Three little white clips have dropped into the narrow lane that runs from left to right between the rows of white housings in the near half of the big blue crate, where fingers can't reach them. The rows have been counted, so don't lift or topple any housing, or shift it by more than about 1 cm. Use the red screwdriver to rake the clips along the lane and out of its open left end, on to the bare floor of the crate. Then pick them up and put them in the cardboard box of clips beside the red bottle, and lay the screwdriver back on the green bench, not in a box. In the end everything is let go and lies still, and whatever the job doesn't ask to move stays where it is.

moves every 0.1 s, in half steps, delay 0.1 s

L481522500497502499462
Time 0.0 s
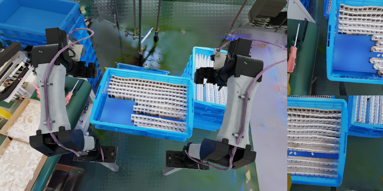C560 R577644350501589545600502496094 L442643358500588547600503494094

L460544499496506500462
L457550499494506501480
L456550501496512500500
L458550505498516501500
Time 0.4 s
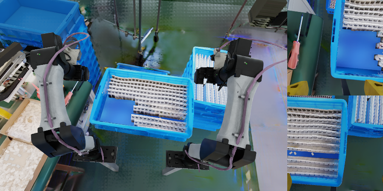C560 R577644350501589545600502496094 L436650357500590543600503495057

L449560505497516499500
L466546507497514499500
L466544509499516498500
L463548509499516498500
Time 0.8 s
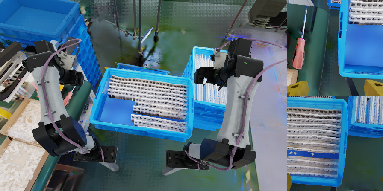C560 R577644350501589545600502496094 L428658356501592540600503492057

L448562504496516498500
L465548505496514498500
L466548507497516499500
L464548506499516498500
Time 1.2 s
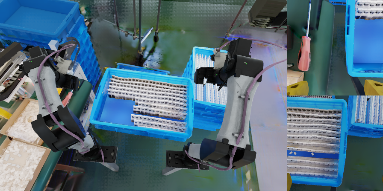C560 R577644350501589545600502496094 L420667357502593537599503487057

L452562502496514498500
L465550500496512498500
L466550502496514498500
L464546503499514498500
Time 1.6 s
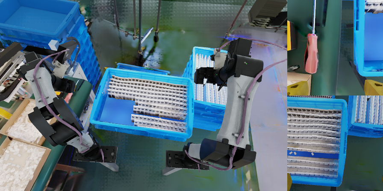C560 R577644350501589545600502496094 L413675357503594534598503483057

L461552501496512498500
L467554499495512496500
L475544501498512497500
L481534500498510497500
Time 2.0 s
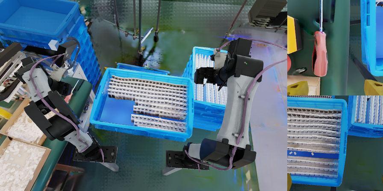C560 R577644350501589545600502496094 L406683357504595532598503479057

L486528500498508497500
L492524498499508494500
L493522497499506494500
L494520494499506494500
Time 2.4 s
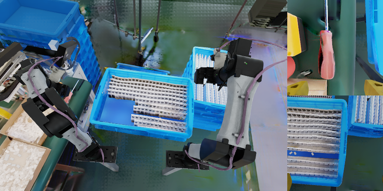C560 R577644350501589545600502496094 L403686357504595531597504477057

L495520496499504494500
L497522495497504492500
L500520496497504492500
L504514495497504492500
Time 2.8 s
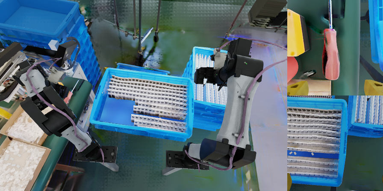C560 R577644350501589545600502496094 L400688357504595531597504476057

L507508496499504494500
L508506497499502494500
L508506497499502494500
L509506495499502494500
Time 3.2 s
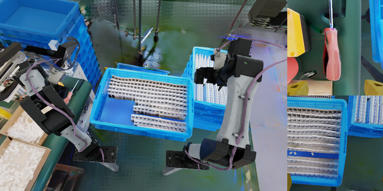C560 R577644350501589545600502496094 L400689357504595530597504475057

L509506495499502494500
L507504496499502494500
L505504497
L505502497
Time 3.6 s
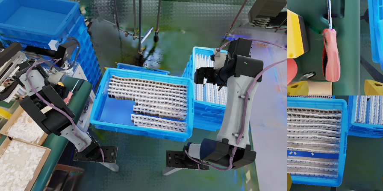C560 R577644350501589545600502496094 L401690357506595530597502474057

hold
hold
hold
hold
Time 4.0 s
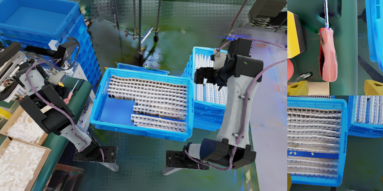C560 R577644350501589545600502496094 L401690357507595530597501474057

L498496501
L498496501
L498496501
L498498501
L498496501
hold
L492522503511498510500
L488546503520498521500
L484570505525498525500
L474566516528498527500
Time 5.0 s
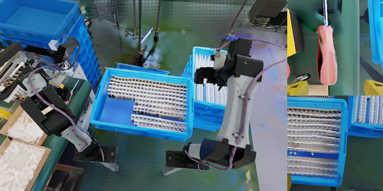C560 R577644350501589545600502496094 L402696355505595532597503475057

L464538529528498527500
L463528532525498525500
L468520532520500521500
L474524523515500517500
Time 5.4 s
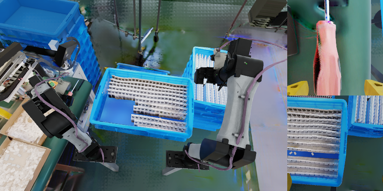C560 R577644350501589545600502496094 L400705356497592540596513476057

L482526516509500511500
L487530510507500507500
L491532505
L495530503
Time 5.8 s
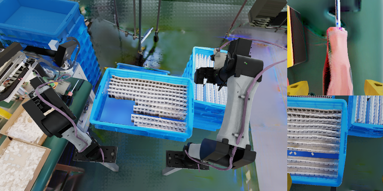C560 R577644350501589545600502496094 L398708358493589544595519477057

L497530502
L497530502
L498530501
L500526500
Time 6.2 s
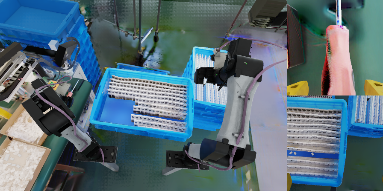C560 R577644350501589545600502496094 L398711358492589545595520477057

L500520500
L500514500
L502514499
L502514499
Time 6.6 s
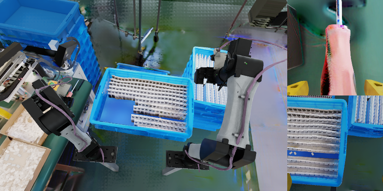C560 R577644350501589545600502496094 L398712358492589546595520477057

L502514499
L503512498
L502506499
hold
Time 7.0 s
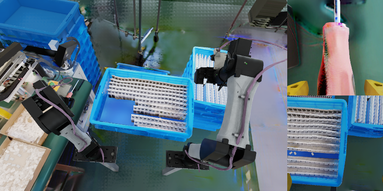C560 R577644350501589545600502496094 L398714358492589545595520477057

hold
hold
hold
hold
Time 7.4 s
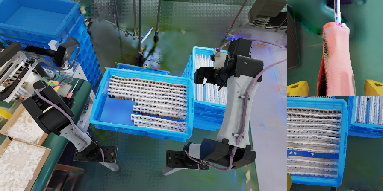C560 R577644350501589545600502496094 L398713358492589546595520477057

L500500500499500498460
L500500500499500498460
L500500500497500499463
L500500500498500501466
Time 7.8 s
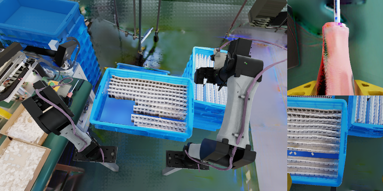C560 R577644350501589545600502496094 L398713358492589546595520477035

L500500500498500501466
L499500498498500501466
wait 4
L502466496
L506432494
L525410499495494489490
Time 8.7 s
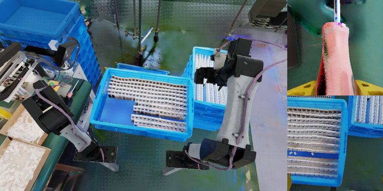C560 R577644350501589545600502496094 L398712357493590543596518477035

L544398506495490480490
L562420516494486468490
L577450511489482460490
L586474506486478450490
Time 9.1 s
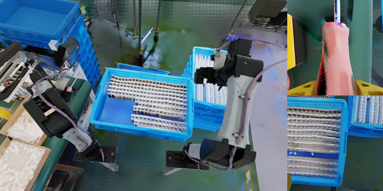C560 R577644350501589545600502496094 L404700360500592539598509480035

L587482507486476447490
L586486513485474446490
L587486515485474446490
L585484516485474446490
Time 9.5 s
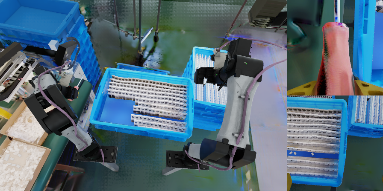C560 R577644350501589545600502496094 L415699361517594530598485491035

L583480517485472448490
L584480514480472449490
L584480514478472450490
L583480510475472452490
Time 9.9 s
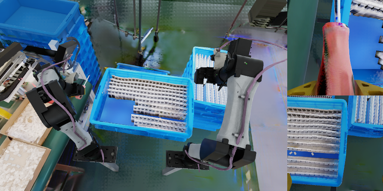C560 R577644350501589545600502496094 L425698363533592523593465505035

L582478508473472453490
L580478504472472454490
L579476505469472453490
L577476502465470456490
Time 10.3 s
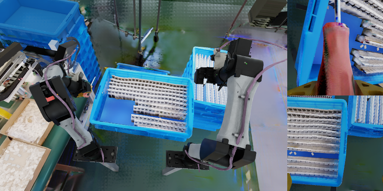C560 R577644350501589545600502496094 L435698364547587514584451522035

L578476501464472457490
L577476499462472458490
L576474498460472459490
L573476497459472460490
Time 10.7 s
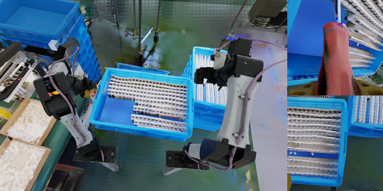C560 R577644350501589545600502496094 L444697365560580505572444540035

L573476497455472462490
L572476498454472463490
L571476496452472464490
L568474496451472467490
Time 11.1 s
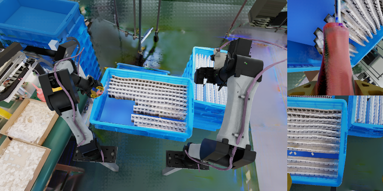C560 R577644350501589545600502496094 L453698365569572496560445558035

L565474495448472469490
L563474496446472470490
L563476496444472471490
L562476494443472472490
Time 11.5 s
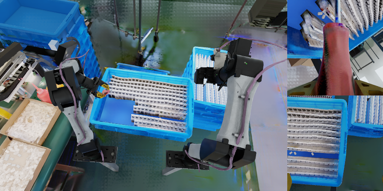C560 R577644350501589545600502496094 L460698365577563488548455575035

L561476495443474472490
L559476496441474473490
L559476496441474473490
L558482495440474476490
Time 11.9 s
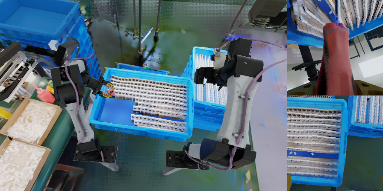C560 R577644350501589545600502496094 L467699365582554482539468586035

L556486496442474475490
L550502493441476477490
L542514488442478479490
L534514486449482482490
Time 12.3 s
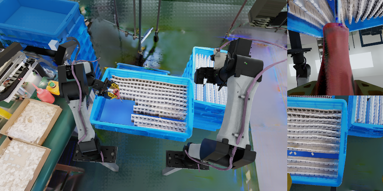C560 R577644350501589545600502496094 L474703365588543477530489595035

L526512484460486485490
L519508486468488487490
L515506486474490488490
L513506487478490490490
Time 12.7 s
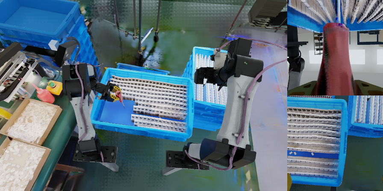C560 R577644350501589545600502496094 L476708363590537475527499596035

L512504488480492491490
L513504490483492492490
L511504491483492492490
L513506490483492492490
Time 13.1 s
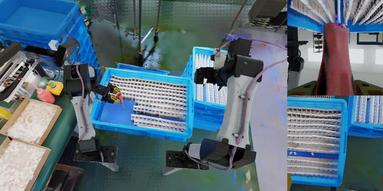C560 R577644350501589545600502496094 L476711363590536475527501596035

L513500490481492493490
L511494491483492492490
L511488491483492492490
L511486491483492492490
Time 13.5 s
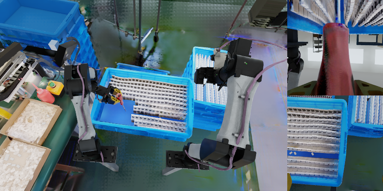C560 R577644350501589545600502496094 L476713362590536475526502596035

L511486491483492492490
L511486491483492492490
L509488492486494492490
L507488493488496496490
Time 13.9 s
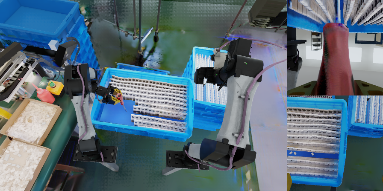C560 R577644350501589545600502496094 L477712362591533476524504597035

L504490495491498496490
L502494496
L501496497
hold
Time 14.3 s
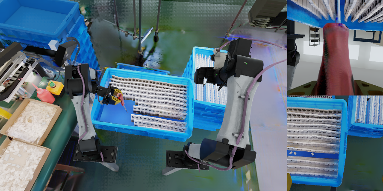C560 R577644350501589545600502496094 L477711361592530476523508597035

hold
hold
hold
L517504501506504501490
L536508501509508499490
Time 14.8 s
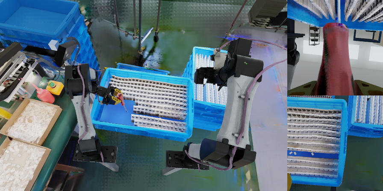C560 R577644350501589545600502496094 L478711361592530475523509597035

L549510500509512499490
L555510501512512500490
L552510503509510499490
L548512506509508499490
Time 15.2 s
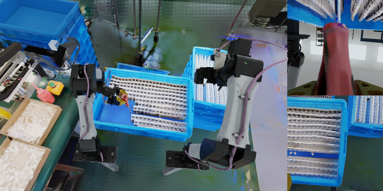C560 R577644350501589545600502496094 L487711359590530468532507595035

L548510506509506499490
L549512507509504499490
L549510507508504497490
L549508507508504497490
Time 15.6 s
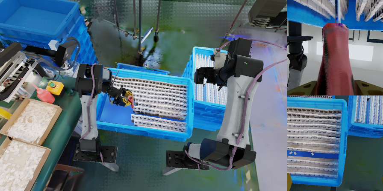C560 R577644350501589545600502496094 L495713358588531463537506593035

L547508508510504496490
L544506510510502496490
L532504513510500496490
L526504515510498494490
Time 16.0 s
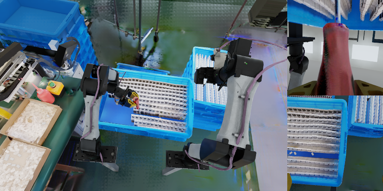C560 R577644350501589545600502496094 L502713356586530459541506591035

L521504515510498494490
L522504512511498495490
L519504512510500496490
L514508510509500499490
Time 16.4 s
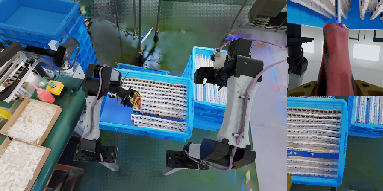C560 R577644350501589545600502496094 L505714356586530459542505591035

L510510513510502501490
L508512514511500503490
L506514513512502504490
L503516512510502505490
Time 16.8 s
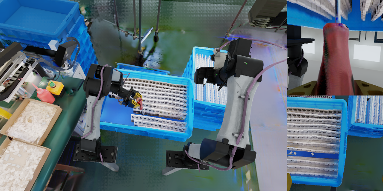C560 R577644350501589545600502496094 L506715356586531458542505591035

L499514510510502505490
L499512510510502505490
L499510510511502503490
L498510508511502503490
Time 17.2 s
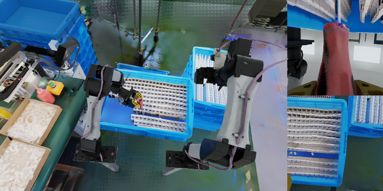C560 R577644350501589545600502496094 L506715356585532459542505591035

L500508507511502503490
L500506507508502502490
L500504504507502500490
hold
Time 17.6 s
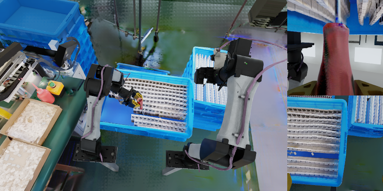C560 R577644350501589545600502496094 L506717357585534459543503590035

hold
hold
L501496502
L501496502
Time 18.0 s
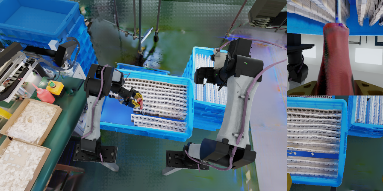C560 R577644350501589545600502496094 L506717357584534459543502590035

L501496502
L501496502
L499496503
L499496503
L498502501501500502490
L497506502501502506490
L489506502500500507490
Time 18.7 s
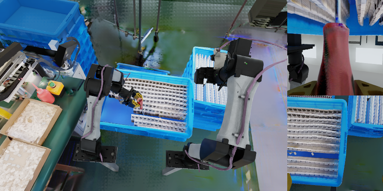C560 R577644350501589545600502496094 L506717357584535459544502590035

L485504502497498507490
L482500502497498507490
L480498498496498505490
L478496499494498506490
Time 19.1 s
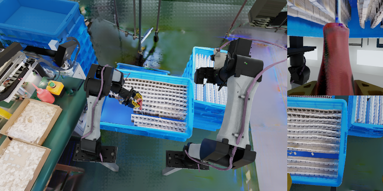C560 R577644350501589545600502496094 L506718357583537458544502590035

L477496498493498504490
L477496498493498504490
L479496497494498506490
L478496499494498506490
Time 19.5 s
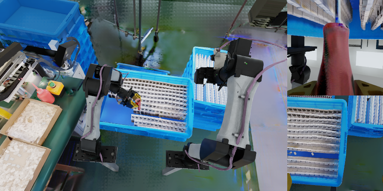C560 R577644350501589545600502496094 L503718357583537458544505590035

L478496499494498506490
L476496499495498503490
L475496501495498503490
L475496501
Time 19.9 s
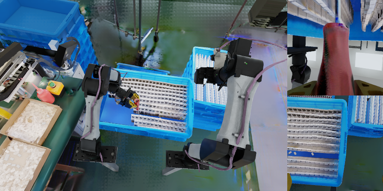C560 R577644350501589545600502496094 L501718357582538458543506590035

L475496501496498505490
L476498499496496505490
L475500497495496503490
L475498497495496503490
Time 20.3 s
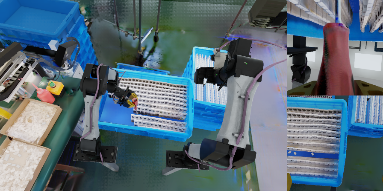C560 R577644350501589545600502496094 L498718358582539459542506590035

L474498495493498504490
L474498492493498504490
L476498491491498505490
L474498492493498504490
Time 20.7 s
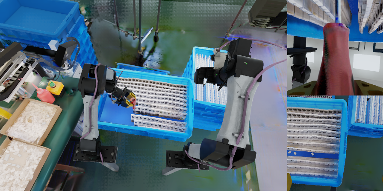C560 R577644350501589545600502496094 L495718358582540460541507591035

L474496492493498504490
L474496492493496504490
L474496492493496504490
L474496492490496504490
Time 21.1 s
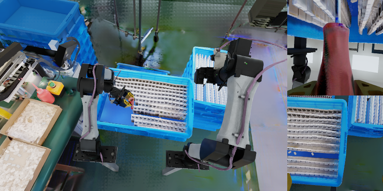C560 R577644350501589545600502496094 L492718358582540461540507591035

L476496491490498504490
L477496489489498505490
L478496490490498506490
L478498490490498506490
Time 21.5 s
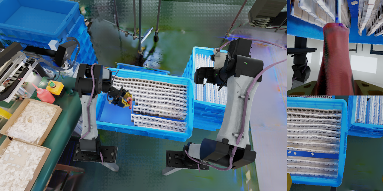C560 R577644350501589545600502496094 L490718358582541461539509592035

L476496491491498505490
L476496491490496504490
L476496491489496505490
L478496490490496504490
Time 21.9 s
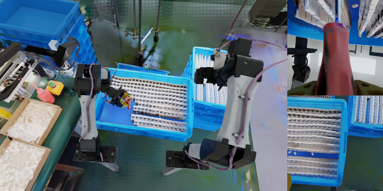C560 R577644350501589545600502496094 L487718358582542461538511592035

L478496490490498504490
L476496491490498504490
L473496491490496504490
L474494492492496503490
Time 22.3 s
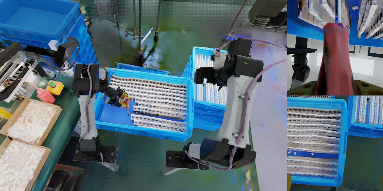C560 R577644350501589545600502496094 L485718358582542462537512592035

L474492492493496500490
L474476495492490491490
L471462499491484485490
L474464500491484485490
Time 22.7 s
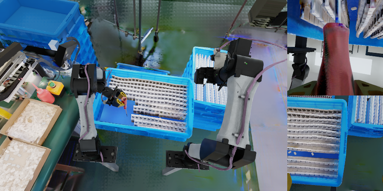C560 R577644350501589545600502496094 L481717359584541465534512593035

L478468499490484487490
L483476499490488492490
L489480497491490494490
L492482498491492494490
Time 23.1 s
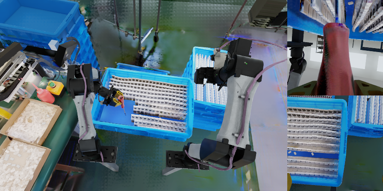C560 R577644350501589545600502496094 L478715359587537468530511595035

L495484496492494495490
L498486497492494495490
L498486497492494495490
L498486497491494496490
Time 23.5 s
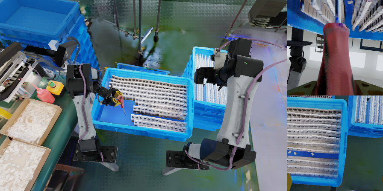C560 R577644350501589545600502496094 L477714359588537469529511595035

L498488497492494495490
L499492498493496497490
L501496497
hold
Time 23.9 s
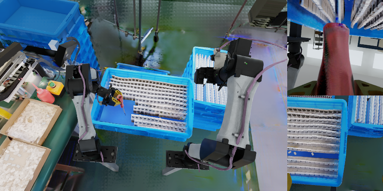C560 R577644350501589545600502496094 L477713359589534470527514595035

hold
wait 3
L513502506508502497490
L528504511516504495490
L539504514519506493490
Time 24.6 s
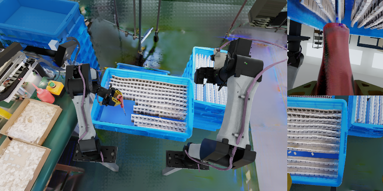C560 R577644350501589545600502496094 L478712359589533470527514595035

L546506514522508494490
L550508509517508494490
L552508508516508495490
L554508504512508497490
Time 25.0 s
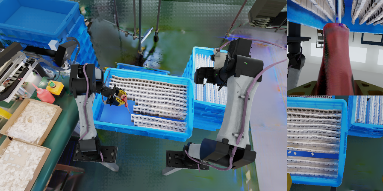C560 R577644350501589545600502496094 L485712359589532468532507595035

L556508503510508496490
L556506503508506497490
L555504506507506496490
L553504505509504495490
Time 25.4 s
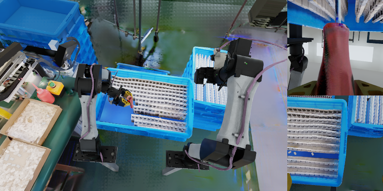C560 R577644350501589545600502496094 L494713358588531463537505593035

L549504507509504495490
L537504510510502496490
L532504511510502496490
L528504511510500496490
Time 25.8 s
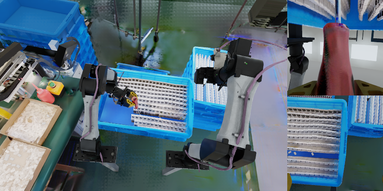C560 R577644350501589545600502496094 L499713357587530461540504592035

L528504511510500496490
L523502511510500496490
L520506509509502499490
L517510508511504503490
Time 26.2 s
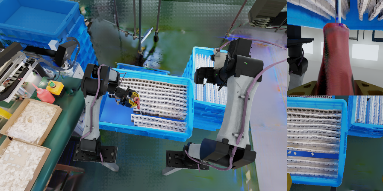C560 R577644350501589545600502496094 L502714357587530461540503591035

L515512509509504504490
L511514507510504505490
L507516507511506507490
L505514509510504505490
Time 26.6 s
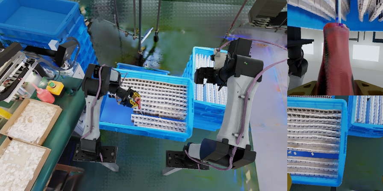C560 R577644350501589545600502496094 L503715357586531460541504591035

L504512507510504505490
L504510507509504504490
L506510506509504504490
L505510504509504504490
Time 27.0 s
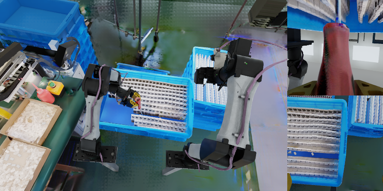C560 R577644350501589545600502496094 L503715357586532460541504591035

L505510504509504504490
L503506505509504504490
L502504503507504503490
L500500504
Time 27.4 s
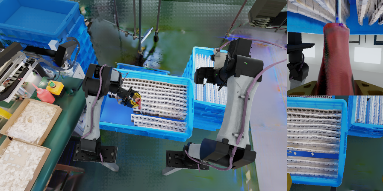C560 R577644350501589545600502496094 L504717357585534460543502590035

L500498504
L500496504
L501494506
L500494504
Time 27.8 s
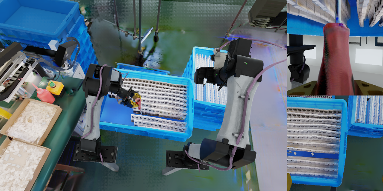C560 R577644350501589545600502496094 L504717357584535459543502590035

L502496503
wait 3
L497502502
L494506501502500503490
L488508503
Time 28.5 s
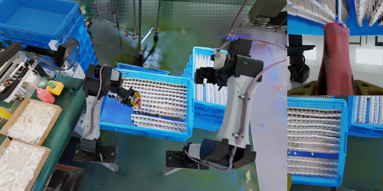C560 R577644350501589545600502496094 L504717358584536460543500590035

L483510503501498506490
L480506498499498506490
L478502495496498505490
L475502494495498503490
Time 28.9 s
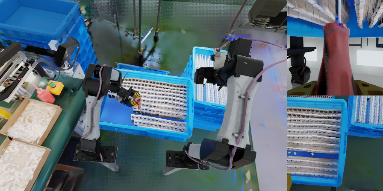C560 R577644350501589545600502496094 L503717358583538460544500590035

L476502491492498503490
L477502489490498504490
L478504488491498505490
L479504489491500505490
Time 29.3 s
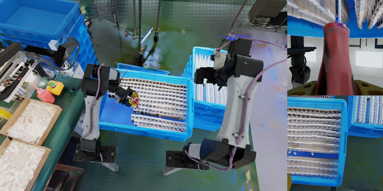C560 R577644350501589545600502496094 L501717358583538460543502590035

L478504488491500505490
L478502488490498504490
L477502489490498504490
L476504491490498504490
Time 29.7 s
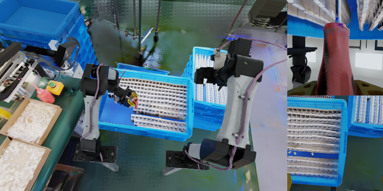C560 R577644350501589545600502496094 L499717358583539459543504590035

L475504490491498505490
L475504490491498505490
L475504490493498504490
L475502490492498503490
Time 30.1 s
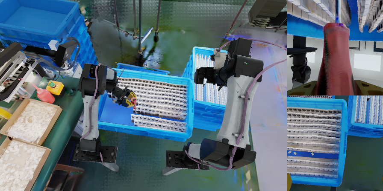C560 R577644350501589545600502496094 L496717358582540460542505591035

L475502490492498503490
L475502490490498504490
L475502490490498504490
L475502490492498503490
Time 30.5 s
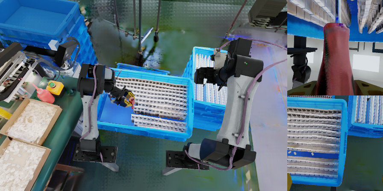C560 R577644350501589545600502496094 L493717358582540460541507591035

L475502490492498503490
L475502490492498503490
L477502489490498504490
L477502489490498504490
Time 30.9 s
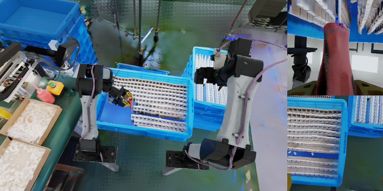C560 R577644350501589545600502496094 L491717358582541461540508591035

L475502487489498505490
L475502487489498505490
L475502487489498505490
L478502488490498504490
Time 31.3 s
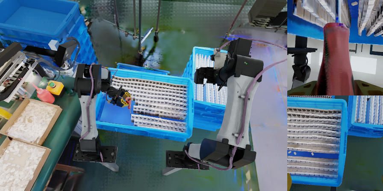C560 R577644350501589545600502496094 L489717358582542461539509592035

L478502488490498504490
L477502486490498504490
L475502487490498504490
L475502487490498504490
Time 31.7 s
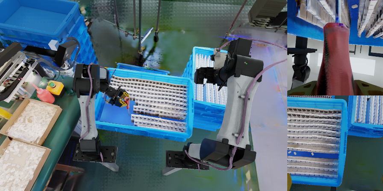C560 R577644350501589545600502496094 L486717358582542462537511592035

L475500487489498502490
L475500487489496502490
L474500488491496501490
L474498488491496501490
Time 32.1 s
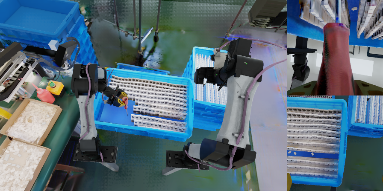C560 R577644350501589545600502496094 L483717359582543463536512593035

L475496487490496499490
L475480490489490490490
L472466494489484483490
L474468495489484483490
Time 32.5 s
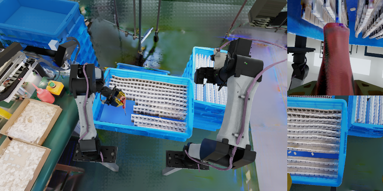C560 R577644350501589545600502496094 L479716359584541466533512594035

L478474495490486487490
L484482493489490490490
L490486495490492492490
L494488494491492494490
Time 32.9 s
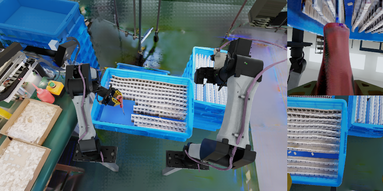C560 R577644350501589545600502496094 L476714359587538469529512595035

L497490495491494494490
L499492494491494494490
L499492494491494494490
L499492494492494495490
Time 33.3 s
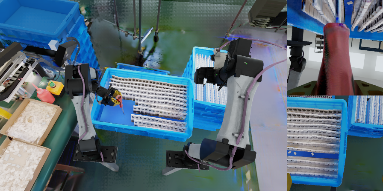C560 R577644350501589545600502496094 L476713359588537470528511595035

L499494494491496496490
L500498493493498497490
L501500494
L501502494
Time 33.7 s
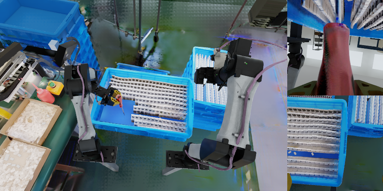C560 R577644350501589545600502496094 L476712359589535470527513595035

L500504496
L499504498
L499504498
L500504500
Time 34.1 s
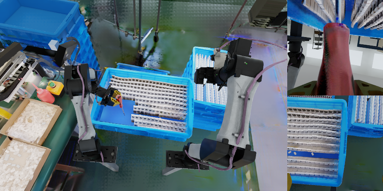C560 R577644350501589545600502496094 L476712359589534470527514595035

L500504500
L500504500
L500504500
L500504500
L512504504505502497490
L527506509511504495490
L538506512515504493490
L545508512519506493490
L550510512519508493490
L549510510517508494490
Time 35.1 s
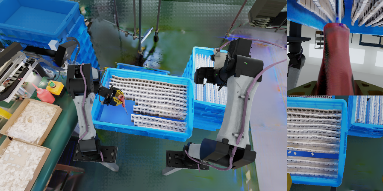C560 R577644350501589545600502496094 L481712359589533469530508595035

L551510506511508495490
L554510504510508496490
L556510503507506496490
L556510503505506497490
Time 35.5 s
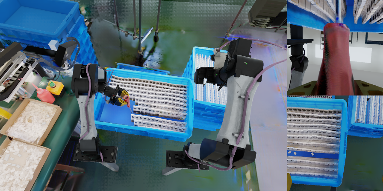C560 R577644350501589545600502496094 L489713358588533465536504593035

L553510502505504497490
L553508502505504497490
L552508503506504494490
L549506503506502494490
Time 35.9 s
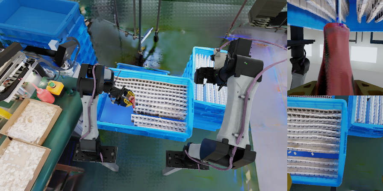C560 R577644350501589545600502496094 L497713357586533461540503592035

L536506506504500495490
L530506507505500497490
L528506506505500497490
L528506506507500496490
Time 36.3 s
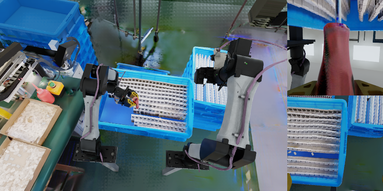C560 R577644350501589545600502496094 L501714357586532460541502591035

L525506506507500496490
L520510506506502499490
L515514505507502503490
L512514504507502503490
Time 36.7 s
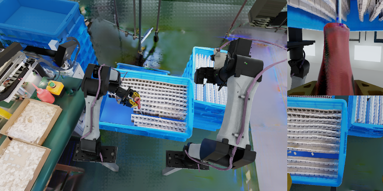C560 R577644350501589545600502496094 L503714357586532460542502591035

L510518505508504505490
L508518502506504506490
L506518501506504506490
L506516501506504506490
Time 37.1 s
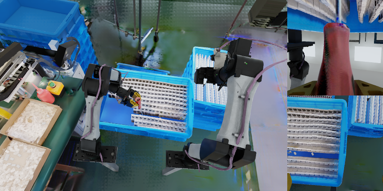C560 R577644350501589545600502496094 L504715357585533460542502591035

L506514501507504503490
L506512501507504503490
L506512501507504503490
L506512501507504503490
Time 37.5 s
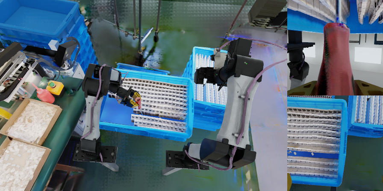C560 R577644350501589545600502496094 L504715357585534459543502590035

L506510501504504502490
L501508502
L499506503
L500502504
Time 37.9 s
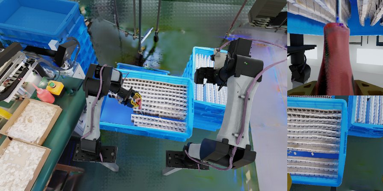C560 R577644350501589545600502496094 L504717357584536458544501590035

L500500504
L500498504
hold
hold
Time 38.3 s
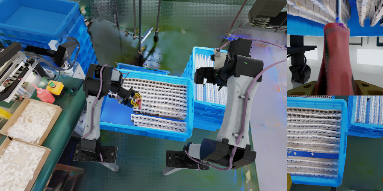C560 R577644350501589545600502496094 L504717357584536458544500590035

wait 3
L498504501501500502490
L497508502505500504490
L490508504503500505490
L486508504501498506490
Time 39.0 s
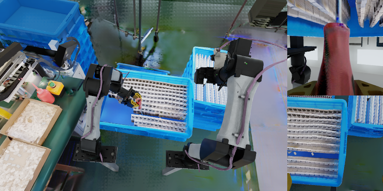C560 R577644350501589545600502496094 L504718358583537459545500589035

L482502497499498506490
L478498495496498505490
L477496493495498503490
L478496490493498504490
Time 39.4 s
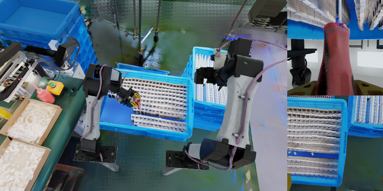C560 R577644350501589545600502496094 L502718358583539459544501590035

L481494488493500504490
L481496488493500504490
L481496488493500504490
L479496489493500504490
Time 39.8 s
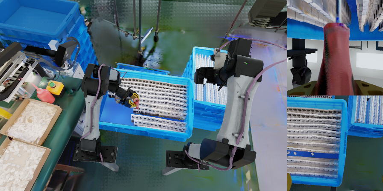C560 R577644350501589545600502496094 L500718358582539459544503590035

L479496489491498505490
L479496489491498505490
L479496489493498504490
L479494489493500504490
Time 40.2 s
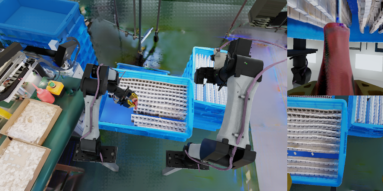C560 R577644350501589545600502496094 L498718358582540459543505590035

L478494488493500504490
L477494489493500504490
L478494490495498503490
L478494490495498503490
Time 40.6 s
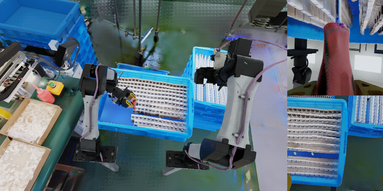C560 R577644350501589545600502496094 L496718358582541459542507590035

L478494490495498503490
L478494490492500503490
L477492489492500503490
L477494489492498503490
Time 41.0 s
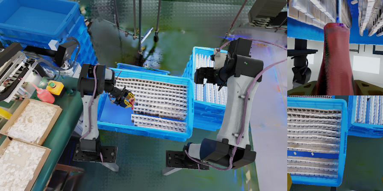C560 R577644350501589545600502496094 L493718358582541459541508591035

L478494490493498504490
L478496490493498504490
L479494489493500504490
L480494487493500504490
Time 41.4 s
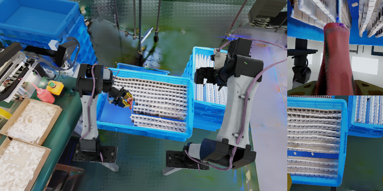C560 R577644350501589545600502496094 L490719358582542460540509591035

L480494487492500503490
L478494488490498504490
L478494488490498504490
L478494488490498504490
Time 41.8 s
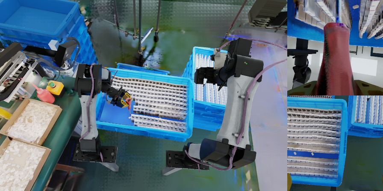C560 R577644350501589545600502496094 L488719358581542460539511592035

L480494487491498505490
L480494487490500504490
L478494488492498503490
L478492488492498503490
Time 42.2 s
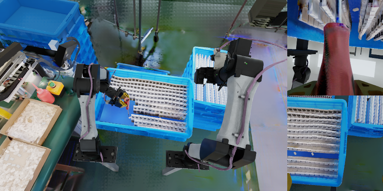C560 R577644350501589545600502496094 L486719358581543461538513592035

L478494490494498501490
L477492489494498501490
L477490489494498501490
L478488488493498500490
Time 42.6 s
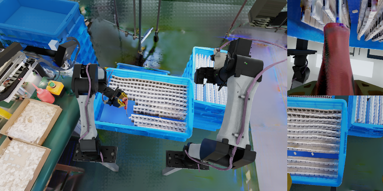C560 R577644350501589545600502496094 L483719358582544462536513592035

L476472491492492491490
L475458494491486482490
L475460497492484484490
L480466498492486486490
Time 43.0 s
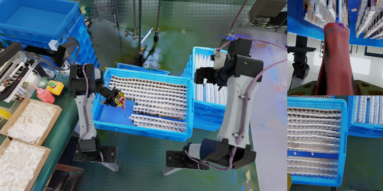C560 R577644350501589545600502496094 L478716359585540466532513594035

L486474497492490491490
L492478495493492493490
L495482496494494494490
L498484497494494494490
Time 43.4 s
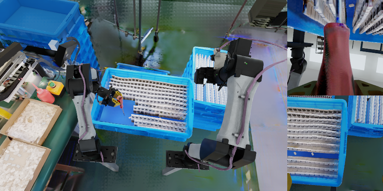C560 R577644350501589545600502496094 L476715359587538468529512595035

L500484496494496494490
L501484494494496494490
L501484494492496495490
L500486496493496497490
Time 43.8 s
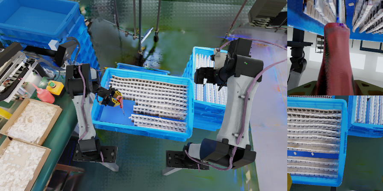C560 R577644350501589545600502496094 L476715359587537468529513595035

L500490496496496498490
L501494497
L501496497
L500496500
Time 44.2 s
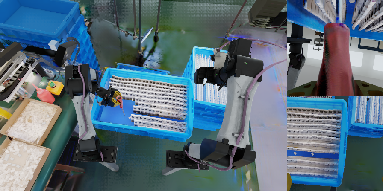C560 R577644350501589545600502496094 L476714358588535469527515595035

hold
hold
hold
hold
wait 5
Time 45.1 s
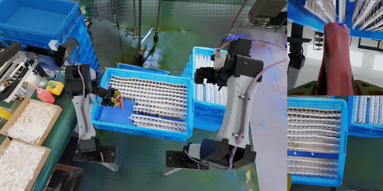C560 R577644350501589545600502496094 L476713358588535469527514595035

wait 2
L515502505507502496490
L528502511515504493490
L538504512516506492490
L546506514519508493490
L549506510515508493490
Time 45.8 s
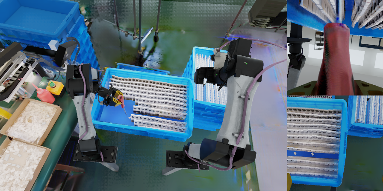C560 R577644350501589545600502496094 L480713359588534469530510595035

L547508508513508494490
L547506504508506497490
L546508502505506497490
L534506502
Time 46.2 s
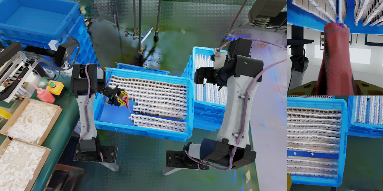C560 R577644350501589545600502496094 L487713358587534465535506593035

L530506503502504499490
L527508502
L527508502501504502490
L525508503
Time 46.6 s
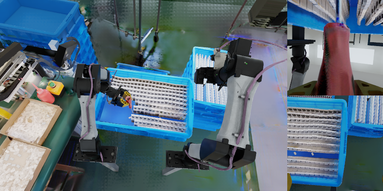C560 R577644350501589545600502496094 L491714357586534463537507593035

L520512502502504503490
L517516504501504506490
L512516504501504506490
L511518503503504508490
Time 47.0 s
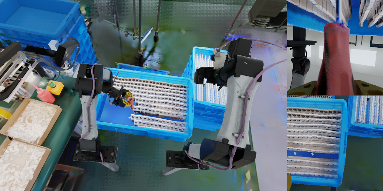C560 R577644350501589545600502496094 L493714357585535461539508592035

L507520503504506510490
L505520504505506509490
L504516502504504507490
L504514502503504505490
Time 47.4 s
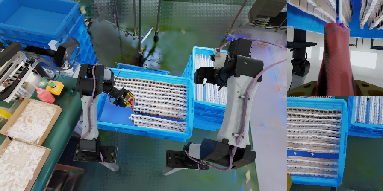C560 R577644350501589545600502496094 L493715357584536460539509592035

L504512502505504504490
L504512502505504504490
L504512502505504504490
L503510501502504503490
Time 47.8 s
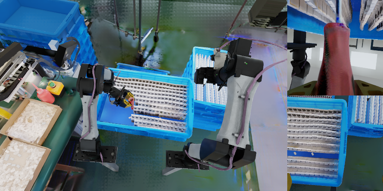C560 R577644350501589545600502496094 L494716357584537460540509591035

L501508502
L499504503
L499504503
hold
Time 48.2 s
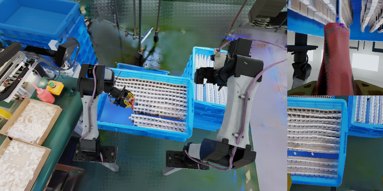C560 R577644350501589545600502496094 L494716357583539459541508591035

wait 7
L496506498499500503490
L493510500499500506490
L490512499498500508490
L490512499498500508490
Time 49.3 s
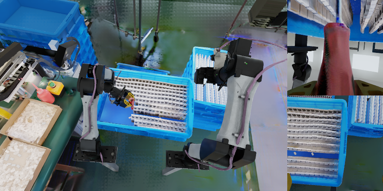C560 R577644350501589545600502496094 L494717357582540459541509591035

L485506498497500507490
L481502495
L478500495495498503490
L476498496495496503490
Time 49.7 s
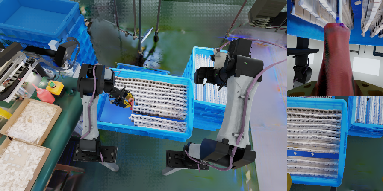C560 R577644350501589545600502496094 L492718357581542459541510591035

L477496493492498503490
L479496492492498503490
L480496491492498503490
L479498492493498504490
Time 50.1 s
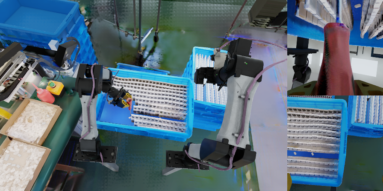C560 R577644350501589545600502496094 L489718357581542459539513591035

L479498492493498504490
L479498492492498503490
L479496489492498503490
L479496489490498504490
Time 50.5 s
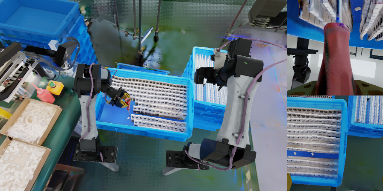C560 R577644350501589545600502496094 L487718357581543460538514591035

L479496489492500503490
L478496490496500500490
L478494490
L477492493496498498490
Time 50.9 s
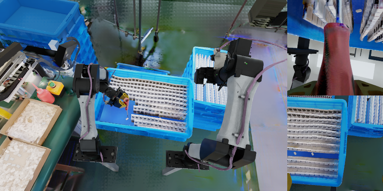C560 R577644350501589545600502496094 L485718357581543460537515591035

L475476497495492489490
L472462501494484483490
L475464501494484483490
L480470503493486485490
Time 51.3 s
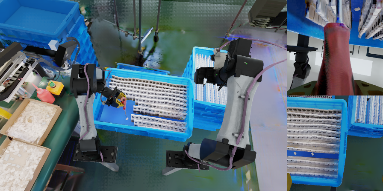C560 R577644350501589545600502496094 L481717357583541463535514593035

L486476500494490490490
L490480499495492491490
L493484500496494493490
L497486499496494493490
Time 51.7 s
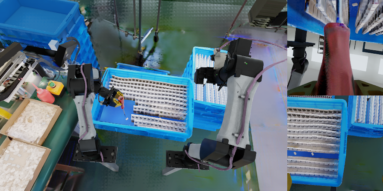C560 R577644350501589545600502496094 L478715358586538465532514594035

L500488500496494493490
L500488500494494494490
L499488498495496496490
L499490498495496496490
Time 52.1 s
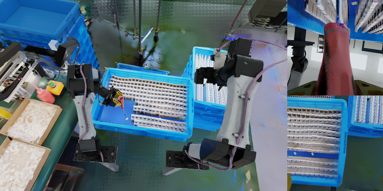C560 R577644350501589545600502496094 L478714358586537466531514594035

L499494498
L502496499
hold
hold
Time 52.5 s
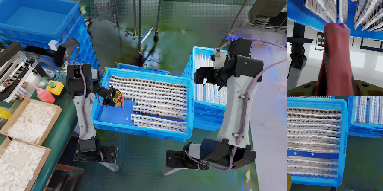C560 R577644350501589545600502496094 L478713358588535467530515594035

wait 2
L512502504508502497490
L523502511515502493490
L532504513518502491490
L537506515523504491490
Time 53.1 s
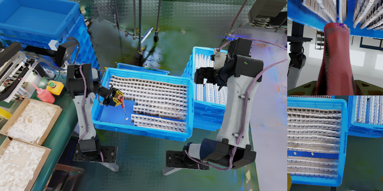C560 R577644350501589545600502496094 L480712359588534468530512595035

L542508511519506493490
L546510507516508495490
L552510503511508495490
L553508502510508496490
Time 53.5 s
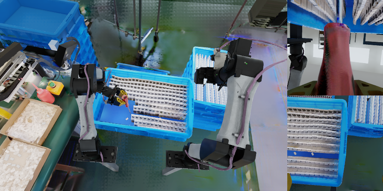C560 R577644350501589545600502496094 L486713359588533466534506594035

L553508502508506497490
L552508503505504497490
L552508503505504497490
L550506502505504497490
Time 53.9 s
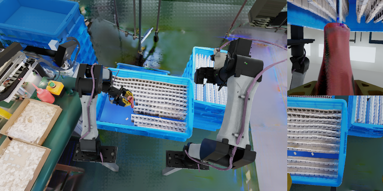C560 R577644350501589545600502496094 L494713358587532462539504592035

L553506502505504497490
L553506502507502496490
L554506504506502494490
L553504505506502494490
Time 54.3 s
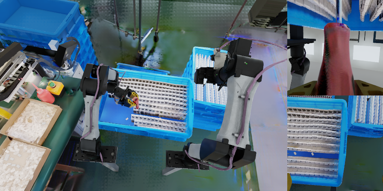C560 R577644350501589545600502496094 L502714356586531459542504591035

L551502506507502493490
L547502508507502493490
L537502510509500495490
L532502511509500495490
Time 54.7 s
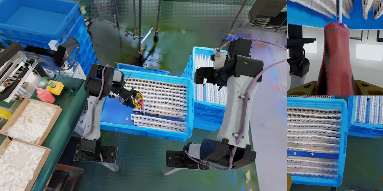C560 R577644350501589545600502496094 L509714355585530457544504590035

L528504511509500495490
L528502511509500495490
L524502509509500495490
L521506508509500499490
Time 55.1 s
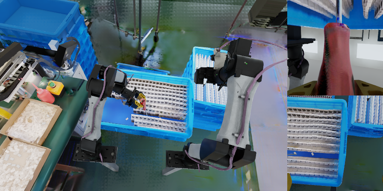C560 R577644350501589545600502496094 L511714355585530456545503589035

L519512507508502502490
L515512505507502503490
L512512504508504505490
L508514505509504506490
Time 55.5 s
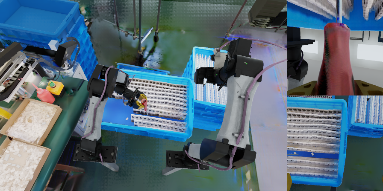C560 R577644350501589545600502496094 L513715355585530456545504589035

L506514506509504506490
L506512506510504505490
L506510506509504504490
L507510507511504503490
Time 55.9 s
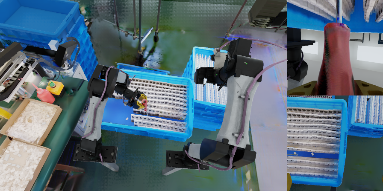C560 R577644350501589545600502496094 L513716354584531455545505589035

L507508507511504503490
L505506509510502501490
L503504508507500500490
L501500506
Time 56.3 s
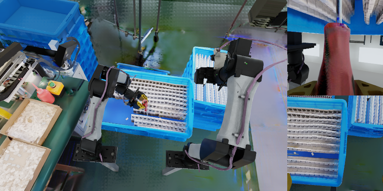C560 R577644350501589545600502496094 L514717355583534455547503588035

L500498504
L501496502
L500496500
L500494500
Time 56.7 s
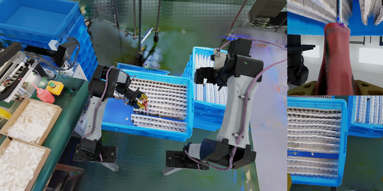C560 R577644350501589545600502496094 L514718355583534456546502589035

L499494498
L499494498
L500494500
L500496500
L499496498
L500496500
L494498501501500502490
L490502504502500503490
L487504506501500506490
L484504505501500506490
L480502503
L478498499500500504490
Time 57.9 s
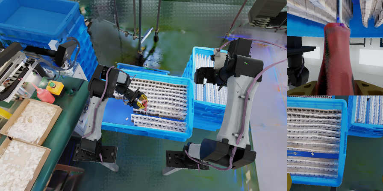C560 R577644350501589545600502496094 L513718355582536456547503588035

L477496498498500504490
L478496495496502505490
L481496495496500505490
L482498497496500505490
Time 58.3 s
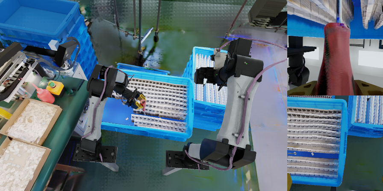C560 R577644350501589545600502496094 L510718355582536455546505589035

L482498497496500505490
L482498497496500505490
L480498498496500505490
L478498499496500505490
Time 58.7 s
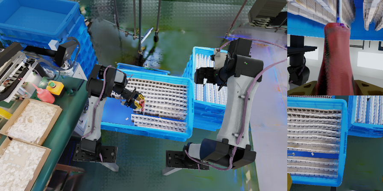C560 R577644350501589545600502496094 L508718355581537455546507589035

L477498498
L477498498
L476498499499500506490
L474498500
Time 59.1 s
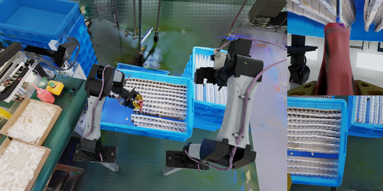C560 R577644350501589545600502496094 L506718355581538455545508589035

L472498501
L471496502
L471496502
L471496502499500503490
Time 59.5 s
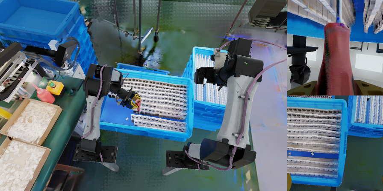C560 R577644350501589545600502496094 L502718355581538456544509589035

L471498502
L472500501499500503490
L472498501498500504490
L471500499
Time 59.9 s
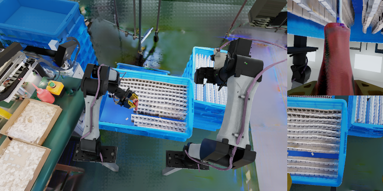C560 R577644350501589545600502496094 L499718356582539457543509590035

L471498499498500504490
L469498500498498504490
L469500500
L471498499
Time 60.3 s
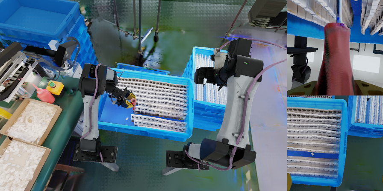C560 R577644350501589545600502496094 L495718357582540459541509591035

L472498496496500505490
L472498496496500505490
L472498496496500505490
L470498497496498505490
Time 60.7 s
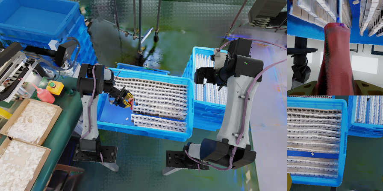C560 R577644350501589545600502496094 L492718357582541460540510591035

L471496495495498503490
L471496495495500503490
L471496492495500503490
L471496492493500504490
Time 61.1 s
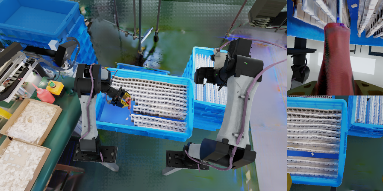C560 R577644350501589545600502496094 L488718358583542462538510592035

L472496494493500504490
L471496492493498504490
L471496495493498504490
L471496495495498503490
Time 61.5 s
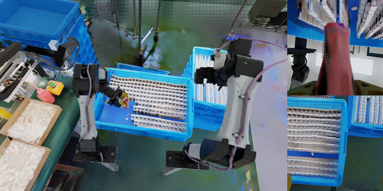C560 R577644350501589545600502496094 L484718358583542463535512593035

L471494492494498501490
L473490491494498501490
L472476494493492493490
L471462499492486484490
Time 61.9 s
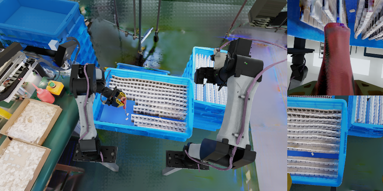C560 R577644350501589545600502496094 L481718359584542465533512594035

L473464498492486484490
L478468499493488488490
L485476498492492491490
L491480496493494493490
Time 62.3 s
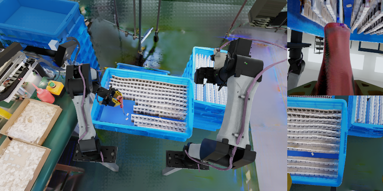C560 R577644350501589545600502496094 L476715359587538470528512595035

L493482497494496494490
L497486499495496496490
L499488498495498496490
L499488498495498496490
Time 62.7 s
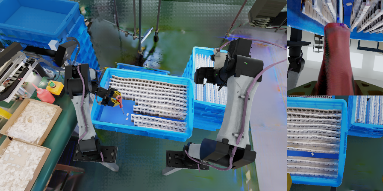C560 R577644350501589545600502496094 L475715359588537470527512596035

L499488498495498496490
L500488500495498496490
L498492501
L499496503
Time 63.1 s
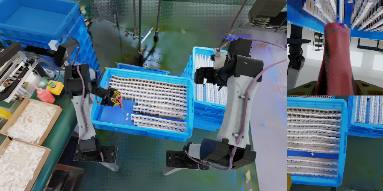C560 R577644350501589545600502496094 L476713359589535470527514595035

hold
hold
hold
hold
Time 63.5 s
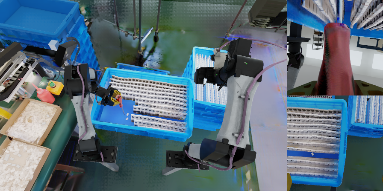C560 R577644350501589545600502496094 L475713359589535471526513596035

hold
L499504498
L499504498
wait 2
L515504502506502499490
L532506506511504495490
L545506508515506493490
L554508507517508494490
L557508505515510493490
L553508502513508494490
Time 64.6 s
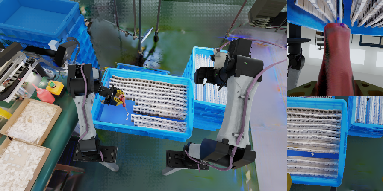C560 R577644350501589545600502496094 L482713360589534469531507595035

L554506500509508495490
L554506500507508496490
L556506499505506497490
L556506499502506496490
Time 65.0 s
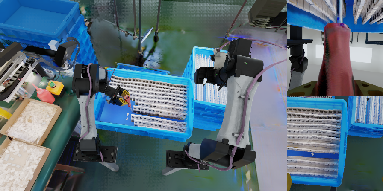C560 R577644350501589545600502496094 L490713359587533465536504593035

L557506500502504496490
L556506499502504496490
L557506500504504495490
L557506500504502495490
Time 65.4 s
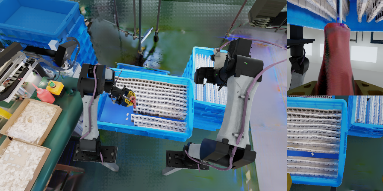C560 R577644350501589545600502496094 L498713357586532461540504592035

L555506501503502493490
L555504501503502493490
L557504500503502493490
L558504502505502492490
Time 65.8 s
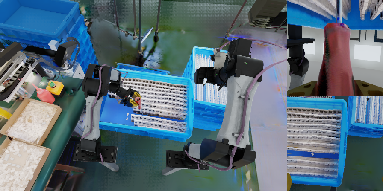C560 R577644350501589545600502496094 L506714356586531458543503590035

L558504502505502492490
L558504502505500492490
L557504505504500491490
L558502502504502491490
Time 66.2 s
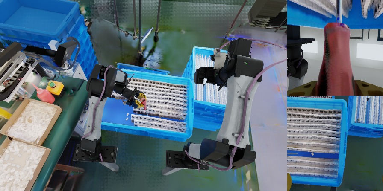C560 R577644350501589545600502496094 L514714355585529456545502589035

L558500502504502491490
L559500501504502491490
L561500504505502490490
L561500504505502490490
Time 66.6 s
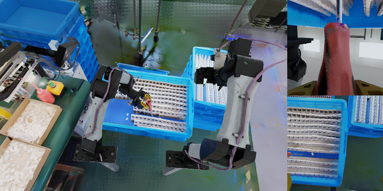C560 R577644350501589545600502496094 L521715354584528454547502588035

L561498504505502490490
L561498504505502490490
L560496503507502489490
L558496502507502489490
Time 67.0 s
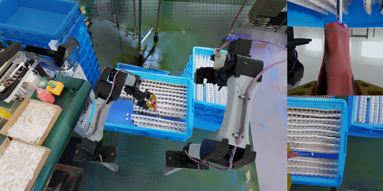C560 R577644350501589545600502496094 L529716353583527452549501587035

L544494503508502490490
L540492504508502490490
L536490506508502490490
L535490504508502490490
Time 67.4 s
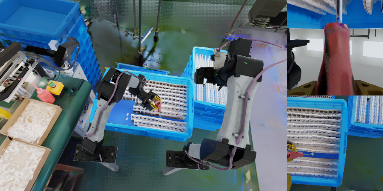C560 R577644350501589545600502496094 L534716353583527452550501586035

L533490503508502490490
L529496501509502495490
L526500500508502497490
L522502501509502499490
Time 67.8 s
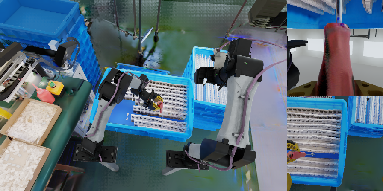C560 R577644350501589545600502496094 L537716352583527451551501586035

L518506498508502502490
L514508500509502504490
L513508502511502503490
L512506504512502500490
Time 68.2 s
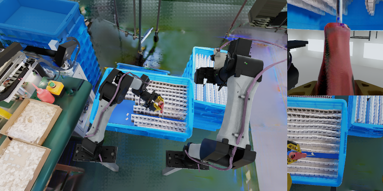C560 R577644350501589545600502496094 L537717351582529450551503586035

L512504504511502498490
L512502504511502498490
L512502504511502498490
L512502504511502498490
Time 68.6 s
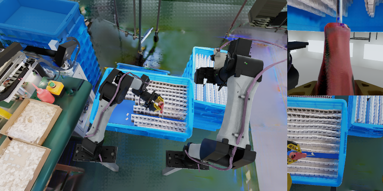C560 R577644350501589545600502496094 L537717351581530450551503586035

L512500504510502496490
L509498506508500497490
L506498506
L503498505
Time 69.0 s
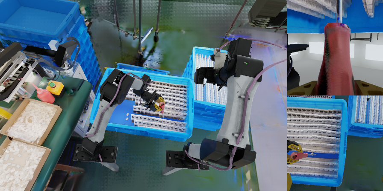C560 R577644350501589545600502496094 L539718352581531451552500585035

L501496502
hold
hold
hold
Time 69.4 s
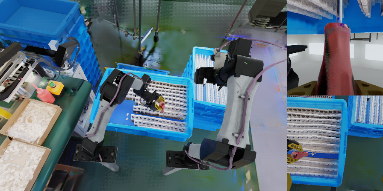C560 R577644350501589545600502496094 L539718352582531451552499586035

hold
hold
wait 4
L500496500
hold
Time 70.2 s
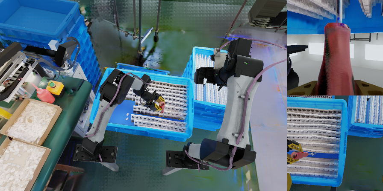C560 R577644350501589545600502496094 L539718352582531451552499586035

hold
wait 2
L493504500499500503490
L487508498
L484508501501500506490
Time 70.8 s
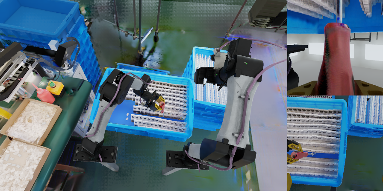C560 R577644350501589545600502496094 L539718352581531451552500586035

L482510504501500506490
L479508504
L476504508
L477502509499498503490
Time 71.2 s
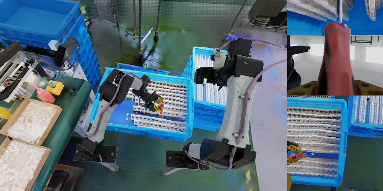C560 R577644350501589545600502496094 L537718351580533450552501585035

L479502508
L480502505497498502490
L480502505
L480500505497498502490
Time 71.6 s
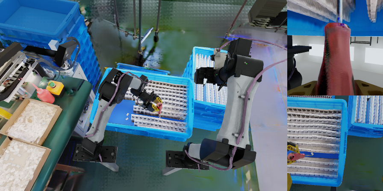C560 R577644350501589545600502496094 L534718351580533450552503585035

L480502505
L479502504497498502490
L477502505
L477502505498498504490
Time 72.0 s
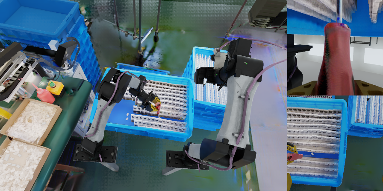C560 R577644350501589545600502496094 L532718351580533450552505586035

L476502503
L474502504
L472500503
L468500506
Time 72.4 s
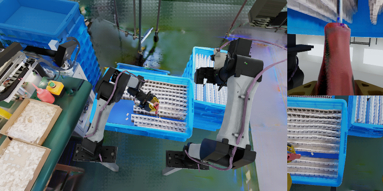C560 R577644350501589545600502496094 L529718351580533450551506586035

L468500506499498503490
L468500506
L470500505
L470500505499498503490
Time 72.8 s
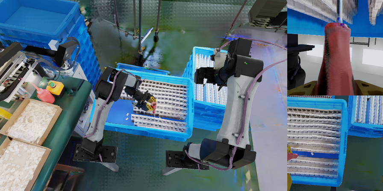C560 R577644350501589545600502496094 L525718352580534451550505586035

L470500505
L470500505
L469500503498498504490
L468500501
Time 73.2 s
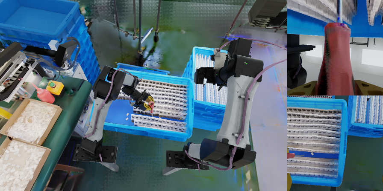C560 R577644350501589545600502496094 L522718352581534452549505587035

L468500501
L468500501497500507490
L468500501497500507490
L468500501497500507490
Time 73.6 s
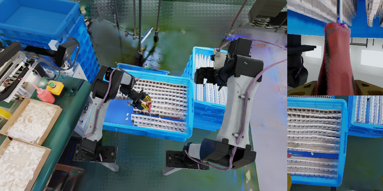C560 R577644350501589545600502496094 L518718353581535453549506587035

L469500503
L469498503
L469498503
L469498503498498504490
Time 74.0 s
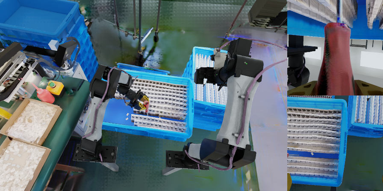C560 R577644350501589545600502496094 L514718353580536453548506587035

L469500503
L469500503
L469498500496500505490
L468498498496500505490
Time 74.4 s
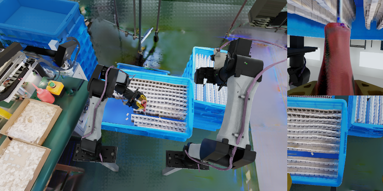C560 R577644350501589545600502496094 L511718354581537454547505588035

L468500498496500505490
L467498499496498505490
L467498499496498505490
L468496498495498503490
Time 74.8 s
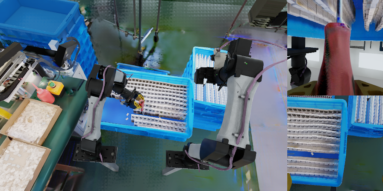C560 R577644350501589545600502496094 L507718355581539456546505589035

L470494493492500503490
L471480495491496494490
L470466497489492486490
L469468500489490486490
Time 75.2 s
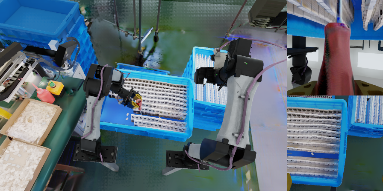C560 R577644350501589545600502496094 L504717356582537457545504589035

L475472501490490487490
L481478500490492492490
L489484497491496494490
L493486497491496496490
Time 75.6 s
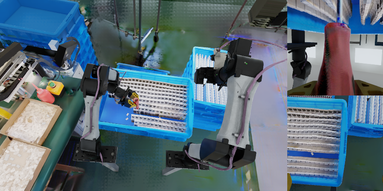C560 R577644350501589545600502496094 L500715356584534459543503590035

L496488498491496496490
L497488499491496496490
L497488499491496496490
L497490499491496496490
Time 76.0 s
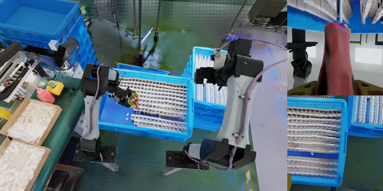C560 R577644350501589545600502496094 L500714356585534459543503590035

L497492499492496498490
L498496501494496499490
hold
hold
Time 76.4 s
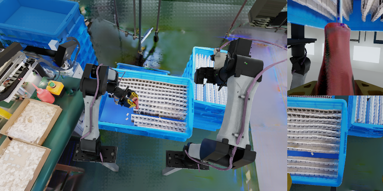C560 R577644350501589545600502496094 L500713356586531459541505591035

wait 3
L515506505503500498490
L528508511509500495490
L542510507509502495490
L552510503509504495490
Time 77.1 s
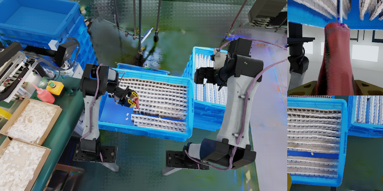C560 R577644350501589545600502496094 L502713357587531460540504591035

L558510499506506494490
L557508500504504495490
L555508501504504495490
L553508502504504495490
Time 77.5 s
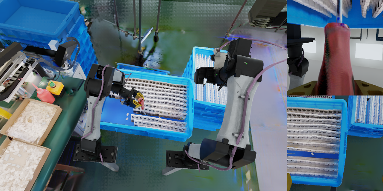C560 R577644350501589545600502496094 L510713355586529457544502590035

L555508501505504492490
L556508503505504492490
L556508503505502492490
L556510503505502492490
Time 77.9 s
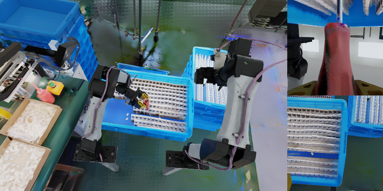C560 R577644350501589545600502496094 L517713354585528455546501589035

L558510502505502492490
L557508500505504492490
L558508499506504494490
L557506498506504494490
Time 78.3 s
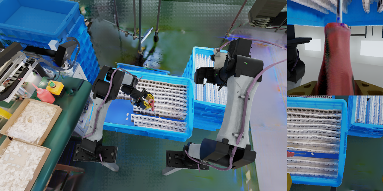C560 R577644350501589545600502496094 L525714354584527453548500587035

L558506499506504494490
L554504500505504492490
L542502503505502492490
L537502503506502494490
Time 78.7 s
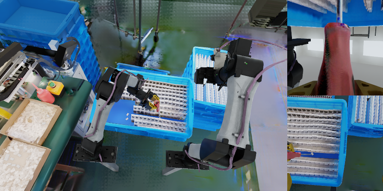C560 R577644350501589545600502496094 L532715352583527451551500586035

L533504503507502493490
L533504501507502493490
L529504498509502495490
L525508499508502497490
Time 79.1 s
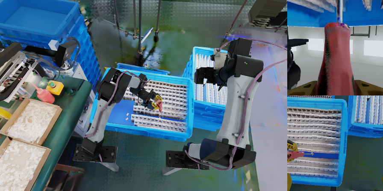C560 R577644350501589545600502496094 L536715353583527451551499586035

L520514497508502502490
L518514498508502502490
L513516499509502504490
L511520498510502505490
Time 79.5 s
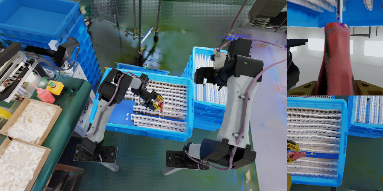C560 R577644350501589545600502496094 L537715352583527451551500586035

L509520499510502505490
L509518499510502505490
L509516499509502504490
L509514499508502502490
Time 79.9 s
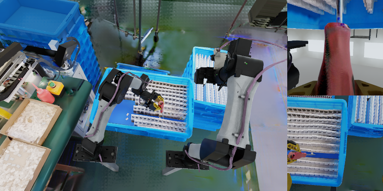C560 R577644350501589545600502496094 L537716352582529451551501586035

L508512502510502501490
L508512502510502501490
L507512500508502502490
L506510501507502500490
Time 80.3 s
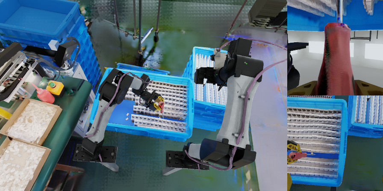C560 R577644350501589545600502496094 L538717352581531451552499585035

L502506503
L501504502
L501504502
hold
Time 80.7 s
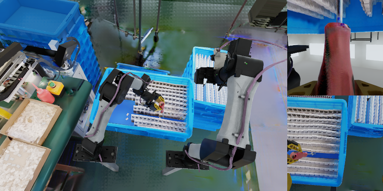C560 R577644350501589545600502496094 L538717352581532451552498585035

hold
hold
L493506500499500503490
L488508500499500506490
L485508502499498506490
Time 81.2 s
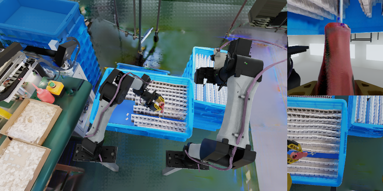C560 R577644350501589545600502496094 L538718352581532451553498585035

L482508502499498506490
L478506502499498506490
L473504502496498505490
L472502501493498504490
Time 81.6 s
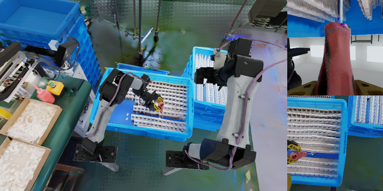C560 R577644350501589545600502496094 L537719352580534451553498585035

L476500499493498504490
L477500498491498505490
L477500498491498505490
L477500498491496505490
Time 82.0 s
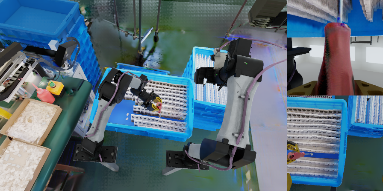C560 R577644350501589545600502496094 L534719352580534451552500585035

L477500498491496505490
L476500496491498505490
L474500492491498505490
L472500494491498505490
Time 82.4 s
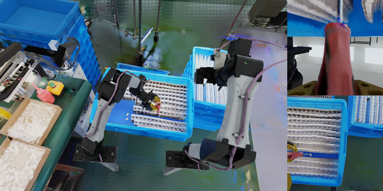C560 R577644350501589545600502496094 L532719352580534451552502586035

L474500495491498505490
L471500495493498507490
L469500496493498507490
L467500497494498506490
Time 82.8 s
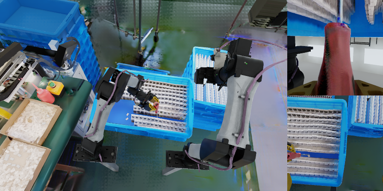C560 R577644350501589545600502496094 L529719352580534451551503586035

L466498498493498504490
L466498498493498504490
L466498498493498504490
L467498497494498506490
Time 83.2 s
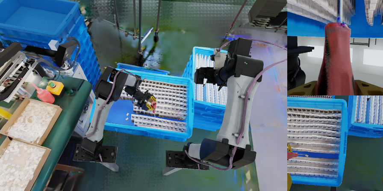C560 R577644350501589545600502496094 L526719353580535452551503586035

L467498497494498506490
L466498495494498506490
L466498495493498504490
L466496495493498504490
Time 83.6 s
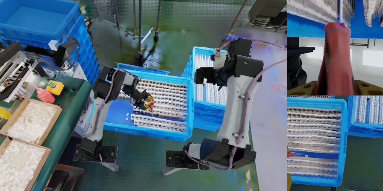C560 R577644350501589545600502496094 L522719353580536453550503587035

L465496493491498505490
L467496492493498507490
L467498492493498507490
L467496492491498505490
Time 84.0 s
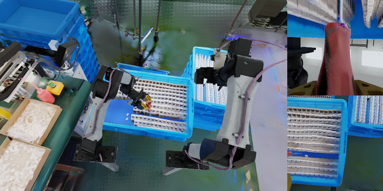C560 R577644350501589545600502496094 L518719354581537453549503587035

L466496491491498505490
L464496492490498506490
L466496491490498506490
L466496491490498506490
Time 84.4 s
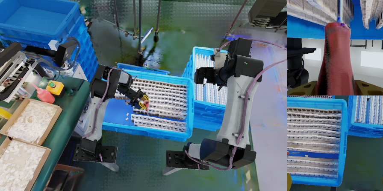C560 R577644350501589545600502496094 L515719355581537454548503588035

L468496489490498506490
L468496489490498506490
L467496488490500506490
L465496489490500506490
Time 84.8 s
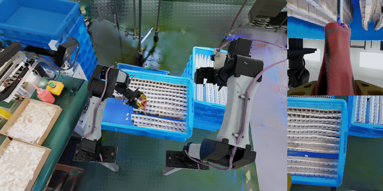C560 R577644350501589545600502496094 L511719356581538455547504588035

L465494489490498506490
L466496491490498506490
L468496489490498506490
L468492487489500505490
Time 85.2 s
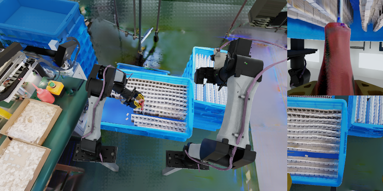C560 R577644350501589545600502496094 L507719356581539456546504589035

L467490485489500505490
L467476488488494496490
L467462492485490488490
L470462493485490488490
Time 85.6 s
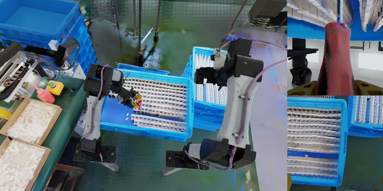C560 R577644350501589545600502496094 L503718357582538457545503589035

L476464491484490489490
L483472492486492492490
L491476489487494494490
L494480490488494496490
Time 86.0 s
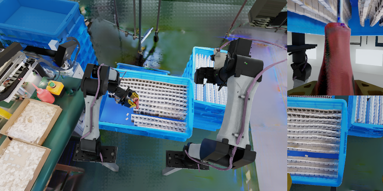C560 R577644350501589545600502496094 L500716357584535459543502590035

L496480490486494497490
L496480490486494497490
L496480490486494497490
L496480490486494497490
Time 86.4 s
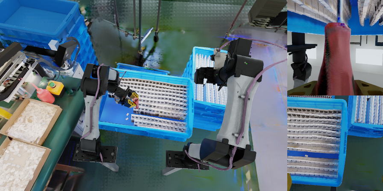C560 R577644350501589545600502496094 L500715357584535459543502590035

L496484490486496497490
L496488490490498499490
L499492494
L500496496
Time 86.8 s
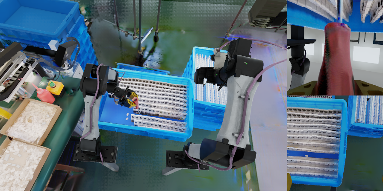C560 R577644350501589545600502496094 L500714356585532459541507591035

hold
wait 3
L514502508508500497490
L529506513513500494490
L544506510512502493490
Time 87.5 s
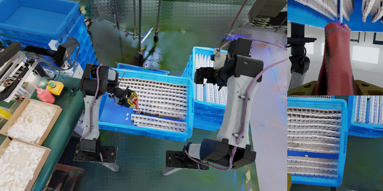C560 R577644350501589545600502496094 L500713356586531459541507591035

L554504507510504494490
L558502502507504493490
L557502505506502494490
L555502506506502494490
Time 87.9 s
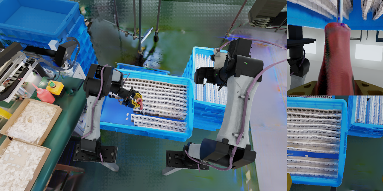C560 R577644350501589545600502496094 L508714355585530457544503590035

L555502506506502494490
L558500506505502492490
L558500506505502492490
L560500505505502492490
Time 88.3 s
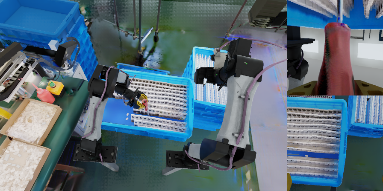C560 R577644350501589545600502496094 L516715354585529455546503589035

L561500507506502491490
L560498505505502492490
L555498506503502493490
L542496507503500493490
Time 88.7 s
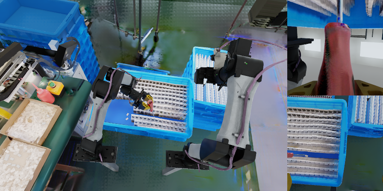C560 R577644350501589545600502496094 L523716353584527453548503587035

L536496506504500495490
L534496505502500496490
L534494502
L533492503504502495490
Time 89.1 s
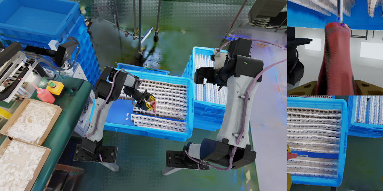C560 R577644350501589545600502496094 L527717352583527452549505587035

L526494505506502499490
L525498506507502500490
L520500506508502502490
L519502505509504504490
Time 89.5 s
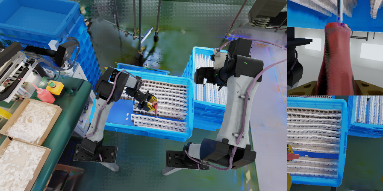C560 R577644350501589545600502496094 L529717351583527451549507587035

L517506504509504506490
L515504505509504506490
L513504506508502505490
L513502506508502505490
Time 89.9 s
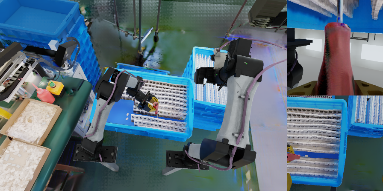C560 R577644350501589545600502496094 L530717350582528450550507586035

L511502507509502504490
L510502505509502504490
L510502505509502504490
L510500505508502502490
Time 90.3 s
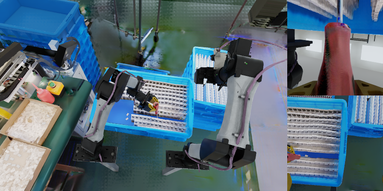C560 R577644350501589545600502496094 L530718350581530450550508586035

L507496507507502500490
L505494509506500499490
L504492510
L501492506
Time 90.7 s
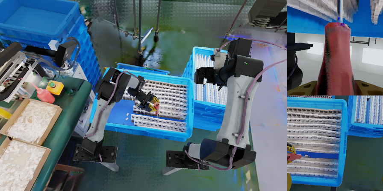C560 R577644350501589545600502496094 L531718351581532450550507586035

L500494504
L499498503
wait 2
L496502500498500501490
L490506499496500505490
L487508498495500508490
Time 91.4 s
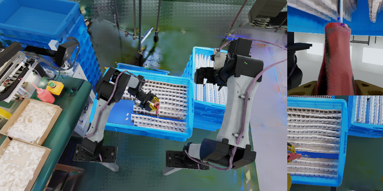C560 R577644350501589545600502496094 L531718351581532451551506586035

L485510498495498510490
L479512497495498508490
L474510500499498506490
L471508499
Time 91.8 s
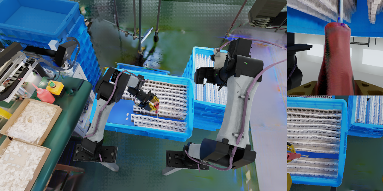C560 R577644350501589545600502496094 L530718352580534451550506586035

L470506497
L472506494
L472506494
L474506495
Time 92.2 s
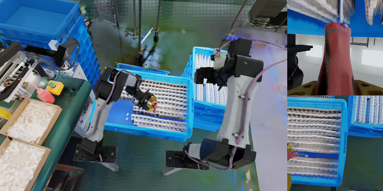C560 R577644350501589545600502496094 L527718352580534452550505587035

L473506498498500504490
L473506498
L473508498
L475506497495498503490
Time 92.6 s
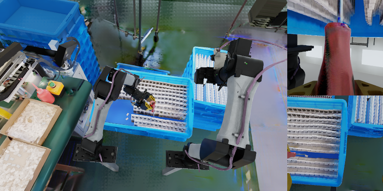C560 R577644350501589545600502496094 L524718353581535452549504587035

L475506497
L474508495496498505490
L472508494496498505490
L472508494496500505490
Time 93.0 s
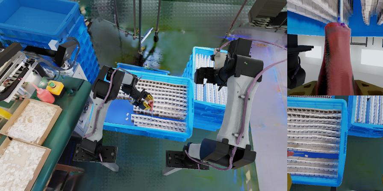C560 R577644350501589545600502496094 L522718355581535454548503587035

L471506492493500504490
L470506490493500504490
L471506492493500504490
L473508491493500504490
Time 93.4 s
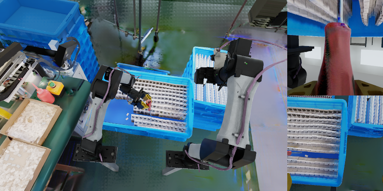C560 R577644350501589545600502496094 L518717355582536455548502588035

L473508491494500506490
L474508492494500506490
L472508494493498504490
L471504492493498504490
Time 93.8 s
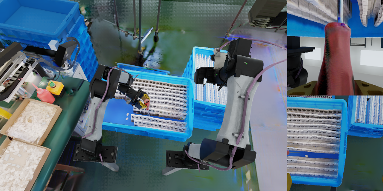C560 R577644350501589545600502496094 L516718356582537455547501588035

L472502489492500503490
L472486489490496495490
L472472489489494486490
L471472492489492486490
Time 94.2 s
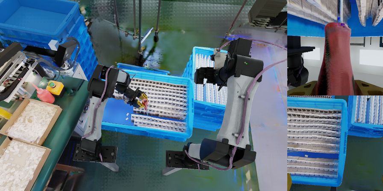C560 R577644350501589545600502496094 L512717356583536457546500589035

L475476494488492488490
L483484492488494491490
L491488489487496494490
L495490489488496496490
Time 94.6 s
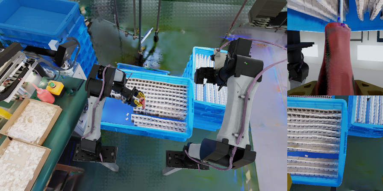C560 R577644350501589545600502496094 L509714357585532458545498589035

L496492490488496496490
L497494492489496497490
L497494492489496497490
L497496492489496497490
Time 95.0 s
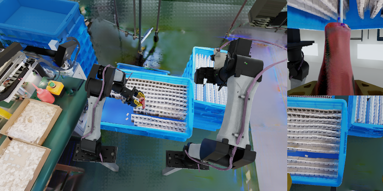C560 R577644350501589545600502496094 L510714357585531458544499590035

L497498492490498499490
L497502492493498500490
L499504494
L500506496
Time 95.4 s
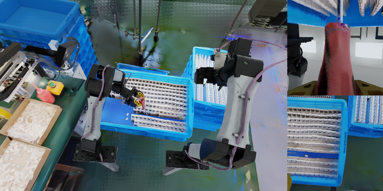C560 R577644350501589545600502496094 L509713356586529458543502590035

L499506498
L500504500
L500504500
L500504500
L500504500
L498504501
L500504500
L498504501
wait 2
L517508501
L535512504503502501490
L549512500502504499490
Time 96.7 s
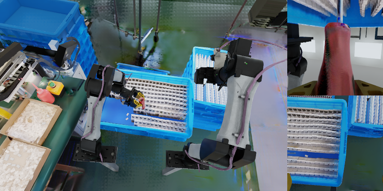C560 R577644350501589545600502495094 L510714356586529459542502591035

L558508495502506496490
L558504495500506496490
L556504499500504496490
L554504500500504496490
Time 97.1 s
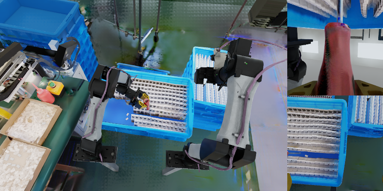C560 R577644350501589545600502495094 L518715355585529456546501589035

L557504500
L556502499500504496490
L552502496498504497490
L538500497
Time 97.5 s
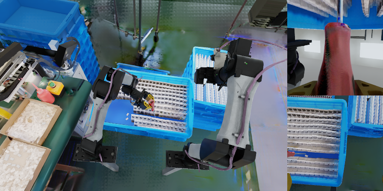C560 R577644350501589545600502495094 L525716353584529453548502588035

L532500499
L531500500499502498490
L530500495
L527498495497502499490
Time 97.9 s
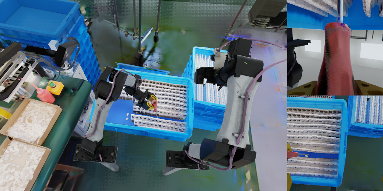C560 R577644350501589545600502495094 L528716353583529453549504587035

L523504495499502503490
L517510494499502506490
L513510494501502506490
L510512494503504508490
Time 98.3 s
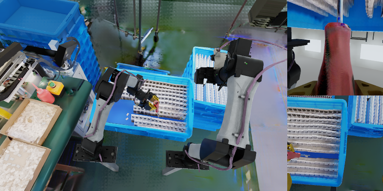C560 R577644350501589545600502495094 L531716352583529452549506587035

L510514494504504510490
L509514495504504507490
L508512497504504507490
L506510499505502504490
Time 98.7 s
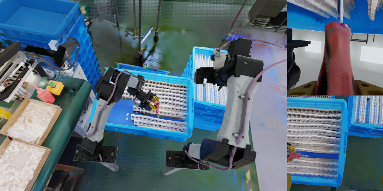C560 R577644350501589545600502495094 L531717352582530451549508587035

L507510500505502504490
L507508500505502504490
L506508499505504504490
L506508499504502502490
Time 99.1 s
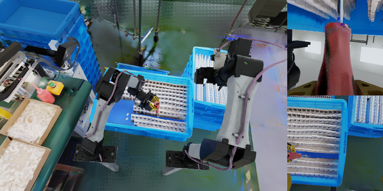C560 R577644350501589545600502495094 L531718351581532451549508587035

L506504501
L502502503
hold
hold
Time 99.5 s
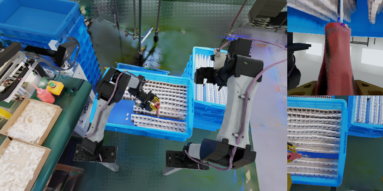C560 R577644350501589545600502495094 L532718351581533451550507586035

hold
L497502499498500504490
L492506495495500508490
L491506494495500510490
L489506493495500510490
L483504499495500508490
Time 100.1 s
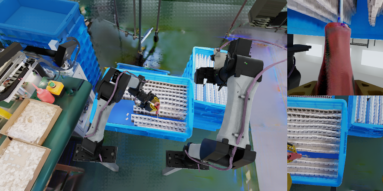C560 R577644350501589545600502495094 L531719351580534451550508586035

L475504501499500506490
L471504499
L468504501
L469504503500498504490
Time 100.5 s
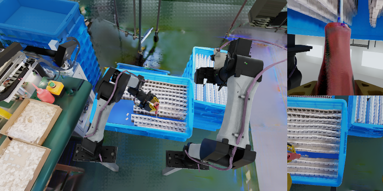C560 R577644350501589545600502495094 L529719351580535450550509586035

L471504502
L471504502502500503490
L468504501
L468502501502500503490
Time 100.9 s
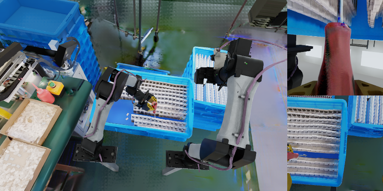C560 R577644350501589545600502495094 L527719352580535451549508587035

L469502503
L471502502502500503490
L471502502
L471502502504500502490
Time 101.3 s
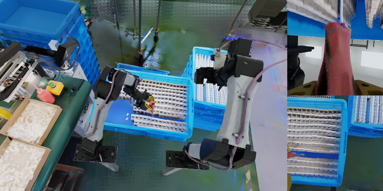C560 R577644350501589545600502495094 L523719353580536452549507587035

L471502502
L471502502
L471502502502500503490
L471502502
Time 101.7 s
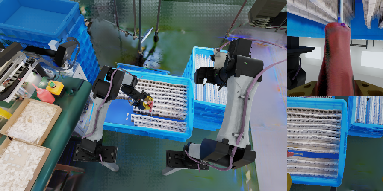C560 R577644350501589545600502495094 L521719354580536453549505587035

L471502502502498503490
L469502500
L469502500
L468502498
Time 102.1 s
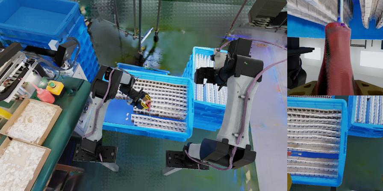C560 R577644350501589545600502495094 L518719355581537454548504588035

L467502497
L467502497500500504490
L470502497
L470500497
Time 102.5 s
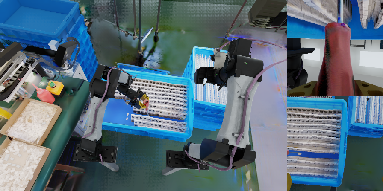C560 R577644350501589545600502495094 L515719356581537456547502588035

L469502496
L469500496499500503490
L469500496
L471500495498500504490
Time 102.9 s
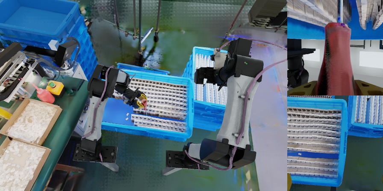C560 R577644350501589545600502495094 L512719357582538456547501588035

L471500495
L472500494496500505490
L471500495496500505490
L471500495496500505490
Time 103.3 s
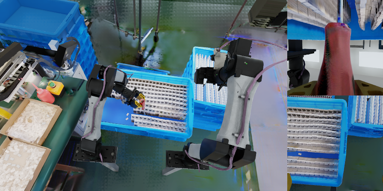C560 R577644350501589545600502495094 L509719357582538457546501589035

L471500495496500505490
L471500495496500505490
L470500493496500505490
L470500493496500505490
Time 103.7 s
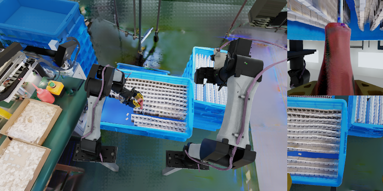C560 R577644350501589545600502495094 L506719358582539458545501589035

L470500493496500505490
L471498492496500505490
L472496489495500503490
L470480493494496494490
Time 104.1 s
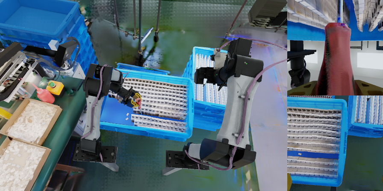C560 R577644350501589545600502495094 L503719358582540459544501590035

L469466496492492486490
L469466496492490486490
L476468496490490487490
L482474494491492489490
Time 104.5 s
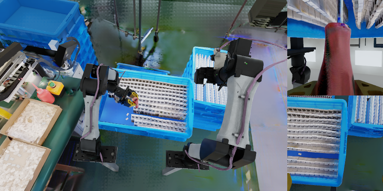C560 R577644350501589545600502495094 L499717359585537462541499591035

L491478494492494491490
L495480491491496494490
L497482492491496494490
L497482492491496494490
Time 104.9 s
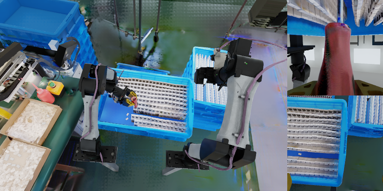C560 R577644350501589545600502495094 L498716359585536462541499591035

L499484494490496495490
L499484494491496496490
L499486494491496496490
L498490497493496497490
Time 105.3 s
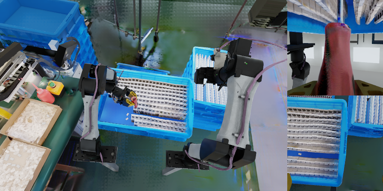C560 R577644350501589545600502495094 L498715359586534462540500592035

L498494497
hold
hold
hold
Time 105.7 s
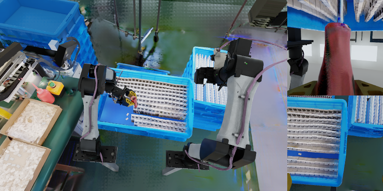C560 R577644350501589545600502495094 L497714358587532463539502592035

hold
hold
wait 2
L521504499499502503490
L537506496498504504490
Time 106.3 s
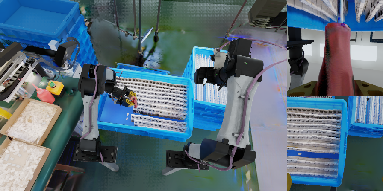C560 R577644350501589545600502495094 L497714358587532463539502592035

L550506497498506501490
L559504496502506499490
L558502502502504496490
L555502506504502495490
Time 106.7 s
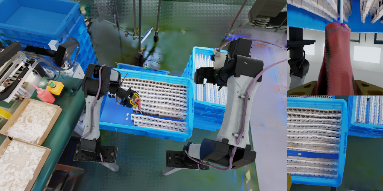C560 R577644350501589545600502495094 L504715356585532459542505590035

L554500507504502495490
L555500506506502494490
L554500504504502495490
L553498505504502495490
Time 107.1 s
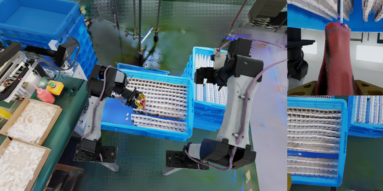C560 R577644350501589545600502495094 L513716355584531456545504589035

L539498506
L534496505502500496490
L531496504
L530496503502500496490
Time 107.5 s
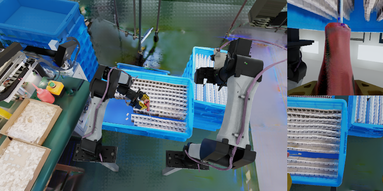C560 R577644350501589545600502495094 L517716354584530455546505589035

L528494504
L525496506504502500490
L520502506505502504490
L518502506507504503490
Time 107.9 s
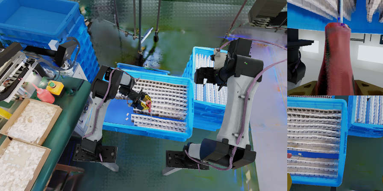C560 R577644350501589545600502495094 L520717353583530454546508588035

L515506505508504505490
L513508506509504506490
L510508508509504506490
L510508508509504506490
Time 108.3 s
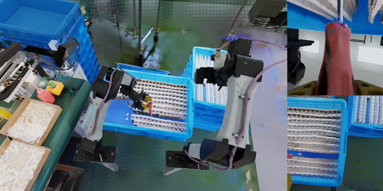C560 R577644350501589545600502495094 L521717352583531453547509588035

L508506509510504505490
L508506509509504504490
L508504509509504504490
L508504509509504504490
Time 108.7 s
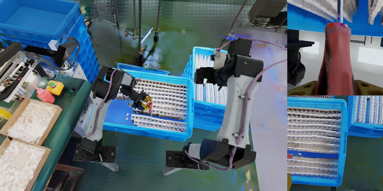C560 R577644350501589545600502495094 L521718352582532453547509588035

L507504507507502503490
L505504504
L502502503
hold
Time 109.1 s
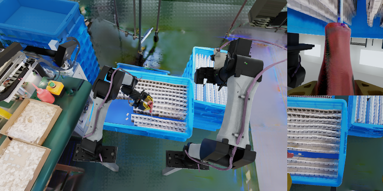C560 R577644350501589545600502495094 L521718353581534452548507587035

hold
hold
hold
hold
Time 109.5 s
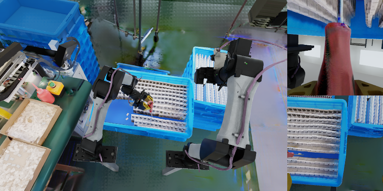C560 R577644350501589545600502495094 L521719353581535453548507587035

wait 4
L496500500501500502490
L492504503500500504490
L490506504501500506490
L486508504503500508490
L482506502501500506490
L476504499501502506490
L469504500501500506490
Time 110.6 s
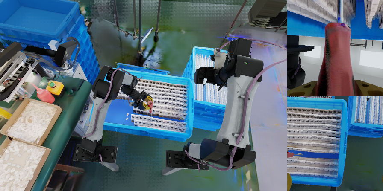C560 R577644350501589545600502495094 L521719353581535453548507587035

L466504502501500506490
L465504505501500506490
L467504504501500506490
L469502503503500505490
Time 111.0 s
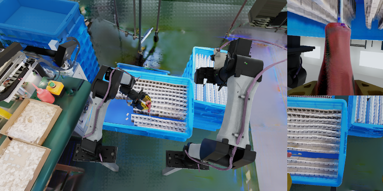C560 R577644350501589545600502495094 L518719354581536453548507588035

L470502505503500505490
L470502505503500505490
L470502505505500504490
L467502504505500504490
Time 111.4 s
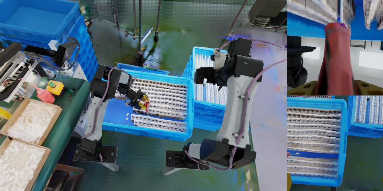C560 R577644350501589545600502495094 L515719354581536454547506588035

L467502504505500504490
L463502504505500504490
L461502505505502504490
L458502505506502506490
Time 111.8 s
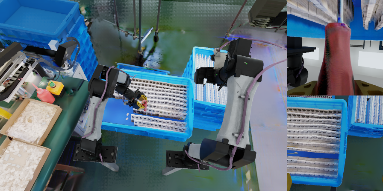C560 R577644350501589545600502495094 L512719355582537455546505589035

L461502505505500504490
L461502505505500504490
L461502505505500504490
L460502504503500505490
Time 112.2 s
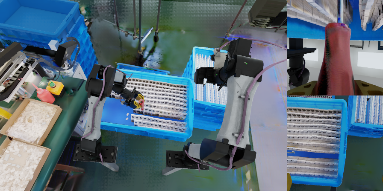C560 R577644350501589545600502495094 L507719356582538457545503589035

L460502504503500505490
L459500502503500505490
L459500502503500505490
L459500502
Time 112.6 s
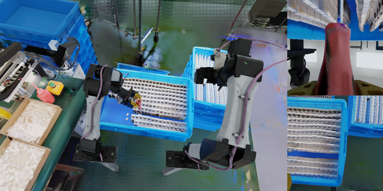C560 R577644350501589545600502495094 L503719358583539459543502590035

L461500501
L461500501501500506490
L461500501
L461500501500500504490
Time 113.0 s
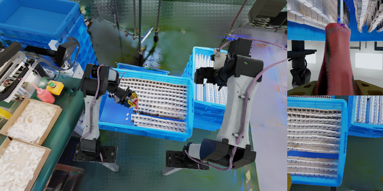C560 R577644350501589545600502495094 L499719358583540461542502591035

L459500502500500504490
L459500502500498504490
L461500501
L461500501500498504490
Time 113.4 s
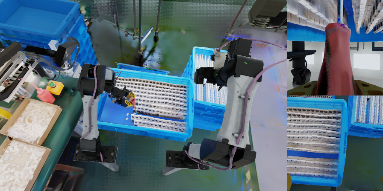C560 R577644350501589545600502495094 L494719359584541463540501592035

L462500500
L461500501500498504490
L461500501502498503490
L461500501
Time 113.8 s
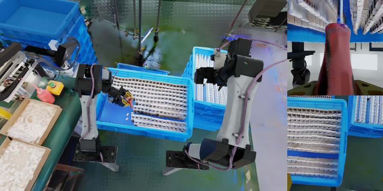C560 R577644350501589545600502495094 L489719361584541466538500593035

L461500501502498503490
L461500501
L461498501502498503490
L462496500501496502490
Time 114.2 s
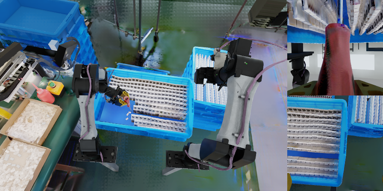C560 R577644350501589545600502495094 L485719361585542468535499594035

L462494500498496501490
L466480502497490492490
L467464504495486484490
L472464503495486484490
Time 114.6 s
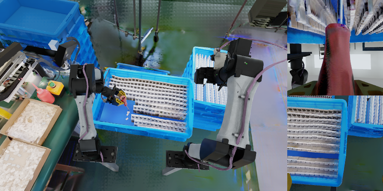C560 R577644350501589545600502495094 L480718363587541473531497595035

L478468502494486487490
L482474502494490490490
L488480500493492493490
L493480497494494494490
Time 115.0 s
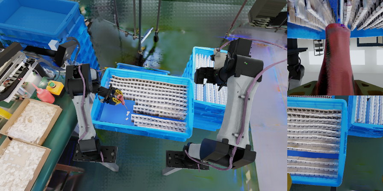C560 R577644350501589545600502495094 L477716363590538477526497596035

L496484498494496494490
L497484499494496494490
L497484499494496494490
L497484499494496494490
L497486499497496495490
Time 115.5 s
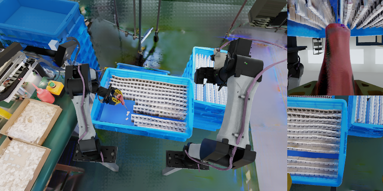C560 R577644350501589545600502495094 L477715363590537477526498597035

L498490501
L498494501
hold
hold
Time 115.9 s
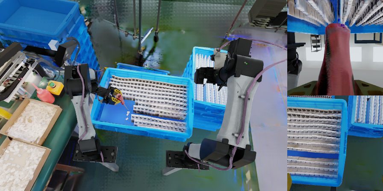C560 R577644350501589545600502495094 L476714363591535478524499597035

hold
hold
L498466508507500503490
L496432517514500503490
L488406522526504508490
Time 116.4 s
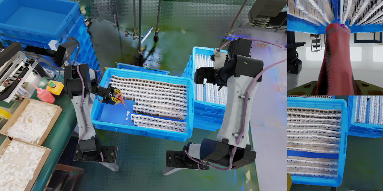C560 R577644350501589545600502495094 L476712363591535478524498597035

L479396523535506511490
L467422511539510514490
L458450500539514518490
L452476494541518521490
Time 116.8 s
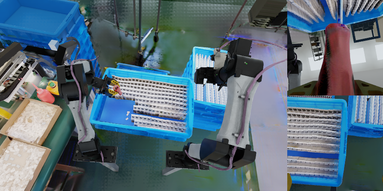C560 R577644350501589545600502495094 L472694368589543486525477594035

L450488496544520525490
L448492497548522524490
L446492500551524525490
L444494501552524527490
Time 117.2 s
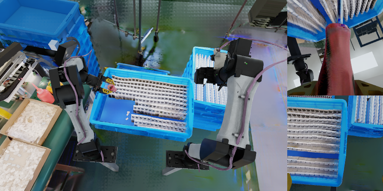C560 R577644350501589545600502495094 L466691368585551490533463587035

L443496502553524528490
L441496504552524531490
L438498506555524532490
L435504509553526533490
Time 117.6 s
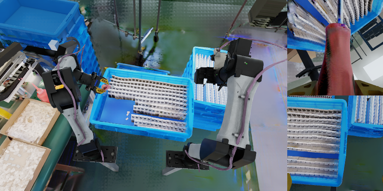C560 R577644350501589545600502495094 L457687367579562497545447572035

L434508511554526535490
L432512512552528538490
L430512513553528540490
L426514513551528541490
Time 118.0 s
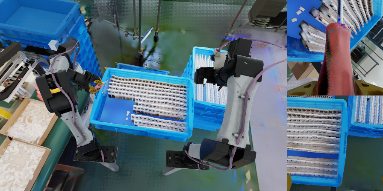C560 R577644350501589545600502495094 L449685367570571504558439554035

L424516514551528544490
L423522512547528546490
L423524512546528547490
L419524513544528548490
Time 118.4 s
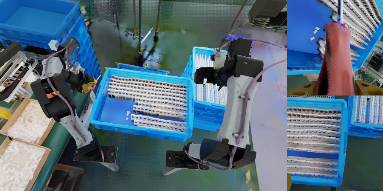C560 R577644350501589545600502495094 L440685366560579513572440535035

L415524515545528550490
L412526514544528553490
L410526514543530554490
L408526515540530557490
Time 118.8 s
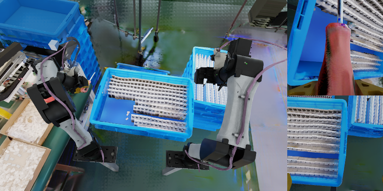C560 R577644350501589545600502495094 L431687364547586521584449517035

L403526515539530558490
L401528514535528561490
L398528514533528564490
L395528513531528565490
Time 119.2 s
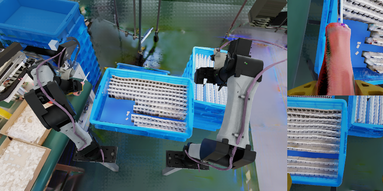C560 R577644350501589545600502495094 L420690362532590528594466501035

L392528512529526566490
L413518519525520555490
L416514519523518552490
L420510523522518550490
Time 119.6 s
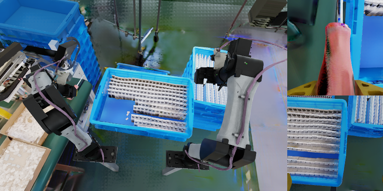C560 R577644350501589545600502495094 L412694359518593533598485489035

L420510519522516550490
L431504522519510542490
L437500523518510541490
L439498523519508538490
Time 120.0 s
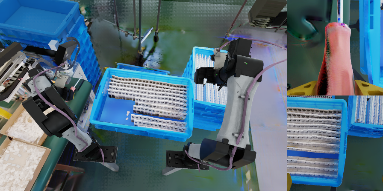C560 R577644350501589545600502495094 L406697358509593536598497482035

L440498521518508536490
L442498520516506533490
L444496523516506533490
L445496522516506533490
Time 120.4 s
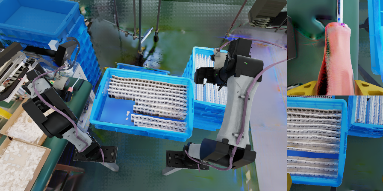C560 R577644350501589545600502495094 L403698357504592539598505478035

L446498519514504534490
L450494522513502529490
L455490523511502526490
L459488525512500523490
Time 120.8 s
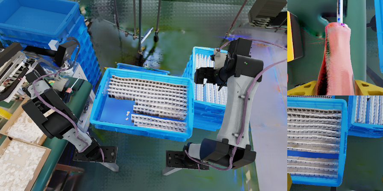C560 R577644350501589545600502495094 L401699357501591540597509476035

L463488523511500521490
L463488523511498521490
L463490523511498521490
L466490521512498519490
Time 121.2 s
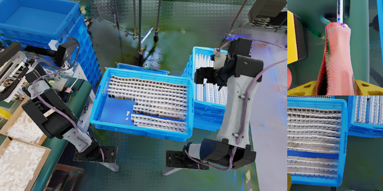C560 R577644350501589545600502495094 L400699358498591541596513476035

L474490519509498515490
L482492516508500509490
L487492513507500507490
L494496509
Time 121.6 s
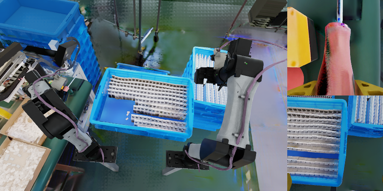C560 R577644350501589545600502495094 L397698359493590544595519477035

L498498504
hold
hold
hold
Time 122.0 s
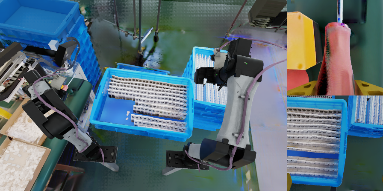C560 R577644350501589545600502495094 L396698360492589545595521477035

L501522497
L500544496
L500540496
L496544500
L493544504
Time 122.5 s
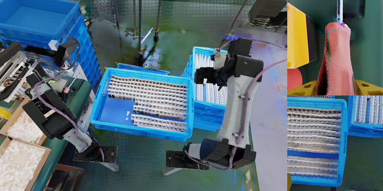C560 R577644350501589545600502495094 L397702359491589546595521477035

L495550503
L498544501
L497538502
L497532502
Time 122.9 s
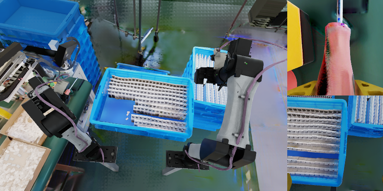C560 R577644350501589545600502495094 L396707359491588546595522477035

L497536499
L501538497
L502538499497500495490
L502536499497500495490
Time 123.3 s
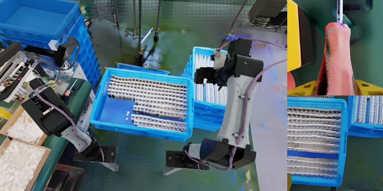C560 R577644350501589545600502495094 L396709358490588546595522478035

L502532499
L502526499
L503522498
L503520498
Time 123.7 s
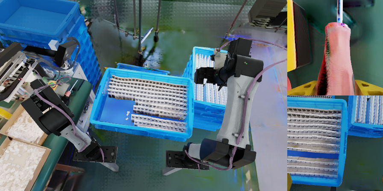C560 R577644350501589545600502495094 L395711359490588546595523478035

L503522498497500495490
L503522498497500495490
L505518497497500495490
L507516496495500496490
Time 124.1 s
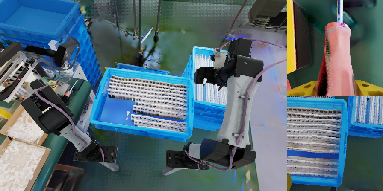C560 R577644350501589545600502495094 L395712359490588547595522478035

L506512494495500496490
L506512494495500496490
L506510494
L507508493
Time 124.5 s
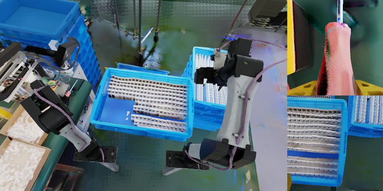C560 R577644350501589545600502495094 L395712359491588547595521478035

L505508492
L505506492
L503506493
L504504495
L504504495
L504502495
L504502495
L504502495
L504502495
L504502495
L504502495
L502502496
L504502495
L504502495497502499514
L502502496497502499512
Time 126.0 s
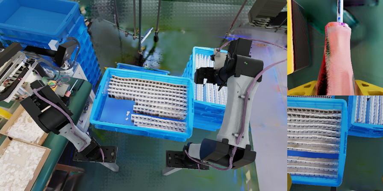C560 R577644350501589545600502495094 L395713359491588547595521478035

L502502496497502499511
L497496507
L498496508
L498496508506500501500
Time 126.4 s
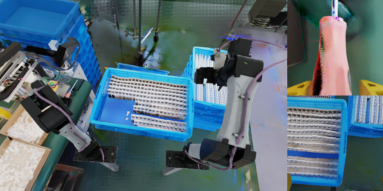C560 R577644350501589545600502495094 L396714357492590543595520477046

L498472508506500501500
L498450508506500501500
L508418505
L510388508509498504500
L529388513506486501487
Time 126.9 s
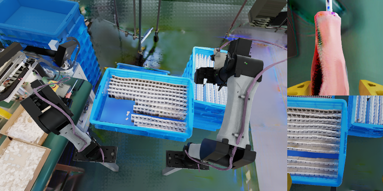C560 R577644350501589545600502495094 L399710355496592539596515475046

L544406515500474500487
L558442511491462494493
L560466505486452490500
L553472505486446490500
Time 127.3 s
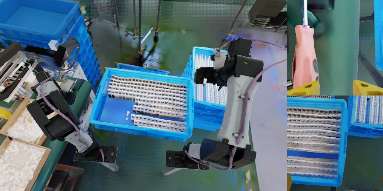C560 R577644350501589545600502495094 L411703354497596528598508482034

L549470510489442493500
L549470514491440494500
L551474518490440492500
L553478517489440490500
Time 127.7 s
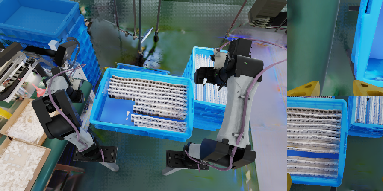C560 R577644350501589545600502495094 L422702353498599514600502503034

L555484517486440490500
L562492516486440490500
L565496514485440488500
L569500513485440488500
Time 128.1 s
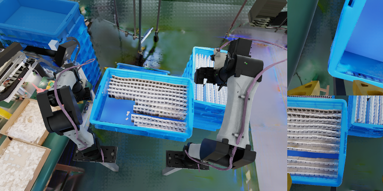C560 R577644350501589545600502495094 L433704352502600499597498525034

L572504517487440487500
L578512520489440486500
L583518519489442486500
L562510525495452489500
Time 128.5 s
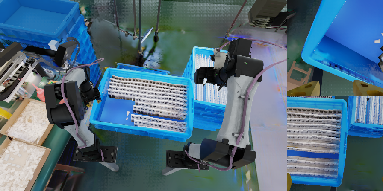C560 R577644350501589545600502495094 L445708351508599486589499546034

L562516525497456488500
L567522524496456486500
L567526524496458486500
L574538525496460486500
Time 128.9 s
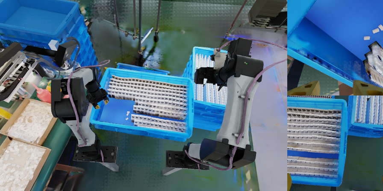C560 R577644350501589545600502495094 L454712350515597479580501560034

L573544523497460488500
L577552523496460486500
L561538526502466487500
L560540529502466487500
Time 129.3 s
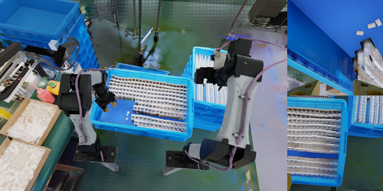C560 R577644350501589545600502495094 L464721349521594473571504570034

L564542531502466487500
L573554527499466487500
L561542523502472487500
L547550527504474488500
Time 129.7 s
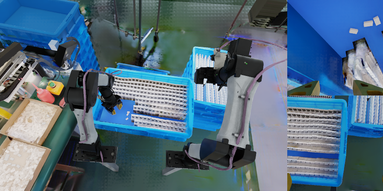C560 R577644350501589545600502495094 L472729348526592470564507577034

L536554532508478490500
L532564532508480490500
L530558529508484490500
L524534532511486491500
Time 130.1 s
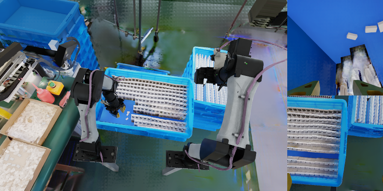C560 R577644350501589545600502495094 L475739348530590469559508581034

L519526535512488493500
L516522533512490493500
L514526527510492494500
L515522524507494493500
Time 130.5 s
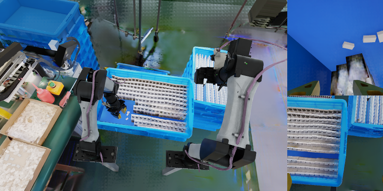C560 R577644350501589545600502495094 L476743349531591471557507582034

L515518524507494493500
L513516525509494492500
L512514528510494494500
L512514528510494494500
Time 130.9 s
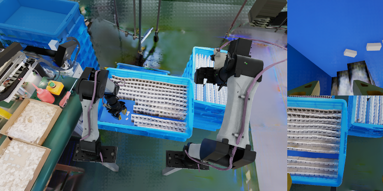C560 R577644350501589545600502495094 L476747349531591471557507582034

L511510526510494494500
L511506526509494495500
L511500526509494495500
L512498523509494495500
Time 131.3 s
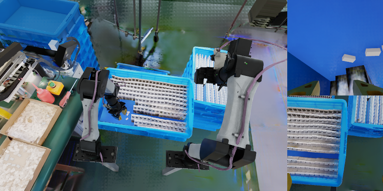C560 R577644350501589545600502495094 L476749349531591471557506582034

L512498523509494495500
L512498523509494495500
L510496520506494494500
L507496515504496495500
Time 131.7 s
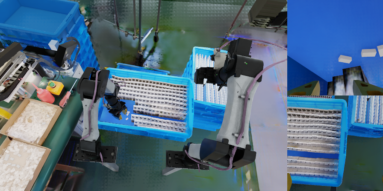C560 R577644350501589545600502495094 L477749350532591474556504583034

L505496511
L503496508
L500496507
L499498506
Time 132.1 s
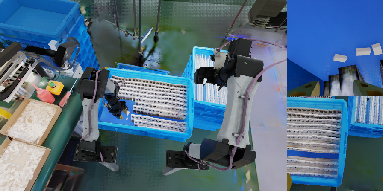C560 R577644350501589545600502495094 L478749351534591475555503584034

L499498506
hold
hold
hold
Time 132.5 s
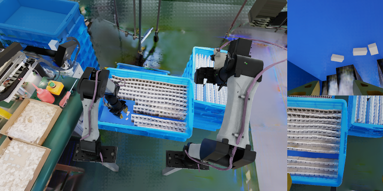C560 R577644350501589545600502495094 L478748352534591475555502584034

hold
L505516497500512500507
L512530497500522500507
L510530496500520500500
L509534488498520501500
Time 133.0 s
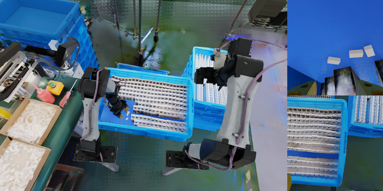C560 R577644350501589545600502495094 L480751353534591474559501581040

L505532485499518503500
L504528491499516503500
L503528493501512502500
L501526494502510503500
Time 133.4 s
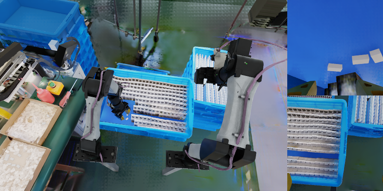C560 R577644350501589545600502495094 L481754352532590471564501577040

L500526493502506503500
L502528492500506504500
L502528492500504504500
L501528490
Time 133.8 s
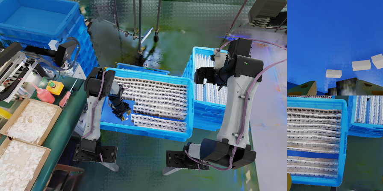C560 R577644350501589545600502495094 L482756351532590471565501576040

L500522493
L497518495
L496514493
L494512494
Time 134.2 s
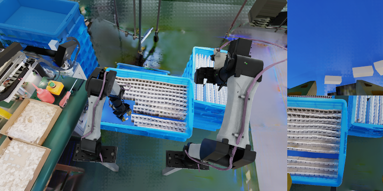C560 R577644350501589545600502495094 L483758351532590472566500575040

L495512491
L495512491
L495510491
L496506493
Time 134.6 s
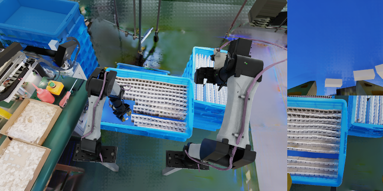C560 R577644350501589545600502495094 L482759351531591471566501575040

L498502497
hold
L500500496
L500500496
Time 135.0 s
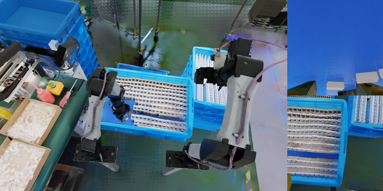C560 R577644350501589545600502495094 L482759350530591471566502575040

hold
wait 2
L499500498499500498495
L499500498499500498495
L499500498499500498490
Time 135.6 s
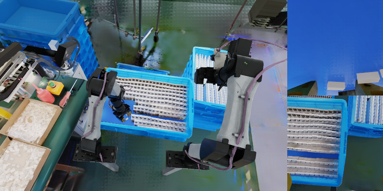C560 R577644350501589545600502495094 L482759350530591471566502575036

L499500498500500500490
L499500498500502500490
L500500500500502500490
L499500498500500500490
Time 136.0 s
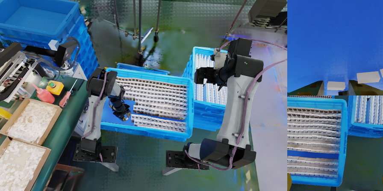C560 R577644350501589545600502495094 L482759350530591471566502575021

L499500498500500500490
L499500498500500500492
L499500498500500500492
L499500498500500500495
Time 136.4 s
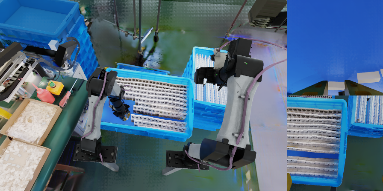C560 R577644350501589545600502495094 L482759350530591471566502575016

L499500498500500500505
hold
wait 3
L497466502
L493432504
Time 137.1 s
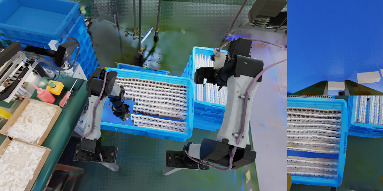C560 R577644350501589545600502495094 L482759350530591471566502575016

L491386508
L490352525
L474340526507498500500
L457346510502498503500
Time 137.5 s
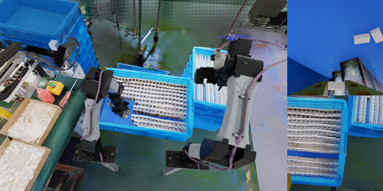C560 R577644350501589545600502495094 L481742351531591472566500575017

L431362495500494507500
L413372485502494511500
L399378480503492512500
L393384475504492514500
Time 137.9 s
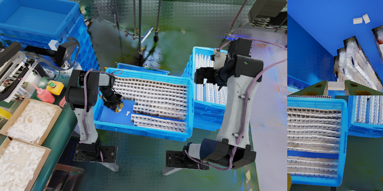C560 R577644350501589545600502495094 L471725351530592475562501578017

L386396467502494515500
L382406465505494516500
L391422471504496514500
L400434479507498515500
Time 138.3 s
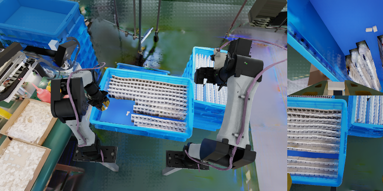C560 R577644350501589545600502495094 L453711347526594479555503583017

L411444485508500514500
L436456492508502509500
L433460494509502511500
L424464495512500512500
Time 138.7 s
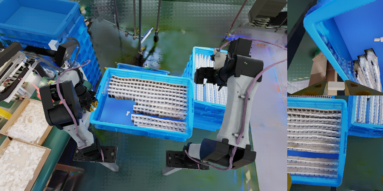C560 R577644350501589545600502495094 L440706343523595480552506585017

L409462493513498513500
L426464499513500513500
L427466500513502513500
L422468499513500513500
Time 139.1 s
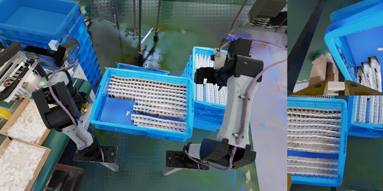C560 R577644350501589545600502495094 L428704340520596482549506587017

L405466495514498515500
L422470499511498514500
L425472500511500514500
L421474497508500514500
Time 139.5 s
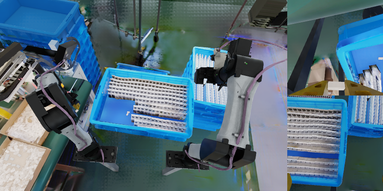C560 R577644350501589545600502495094 L417702338517598486546504589017

L404472493509498515500
L420478496508498514500
L423480493506500513500
L418480497507500512500
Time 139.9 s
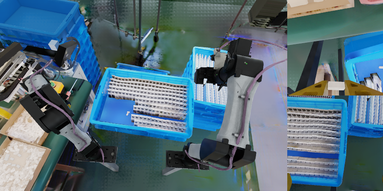C560 R577644350501589545600502495094 L406700336514598489542504591017

L401478496509498515500
L420478496508498514500
L420480496507498515500
L414478497508498516500
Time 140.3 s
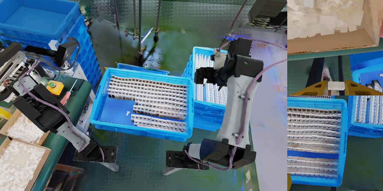C560 R577644350501589545600502495094 L395699333511599492539503592017

L398478495508496516500
L416480493507496515500
L417482495507498515500
L412484495508498516500
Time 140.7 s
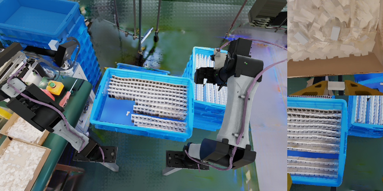C560 R577644350501589545600502495094 L384699331508599494536503593017

L403484494508496516500
L410504492508496516500
L428518498507500515500
L444526504506502513500
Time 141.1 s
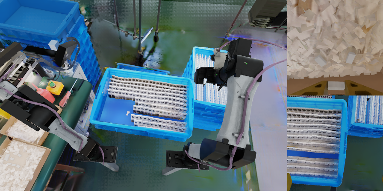C560 R577644350501589545600502495094 L373701329506600496533502594017

L453518508506502513500
L459516506506500513500
L465514505505500511500
L471516502504500510500
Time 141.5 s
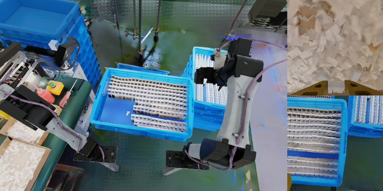C560 R577644350501589545600502495094 L370705329504600497533501594017

L473518502503500508500
L473516502504500510500
L473512502504500510500
L473512502504500510500
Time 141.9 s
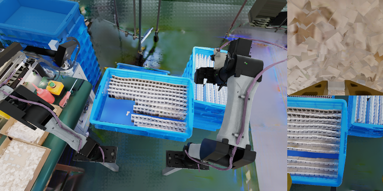C560 R577644350501589545600502495094 L369708329504600497534501594017

L473510502504500510500
L476506503503500508500
L478500502503500508500
L478496502503500508500
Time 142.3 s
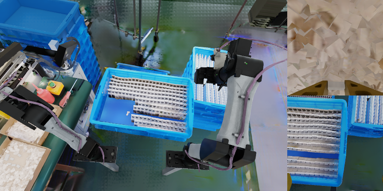C560 R577644350501589545600502495094 L369710329504600497534501594017

L478494502504498510500
L478494502503498508500
L478494502503498508500
L480494503503500508500
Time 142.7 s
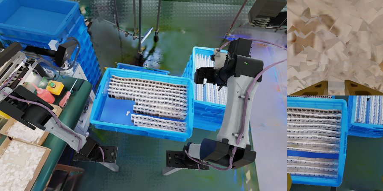C560 R577644350501589545600502495094 L368711329503600498533501594016

L483494503501500506500
L489494505
L490494504
L493494504
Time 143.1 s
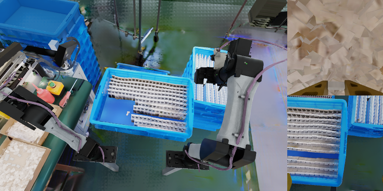C560 R577644350501589545600502495094 L367710329501600498533502594016

L497496502
hold
hold
hold
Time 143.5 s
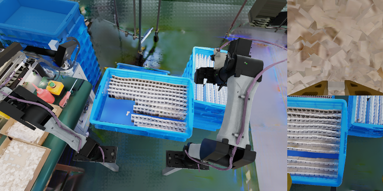C560 R577644350501589545600502495094 L366710330500600498533501594016

L502502499500500500516
L502502499500500500516
L502502499500500500510
hold
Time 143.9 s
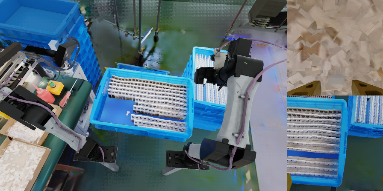C560 R577644350501589545600502495094 L366710330500600498533501594031

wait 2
L510468501
L520436502
L551412511498500497495
L576392521500500496495
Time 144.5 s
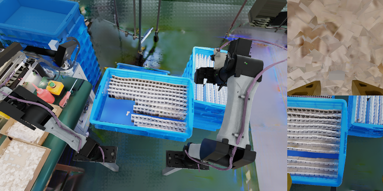C560 R577644350501589545600502495094 L368707329502600497533502594029

L597414527499498494490
L604446527499496491490
L607480521497494488490
L583496510497492488491
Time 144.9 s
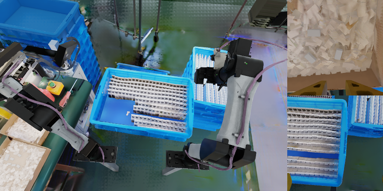C560 R577644350501589545600502495094 L381697334503600496536503593016

L580496512497492488492
L580490519501492490495
L595490521501492490500
L578488520502494492500
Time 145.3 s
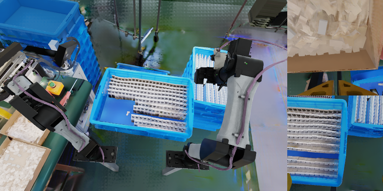C560 R577644350501589545600502495094 L390699335508599492536504593004

L577488518501492490500
L580490519501492490500
L596494518499492487500
L580490516501494490500
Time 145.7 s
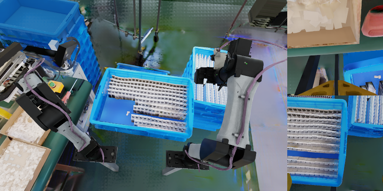C560 R577644350501589545600502495094 L403700339512599491536504593003

L579490514503492489500
L584492514500490488500
L596494518499490487500
L579492517500492488500
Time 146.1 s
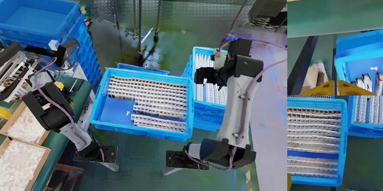C560 R577644350501589545600502495094 L415701342516598489537504593003

L578492515500490488500
L581494513500490488500
L595494517500490488500
L578492515503492489500
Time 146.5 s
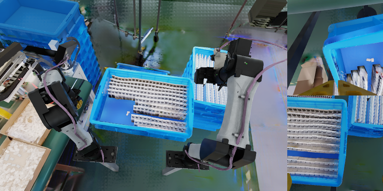C560 R577644350501589545600502495094 L426702345520597487537504593003

L574496518502490487500
L577500518502488487500
L591506519499490487500
L577504514499492487500
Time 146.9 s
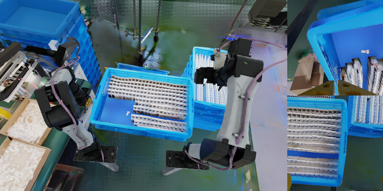C560 R577644350501589545600502495094 L437704348524596487537503593003

L572510514499490487500
L575520515497488488500
L589530515493490485500
L575524510494492487500
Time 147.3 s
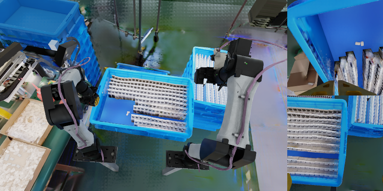C560 R577644350501589545600502495094 L448706351527595487536502593003

L568528512496490486500
L569534513496490486500
L580544516493492485500
L567534510494494487500
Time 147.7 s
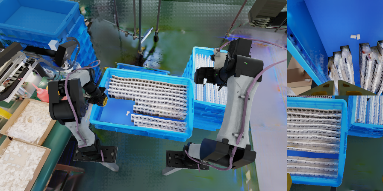C560 R577644350501589545600502495094 L456711353531594487535502594003

L563536510494492487500
L566538511496490486500
L576552512493492485500
L564540505494494487500
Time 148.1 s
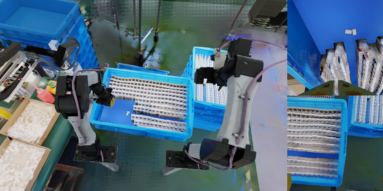C560 R577644350501589545600502495094 L466719355535593485535502594003

L560540510494492487500
L562544513497492488500
L569556513496492486500
L561542507495494489500
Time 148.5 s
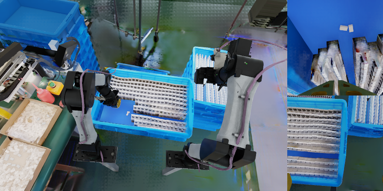C560 R577644350501589545600502495094 L473726357538591484535502594003

L545548505495494489500
L533552503496494490500
L529562501496494490500
L527558498495494491500
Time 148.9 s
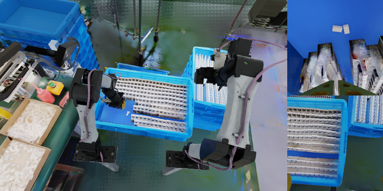C560 R577644350501589545600502495094 L478737359540590484534502594003

L524534497497496492500
L520524497499498494500
L517520497499498494500
L515526491496498493500
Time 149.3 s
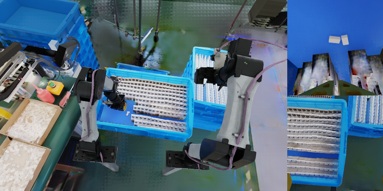C560 R577644350501589545600502495094 L480742360541590486533500594003

L515526486494498494500
L514522484492498495500
L515518486494498494500
L515518486492498495500
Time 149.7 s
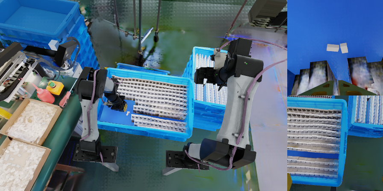C560 R577644350501589545600502495094 L480746360541590486533500594003

L512518485492498495500
L514512484492498495500
L513504487494498494500
L513500490494498494500
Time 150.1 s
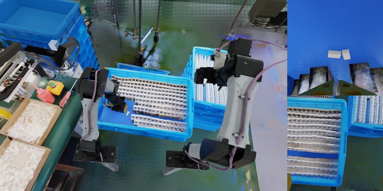C560 R577644350501589545600502495094 L480748360541590486533500594003

L513500487494498494500
L512500485492498495500
L512500485492498495500
L512500485492498495500
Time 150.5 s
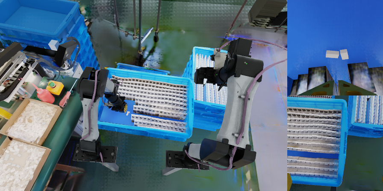C560 R577644350501589545600502495094 L480748360542590486533500595003

L509500488493498497500
L503500489
L499500491
L499500494
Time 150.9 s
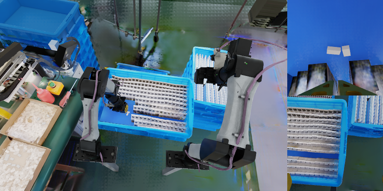C560 R577644350501589545600502495094 L482748359543589484532501595003

L498500497
hold
hold
hold
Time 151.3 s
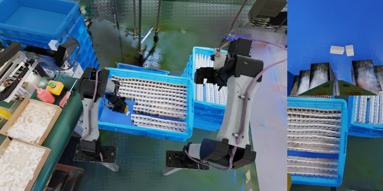C560 R577644350501589545600502495094 L482748358543589483532502595003

hold
L506516499
L514532496
L520544495
L524544497
L520534506506500499500
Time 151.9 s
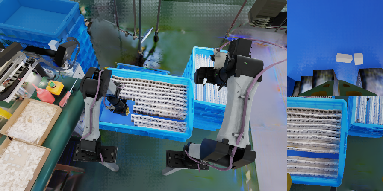C560 R577644350501589545600502495094 L484754355542588480532506594003

L517526513508500497500
L514520515508498497500
L512518516508498497500
L502510518508500497500
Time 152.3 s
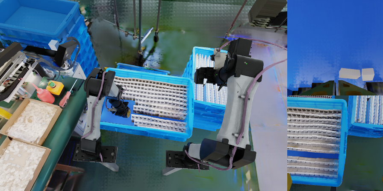C560 R577644350501589545600502495094 L485758354543588481532505595003

L491506520508500497500
L483502522506500499500
L478500525506500499500
L474500526507502500500
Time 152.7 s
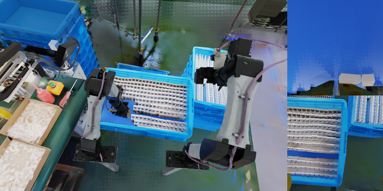C560 R577644350501589545600502495094 L484759355544588481531505595003

L471500522507502500500
L476492515506504501500
L480484513
L482472513505504509536
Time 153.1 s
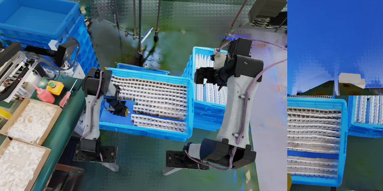C560 R577644350501589545600502495094 L481759356544588482531504595003

L481460519508502514536
L476450529517502527519
L471442532521502538500
L465444531522502547500
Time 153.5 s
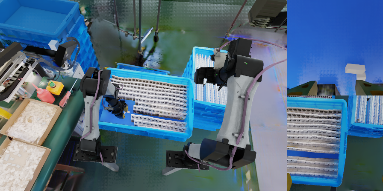C560 R577644350501589545600502495094 L478754357536592484532504595039

L463450528520502551500
L468466520514500538500
L472478515510498527500
L479486511508496516500
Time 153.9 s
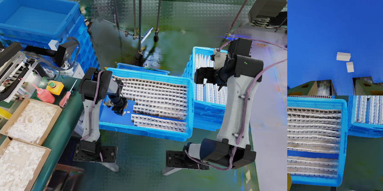C560 R577644350501589545600502495094 L476749359520597489533504594039

L484486512507498512500
L490484514507498507500
L492484517509500506500
L494484518509500504500
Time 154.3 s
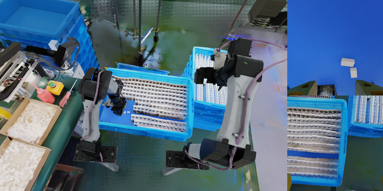C560 R577644350501589545600502495094 L474749359516598489532505595039

L497488514507500503500
L499494506
hold
hold
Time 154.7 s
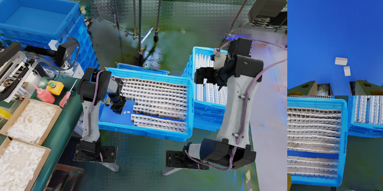C560 R577644350501589545600502495094 L474747361515599492531503595039

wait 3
L508518505
L513534506
L513534506
L512544504
L510544508
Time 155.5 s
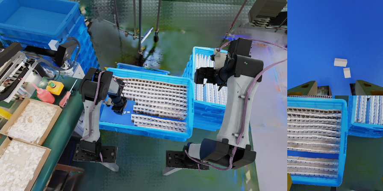C560 R577644350501589545600502495094 L475750360515599492532503595039

L509538511
L508536509
L506532506
L506534506
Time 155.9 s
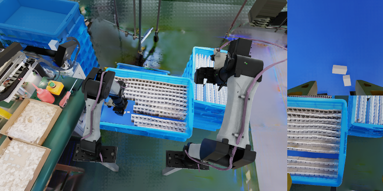C560 R577644350501589545600502495094 L476754361515599492532503595039

L505534504
L505534504
L505534504
L504530502
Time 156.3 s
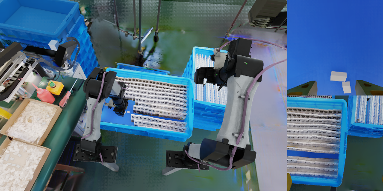C560 R577644350501589545600502495094 L477757361515599492532503595039

L504524502
L503520501
L501518502
L500518500
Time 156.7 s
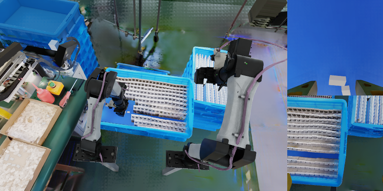C560 R577644350501589545600502495094 L477757361515599493532502595039

L500518500
L501514497
L500508500
hold
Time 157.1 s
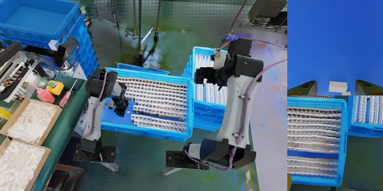C560 R577644350501589545600502495094 L477759361515599492532503595039

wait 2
L500502500499498498495
L501502502501498497495
L502502499499498498490
L500502496500500500490
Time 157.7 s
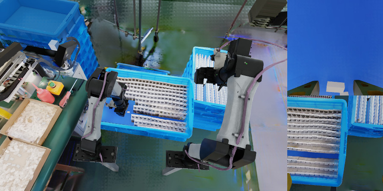C560 R577644350501589545600502495094 L477759362515599493532502595031

L499502494498500501490
L499502494498500501490
L499502494498500501490
L499502494498500501490
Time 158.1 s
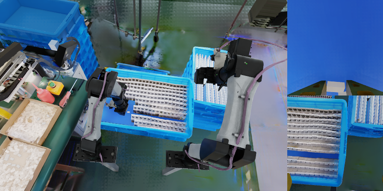C560 R577644350501589545600502495094 L478759362515599493531502595017

L499502494498500501492
L499502494498500501495
L499502494498500501495
L499502494498500501505
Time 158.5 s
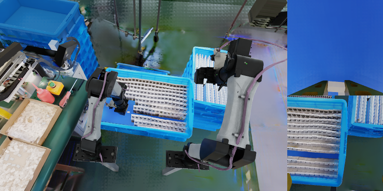C560 R577644350501589545600502495094 L478759362515599493531502595016

L499502494
L499502494
L499502494
L499502494
L499502494
L499502494
L499502494
L499502494
L499502494
L499502494
L499502494
L499502494
L497468495
L494432494
L491386494
L492346503
L480330505
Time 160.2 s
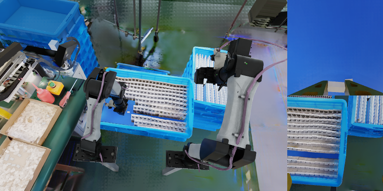C560 R577644350501589545600502495094 L477749361515599492531503595016

L461336491
L430354470496500505500
L411366459494502506500
L398376453495504508500
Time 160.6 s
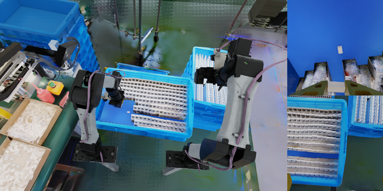C560 R577644350501589545600502495094 L472729362516599495529500596016

L393384444495508508500
L400404442495510508500
L411420444495510508500
L419430449497512507500
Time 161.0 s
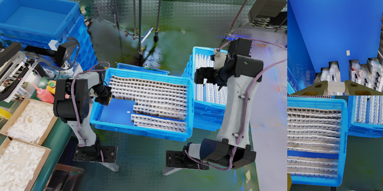C560 R577644350501589545600502495094 L454713357514599495526501596016

L443448460499512506500
L440450464501510506500
L434450466501510506500
L420448465504508507500
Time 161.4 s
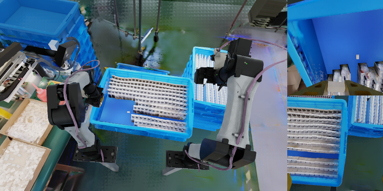C560 R577644350501589545600502495094 L445709352513599493528503596016

L435454472504508507500
L435456474505510509500
L429458473507512507500
L416458470507510507500
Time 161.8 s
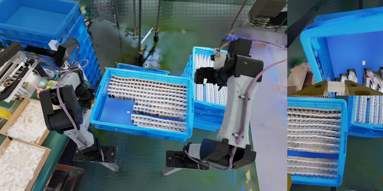C560 R577644350501589545600502495094 L434706347512599492528504596016

L431460477507510507500
L435462479508512509500
L430462478508512509500
L414462471508510509500
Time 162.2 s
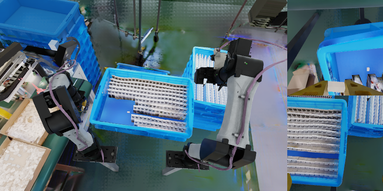C560 R577644350501589545600502495094 L423705343511599493528504596016

L430462478506508510500
L432466478505510509500
L430468475503512508500
L417470469503510508500
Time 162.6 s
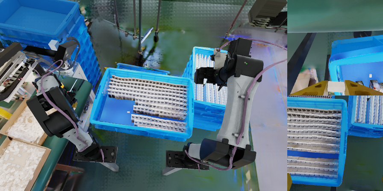C560 R577644350501589545600502495094 L412702340508600496527502596016

L434476473501508506500
L437476473501510506500
L431474472501512506500
L414472468503510508500
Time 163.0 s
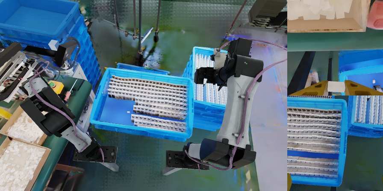C560 R577644350501589545600502495094 L401701336507600497528501596016

L432474474501508509500
L437474473500510507500
L433474471500510507500
L417472469501508506500
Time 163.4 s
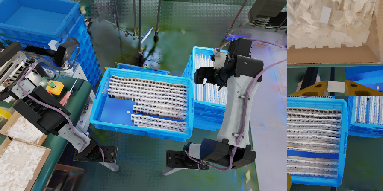C560 R577644350501589545600502495094 L389700333505600497528501596016

L433474471501506506500
L435476472500508507500
L435478472500510507500
L423480470500510507500
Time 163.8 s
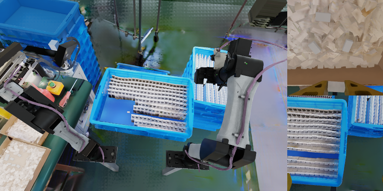C560 R577644350501589545600502495094 L378699329503600498528501596016

L429500469500508507500
L449514475501508506500
L466522483501508506500
L471512492503506508500
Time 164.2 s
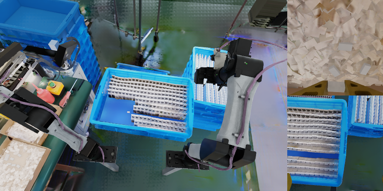C560 R577644350501589545600502495094 L369703325503600498529501596016

L479512492501506506500
L484512493501504506500
L489514493
L490514492
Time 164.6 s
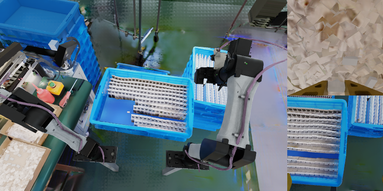C560 R577644350501589545600502495094 L368707325502600498530501595016

L489510493
L486508492
L486508492
L489506493
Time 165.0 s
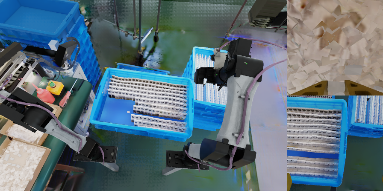C560 R577644350501589545600502495094 L367710325502600498530501595016

L492502491
L493496493
L493492493
L493492493
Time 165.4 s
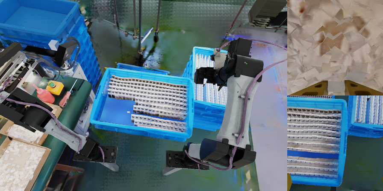C560 R577644350501589545600502495094 L367711324502600498530501595016

L493492493
L493492493
L494492494
L497492495
L498492497
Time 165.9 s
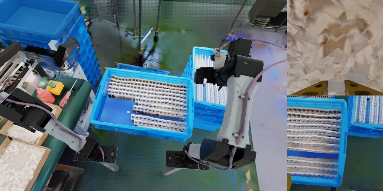C560 R577644350501589545600502495094 L366711324501600499531501595016

L499492498
L499492498
L499492498
L500492500
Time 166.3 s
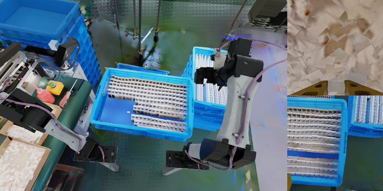C560 R577644350501589545600502495094 L366711323501600498531502595016

L498492501
L498492504
L498492504
L499494503
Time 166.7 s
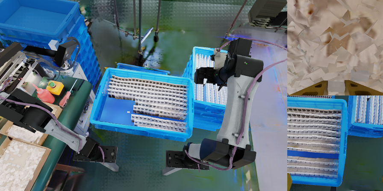C560 R577644350501589545600502495094 L366711323500600498531502595016

L499496503
L499496503
hold
hold
L499498503502500499516
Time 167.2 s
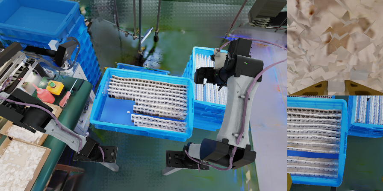C560 R577644350501589545600502495094 L366710323500600498531502595016

L499498503502500499516
L499498503500500500510
hold
hold
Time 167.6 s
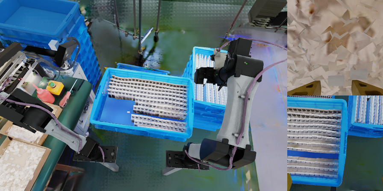C560 R577644350501589545600502495094 L366710323500600498531502595031

hold
L508468505
L516436507
L546414517501500497500
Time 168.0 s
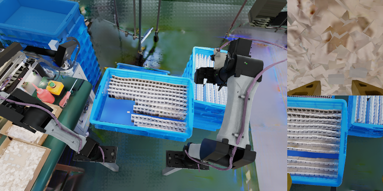C560 R577644350501589545600502495094 L366707323500600498531502595031

L577408525500498496500
L602444531496496490500
L609482529496494486500
L609516520494492483500
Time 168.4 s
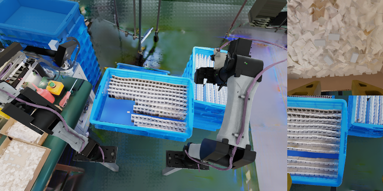C560 R577644350501589545600502495094 L374694328497600500532501595031

L581526509494490483500
L574522513494490487500
L575518519496490490500
L590518524496492490500
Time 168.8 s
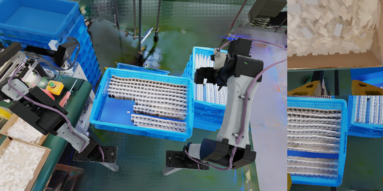C560 R577644350501589545600502495094 L388696331504600496530502595031

L569514521499492491500
L566516520499490491500
L574518520497490492500
L589522522496490490500
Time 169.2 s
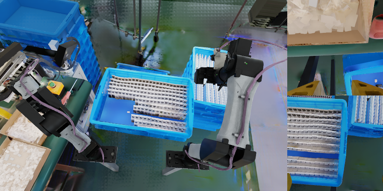C560 R577644350501589545600502495094 L399696335507600496529502596031

L571516520497492492500
L565516518497490492500
L570518518497488492500
L586522522496490490500
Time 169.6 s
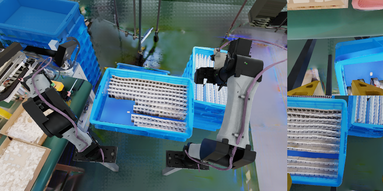C560 R577644350501589545600502495094 L410697340510599496528502596031

L570518518497492492500
L567518517497488492500
L572518517497488492500
L585520520495488491500
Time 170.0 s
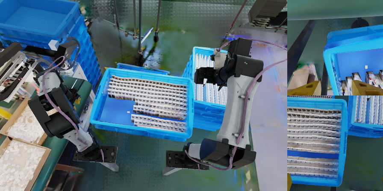C560 R577644350501589545600502495094 L421698343512599495527501596031

L571518515495490491500
L566522516495488491500
L571526515495488491500
L584532518495488491500
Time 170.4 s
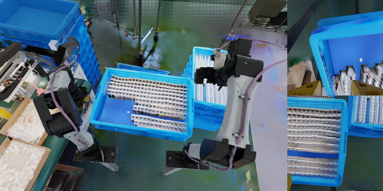C560 R577644350501589545600502495094 L432699348515599495526501597031

L568528512495490491500
L564536512495488491500
L565542514492488491500
L579552517492490491500
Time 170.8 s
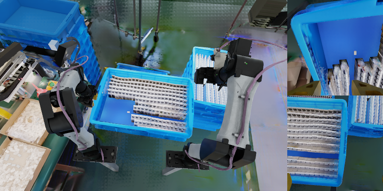C560 R577644350501589545600502495094 L443701351517598497524499597031

L566548511490492492500
L560554510490490492500
L561558512490488492500
L571568512490488492500
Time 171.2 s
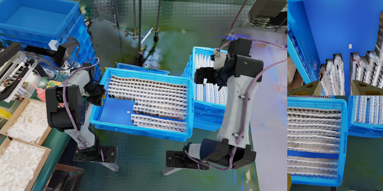C560 R577644350501589545600502495094 L453706355520598496523499597031

L560558505490492492500
L556560507492490491500
L557566512493490493500
L566578511491490494500
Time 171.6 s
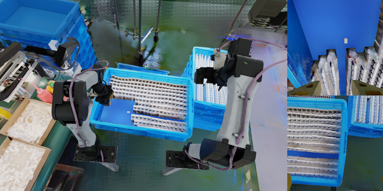C560 R577644350501589545600502495094 L462712358523597496521499598031

L554568504491494494500
L552568503491492494500
L551570506493492493500
L559584508491492494500
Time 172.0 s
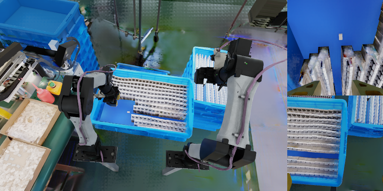C560 R577644350501589545600502495094 L470720361526596495520499598031

L549568500491494494500
L536574501494494494500
L524576501497494495500
L520586497495494496500
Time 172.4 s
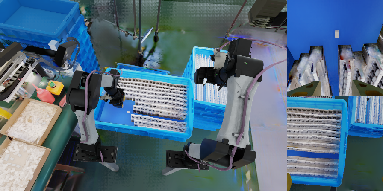C560 R577644350501589545600502495094 L477729363528596495519499598031

L517584489493496497500
L514562484494498499500
L509554485494498499500
L506550482493498500500
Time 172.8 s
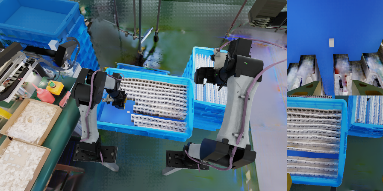C560 R577644350501589545600502495094 L479737365529596496518498598031

L504554476490498499500
L502552473490498499500
L502548473490500499500
L502546473491500501500
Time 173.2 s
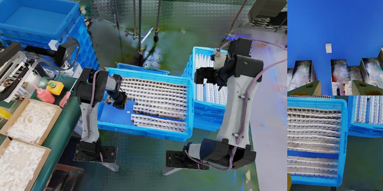C560 R577644350501589545600502495094 L479741366529596497517498598031

L501546471490500499500
L501546471490500499500
L500540469490500499500
L502536468488500500500
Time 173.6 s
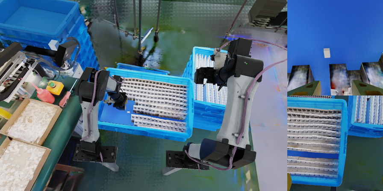C560 R577644350501589545600502495094 L479744366529596497517498598031

L501530467488500500500
L501528467488500500500
L501528467488500500500
L501528467488500500500
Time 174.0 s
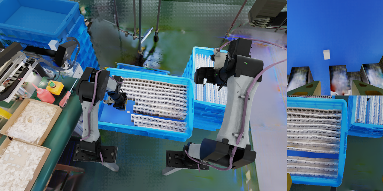C560 R577644350501589545600502495094 L479745366529596497517498598031

L500524469491500501500
L502514480494500501500
L501504494
hold
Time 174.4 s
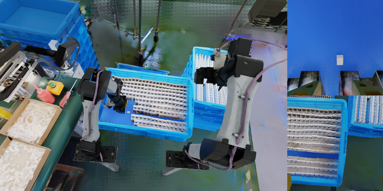C560 R577644350501589545600502495094 L479748361529595492518503598031

hold
hold
L505516504
L512530504
L512528504
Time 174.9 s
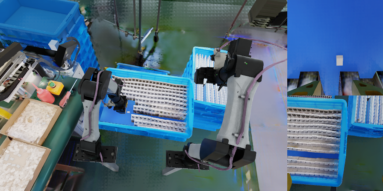C560 R577644350501589545600502495094 L480750361529595492517503598031

L514526510502502499500
L512520516
L511516517
L511516510
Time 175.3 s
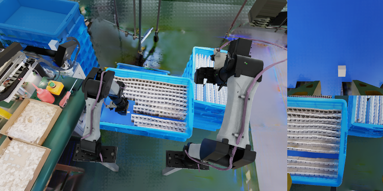C560 R577644350501589545600502495094 L481755361529595491518504598031

L510514508
L510514508
L510514508
L511514510
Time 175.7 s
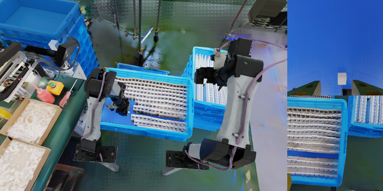C560 R577644350501589545600502495094 L482757361529595491518504598031

L511514510
L508510509
L505504509
L503500508
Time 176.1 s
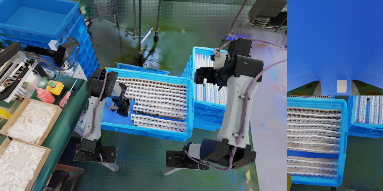C560 R577644350501589545600502495094 L483759361529595491518504598031

L503500508
L503500508
L503500508
L503500508
L501500506
hold
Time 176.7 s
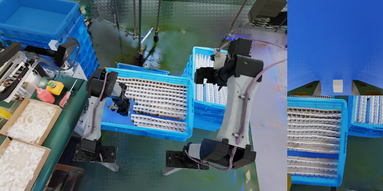C560 R577644350501589545600502495094 L483759362529595492518502598031

hold
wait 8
L500500496500502500495
L501500497500502500495
L501500497500502500490
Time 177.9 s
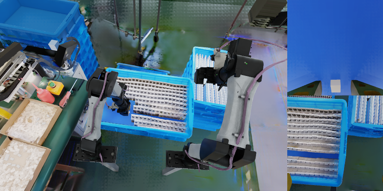C560 R577644350501589545600502495094 L483759362529595492518502598027

L501500497500502500490
L499500498500500500490
L499500498500500500491
L499500498500500500492
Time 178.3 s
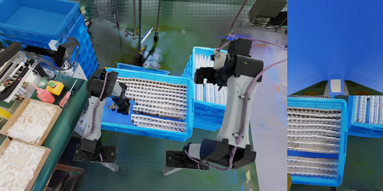C560 R577644350501589545600502495094 L484759362529595492518502598012

L499500498500500500494
L499500498500500500495
L499500498500500500495
L499500498500500500495
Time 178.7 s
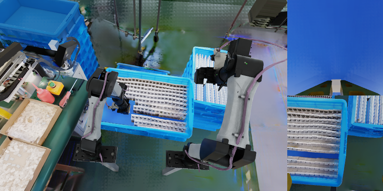C560 R577644350501589545600502495094 L484759362529595492518502598008

L499500498500500500505
hold
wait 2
L496462498
L493426500
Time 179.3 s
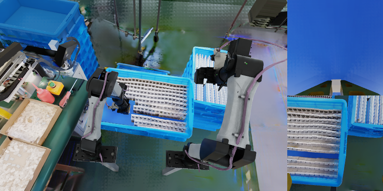C560 R577644350501589545600502495094 L483759362529595492518503598008

L489380502
L490344518
L471338511506500501500
L450346491
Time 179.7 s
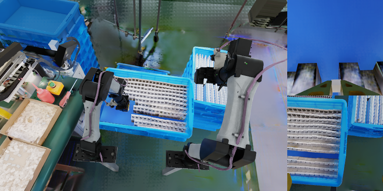C560 R577644350501589545600502495094 L483740363530595494519500598008

L423366470495500508500
L405378457493500511500
L392388451495502515500
L386394446496504517500
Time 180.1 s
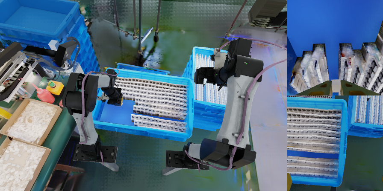C560 R577644350501589545600502495094 L470720360528596495517500599008

L394414446497506514500
L405432448497506514500
L412444453496508512500
L436458465497508511500
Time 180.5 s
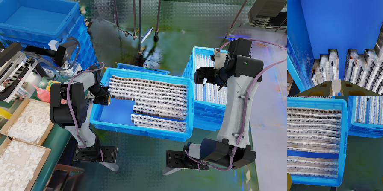C560 R577644350501589545600502495094 L455709353524597494516502599008

L432462469500506512500
L427462473503506512500
L412460472505504511500
L427464477505504511500
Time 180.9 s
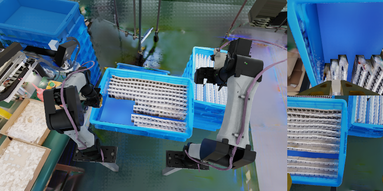C560 R577644350501589545600502495094 L445705348522597493516504599008

L427468477505508511500
L421472476505508511500
L409472474506506513500
L422472480506506513500
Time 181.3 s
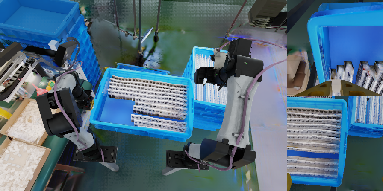C560 R577644350501589545600502495094 L434704343520598493515504599008

L423470482507508515500
L418470482507508515500
L405468476508506516500
L418470482507506515500
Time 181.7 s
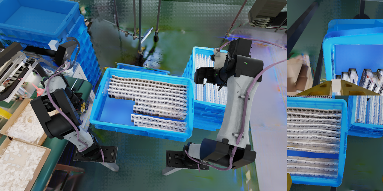C560 R577644350501589545600502495094 L423703338518598494515503599008

L419472479505508516500
L416474479504508514500
L405474472504506514500
L420480477501506513500
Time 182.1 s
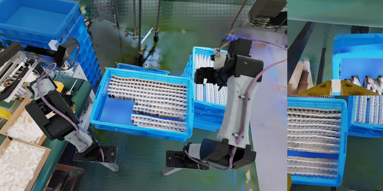C560 R577644350501589545600502495094 L411700334514599497515501599008

L421482476500508512500
L418482473500508512500
L402480471501506513500
L417482476500506514500
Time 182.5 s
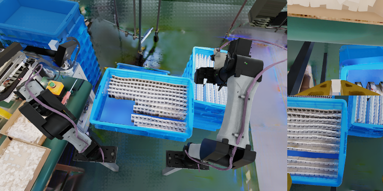C560 R577644350501589545600502495094 L402699331512599498516501599008

L420482477498508513500
L416482474498508513500
L403480468500504514500
L416482470498504513500
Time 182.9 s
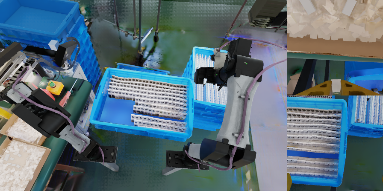C560 R577644350501589545600502495094 L388698326508600498516500599008

L418482471498504513500
L415484473498506513500
L403484466498504513500
L424486472498504513500
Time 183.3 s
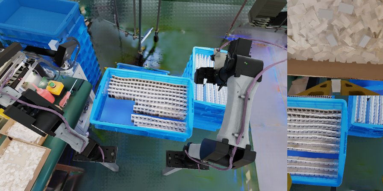C560 R577644350501589545600502495094 L377698322505600499517500599008

L439506477499504510500
L450520484498504508500
L447530486499504510500
L449522489500502512500
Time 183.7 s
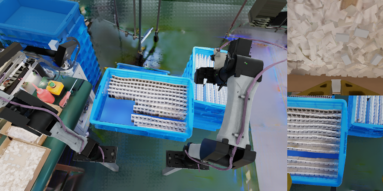C560 R577644350501589545600502495094 L372702319506600498518501598008

L455516492501500513500
L462514495500500512500
L469520496499500510500
L474522492498500508500
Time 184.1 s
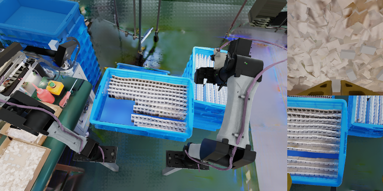C560 R577644350501589545600502495094 L368705319504600499519500598008

L476520491498498508500
L474516492498498508500
L474516492498498508500
L476518491498498508500
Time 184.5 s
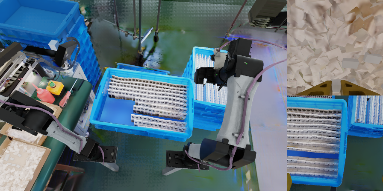C560 R577644350501589545600502495094 L368708319503600499519500598008

L479512492497498507500
L479506492498498508500
L479500492498498508500
L479498492498498508500
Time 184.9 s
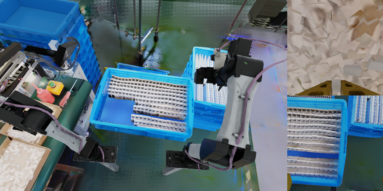C560 R577644350501589545600502495094 L368710319503600499519500598008

L480498491497498507500
L481498493497500507500
L482498494499500506500
L486498497
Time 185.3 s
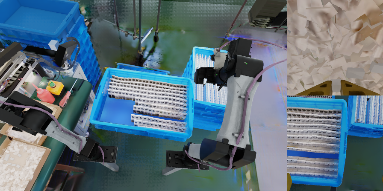C560 R577644350501589545600502495094 L367710318502600498519501598008

L488496500
L491496501
L493496504
L497496502
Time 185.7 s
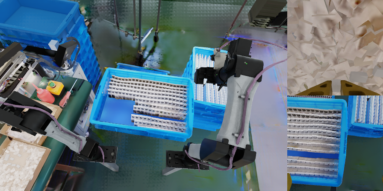C560 R577644350501589545600502495094 L365710317501600498519502598008

hold
hold
hold
L501500502500500500523
L501500502500500500523
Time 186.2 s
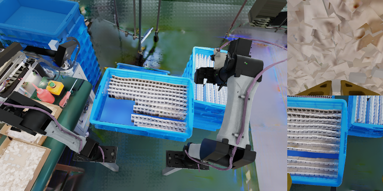C560 R577644350501589545600502495094 L365710317500600498519501598016

L501500502500500500515
hold
hold
hold
L509466499500500500530
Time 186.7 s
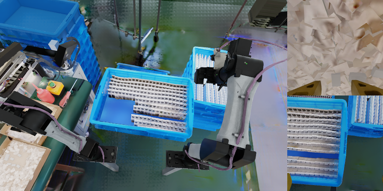C560 R577644350501589545600502495094 L365710317500600498519501598030

L516434499500500500530
L525394499500500500515
L534362498
L540358496
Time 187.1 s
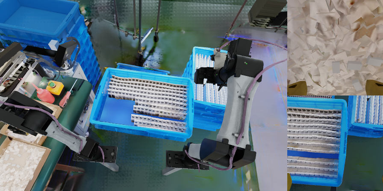C560 R577644350501589545600502495094 L365699317500600499519501598060

L546372495
L545422493497498495500
L540462492497498492500
L531484493497498492500
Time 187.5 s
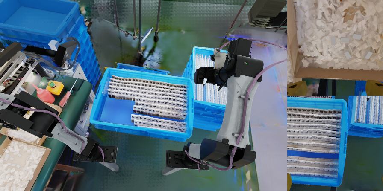C560 R577644350501589545600502495094 L368685317499600499519501598060

L520488495
L515488498
L511488498
L509488499
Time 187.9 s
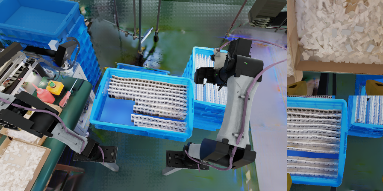C560 R577644350501589545600502495094 L370685317501600498519502598060

L507488500
L506492501
hold
hold
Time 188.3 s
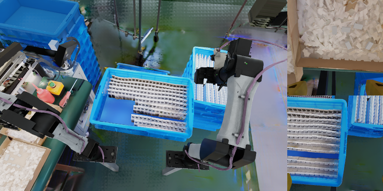C560 R577644350501589545600502495094 L371683317500600498518501598060

hold
hold
hold
hold
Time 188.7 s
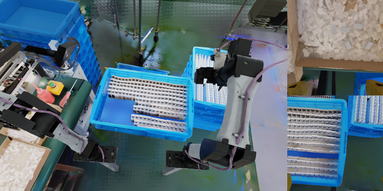C560 R577644350501589545600502495094 L371683317500600498518501598060

hold
hold
hold
hold
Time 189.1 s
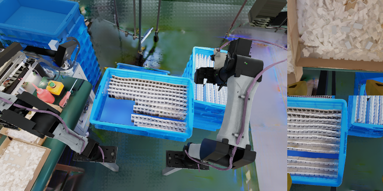C560 R577644350501589545600502495094 L371683317500600498518502598060

hold
hold
hold
hold
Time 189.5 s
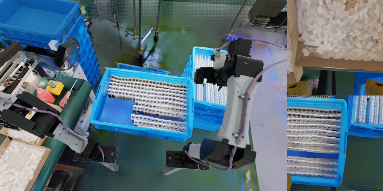C560 R577644350501589545600502495094 L371683317501600498518502598060

done
